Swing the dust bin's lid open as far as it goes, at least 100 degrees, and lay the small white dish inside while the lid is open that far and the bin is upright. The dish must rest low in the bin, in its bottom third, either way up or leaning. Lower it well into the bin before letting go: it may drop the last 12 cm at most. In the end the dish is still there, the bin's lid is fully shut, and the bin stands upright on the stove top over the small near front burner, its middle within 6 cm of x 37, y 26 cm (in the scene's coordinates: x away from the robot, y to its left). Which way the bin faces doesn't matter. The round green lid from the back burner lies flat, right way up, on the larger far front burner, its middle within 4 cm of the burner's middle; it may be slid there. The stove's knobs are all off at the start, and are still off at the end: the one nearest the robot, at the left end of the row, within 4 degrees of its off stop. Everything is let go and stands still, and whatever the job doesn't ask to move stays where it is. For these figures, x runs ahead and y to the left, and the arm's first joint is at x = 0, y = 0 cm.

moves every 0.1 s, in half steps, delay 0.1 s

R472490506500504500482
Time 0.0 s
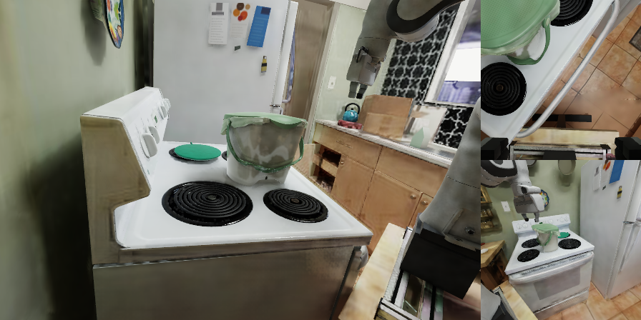C518 R590501441498600502565500576078e678418363

R445482512500506500482
R425478516498508498495
R405480518496510496508
R393484519492512497500
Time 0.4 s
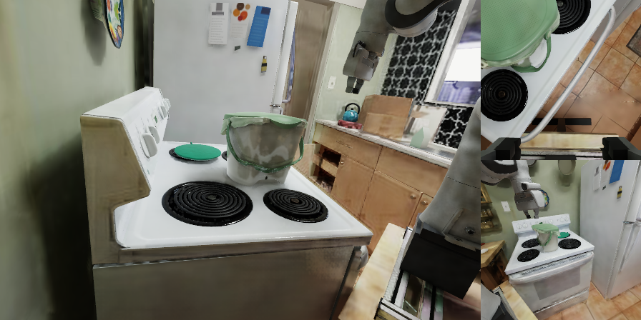C518 R585497442496600505566499575060e676418364

R395490518492512495500
R393490521490512495500
R393488521490512495500
R399488518490512495500
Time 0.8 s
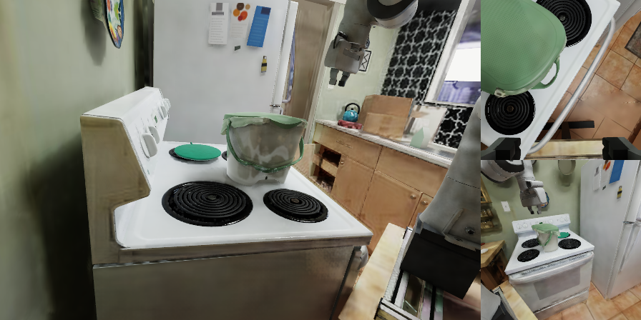C518 R572493445497600505570498572060e667414371

R399484516490512495500
R401484514490514495500
R405484512490512495500
R426492508490510495500
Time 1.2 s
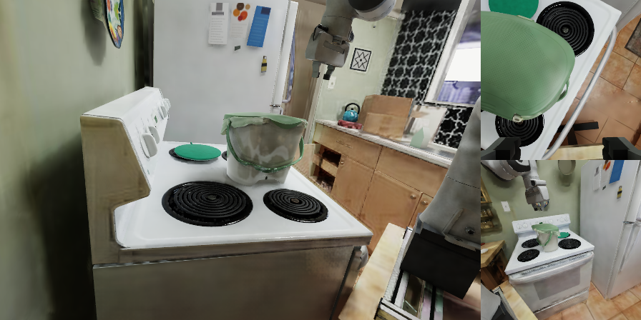C518 R560490449497600505573499568060e657412378

R436494505490508495500
R444498504492508495500
R450496502492508497500
R454498502492506497500
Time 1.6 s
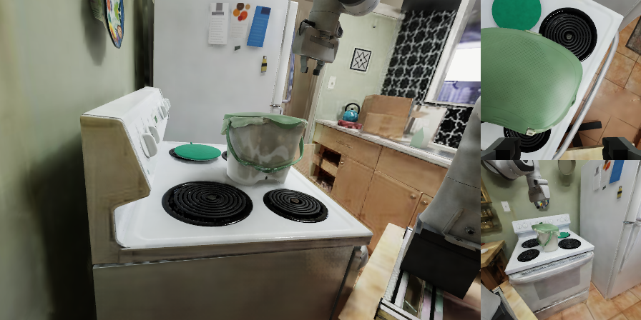C518 R551487450498600504576499566060e651411383

R460498499492506497500
R464500499492506495500
R466502499492506495500
R468502499494506494500
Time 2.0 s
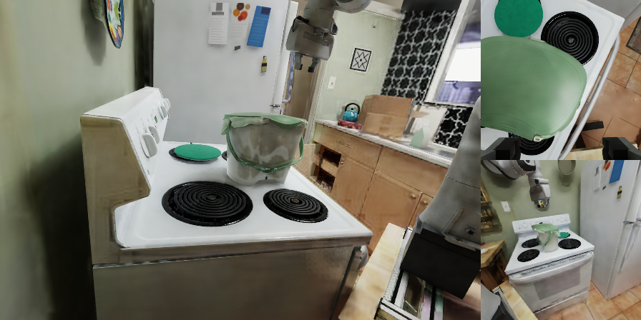C518 R548486451498600503577500564060e648411385

R468504499494504496500
R472504498494504496500
R478506496494504496500
R484508495494504494500
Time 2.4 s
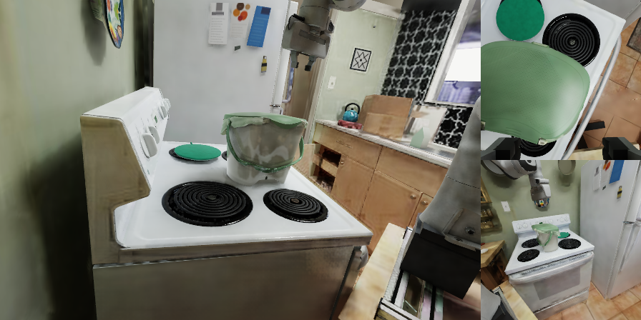C518 R544485452498600503577500563060e645412387

R486508495494504494500
R488508495494502496500
R488508495494502496500
R489508493496502496500
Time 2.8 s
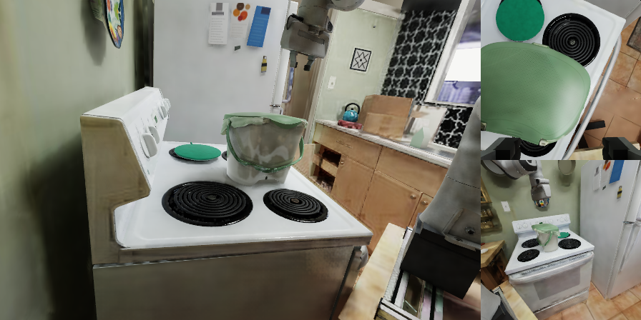C518 R544485452498600502578500563060e645412388

R489508493496502496500
R489508493496502496500
R490508495496502496500
R490508495496502496500
R490508495496502496500
R492506497496502496500
R492506497496502496500
R492504497
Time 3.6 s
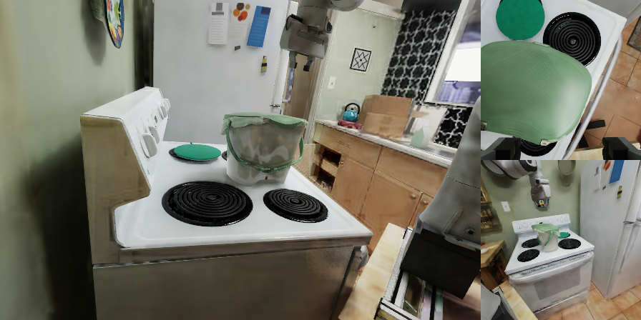C518 R543486452499600502578500563060e644412388

R492504497
R492504497
R494506496
R494506496
R494506498
R494504498
R494504498
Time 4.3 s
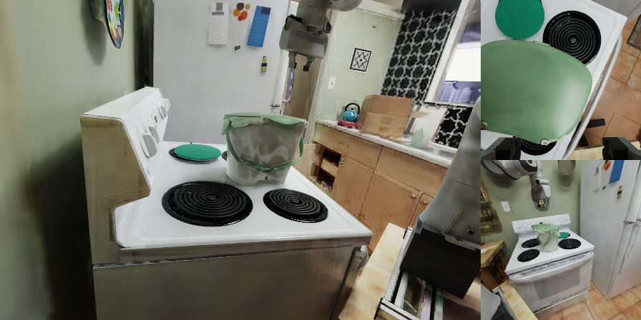C518 R543486451500600501578500563060e644412388

R494502498
R496502498
hold
hold
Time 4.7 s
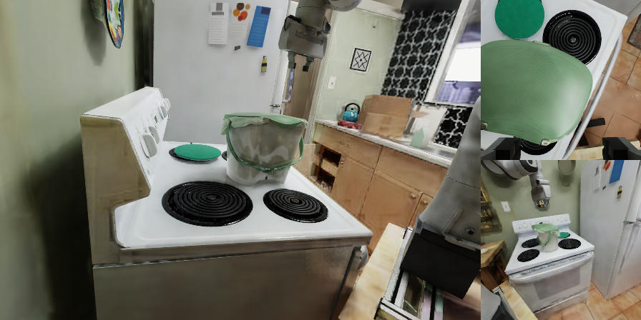C518 R543486452500600501578499563060e643412389

hold
hold
hold
hold
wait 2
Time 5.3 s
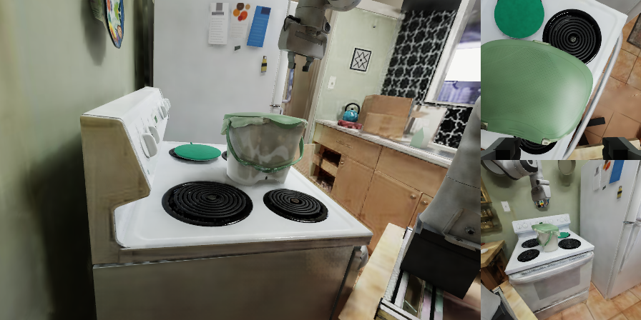C518 R543486451500600501578499562060e643412389

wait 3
R503518516489496509500
R507538534477492518500
R510556553468486527500
R516568571466484531500
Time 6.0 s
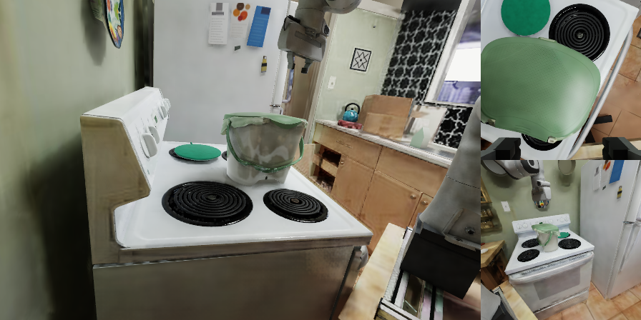C518 R542488451496600492577508563060e642412391

R518576577467482533500
R518578575467482533500
R514574569468482533500
R511568567468484533500
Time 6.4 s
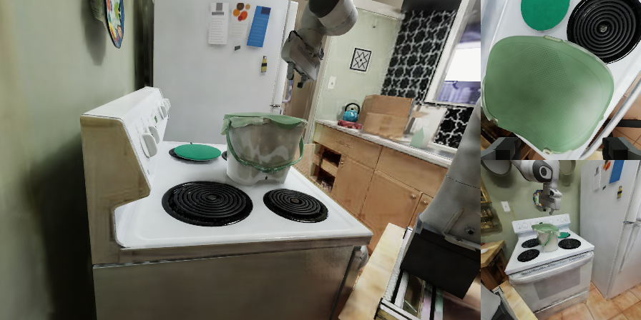C518 R544498460482594471569533564060e638414398

R509564567468482533500
R510562569467482533500
R510560571467482533500
R512562573465482533500
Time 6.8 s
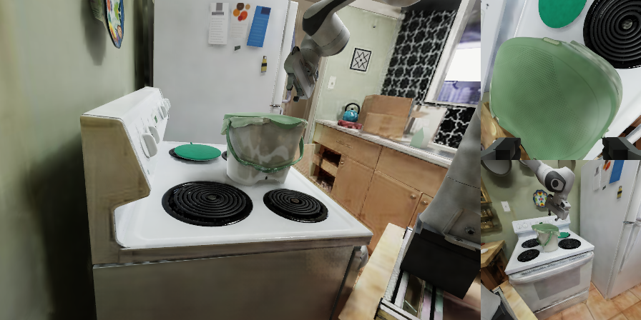C518 R545508468470583453557555560060e632418408

R512564573465482533500
R510564575465482533500
R510566573465482533500
R508566572465484533500
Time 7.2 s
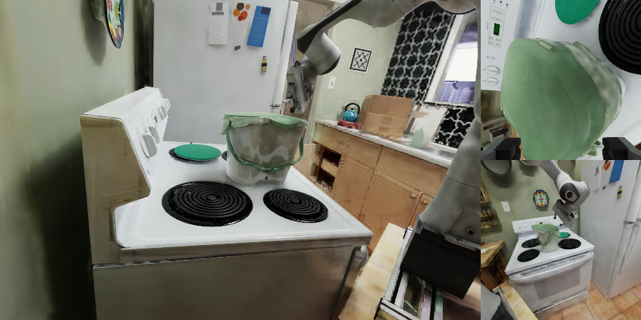C518 R547516476463566435543574551060e625426423

R507576562467484533500
R504586554468486533500
R501574540476488526500
R498578524478490526500
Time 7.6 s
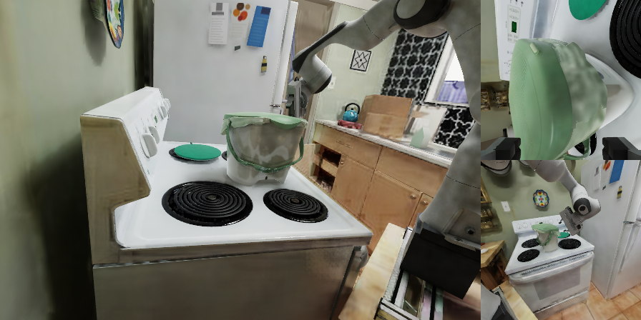C518 R548528483460547421528588539060e621439437

R495574512480490524500
R494570504482490524500
R496548506487494517500
R494528494495498512500
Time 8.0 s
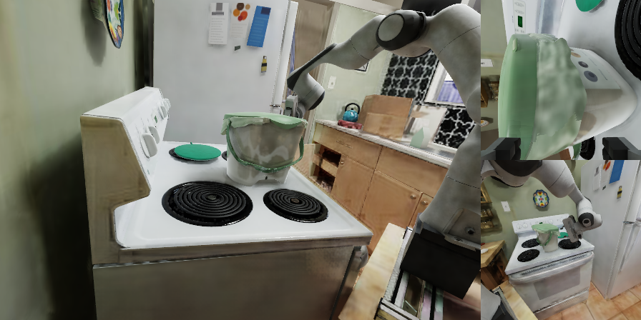C518 R548539483461534414518594529060e619451446

R493508487499500510500
R492494479503500508500
R494490474504500506500
R500494474504502504500
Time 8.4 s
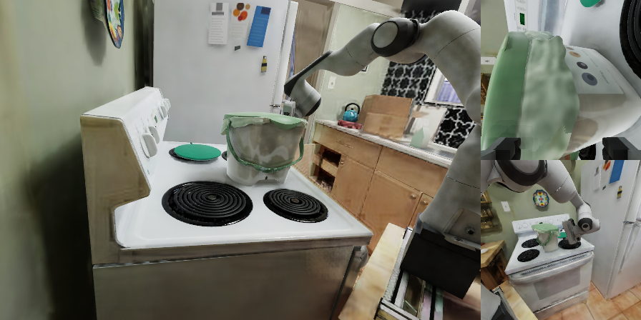C518 R545543481461530413515595526060e618455448

R504496474504504504500
R506498475506504502500
R506496475508504501500
R504496474508504501500
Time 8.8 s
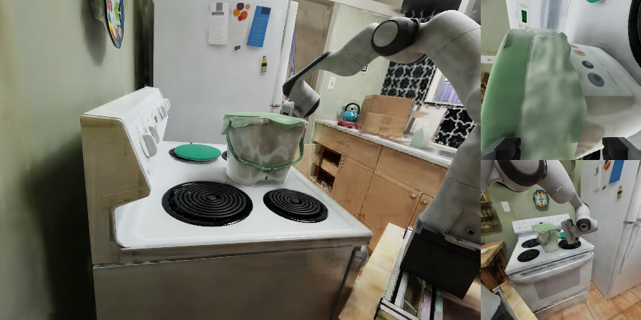C518 R544543478462528412514596525060e617455448

R504494476508504503500
R507494481508504503500
R509494487508504501500
R511494491508506501500
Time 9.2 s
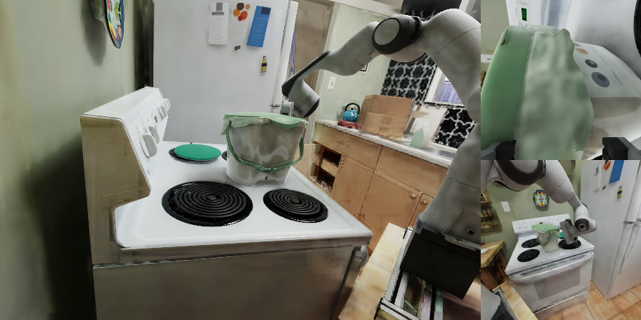C518 R543543476462528412513596525060e617454447

R511494491508506501500
R511494491508506501500
R511494491508504501500
R511494491508504501500
R511494491508504501500
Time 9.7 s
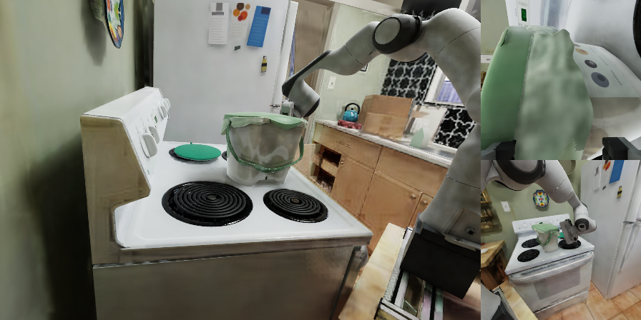C518 R543543476462528412514596525060e617454447

R511494491508504501500
R511494491508504501500
R511494491508504501500
R511494489506504502500
R511498489
R511502489
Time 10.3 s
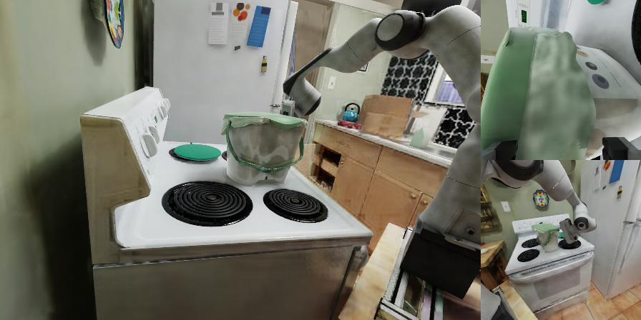C518 R543542476460531414513595528060e617452446

R509506489
R507508491
R507510493
R506510494
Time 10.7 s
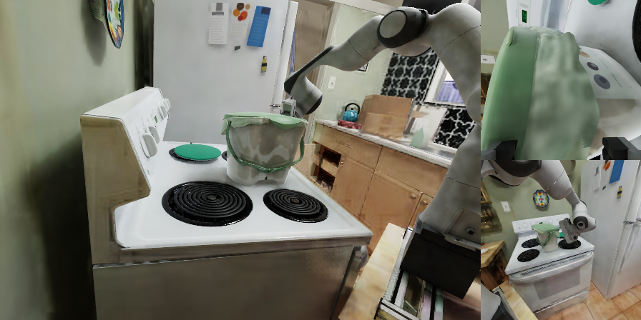C518 R543541476460532414513595529060e618450445

R506510494
R506510494
R506510494
R506510494
R506508496
R504506498
hold
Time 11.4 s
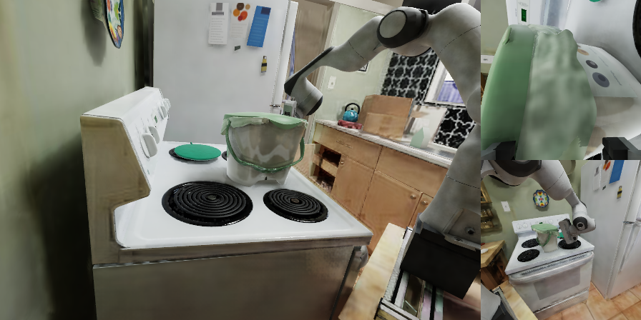C518 R544542475460531414513595528060e618450445

hold
R498500504
R498500504
R498500504
R498500504
R498500504
R498500504
R498500504
R498500504
R498488504
R498478504
R496460502
R496446500
R498432496
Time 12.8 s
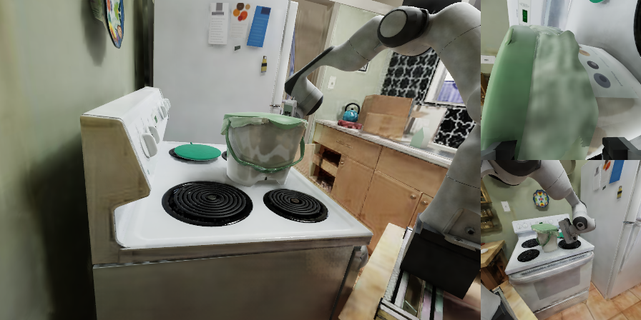C518 R544541475459531414513595528060e618449445

R501422490
R504418480494498496500
R506414471492500497500
R509414459482500501500
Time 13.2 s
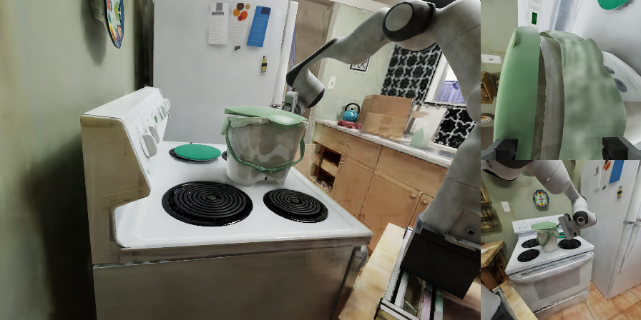C518 R543532476459532414511595530060e620445442

R510412449474500504500
R515416441466500507500
R517418436465500509500
R521422436468500507500
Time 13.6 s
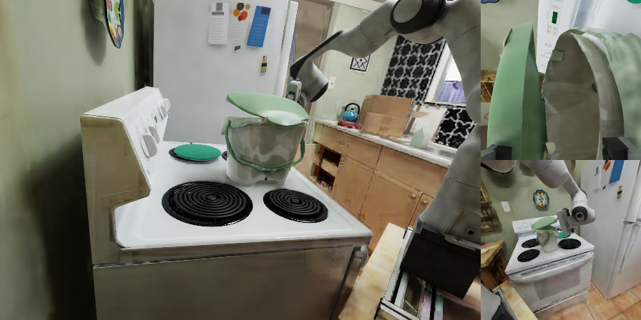C518 R543521471458521412507598521060e622440439

R525422436474498504500
R521406442484498499500
R516390449490498497500
R513374443504500500500
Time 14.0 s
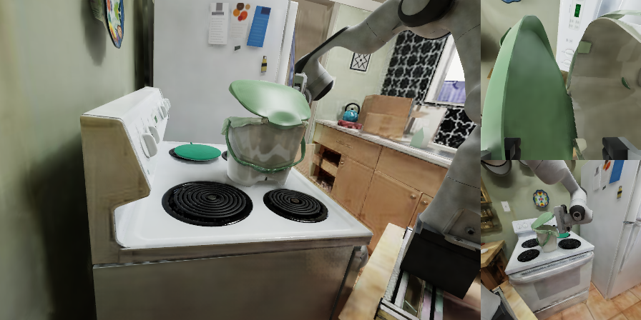C518 R545511464457510410502599510060e625436436

R515366433518500505500
R523370408531500510500
R529378387539500513500
R534408379543502513500
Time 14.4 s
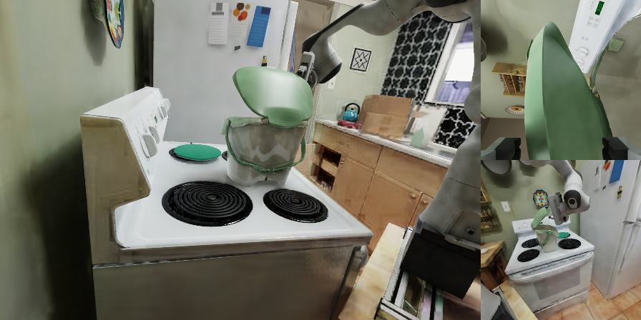C518 R545493457458515411497598518060e630426425

R538436379543504513500
R539458389537504511500
R542478392537502513500
R544490392539502513500
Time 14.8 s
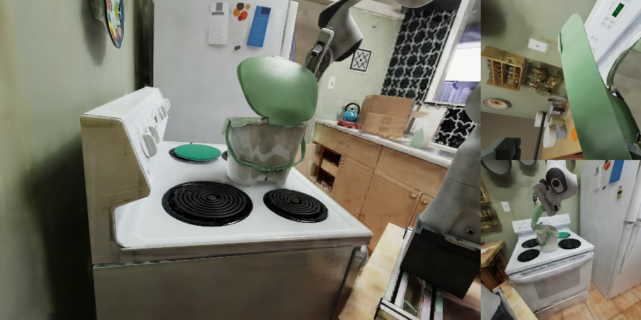C518 R549481443455530416489592538060e639415404

R537500409533502511500
R539506409537502513500
R537510415539500513500
R530510429533500511500
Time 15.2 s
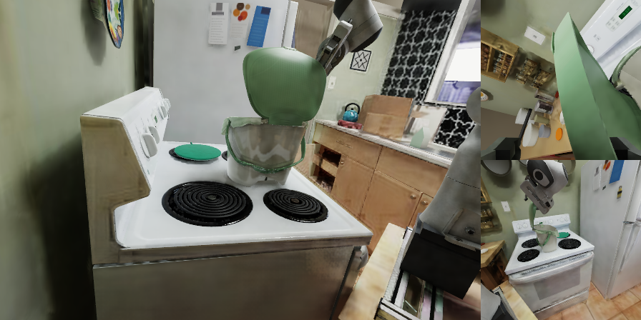C518 R553480431452540422483583554060e647412388

R529512433531502512500
R527512442529502510500
R524514448529502510500
R522514452525500508500
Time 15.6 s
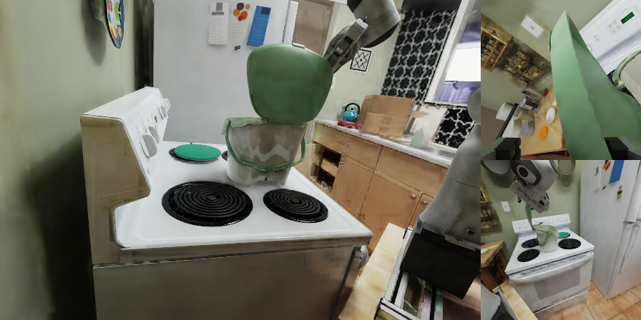C518 R557481424449549429478572566060e654412375

R519512456523500508500
R517512463521500506500
R513512467521500506500
R513512467521500506500
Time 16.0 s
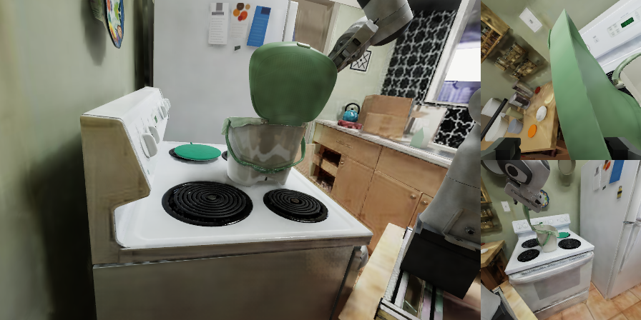C518 R559482420447554435475564573060e658413368

R511512467521500506500
R512512469519500507500
R510508473514500505500
R508506477508500501500
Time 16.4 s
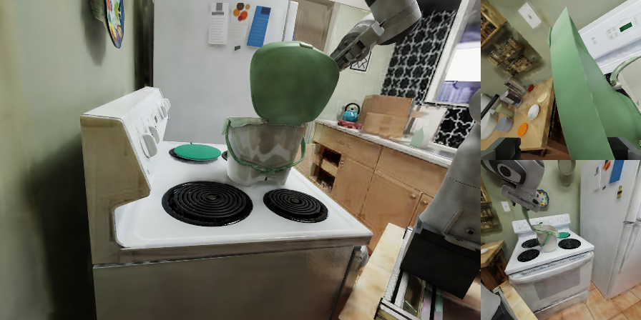C518 R559484418445557439473557578060e661415363

R507504481
R505504486
R503504488
R503504488
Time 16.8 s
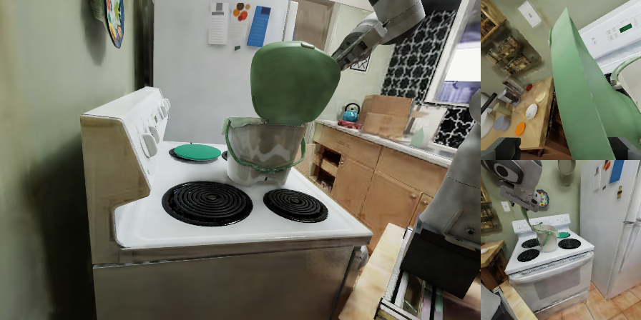C518 R560484417444558440472555579060e662416361

R503504488
R503504488
R503504488
R501504488
R501504490
R501502492
R500500496
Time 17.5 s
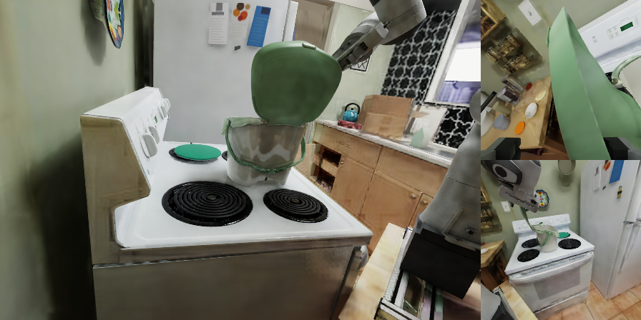C518 R560484416445558440472555579060e663416360

hold
hold
hold
R506486524502500500510
R512474551502500500510
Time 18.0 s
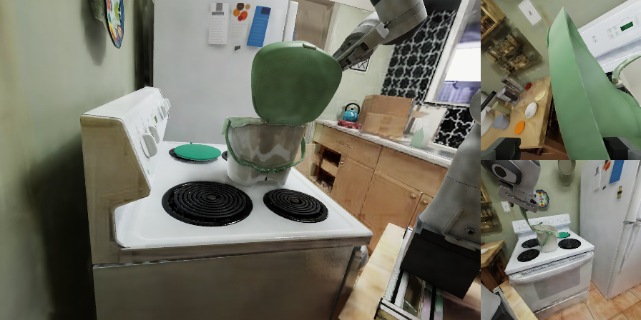C518 R561484416445558441472554579061e663416360

R517466565502500498507
R498478580513494489500
R477498588520486478500
R468510575518484476500
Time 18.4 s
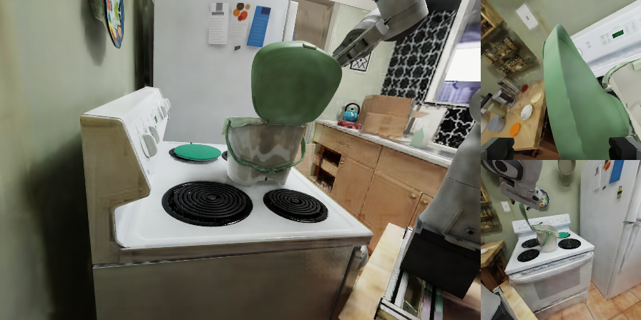C518 R562481422443561444473550582070e663416361

R446524581520482472500
R437536585522482470500
R438536583518484470500
R435536587520486470500
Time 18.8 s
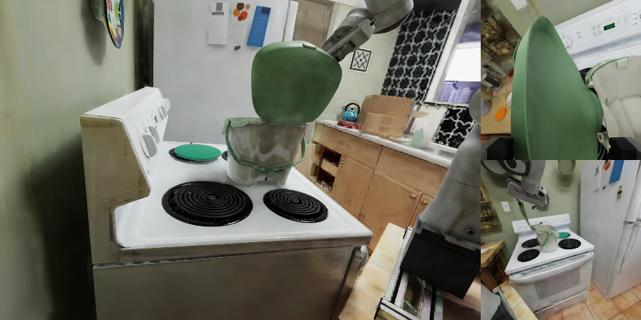C518 R556483429453572450472542586070e657413368

R433536592522486468500
R441530585520488472500
R437530587520486472500
R433534592522486470500
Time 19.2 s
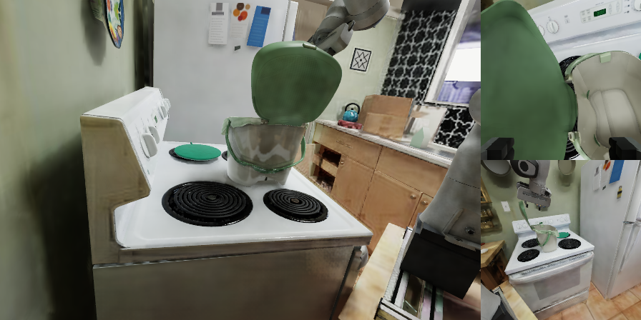C518 R548487437464583457470534589070e649412379

R441532585520488472500
R435534589520488472500
R431536592522488472500
R439534587520490474500
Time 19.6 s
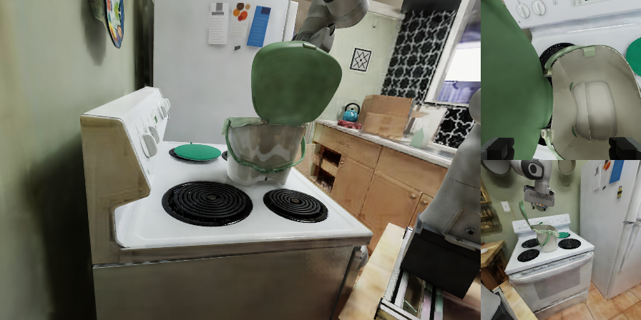C518 R541490444475590464468527591070e643412387

R433536588522490474500
R433536588522490474500
R434536583522492474500
R449530568515496481500
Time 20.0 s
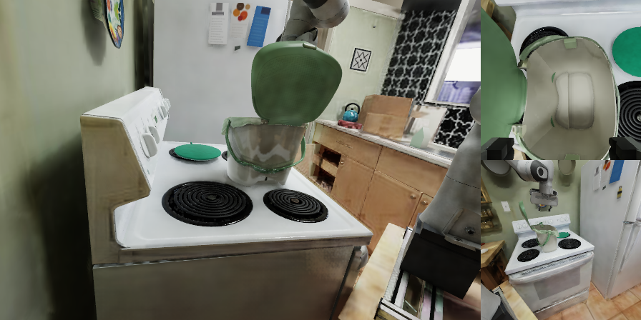C518 R533494454488596476464518591070e634415398

R457528564513496483500
R467526561511496483500
R471522561513498483500
R474522556511500483500
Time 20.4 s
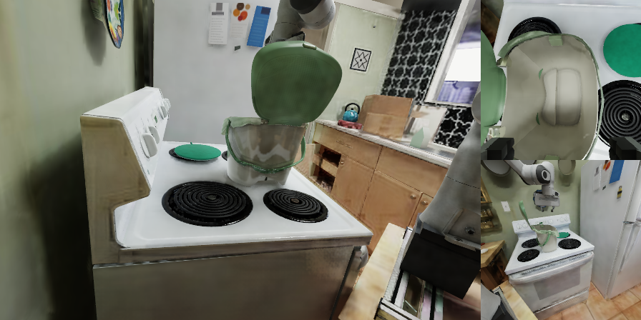C518 R527496459494598483461514591070e629417405

R478520552509500483500
R482520550507500483500
R486520549507500483500
R486520549507500483500
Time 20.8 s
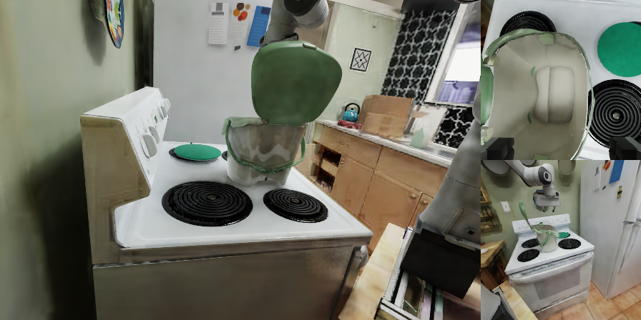C518 R523497461497599487459511591070e626419408

R488522549509502483500
R492520545507502485500
R495518543505504486500
R501516540503504488500
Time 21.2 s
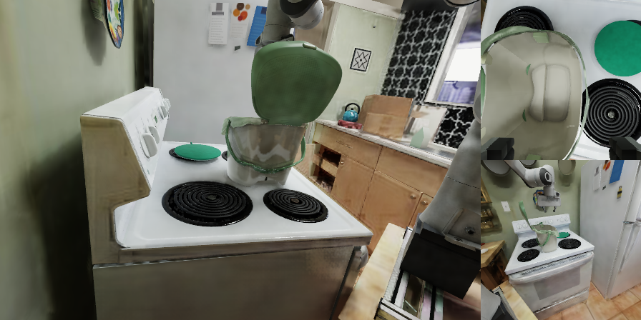C518 R521498463499599489458509590070e624421410

R503514538503504488500
R505514538503504488500
R505516538503504488500
R505516538503504488500
R505516538503504488500
R503516538503504488500
R503516536503504488500
R503516536503504488500
R503516536503504488500
R505516538503504488500
R500500500500500500500
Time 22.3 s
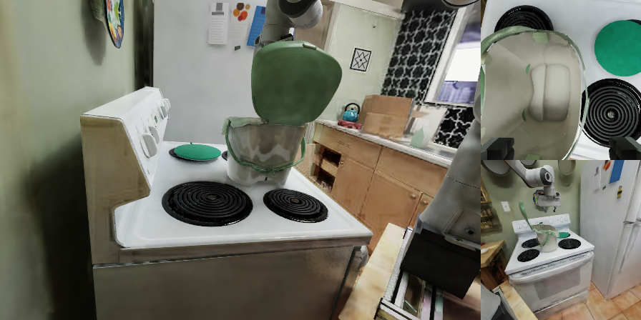C518 R521498463500599489458510590070e623421410

R500500500500500500500
hold
R502498504
R507498509
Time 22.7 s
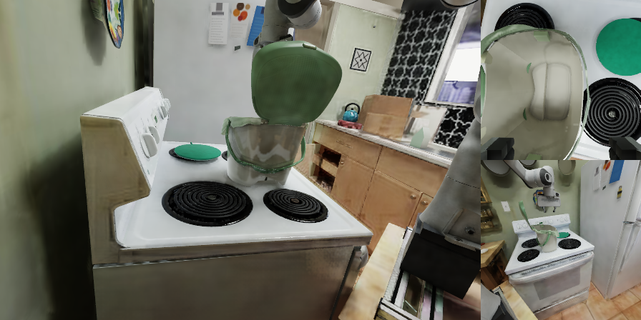C518 R521498462501599489457510590070e623421410

R507498511
R507498511
R499526516500504500490
R494556523502508498490
R486584527502510498500
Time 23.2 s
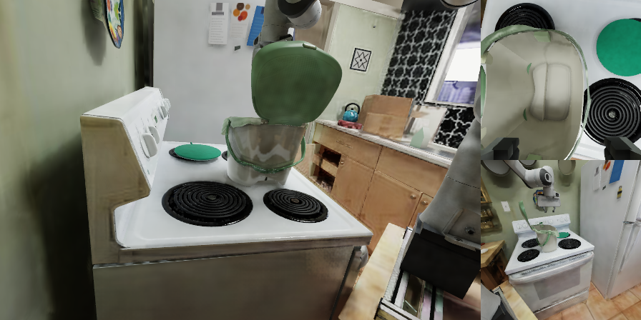C518 R521499462501599489458510590058e622422411

R482606531502510496506
R479616536502510494500
R477618536504510494500
R479614534506508494500
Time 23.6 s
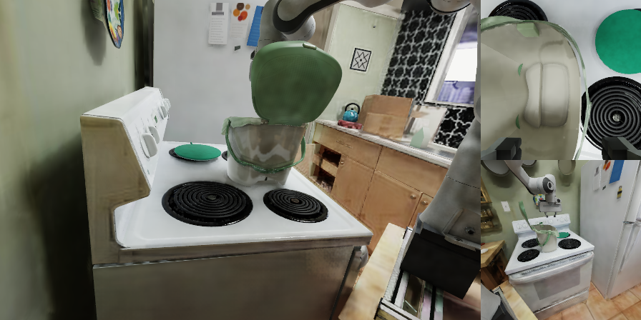C518 R519511464501599488462511592059e619425415

R482610530506506496500
R484602527506504496500
R490576523506502498500
R494566523506502498500
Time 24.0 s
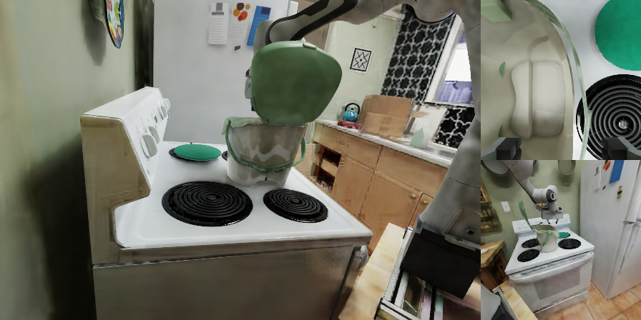C518 R517526466502599488464512593059e614430420

R496556520506502498500
R498552520506502498500
R499550518506502498500
R499546516506502498500
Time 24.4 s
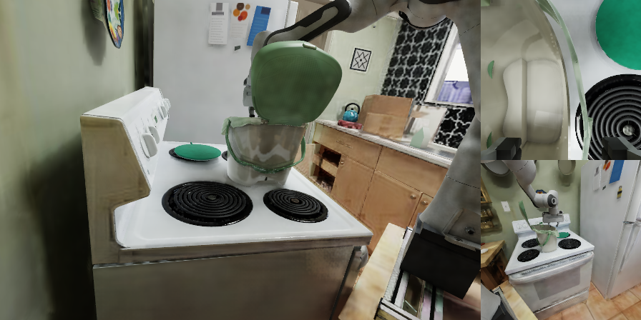C518 R516533466503599488464512593059e612433422

R501542516506502498500
R501538516506500498500
R503536516506500498500
R503536516506500498500
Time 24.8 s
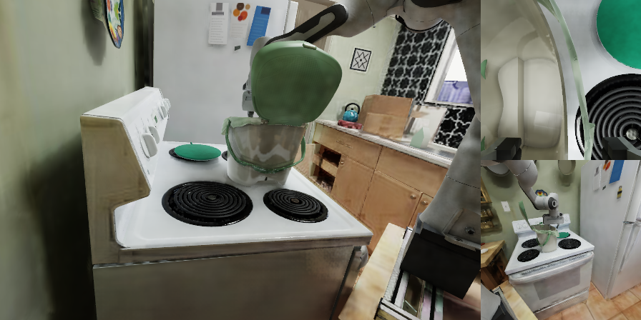C518 R516537466503599488465513593059e611434423

R503536516506500498500
R503530516506500498500
R501524516506502498500
R501520516506502498500
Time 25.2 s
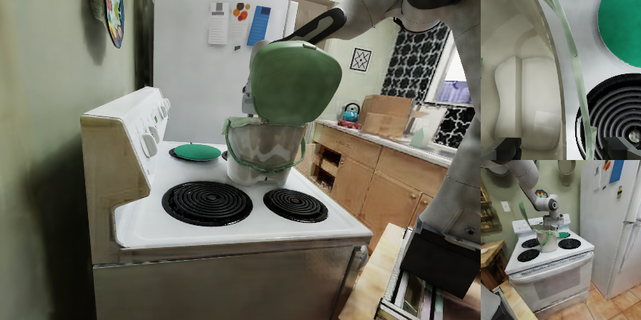C518 R516540466503599487465513593059e610435424

R501516516506500498500
R501516516506500498500
R501516516506500498500
R501516516506500498500
R501516516506500498500
R501516518506500498500
R501514514
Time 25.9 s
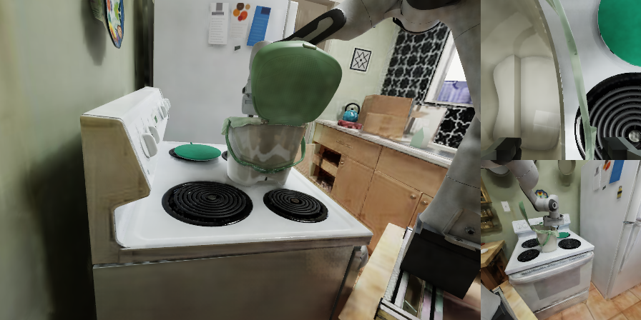C518 R516540467503599488464512593059e610435424

R499510510
R497506508
R496504506
R496504506
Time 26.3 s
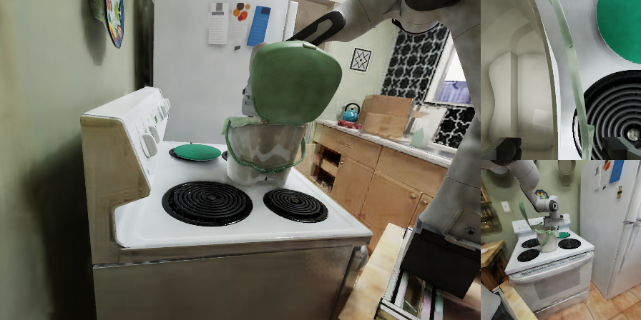C518 R516542467504599489464511593059e609436424

R496504506
R496504506
R497504508
R498504506
R496502506
R496502504
R496500504
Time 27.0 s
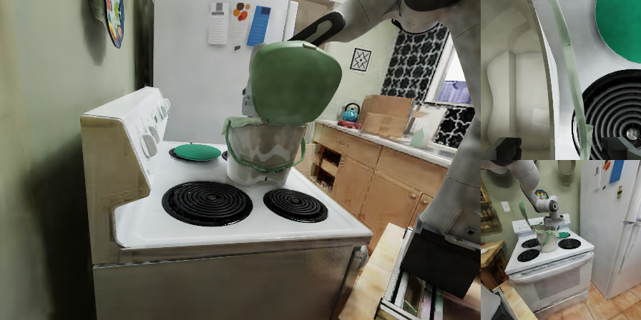C518 R516542468504599490465511593059e609436424

R496500504
R496500504
R496500504
R496500504
R496500502
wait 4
R496502496500500500460
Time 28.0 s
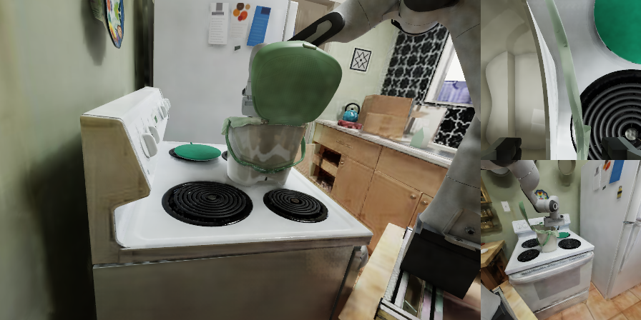C518 R516542468504599490465511593059e609436424

R493502493500500500460
R493502493500500500460
R496502494500500500477
hold
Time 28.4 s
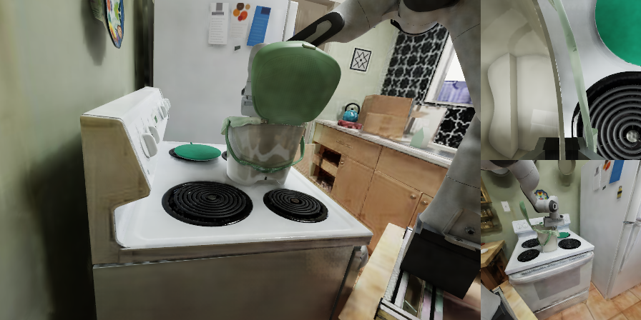C518 R515542467504599490465511593003e609437424

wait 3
R500494498490502497497
R502486496477502492497
R502470496465502487497
R500456494455500486497
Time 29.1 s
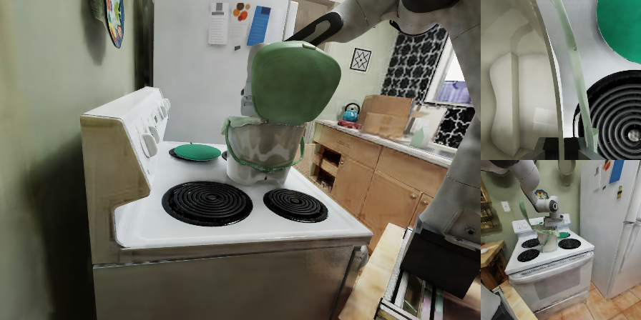C518 R516542467507599488466514593004e608437425

R513438481455512492496
R528422468460524499495
R546428452470536504494
R563436437478544506493
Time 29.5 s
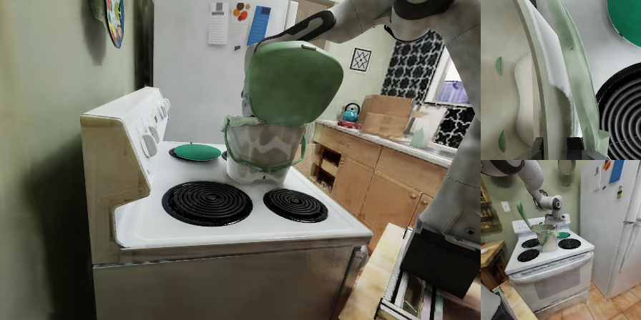C518 R517539466511595471475531592008e608440428

R578444420486548505492
R589450409490550505492
R596454402494552504492
R600456400496552504492
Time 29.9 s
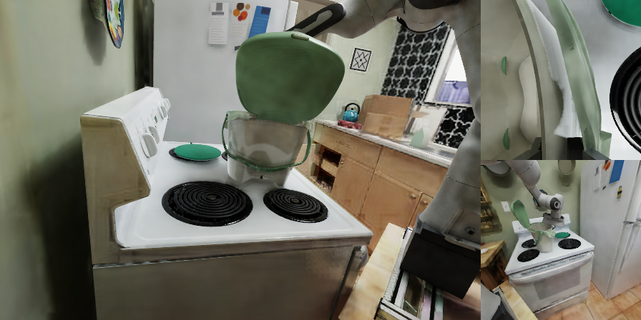C518 R523537460503593464497536593008e614433424

R600456402496554504492
R600458402496554504492
R601460404498554504492
R599462404500554504492
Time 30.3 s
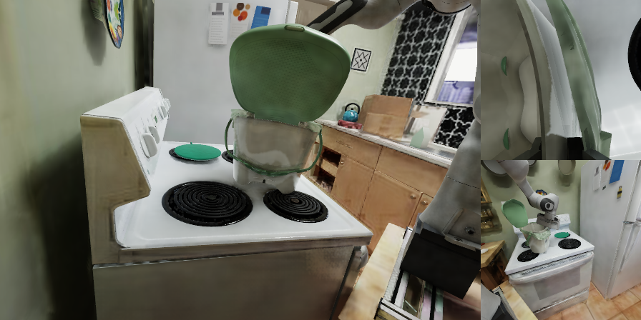C518 R533536448494593464520537591008e622423414

R578464428500540504492
R576466428500540504492
R574468426500542504492
R561472439500536506492
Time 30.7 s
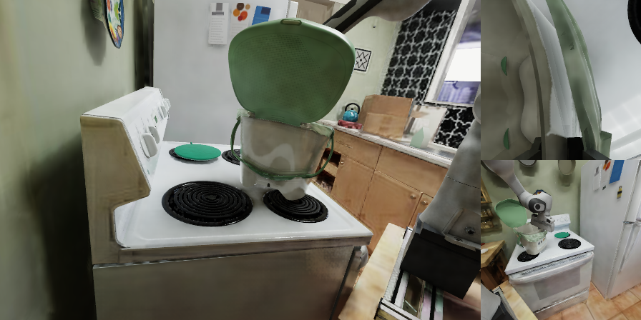C518 R541535439488593465537537585008e628417405

R567472430502538506492
R570472424502542506492
R559472437502536504492
R563472429504538504492
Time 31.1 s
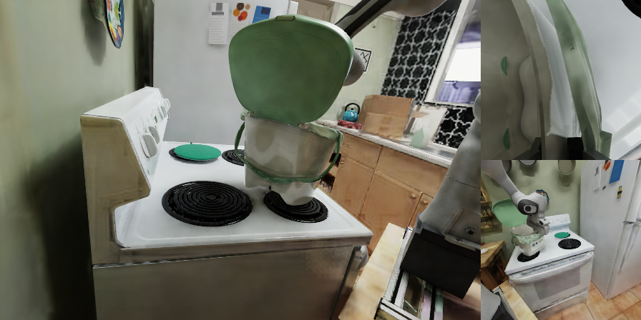C518 R548535429480593468553538576008e635414395

R564472423504542504492
R555472435504536506492
R561474433506536506492
R559476437506536506492
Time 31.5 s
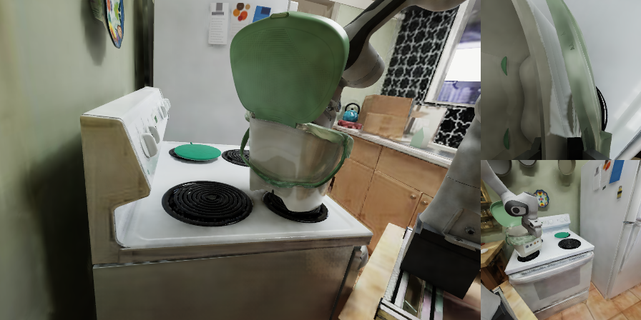C518 R553535420476593471566537565008e641412385

R556478443506536506492
R549492458508528503492
R540502475510520501492
R531510489510514501492
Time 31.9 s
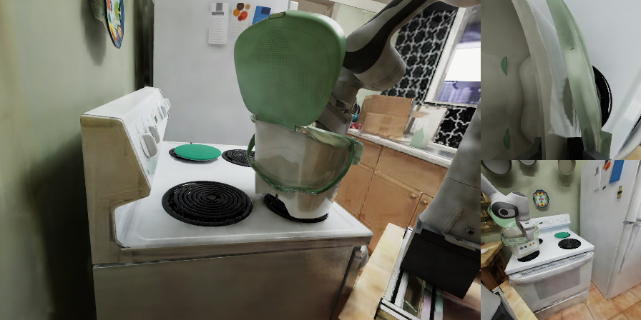C518 R558535411474594476575535557008e646412377

R524512498508512499492
R518510501506510502492
R514512501506508502492
R514516499506508500492
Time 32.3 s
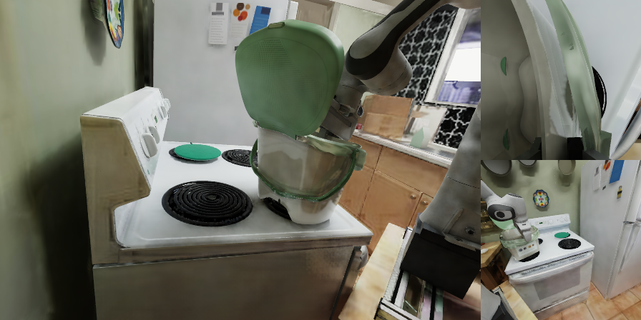C518 R560537410475595480577532555008e647412376

R516520499506508498492
R516524499506508498492
R518522499504506498493
R518518501
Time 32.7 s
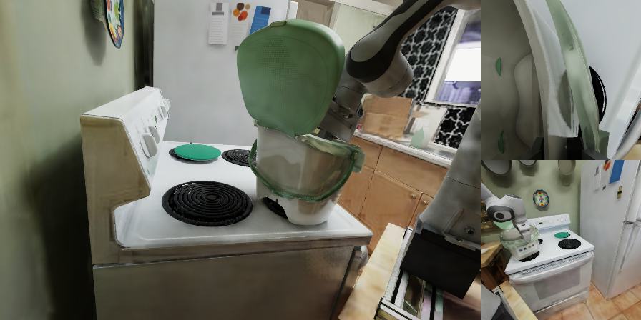C518 R560538410475595482578531555007e646412376

R518514501
R518512501
R518512501
R518512501
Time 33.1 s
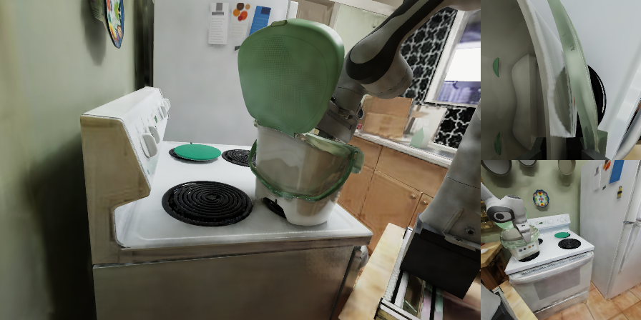C518 R560539410475595483579530554007e645412376

R518512501
R518512501
R516510499
R516510499
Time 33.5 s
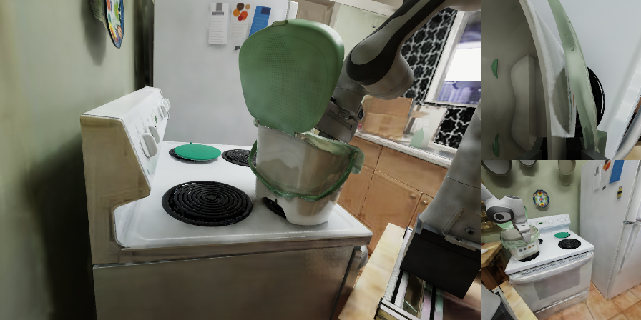C518 R560539410475595484579530554006e645412376

R516510499
R516510497
R516510497
R516510497
R516510497
R516510497
R516510497
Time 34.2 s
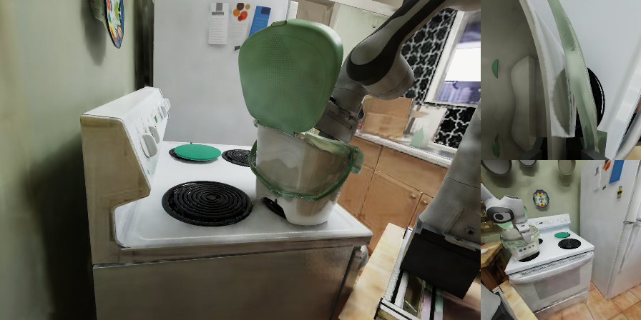C518 R560539410475595484579530553006e645412376

R516510497
R518500499500498498534
R520492500500498498534
R531450508500498498528
R535402517500500500506
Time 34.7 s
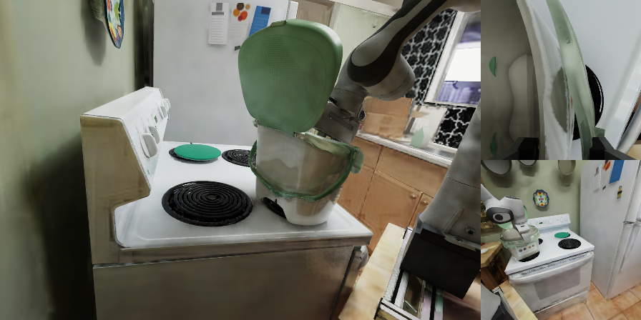C518 R561540409476596484579529553037e647412375

R533368505502500498500
R531348491508500497500
R520356452513500493500
R510372419517500489500
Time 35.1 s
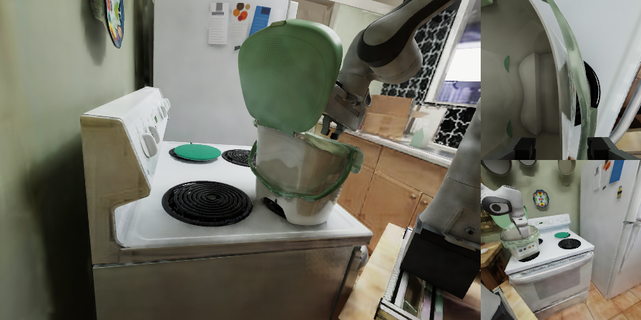C518 R563529409477595481580530553038e655414366

R504398405517500487500
R500418404515498487500
R501432414513498487500
R503446442511498489500e543536456
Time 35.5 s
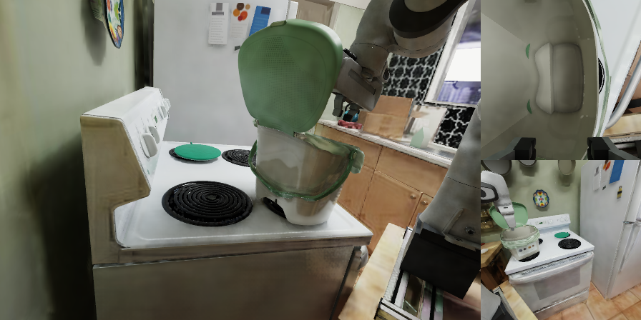C518 R562515396481597486581523554038e670421351

R504448446509498491500e539534463
R505448441509498491500
R506442429509500491500
R507448441509500493500
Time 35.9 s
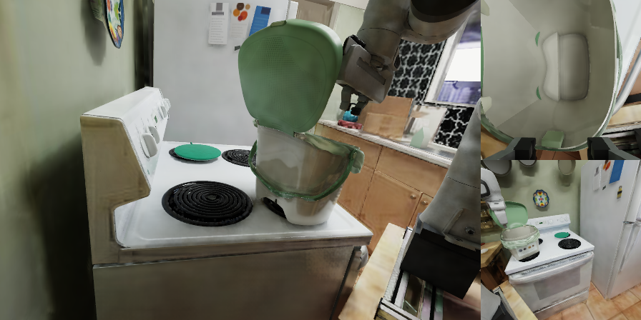C518 R561509384486598488582519555038e675425346

R511446435510498495500
R515446433508496497500
R515446431508496499500
R516444422506496500500
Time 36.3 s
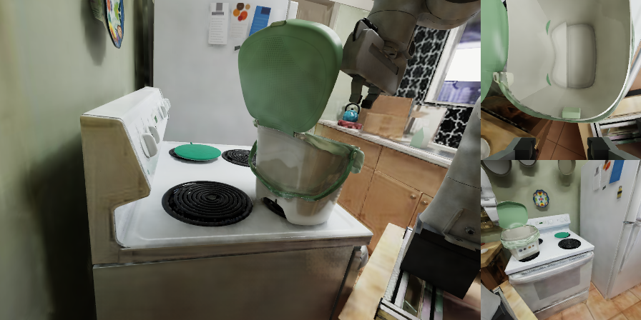C518 R560505374487599489581517556038e678427345

R516444419506496502500
R515444415
R517444410504498502500
R517444408502498502500
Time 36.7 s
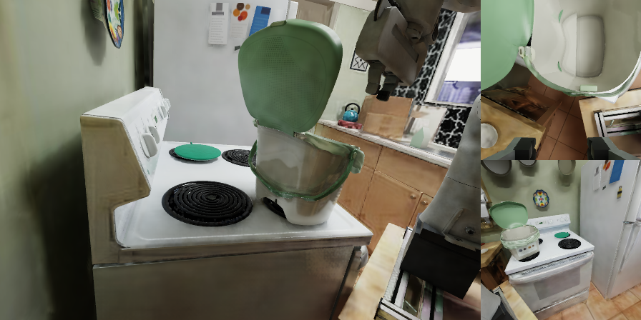C518 R561499360487599490580516558038e684429344

R517446412
R515454435500498502500
R514458445
R514464453
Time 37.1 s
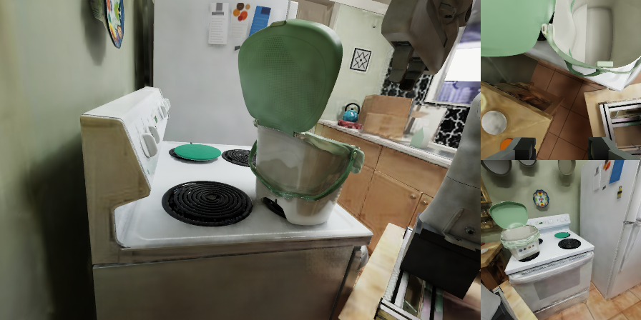C518 R561494348487599490579516560038e687431344

R515466457500500502500
R515468461
R515468465
R516470471
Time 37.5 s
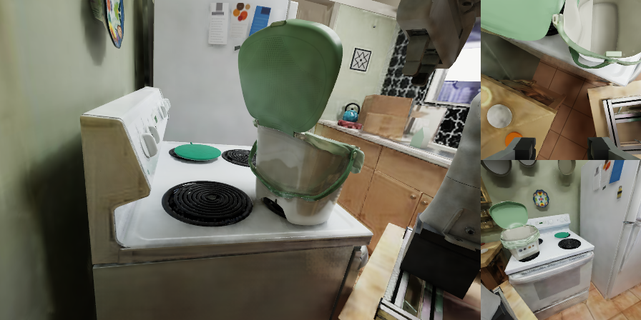C518 R561492342487599490578517560038e688432344

R514472475
R514474479500500502500
R514474479
R516474479
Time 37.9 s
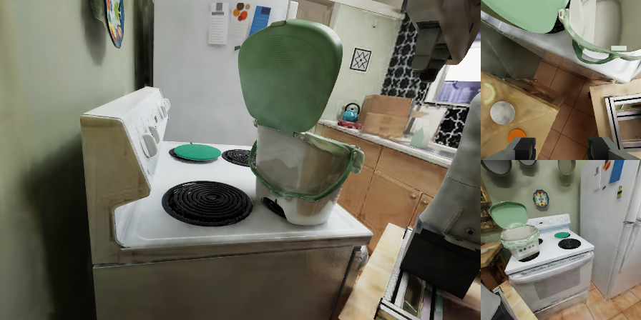C518 R561490338487599489578517561038e688432344

R517476483
R515478489
R516480495
R516480497
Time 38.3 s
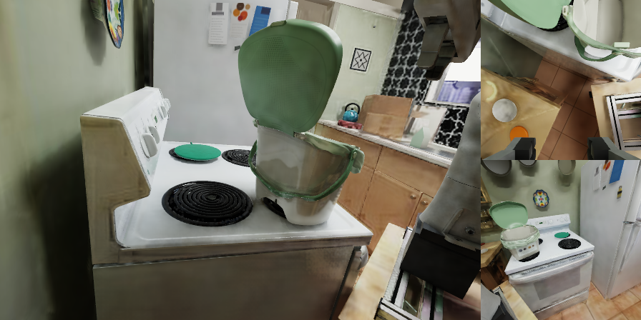C518 R561489336486598489577517561038e688432344

R514480497
R514480497
R514480497
R514480497
R514480497
R514480499
R510484501
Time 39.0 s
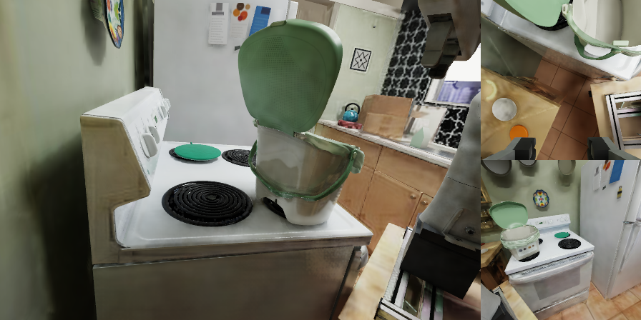C518 R562489335487599489577517561038e689433344

R506490506
R502496506
R500498506
R498500506
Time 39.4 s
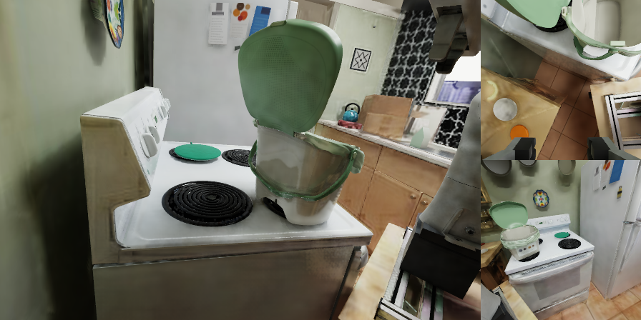C518 R563487335486598490577517561038e691435342

R498500506
R498500506
R498500506
R498500506
R498500506
R500502506
R500502504
R498504504
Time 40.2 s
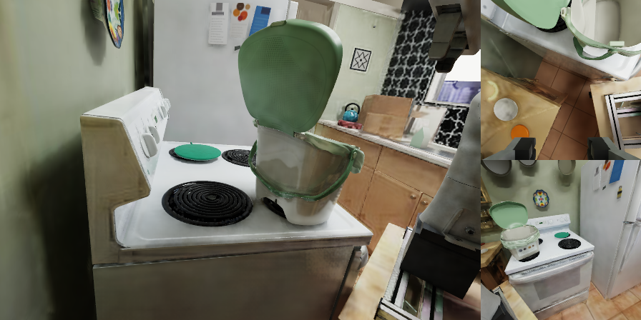C518 R563486335486598490578518560038e691434343

R498504502
R496502500e496494504
R490498497496498502500e491484517
R481490487494496504500e485466535
R466482477489492507500e473446560
R451478462485490509500e455422590
R434482449479488508500e429402616
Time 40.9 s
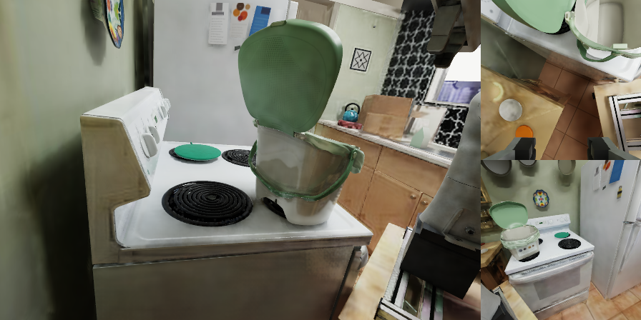C518 R562485336483598489577520560038e691434343

R417492440476488506500e396388635
R403510436476488504500e361384644
R388532429476488500500e327392640
R377560418476490498500e295408627
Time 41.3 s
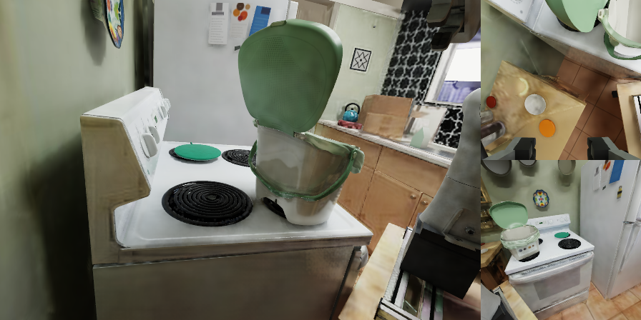C518 R553480328474594476572535559038e683423358

R372590406480492498500e270432605
R373620394484494497500e253460576
R380652381488494497500e245488542
R393680372492494499500e246518506
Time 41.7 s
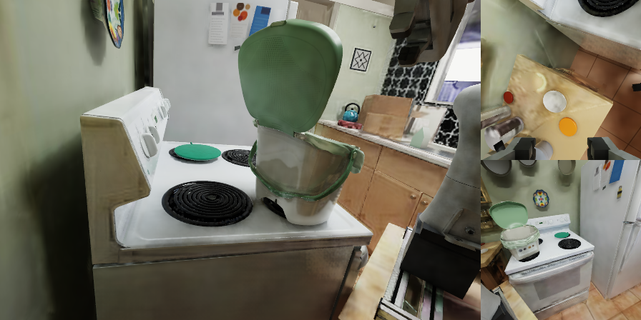C518 R537489318473590466571543556038e659413373

R411704369496494500500e257546471
R431720369502492504500e275570442
R452726373504492506500e299588418
R474726380509490509500e328602401
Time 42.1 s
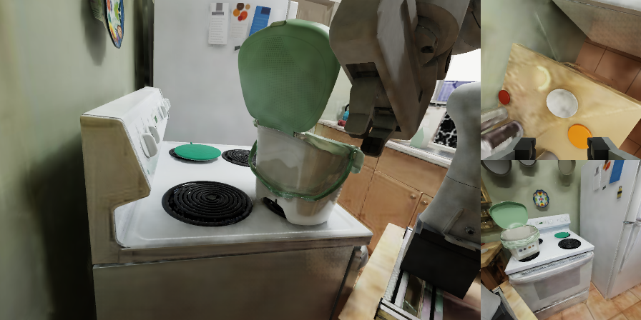C518 R527516303473589463571544555038e628417371

R491718390509488511500e357610393
R506702401509486513500e387612393
R515680415509484513500e412608399
R518652428509484513500e435598411
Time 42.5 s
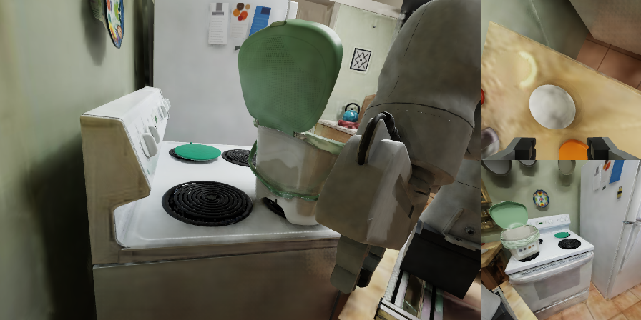C518 R527546290472590466568544559038e609429359

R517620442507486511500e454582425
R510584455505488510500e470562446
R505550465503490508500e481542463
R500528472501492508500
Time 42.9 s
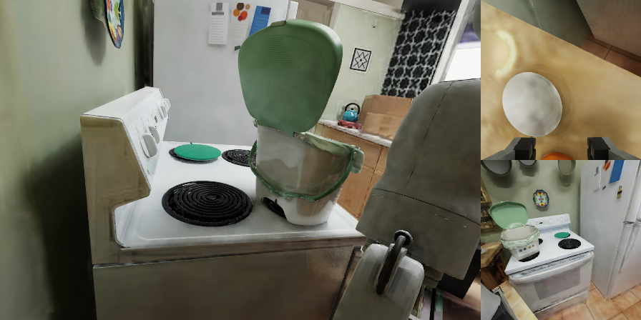C518 R530562285471590468565543563038e602439350

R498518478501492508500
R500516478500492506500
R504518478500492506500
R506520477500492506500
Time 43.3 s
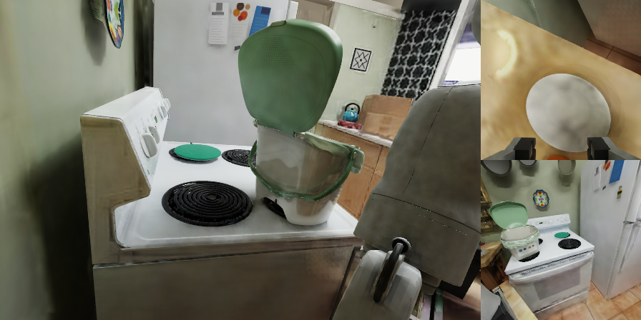C518 R529562284470590468565544562038e602440349

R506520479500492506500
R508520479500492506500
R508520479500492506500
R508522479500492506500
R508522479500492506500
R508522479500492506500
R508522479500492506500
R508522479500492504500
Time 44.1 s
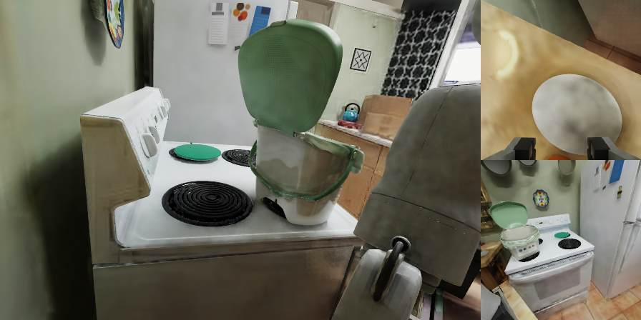C518 R529562284470590468564544563038e602440349

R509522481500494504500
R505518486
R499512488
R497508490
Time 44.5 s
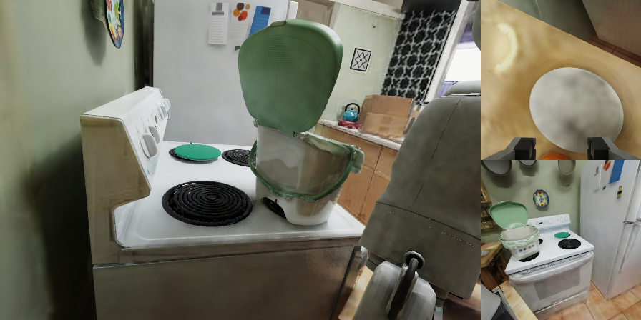C518 R531564283469589467563545564038e601441348

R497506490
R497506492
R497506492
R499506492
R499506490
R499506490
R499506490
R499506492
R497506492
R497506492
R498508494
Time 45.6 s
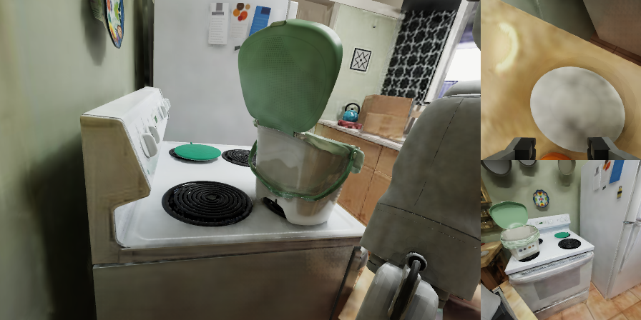C518 R530564282469589467562545564038e601441348

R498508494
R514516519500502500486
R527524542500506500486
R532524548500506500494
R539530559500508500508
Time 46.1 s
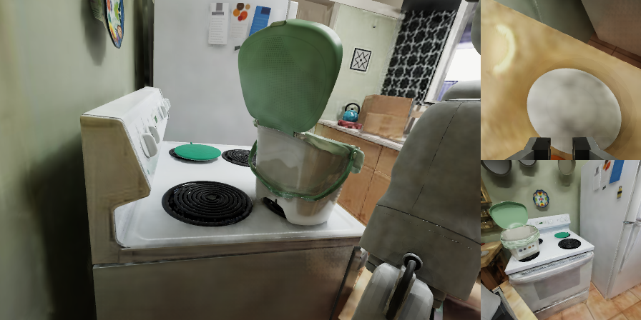C518 R531566284468589468563545563019e601442348

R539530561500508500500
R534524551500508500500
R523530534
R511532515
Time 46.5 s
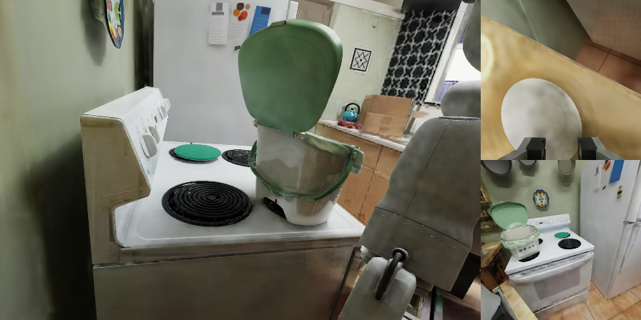C518 R535570291466589469565546561023e600442349

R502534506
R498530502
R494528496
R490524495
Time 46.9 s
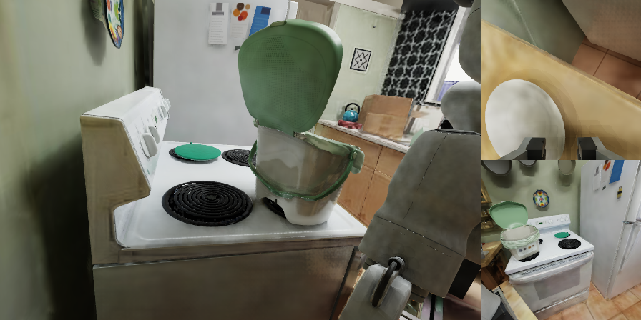C518 R537573293466589470566545561023e599444348

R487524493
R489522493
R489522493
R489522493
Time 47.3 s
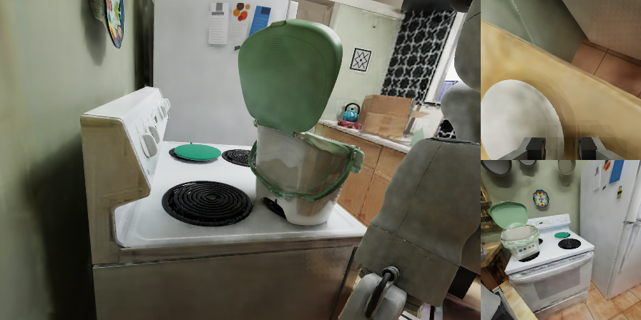C518 R536576292467589470566545560023e598446347

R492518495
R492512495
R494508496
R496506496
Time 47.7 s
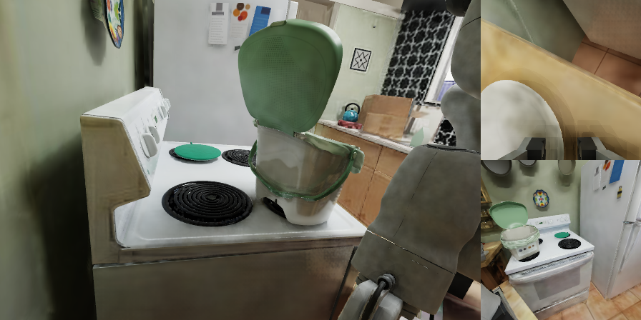C518 R535578292467589470566545560023e597448346

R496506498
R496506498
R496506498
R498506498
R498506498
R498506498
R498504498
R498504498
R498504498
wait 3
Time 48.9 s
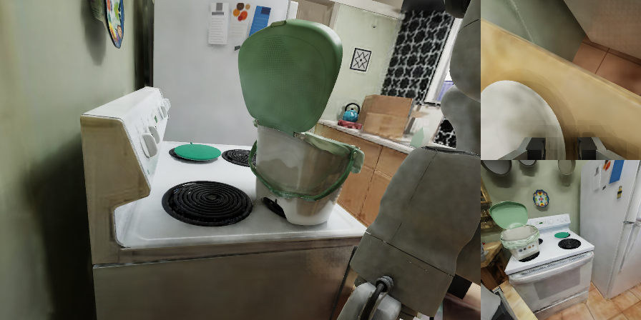C518 R535578291466589470566545560023e596448346

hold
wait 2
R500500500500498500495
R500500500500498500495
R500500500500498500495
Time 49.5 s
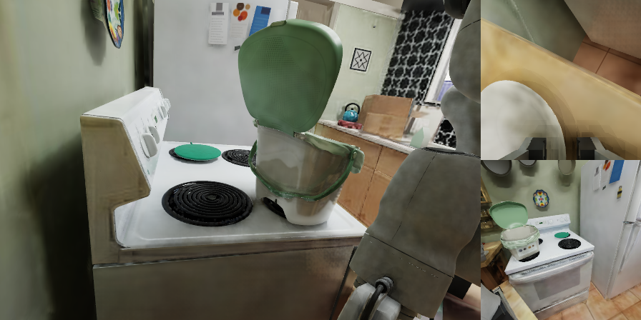C518 R535578291466589470566545560022e596448346

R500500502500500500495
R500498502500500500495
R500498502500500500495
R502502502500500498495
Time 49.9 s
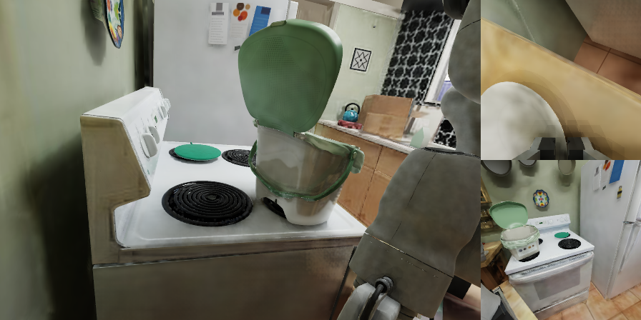C518 R534578291466589469566546560009e596449346

R502500502500500498495
R502502502502500498495
R504502502502498498508
R504502502
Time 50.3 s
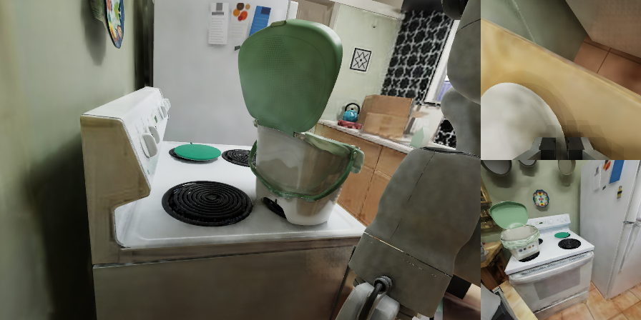C518 R534578291466589469566546560008e596449347

R504502502
R504502504
R504502504
R504502504
R504502502
R504502502
R504502502
R504502502
R504502502
R504502502
R504502502
R504486502
R504472502
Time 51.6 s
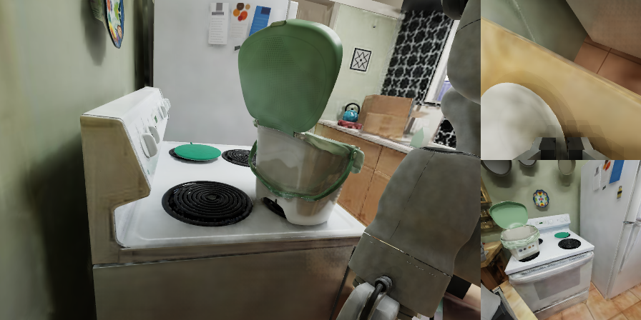C518 R534578291466589469565546560008e596448347

R504456502
R504442504
R511422511500502500506
R522408522
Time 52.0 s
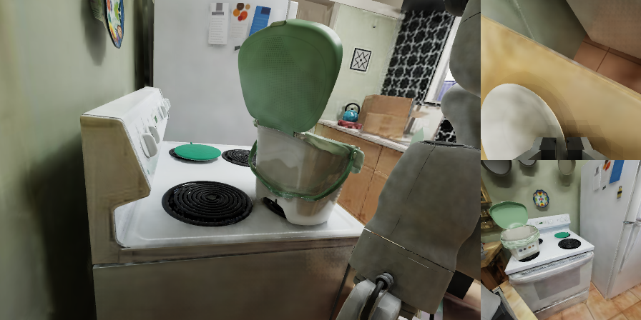C518 R534576290468589469566545561007e597446348

R533398533
R541392541
R550370548504492500500
R556352554508480499500
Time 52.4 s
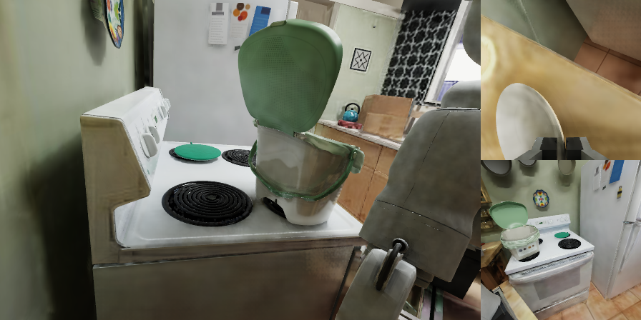C518 R536566292468590469565545562006e602438352

R559332559512470501500
R548364554510476501500
R551362560510474503500
R555362562512472503506
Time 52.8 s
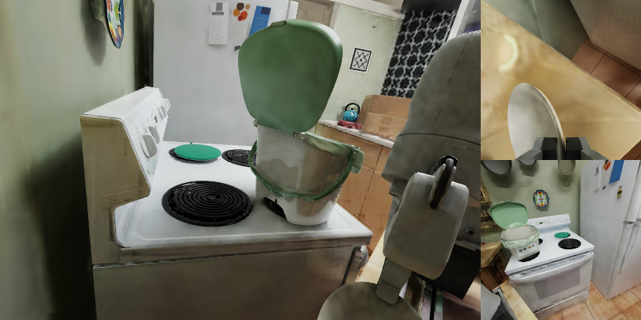C518 R541547296474591469557541571006e614425363

R559352561514466503500
R560342569516466503500
R549380558512478505500
R551378558513478507500
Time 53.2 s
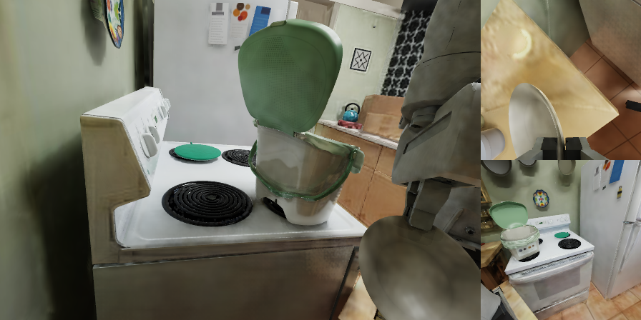C518 R546528302481593469543536583006e631416371

R552388568512476505500
R553386582514470503500
R548390602512468505500
R547394615512466505500
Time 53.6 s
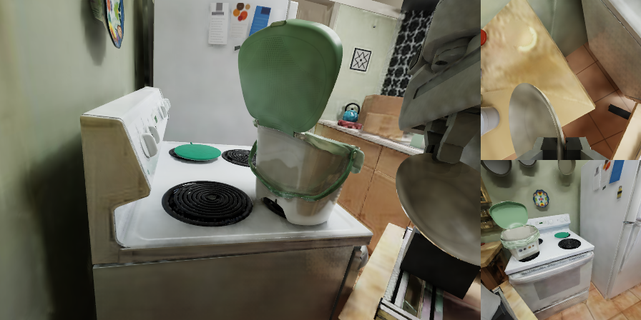C518 R551512310486596474527529592006e650412374

R547418615508470505500
R547438609508472503500
R542456599506474504500
R538472597508476503500
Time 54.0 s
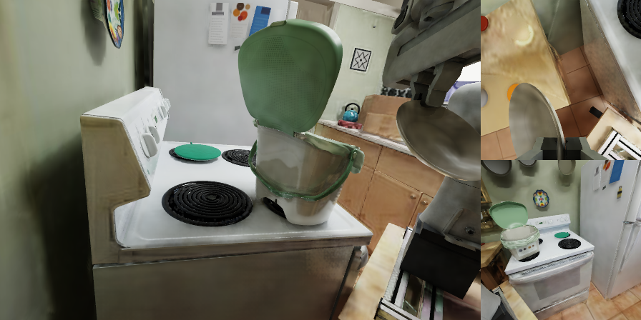C518 R555500326491597478510523597006e665413378

R534480600508476503500
R532484602510476505500
R528486580508482505500
R529486582508484505500
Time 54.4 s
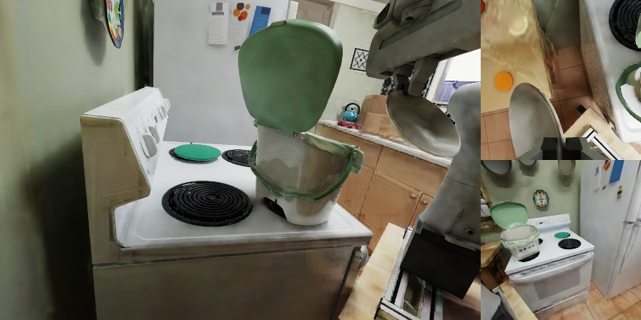C518 R557498339494598481496519598006e671413381

R531486586508482505500
R530486598508478503500
R527486584506484504500
R523486588506482506500
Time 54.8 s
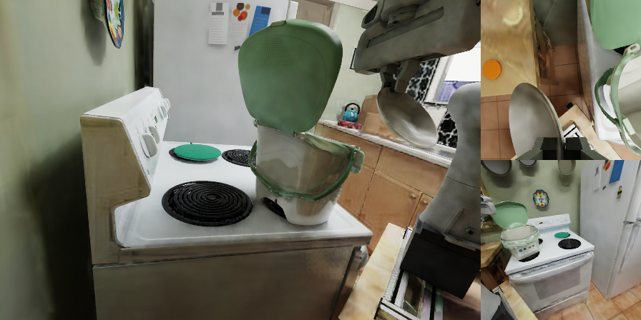C518 R559497351497599484485515598006e674414383

R517488591508480505500
R516490599510476505500
R508492604510476503500
R498492604510478503500
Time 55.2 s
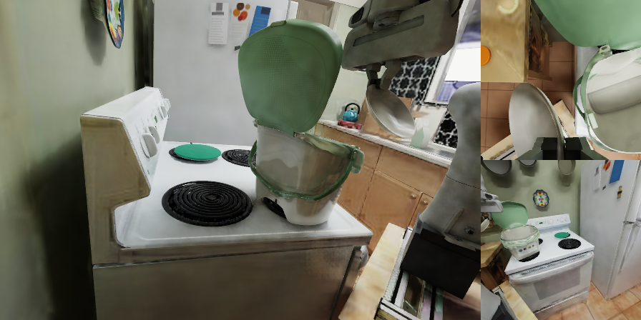C518 R560496362498599487475512596006e676415385

R492492601508478503500
R492492573506484504500
R477494568506484502500
R463496567508482501500
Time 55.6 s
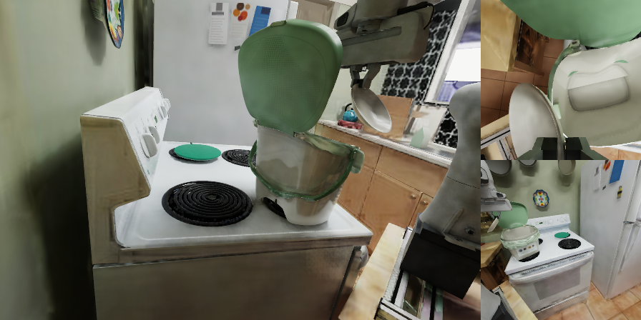C518 R559496376499600491463508593006e676415386

R452500574510480499500
R451502566508484499500
R449506560506486498500
R452506552506488500500
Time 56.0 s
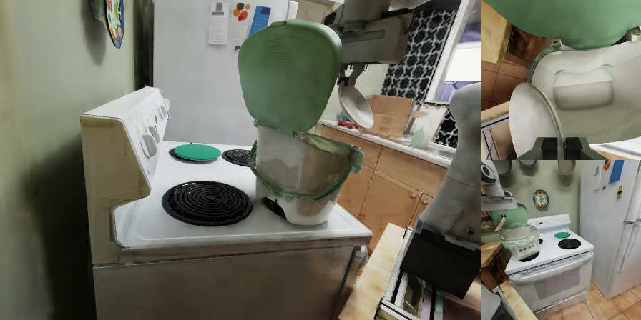C518 R554496387499600495453504588006e671413387

R456504546506490500500
R459502539506492502500
R465500535506492502500
R470500530504494502500
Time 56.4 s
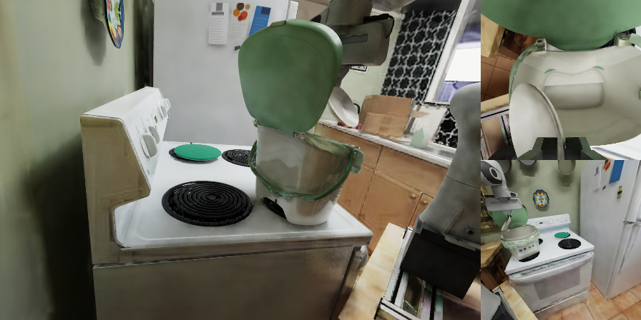C518 R549496393501600497447503585006e665412387

R474500526504496504500
R476500526504496504500
R476500526504496504500
R476500526504496504500
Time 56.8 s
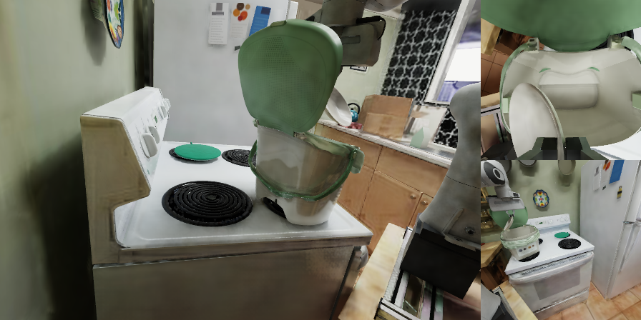C518 R547497395501600498445502583006e662412387

R478500522
R481500518
R483498513
R487498511
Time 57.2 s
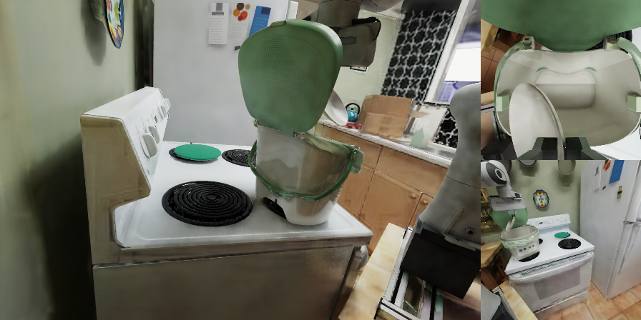C518 R546497397502600499443502582006e660412387

R487498511
R489498511
R489498509
R489498509
R489498509
R489498509
R489498509
R491498509
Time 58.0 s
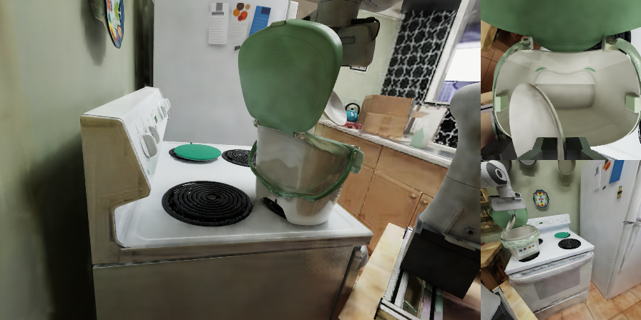C518 R545497398501600500443501582006e660412388

R492500505
R494500500
R496500496
R498500496
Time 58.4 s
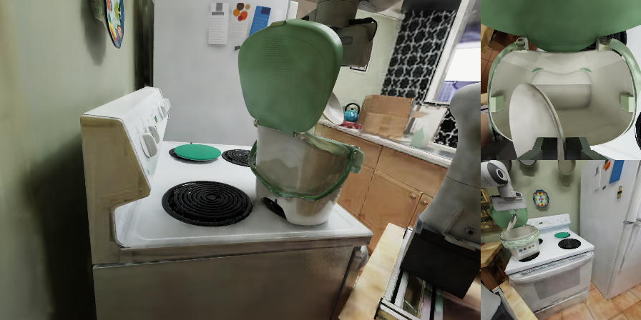C518 R544497399500600500443500582006e659412388

R498500496
R498500496
R498500496
R498500496
R498500496
R498500496
R500500496
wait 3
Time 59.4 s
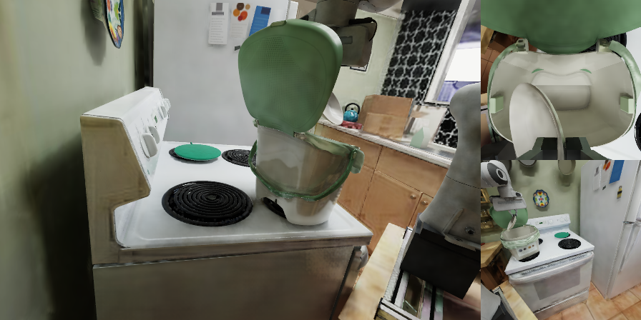C518 R544497399500600500443500582006e659412388

hold
R498530500
R496560500
R496584500500498500500
R502602500
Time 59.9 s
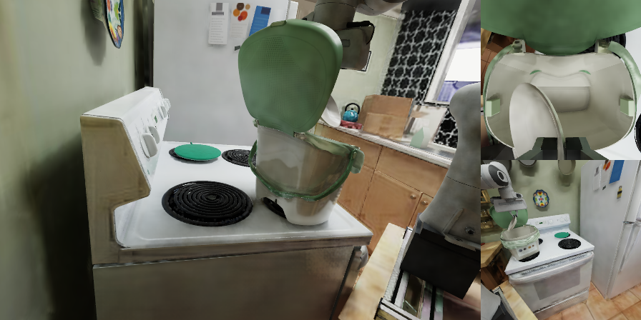C518 R543498399499600500443499582006e658412388

R506608500
R508602501
R510600501
R510598501
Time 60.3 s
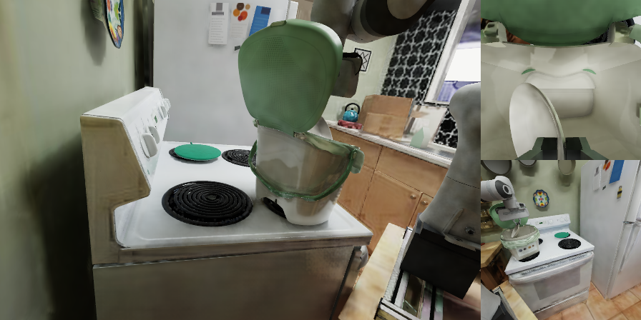C518 R542513399500600501443499582006e650411388

R510594501
R510596501
R510596499
R510590499
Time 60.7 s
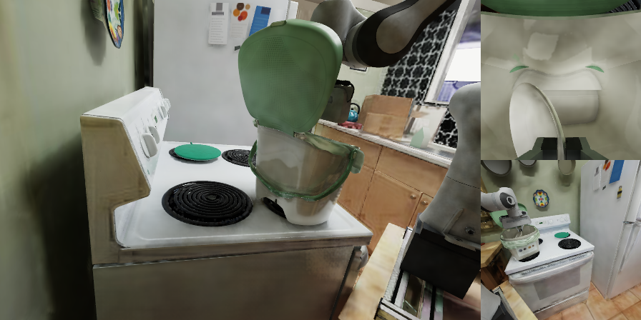C518 R542529399500600502443498582006e640412388

R510568499
R510558499
R510548499494498500500
R510542497494500500500
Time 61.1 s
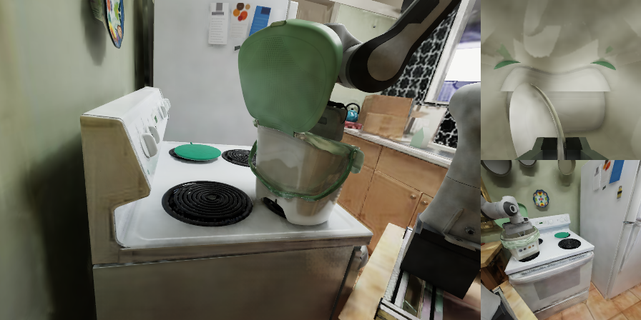C518 R542539400500600503442498582006e632414387

R512538497492500501500
R512534495492500501500
R512528495492500503500
R512524497494500502500
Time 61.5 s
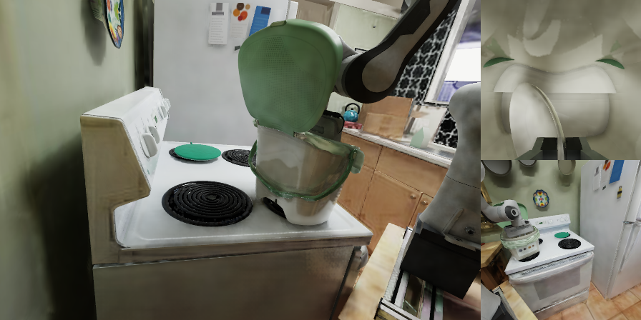C518 R542544400501600503442498581006e627415387

R512524497494500502500
R514524495494500500500
R514522495494502500500
R514516495492502501500
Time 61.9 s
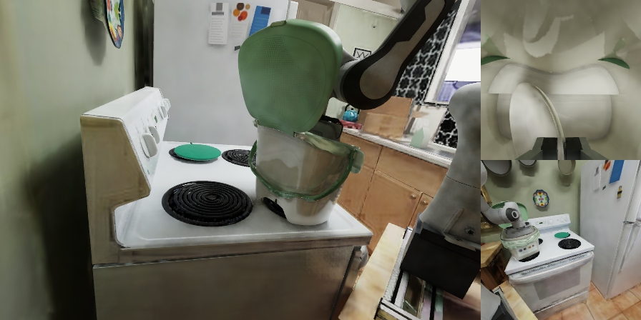C518 R541548400501600503442498581006e625416387

R512510495492502503500
R512504497494500502500
R512502497494500502500
R512502497494500502500
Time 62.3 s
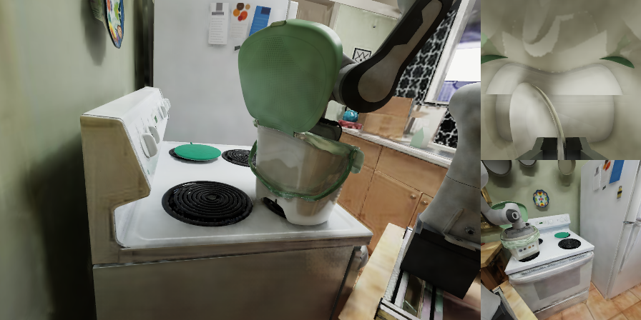C518 R541549400501600503442498581006e623417387

R512502497494500502500
R512502497494500500500
R514502497494500500500
R514502497494500500500
R514502497494500500500
R514502497494500500500
R514502497494500500500
R512502497
R510500497
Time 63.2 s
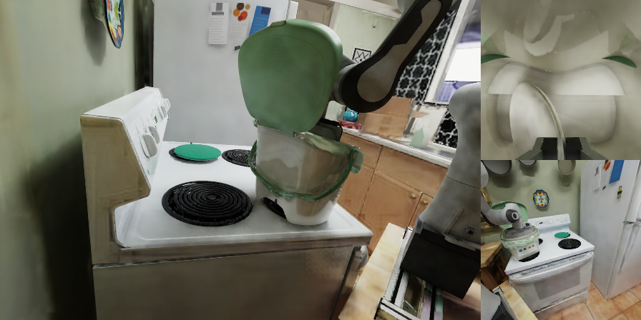C518 R542549400501600501442499581006e623417387

R506498500
R504496500
R502496500
R502496500
R502496500
R502496500
R502496500
R504496500
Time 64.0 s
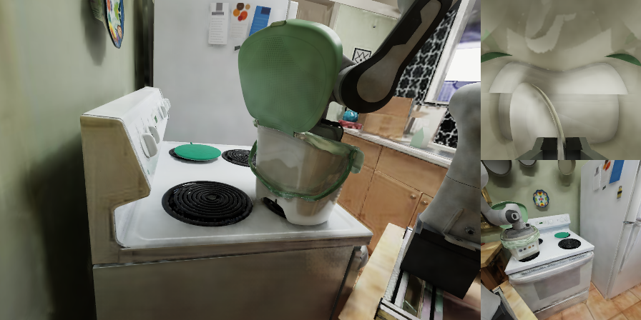C518 R543550399501600501442500581006e623417387

R504496500
R504496500
R502494500
R502494500500500502540
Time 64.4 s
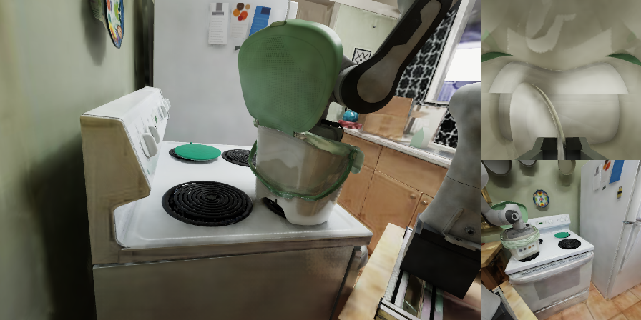C518 R543550399501600500442500581006e623417387

R502494500500500502540
R502494500500500500533
R504494500500500500511
R504494500
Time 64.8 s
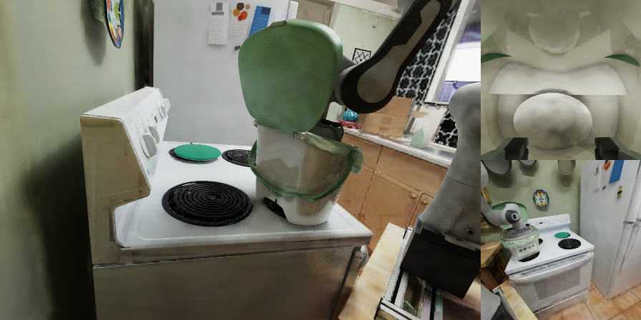C518 R542550399500600500442500581049e623417387

R504494500
R504494500
R504494500
R504494500
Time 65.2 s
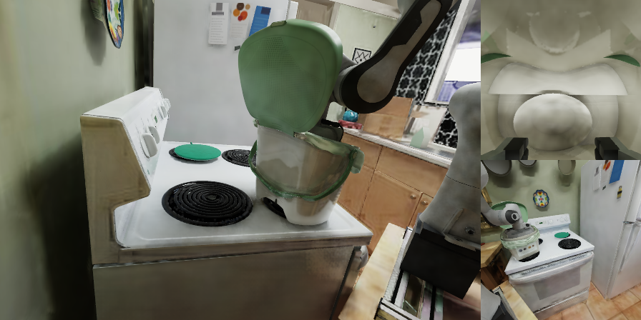C518 R542550399500600500442500581049e623417387

R504496500
R504496500
R504498500
hold
hold
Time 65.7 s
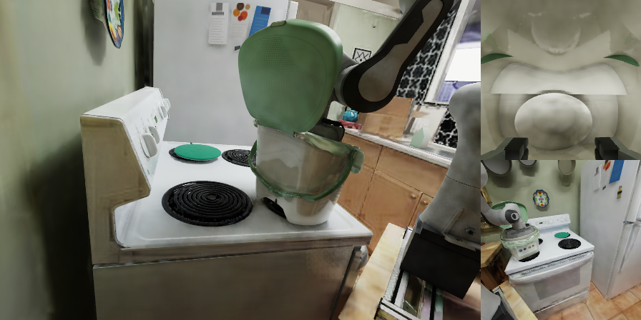C518 R543549399500600500442500581049e624416387

hold
R502452500
R502406500
R502362500
R502332502
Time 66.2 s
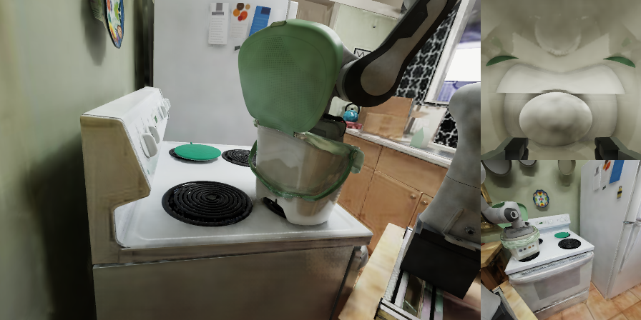C518 R543547399500600500442500581049e627416387

R498328504502506500500
R497336508504510500500
R491368511506526498500
R483394513506540498500
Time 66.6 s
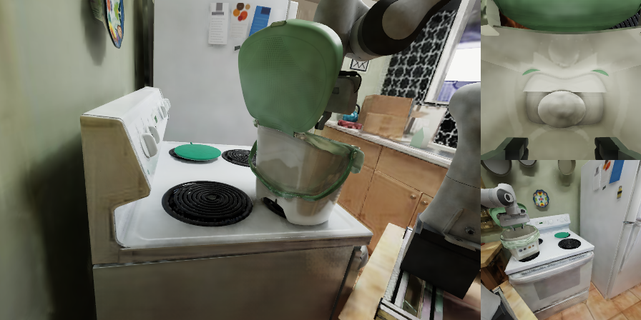C518 R543520397499600496443502582049e647412388

R477416514508550495500
R471424512507554493500
R469424513507554493500
R467420511507556493500
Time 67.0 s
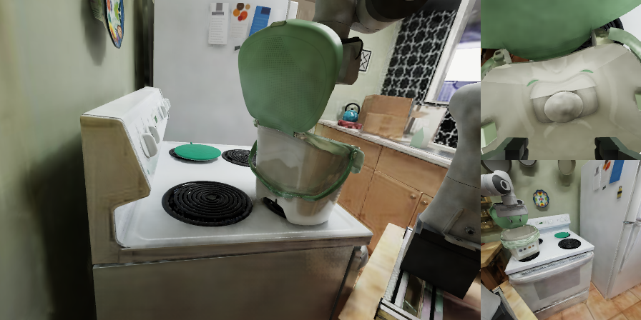C518 R542507397498600496460503592049e654411389

R469418511506556496500
R469414511506556496500
R471414510504556496500
R471414508504558496500
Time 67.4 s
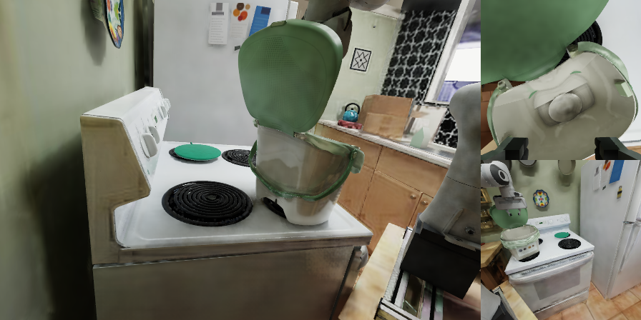C518 R538494397497600496489503599049e655411388

R470414506504558496500
R470416504502558496500
R470416504502558494500
R468416505502558494500
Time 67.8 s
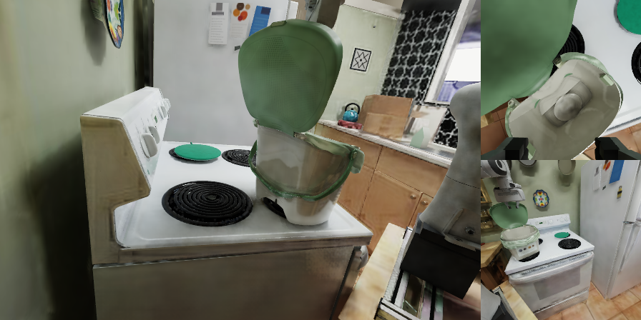C518 R535482397497600497517503599049e655411387

R464420501500558494500
R458426499500560496500
R445438492500558496500
R435448485498558494500
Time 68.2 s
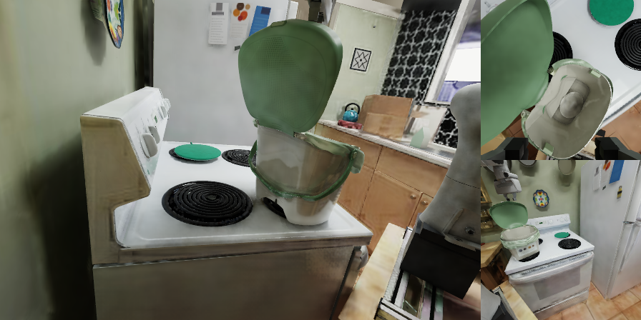C518 R533469397495600498543504590049e655411387

R416466475497550492500
R399480466497544492500
R393490462497538492500
R388502459497534492500
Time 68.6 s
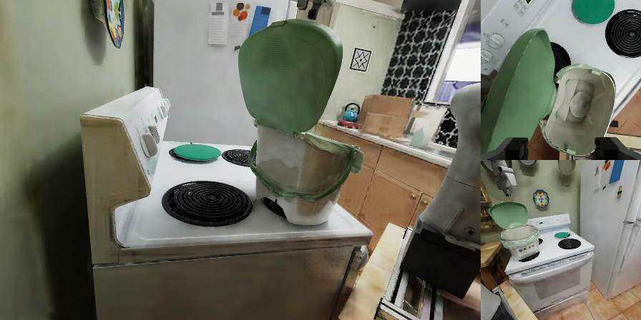C518 R526462393494600498562505578049e649411386

R386506455497534492500
R386508453497534492500
R407508461499526492500
R411520461499526492500
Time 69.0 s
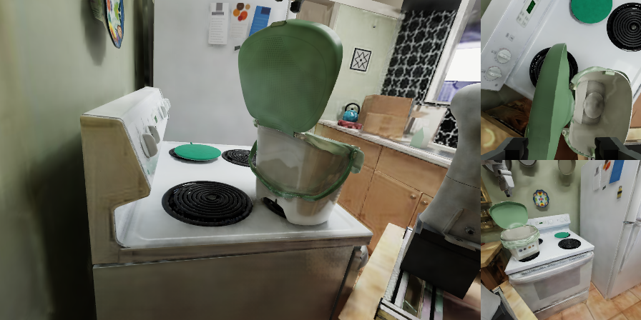C518 R515462388494600498572505570049e638413385

R415530463500526494500
R427530468500524494500
R448542482500518494500
R467546495500512496500
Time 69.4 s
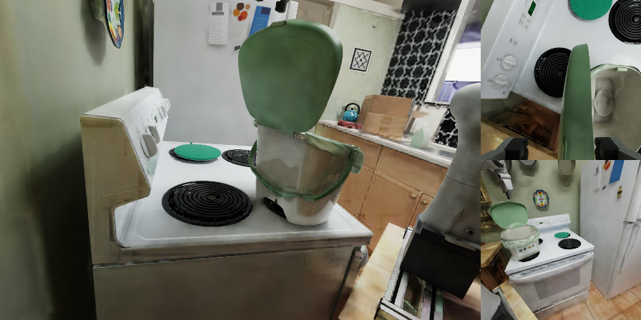C518 R505465382496600498579504561049e628415385

R480548502500508498500
R486546505500508500500
R491544507500508500500
R494540506500508500500
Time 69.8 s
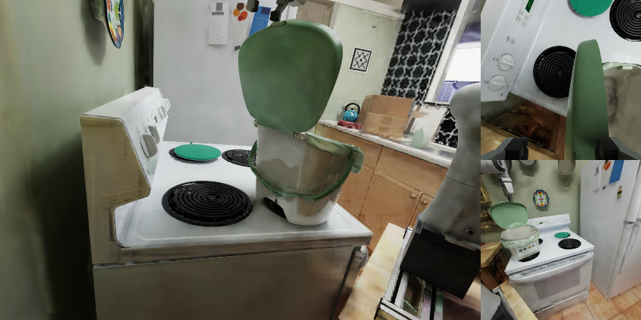C518 R504470382497600498580504560049e625416385

R494536506500508500500
R496532506500506500500
R496530506500506500500
R498530506500506500500
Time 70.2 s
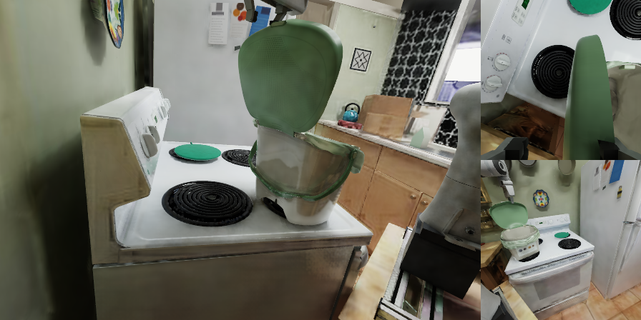C518 R504473382497600498580503560049e625416385

R498524506500506500500
R496518504500506500500
R496512504500506500500
R496510504
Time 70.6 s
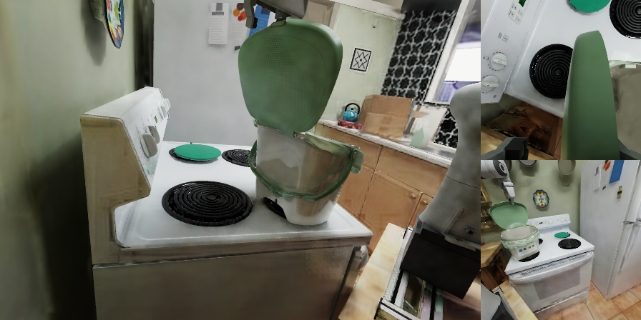C518 R504476383498600498580503560049e625416385

R494510504
R494510504
R494510504
R494510502
R494510502
R496508502
R496508500
R496508500
R496508500
R496508500
R496506500
R496504500
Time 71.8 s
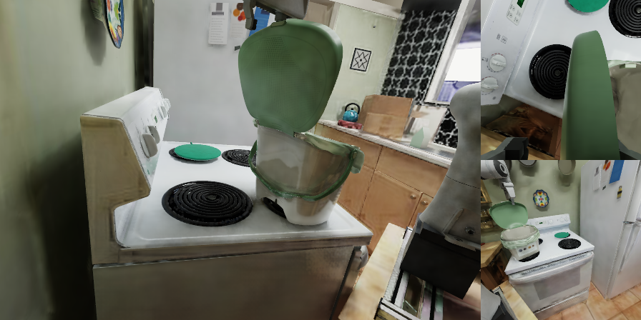C518 R504476383498600498581503559049e625416385

R496502500
R496502500
R496502498
R496502498
R496502498
R496502498
R496502498
R496502498
R496502498
R517498513495500508500
R538496529489500515500
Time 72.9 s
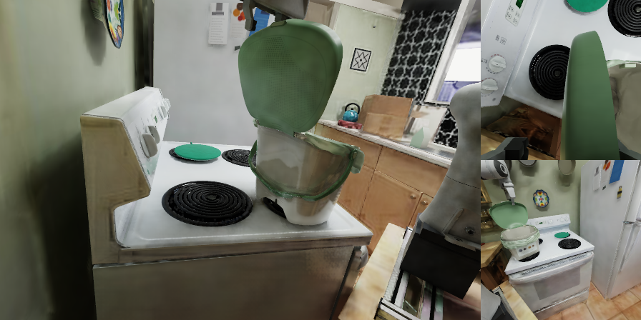C518 R504477383497600498582503558049e626416385

R566496545485500519500
R593492557486496521500
R601490554485496519500
R606496552486494521500
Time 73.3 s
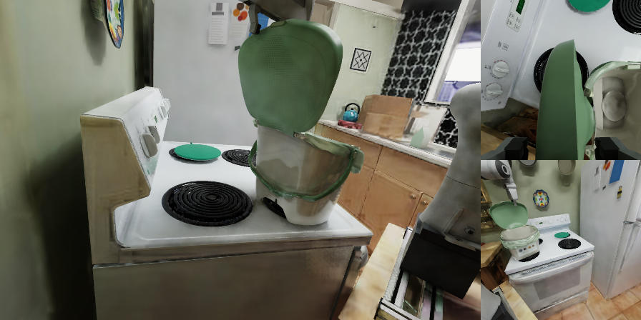C518 R508478389489599492582514555049e633414386

R606506550486494521500
R596514545488494521500
R596526545488494521500
R594532543488494521500
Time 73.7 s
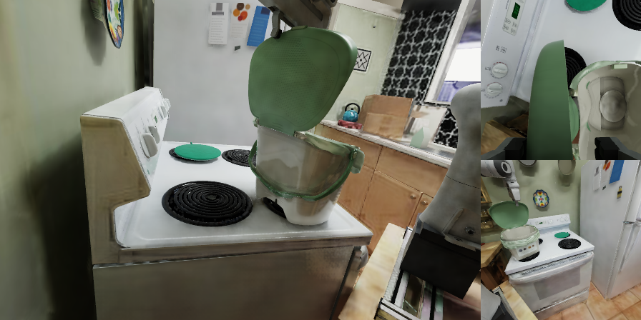C518 R518478396480597485581525554049e647412387

R585534539489494519500
R585540539490494521500
R583546537488494523500
R575544532490494521500
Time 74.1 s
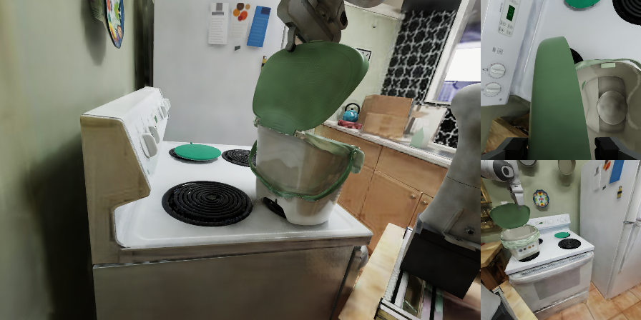C518 R529484404470593478577537551049e659412389

R575552530490494521500
R570556526488494523500
R562552521490494523500
R558560517490494523500
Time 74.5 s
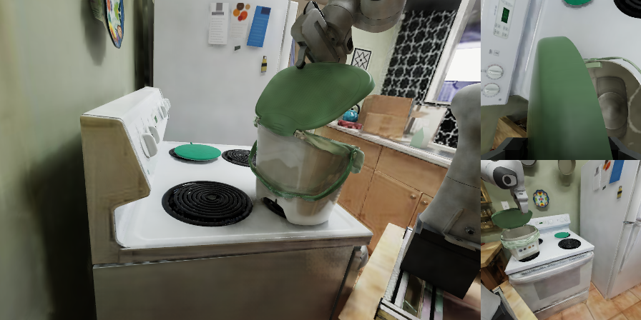C518 R538493411461588472574548548049e666413391

R551564512488494525500
R541554505490492521500
R536560501490492521500
R530562500490492523500
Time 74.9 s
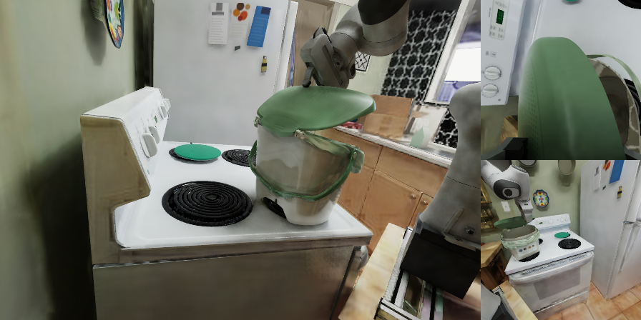C518 R545504415453582467569557544049e669413394

R522546496492492521500
R518548495493494519500
R510548495493494519500
R518554503495494516500
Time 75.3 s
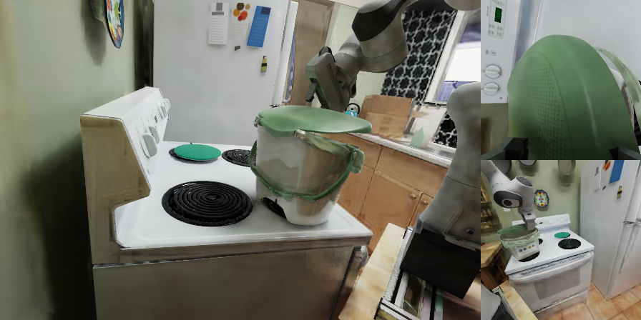C518 R549513416446575462564566540049e669414400

R529560514499492510500
R537554531502494506500
R539542541504494504500
R525524532506494502500
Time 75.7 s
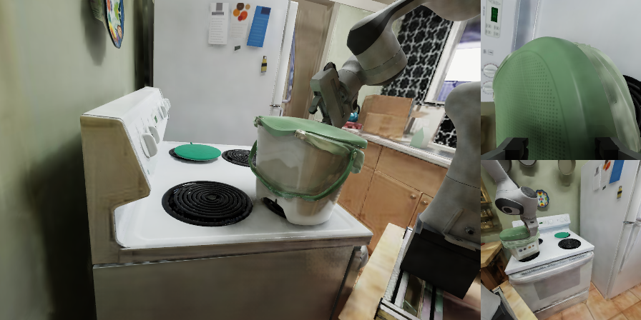C518 R554521419443571460560570538049e668415404

R520504528504492502500
R518492527504492502500
R520486530504490502500
R520482528504490502500
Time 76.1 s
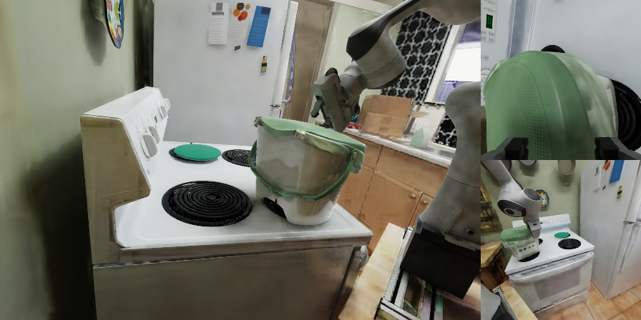C518 R557523424442572461561570538049e669415405

R516478525504490502500
R512474519502490502500
R507472513502490502500
R507470511500490502500
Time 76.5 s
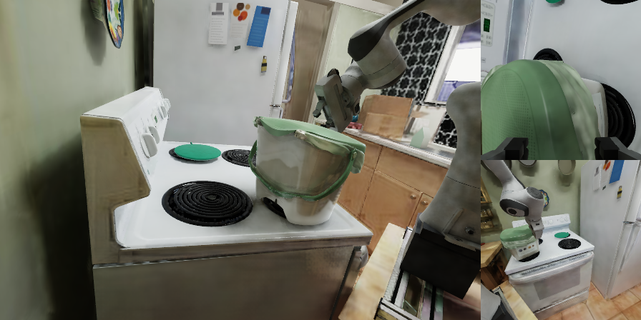C518 R560523428443572462561569539049e670415404

R507470511500492502500
R507470509500492502500e519500480
R504472506500492504500e517500483
R502474502500492504500
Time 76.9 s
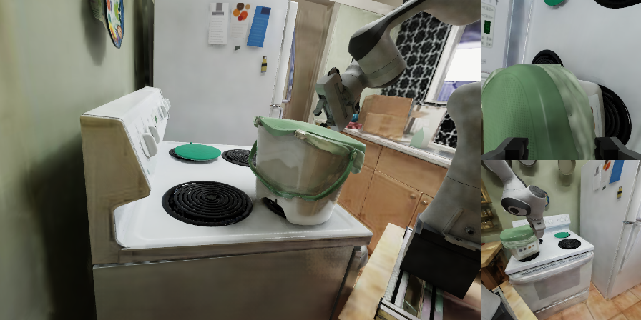C518 R561522430443572461561569539049e671415403

R500478498502492502500
R500478496502492502500
R500480496502490502500
R500480498500492502500
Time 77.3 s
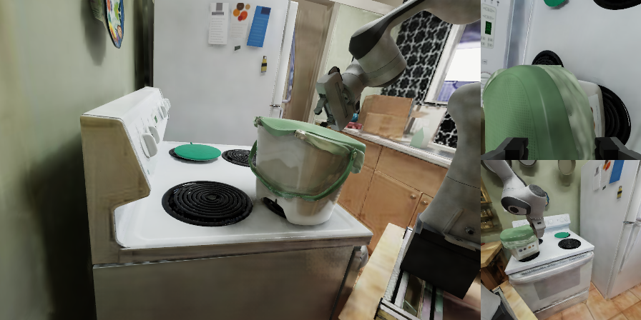C518 R561521430443572462561569539049e671415402

R500480498500492502500
R500480498500492502500
R500480498500492502500
R500480498500492502500
R500480498500492502500
R500482500502494502500
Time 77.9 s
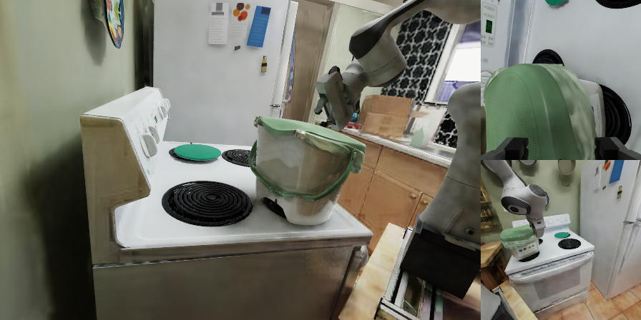C518 R561521430443572461560569540049e671415402

R500486500
R502492498
R502496496
R502498496
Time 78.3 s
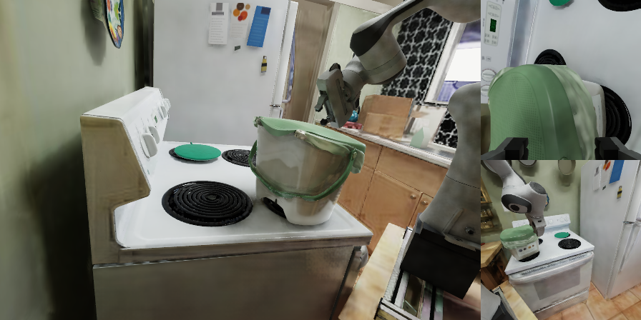C518 R561519430443572460559569541049e672415401

R502500496
R502500496
hold
hold
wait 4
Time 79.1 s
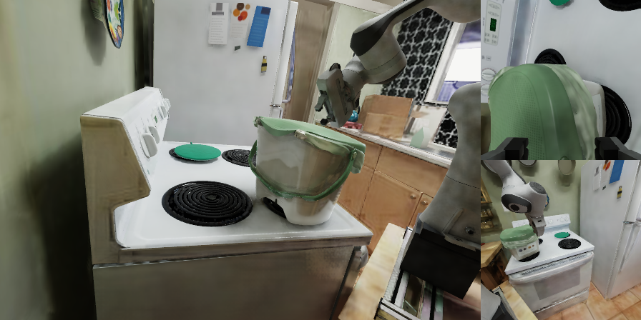C518 R561519430443572460559569542049e672415401

R498498506502500500500e498500498
R490494527510500497500e481494493
R477486558521500492500e455488486
R455476596535500487500e420482480
R430474628547498480500e378476476
R404480650558496473500e330478478
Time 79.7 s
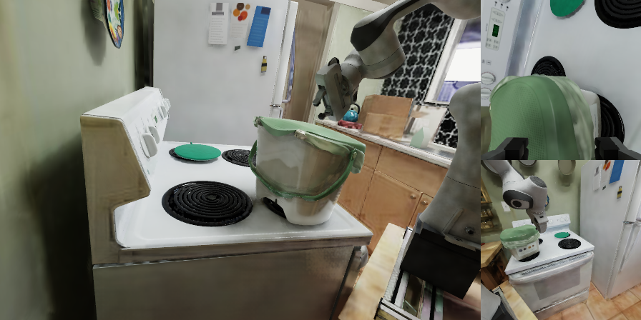C518 R559514437444576466559565548049e670415399

R374494659563494465500e286484485
R346514657567490461500e253500498
R321538649565486459500e234524515
R300568634561482461500e230552538
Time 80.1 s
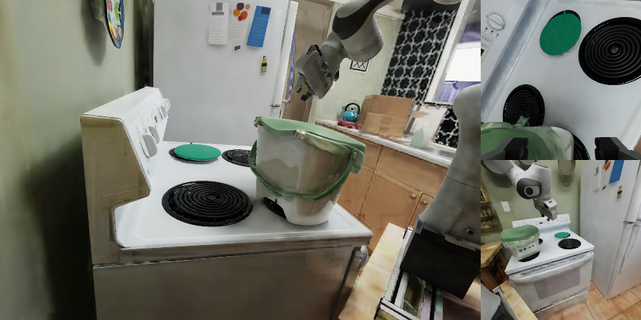C518 R546505457454588490563540566049e652413396

R287598621553478464500e236582559
R334590587534484475500e302574552
R334606578529482482500e319594567
R333616572525480486500e338612577
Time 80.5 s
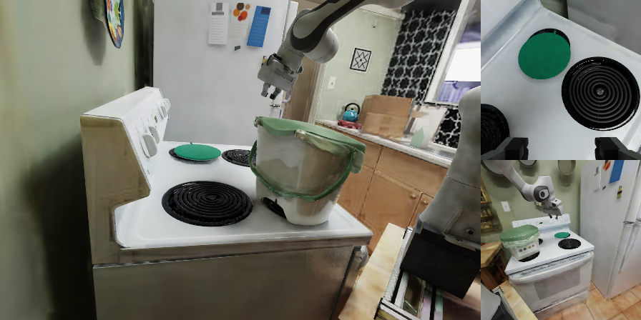C518 R521513471469595510561512579049e623419401

R323630568523480490500e347632591
R320646561518482497500e355650600
R328658556512484503500e372664605
R348660550507488507500e392668601
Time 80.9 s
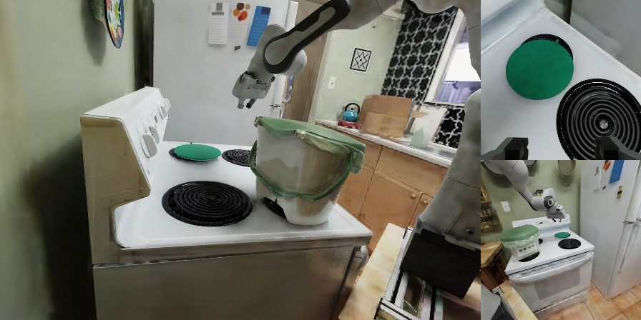C518 R501527479474595518553498585049e605432411

R371646548503490510500e415660591
R395624542501494512500e438644577
R417598535499496512500e455622560
R436570523499498510500e467592541
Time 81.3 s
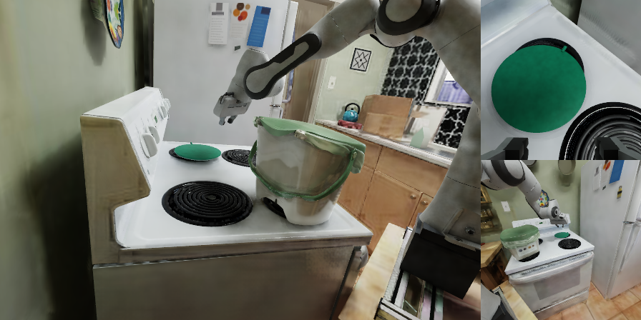C518 R487545485471594519550498587049e595450423

R453548510499498508500e476566524
R464536501
R471530492
R475530490
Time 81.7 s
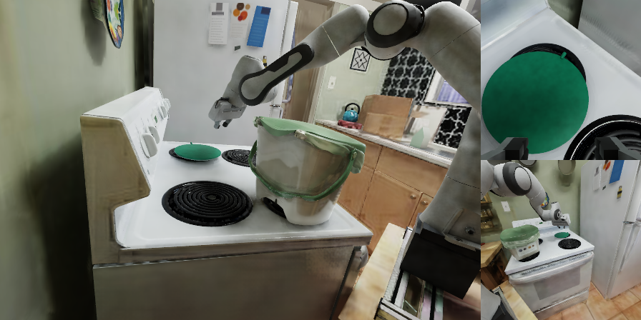C518 R483548488469593519550499586049e593456427

R479534490
R481536491
R481536491
R481536491
R481536491
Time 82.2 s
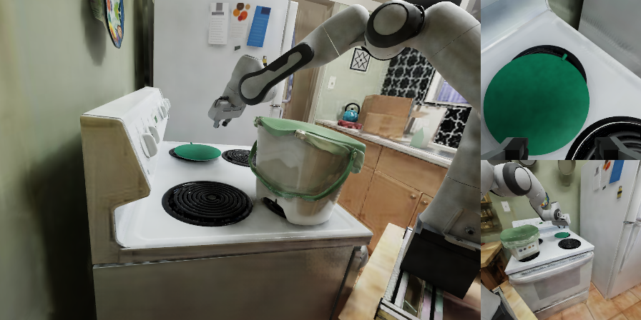C518 R482548488468593519550499586049e593457427

R481534493
R484526497
R488514499
R492504501
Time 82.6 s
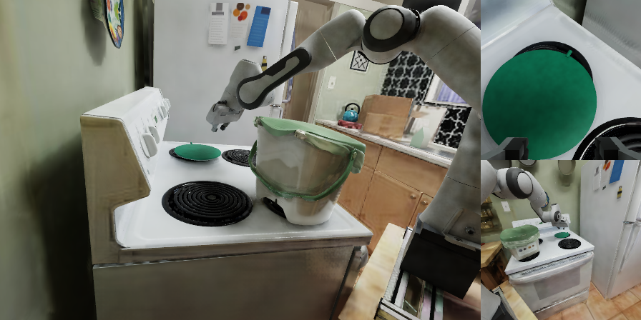C518 R481552487468593518550500587049e592459427

R494498500
R496496498
R498498498
hold
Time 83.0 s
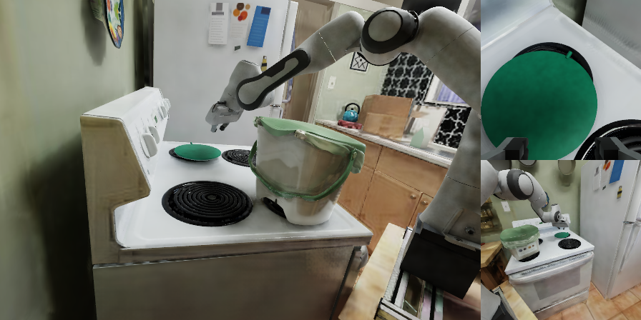C518 R480552488467593518550501587049e591461428

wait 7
R475518494502498504500
R453538490505498508500
R431556489507498511500
R439552493507500509500
R434558499507502511500
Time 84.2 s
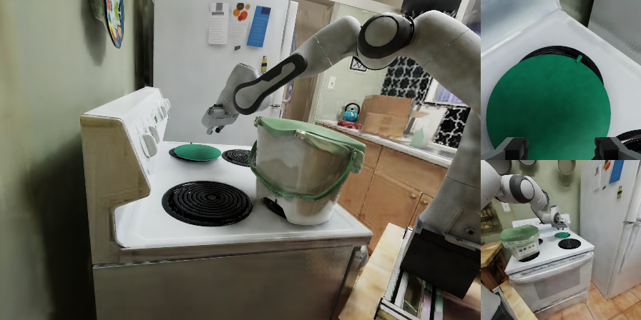C518 R475556485464591519548501588049e589465427

R430556504509504513500
R422556504509504515500
R434544505507504513500
R454550508507504509500
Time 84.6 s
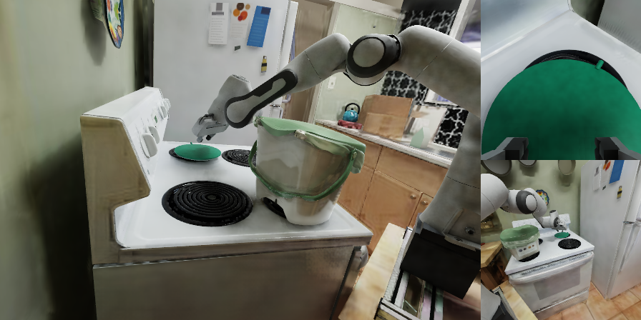C518 R466564483458589521547502588049e584478426

R473558512504504506500
R491546517504504504500
R500534520
R506516522
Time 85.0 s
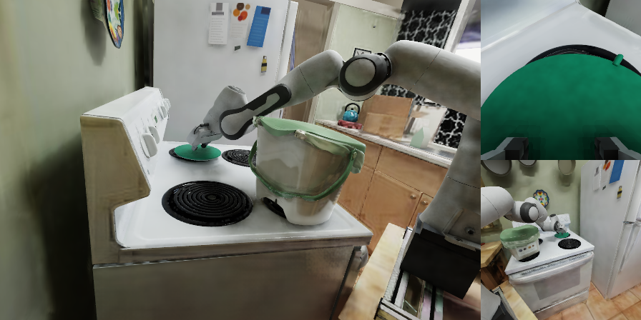C518 R462573483456587522547502588049e582488426

R508504521
R518502525
R524502526
R530502530
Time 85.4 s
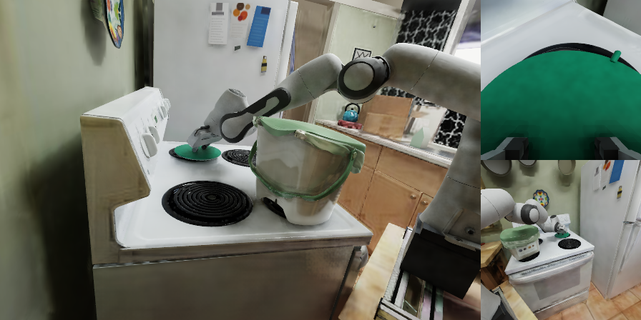C518 R463574485455586523548502588049e582490426

R534502527
R532502520
R533502513
R535502509
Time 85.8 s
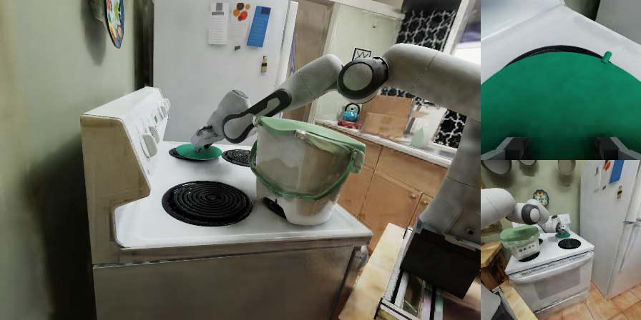C518 R465574489454585524549501587049e583490428

R537502509498500494500
R539502509496500494500
R539502509496498494500
R541502509496498494500
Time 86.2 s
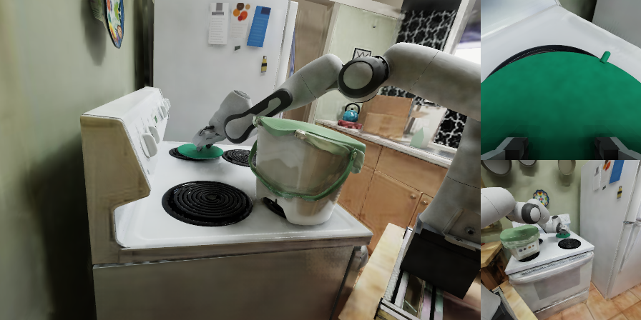C518 R467574491454585525549501587049e584489429

R537502505496498494500
R532502501496498494500
R526502496498498494500
R524502494498498494500
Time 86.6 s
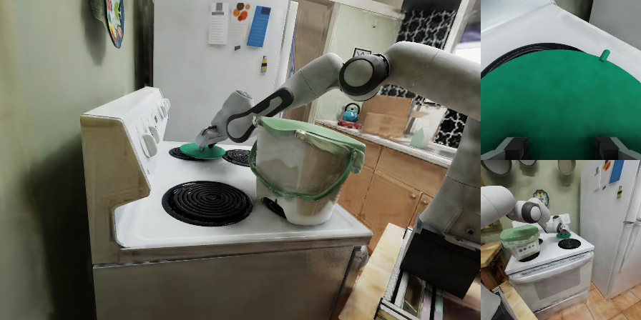C518 R469574493454585525549501587049e585488430

R522502494
R522502494
R522502494
R522502494
R522502494
R520502494
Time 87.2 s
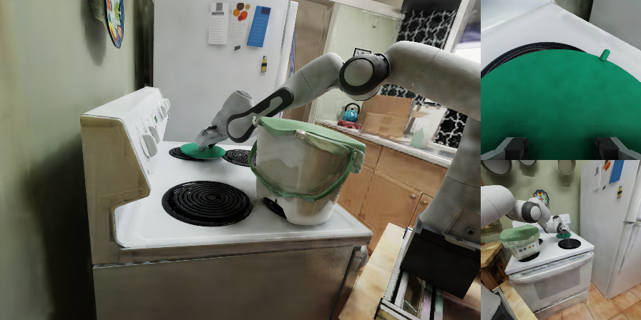C518 R469574493455586525549501587049e585487430

R518502495
R512502495
R508502495
R504502496
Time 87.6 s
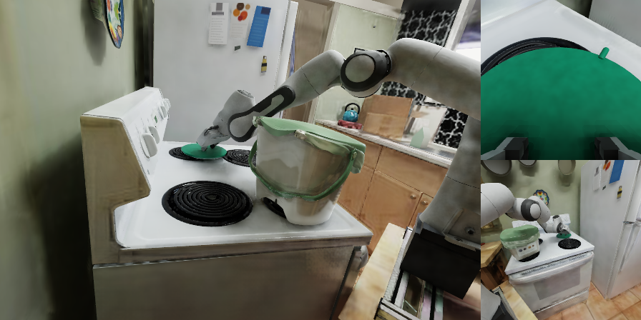C518 R471574492456587524549501587049e585485430

R504502498
hold
hold
hold
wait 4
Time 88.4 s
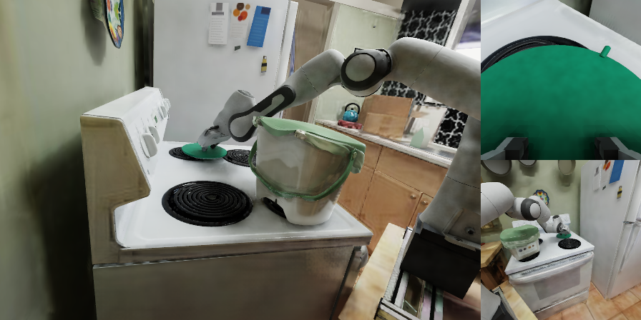C518 R472574492456587524548500587049e585484430

hold
hold
R498484498
R498466498
R498450498
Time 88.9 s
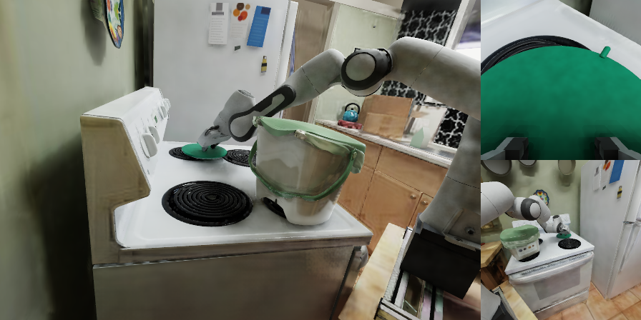C518 R472574492456587524548501588049e585484430

R500438500
R477456486
R460478473
R445498466
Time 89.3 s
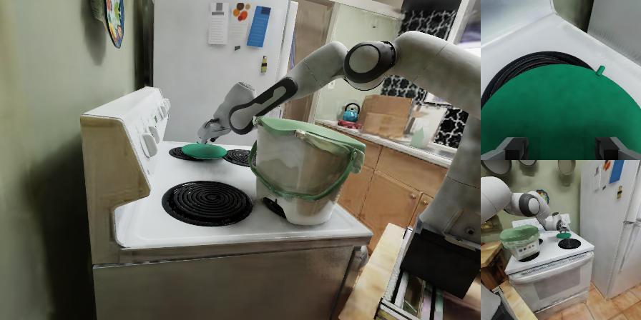C518 R470566492455586524548501588049e586480430

R443508470
R444520480
R449530494500506502500
R456536502500508502500
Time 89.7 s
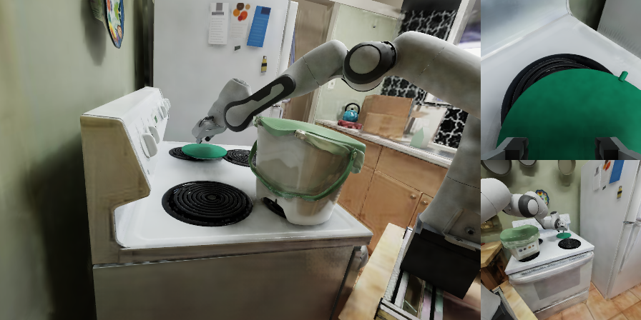C518 R466565486456587522546501589049e584480428

R460538505500508502500
R464530505502508502500
R468526503502506502500
R474522502502506502500
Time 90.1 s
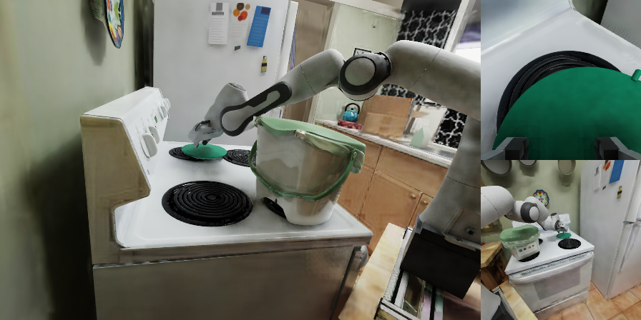C518 R463570486456587522546501589049e583488427

R478520500502506502500
R480520500502506502500
R480518500
R480514500
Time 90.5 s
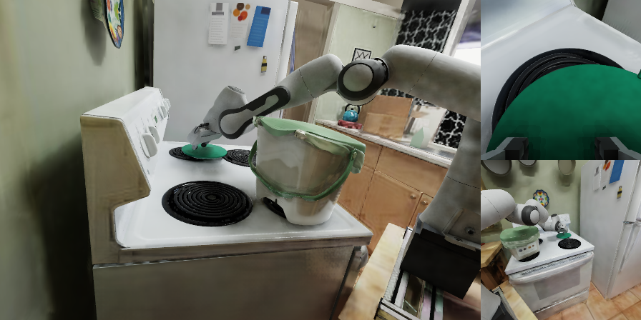C518 R462572486456587522546501589049e582492427

R480510500
R480508500
R482506497
R482506497
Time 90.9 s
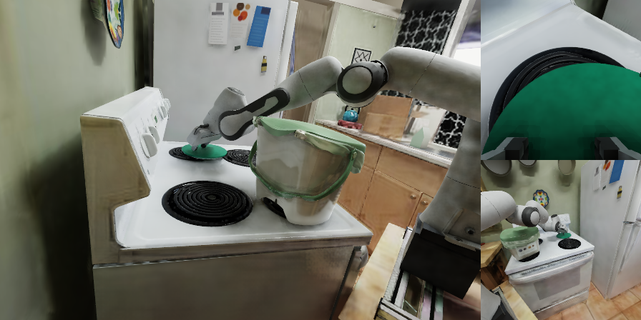C518 R462573487456587522547501588049e582493427

R482506497
R482506497
R482506497
R484506497
R484506497
R482500499
R482498501
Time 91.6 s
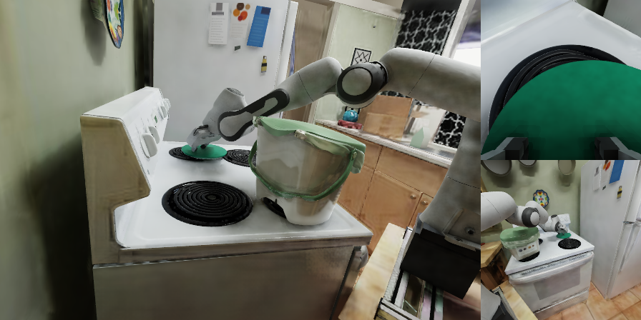C518 R462574486456587522547501588049e582494426

R484498503
R484498503
R484498503
R484498503
R484498503
R484498503
R484498503
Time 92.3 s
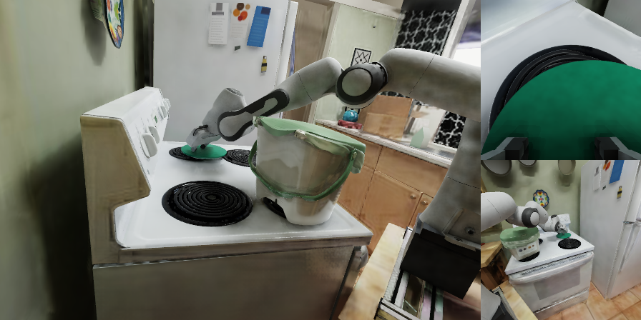C518 R461574486457587522547501588049e582494426

R486498503
R486498503
R488498503
R490498503
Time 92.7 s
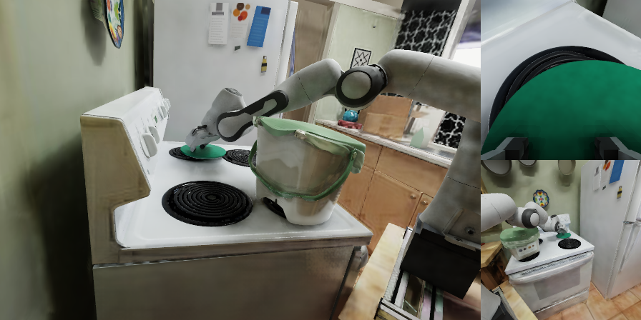C518 R461574486457587523548500588049e582495425

R492498503
R492498503
R492498503
R492498503
R492498503
R492498503
R492498503
R492498503
R492498503
R494494504
R498492506
R503494510
R509494511
R515496517
R524498520
R532498524
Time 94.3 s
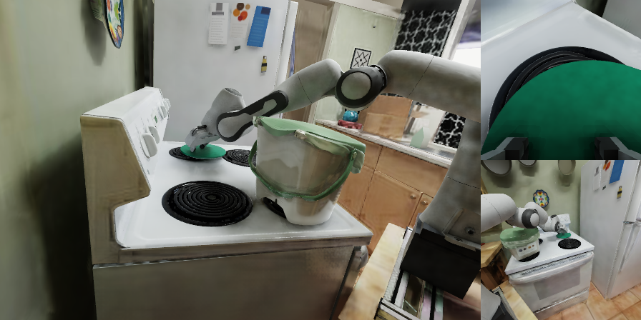C518 R461574486457587523548500588049e582496425

R540498525
R546498524
R548498522
R550498520
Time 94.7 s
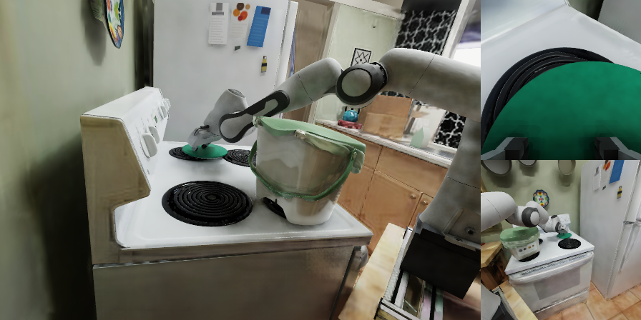C518 R463574488455586524549501587049e582493427

R550500518
R551500516
R551500514
R553500514
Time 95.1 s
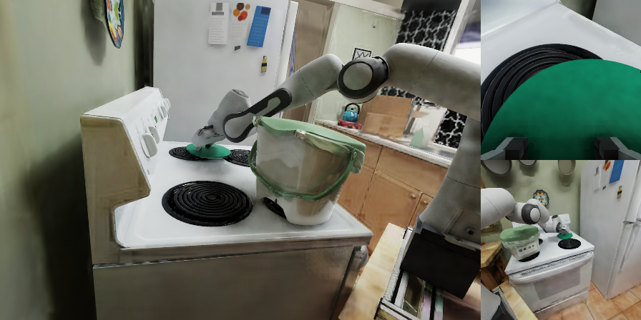C518 R466574490456586525550501587049e583490428

R553500512
R555500512
R555500510
R559500509
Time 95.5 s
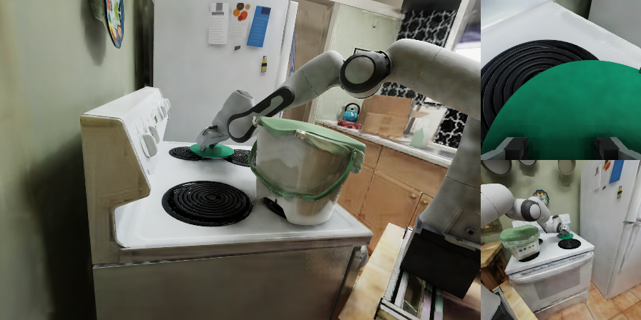C518 R470574492455586525550501587049e585486430

R561500507
R565500505
R566500503
R568500501
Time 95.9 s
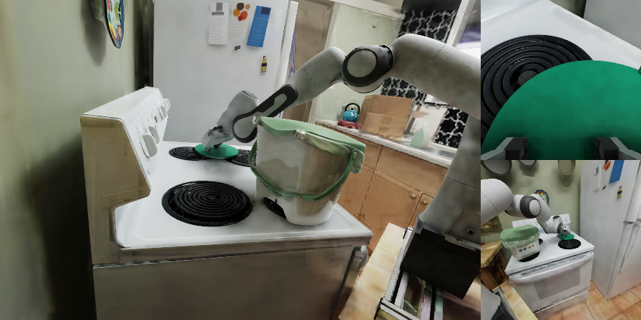C518 R476574494456586525550500587049e586481431

R568500497
R570502494
R570502494
R570502492
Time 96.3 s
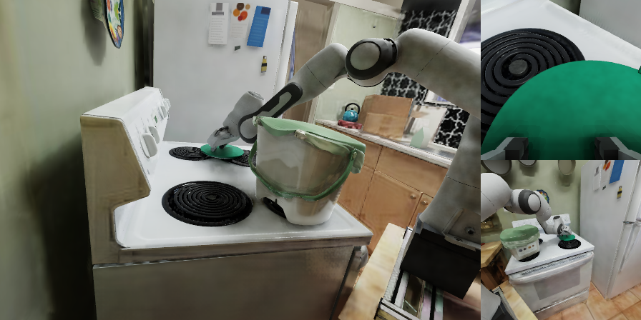C518 R482574495456586525550500586049e589476433

R570502492
R570502492
R569502490
R569502490
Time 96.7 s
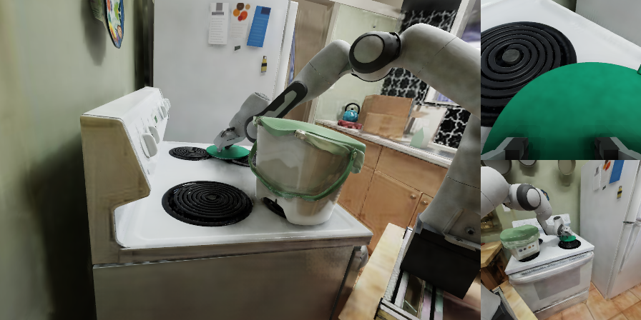C518 R488574495456586525550500586049e591472434

R571502490
R571502490
R571502490
R571502490
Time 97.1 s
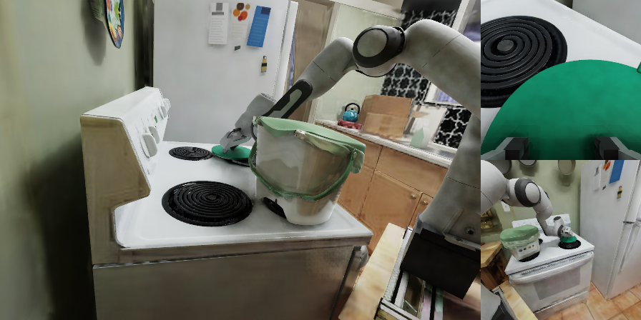C518 R494574496456586525550500586049e593468435

R571502490
R571502490
R569504490
R569504490
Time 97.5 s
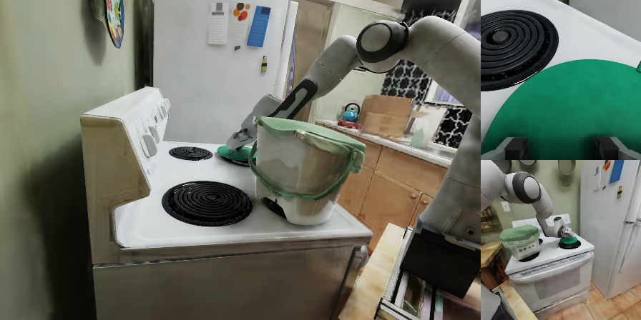C518 R500574496456586525550501586049e596464437

R569504488
R567504489
R565504489
R500500500500500500500
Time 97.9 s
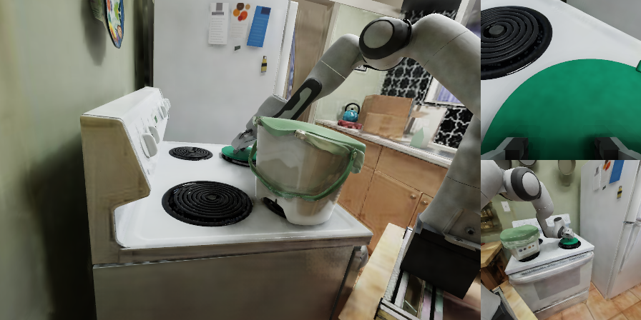C518 R505574496456586525550501586049e598462437

hold
R496500500
R496500500
R498458498500500500529
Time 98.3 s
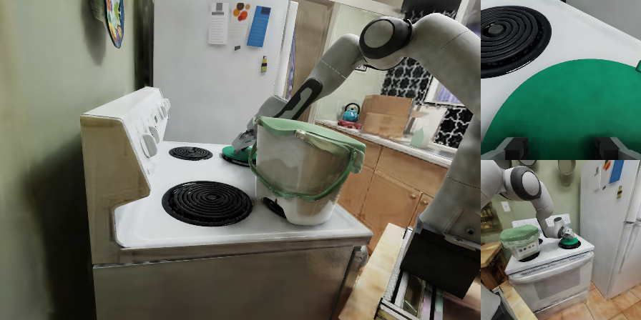C518 R505574496456586525550501586049e598462437

R500416496500500498529
R519382482495502490517
R536348471491504483500
R536364469491504487500
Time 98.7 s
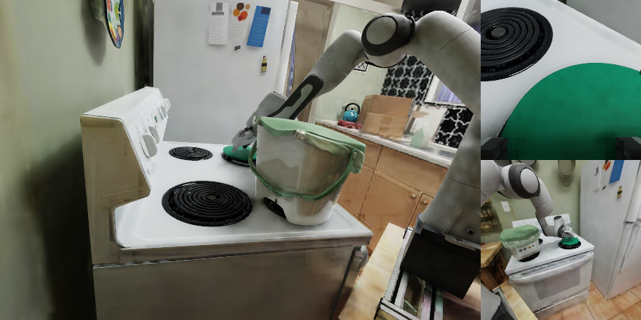C518 R505570496458588524551500586078e599458436

R551358456491506485500
R562360449489506483500
R572358442484508479500
R575348438482508477500
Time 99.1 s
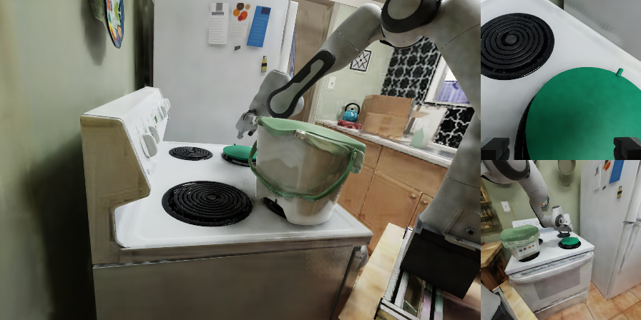C518 R510554491469593520552499585076e605444430

R560376451489506485500
R543412464494504494500
R528450478
R519476484
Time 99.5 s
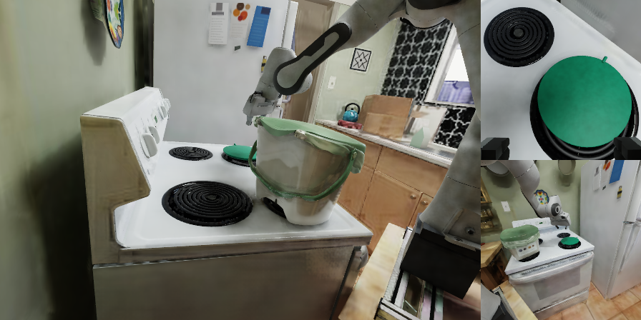C518 R517539486479596516554498584076e612433423

R511482491
R507478493
R504474496498502506500
R502472496498502506500
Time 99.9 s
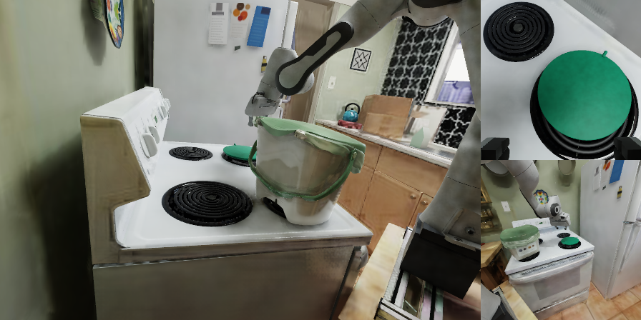C518 R518540485480597516555498584076e613432422

R502472496498502506500
R502472496498502506500
R502472496498502506500
R502472496498502506500
R502472498
R504476498
R506482498
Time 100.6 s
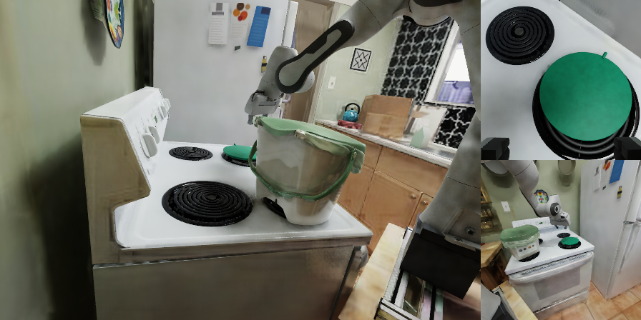C518 R518538485478596515556500583076e613432422

R508492495
R506496496
R506498496
R506496496
R506496496
R504496496
R504496496
R504496496
R506496496
R506496498
R504496498
R504494498
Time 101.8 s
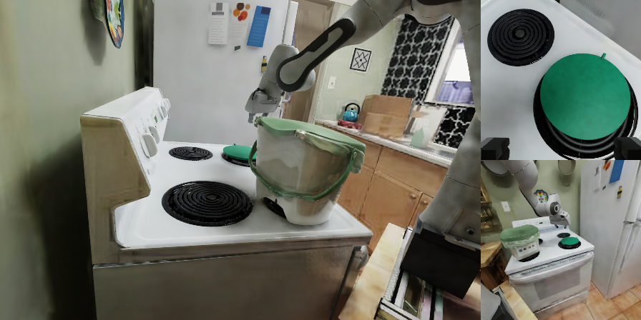C518 R518537485478596515556500583076e614431422

R504494498
R504494498
R504496498
R504496498
R504496498
R504498500
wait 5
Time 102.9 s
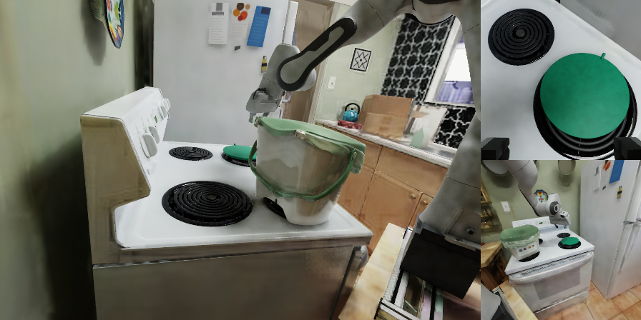C518 R519537485478596515556500583076e614431421

done
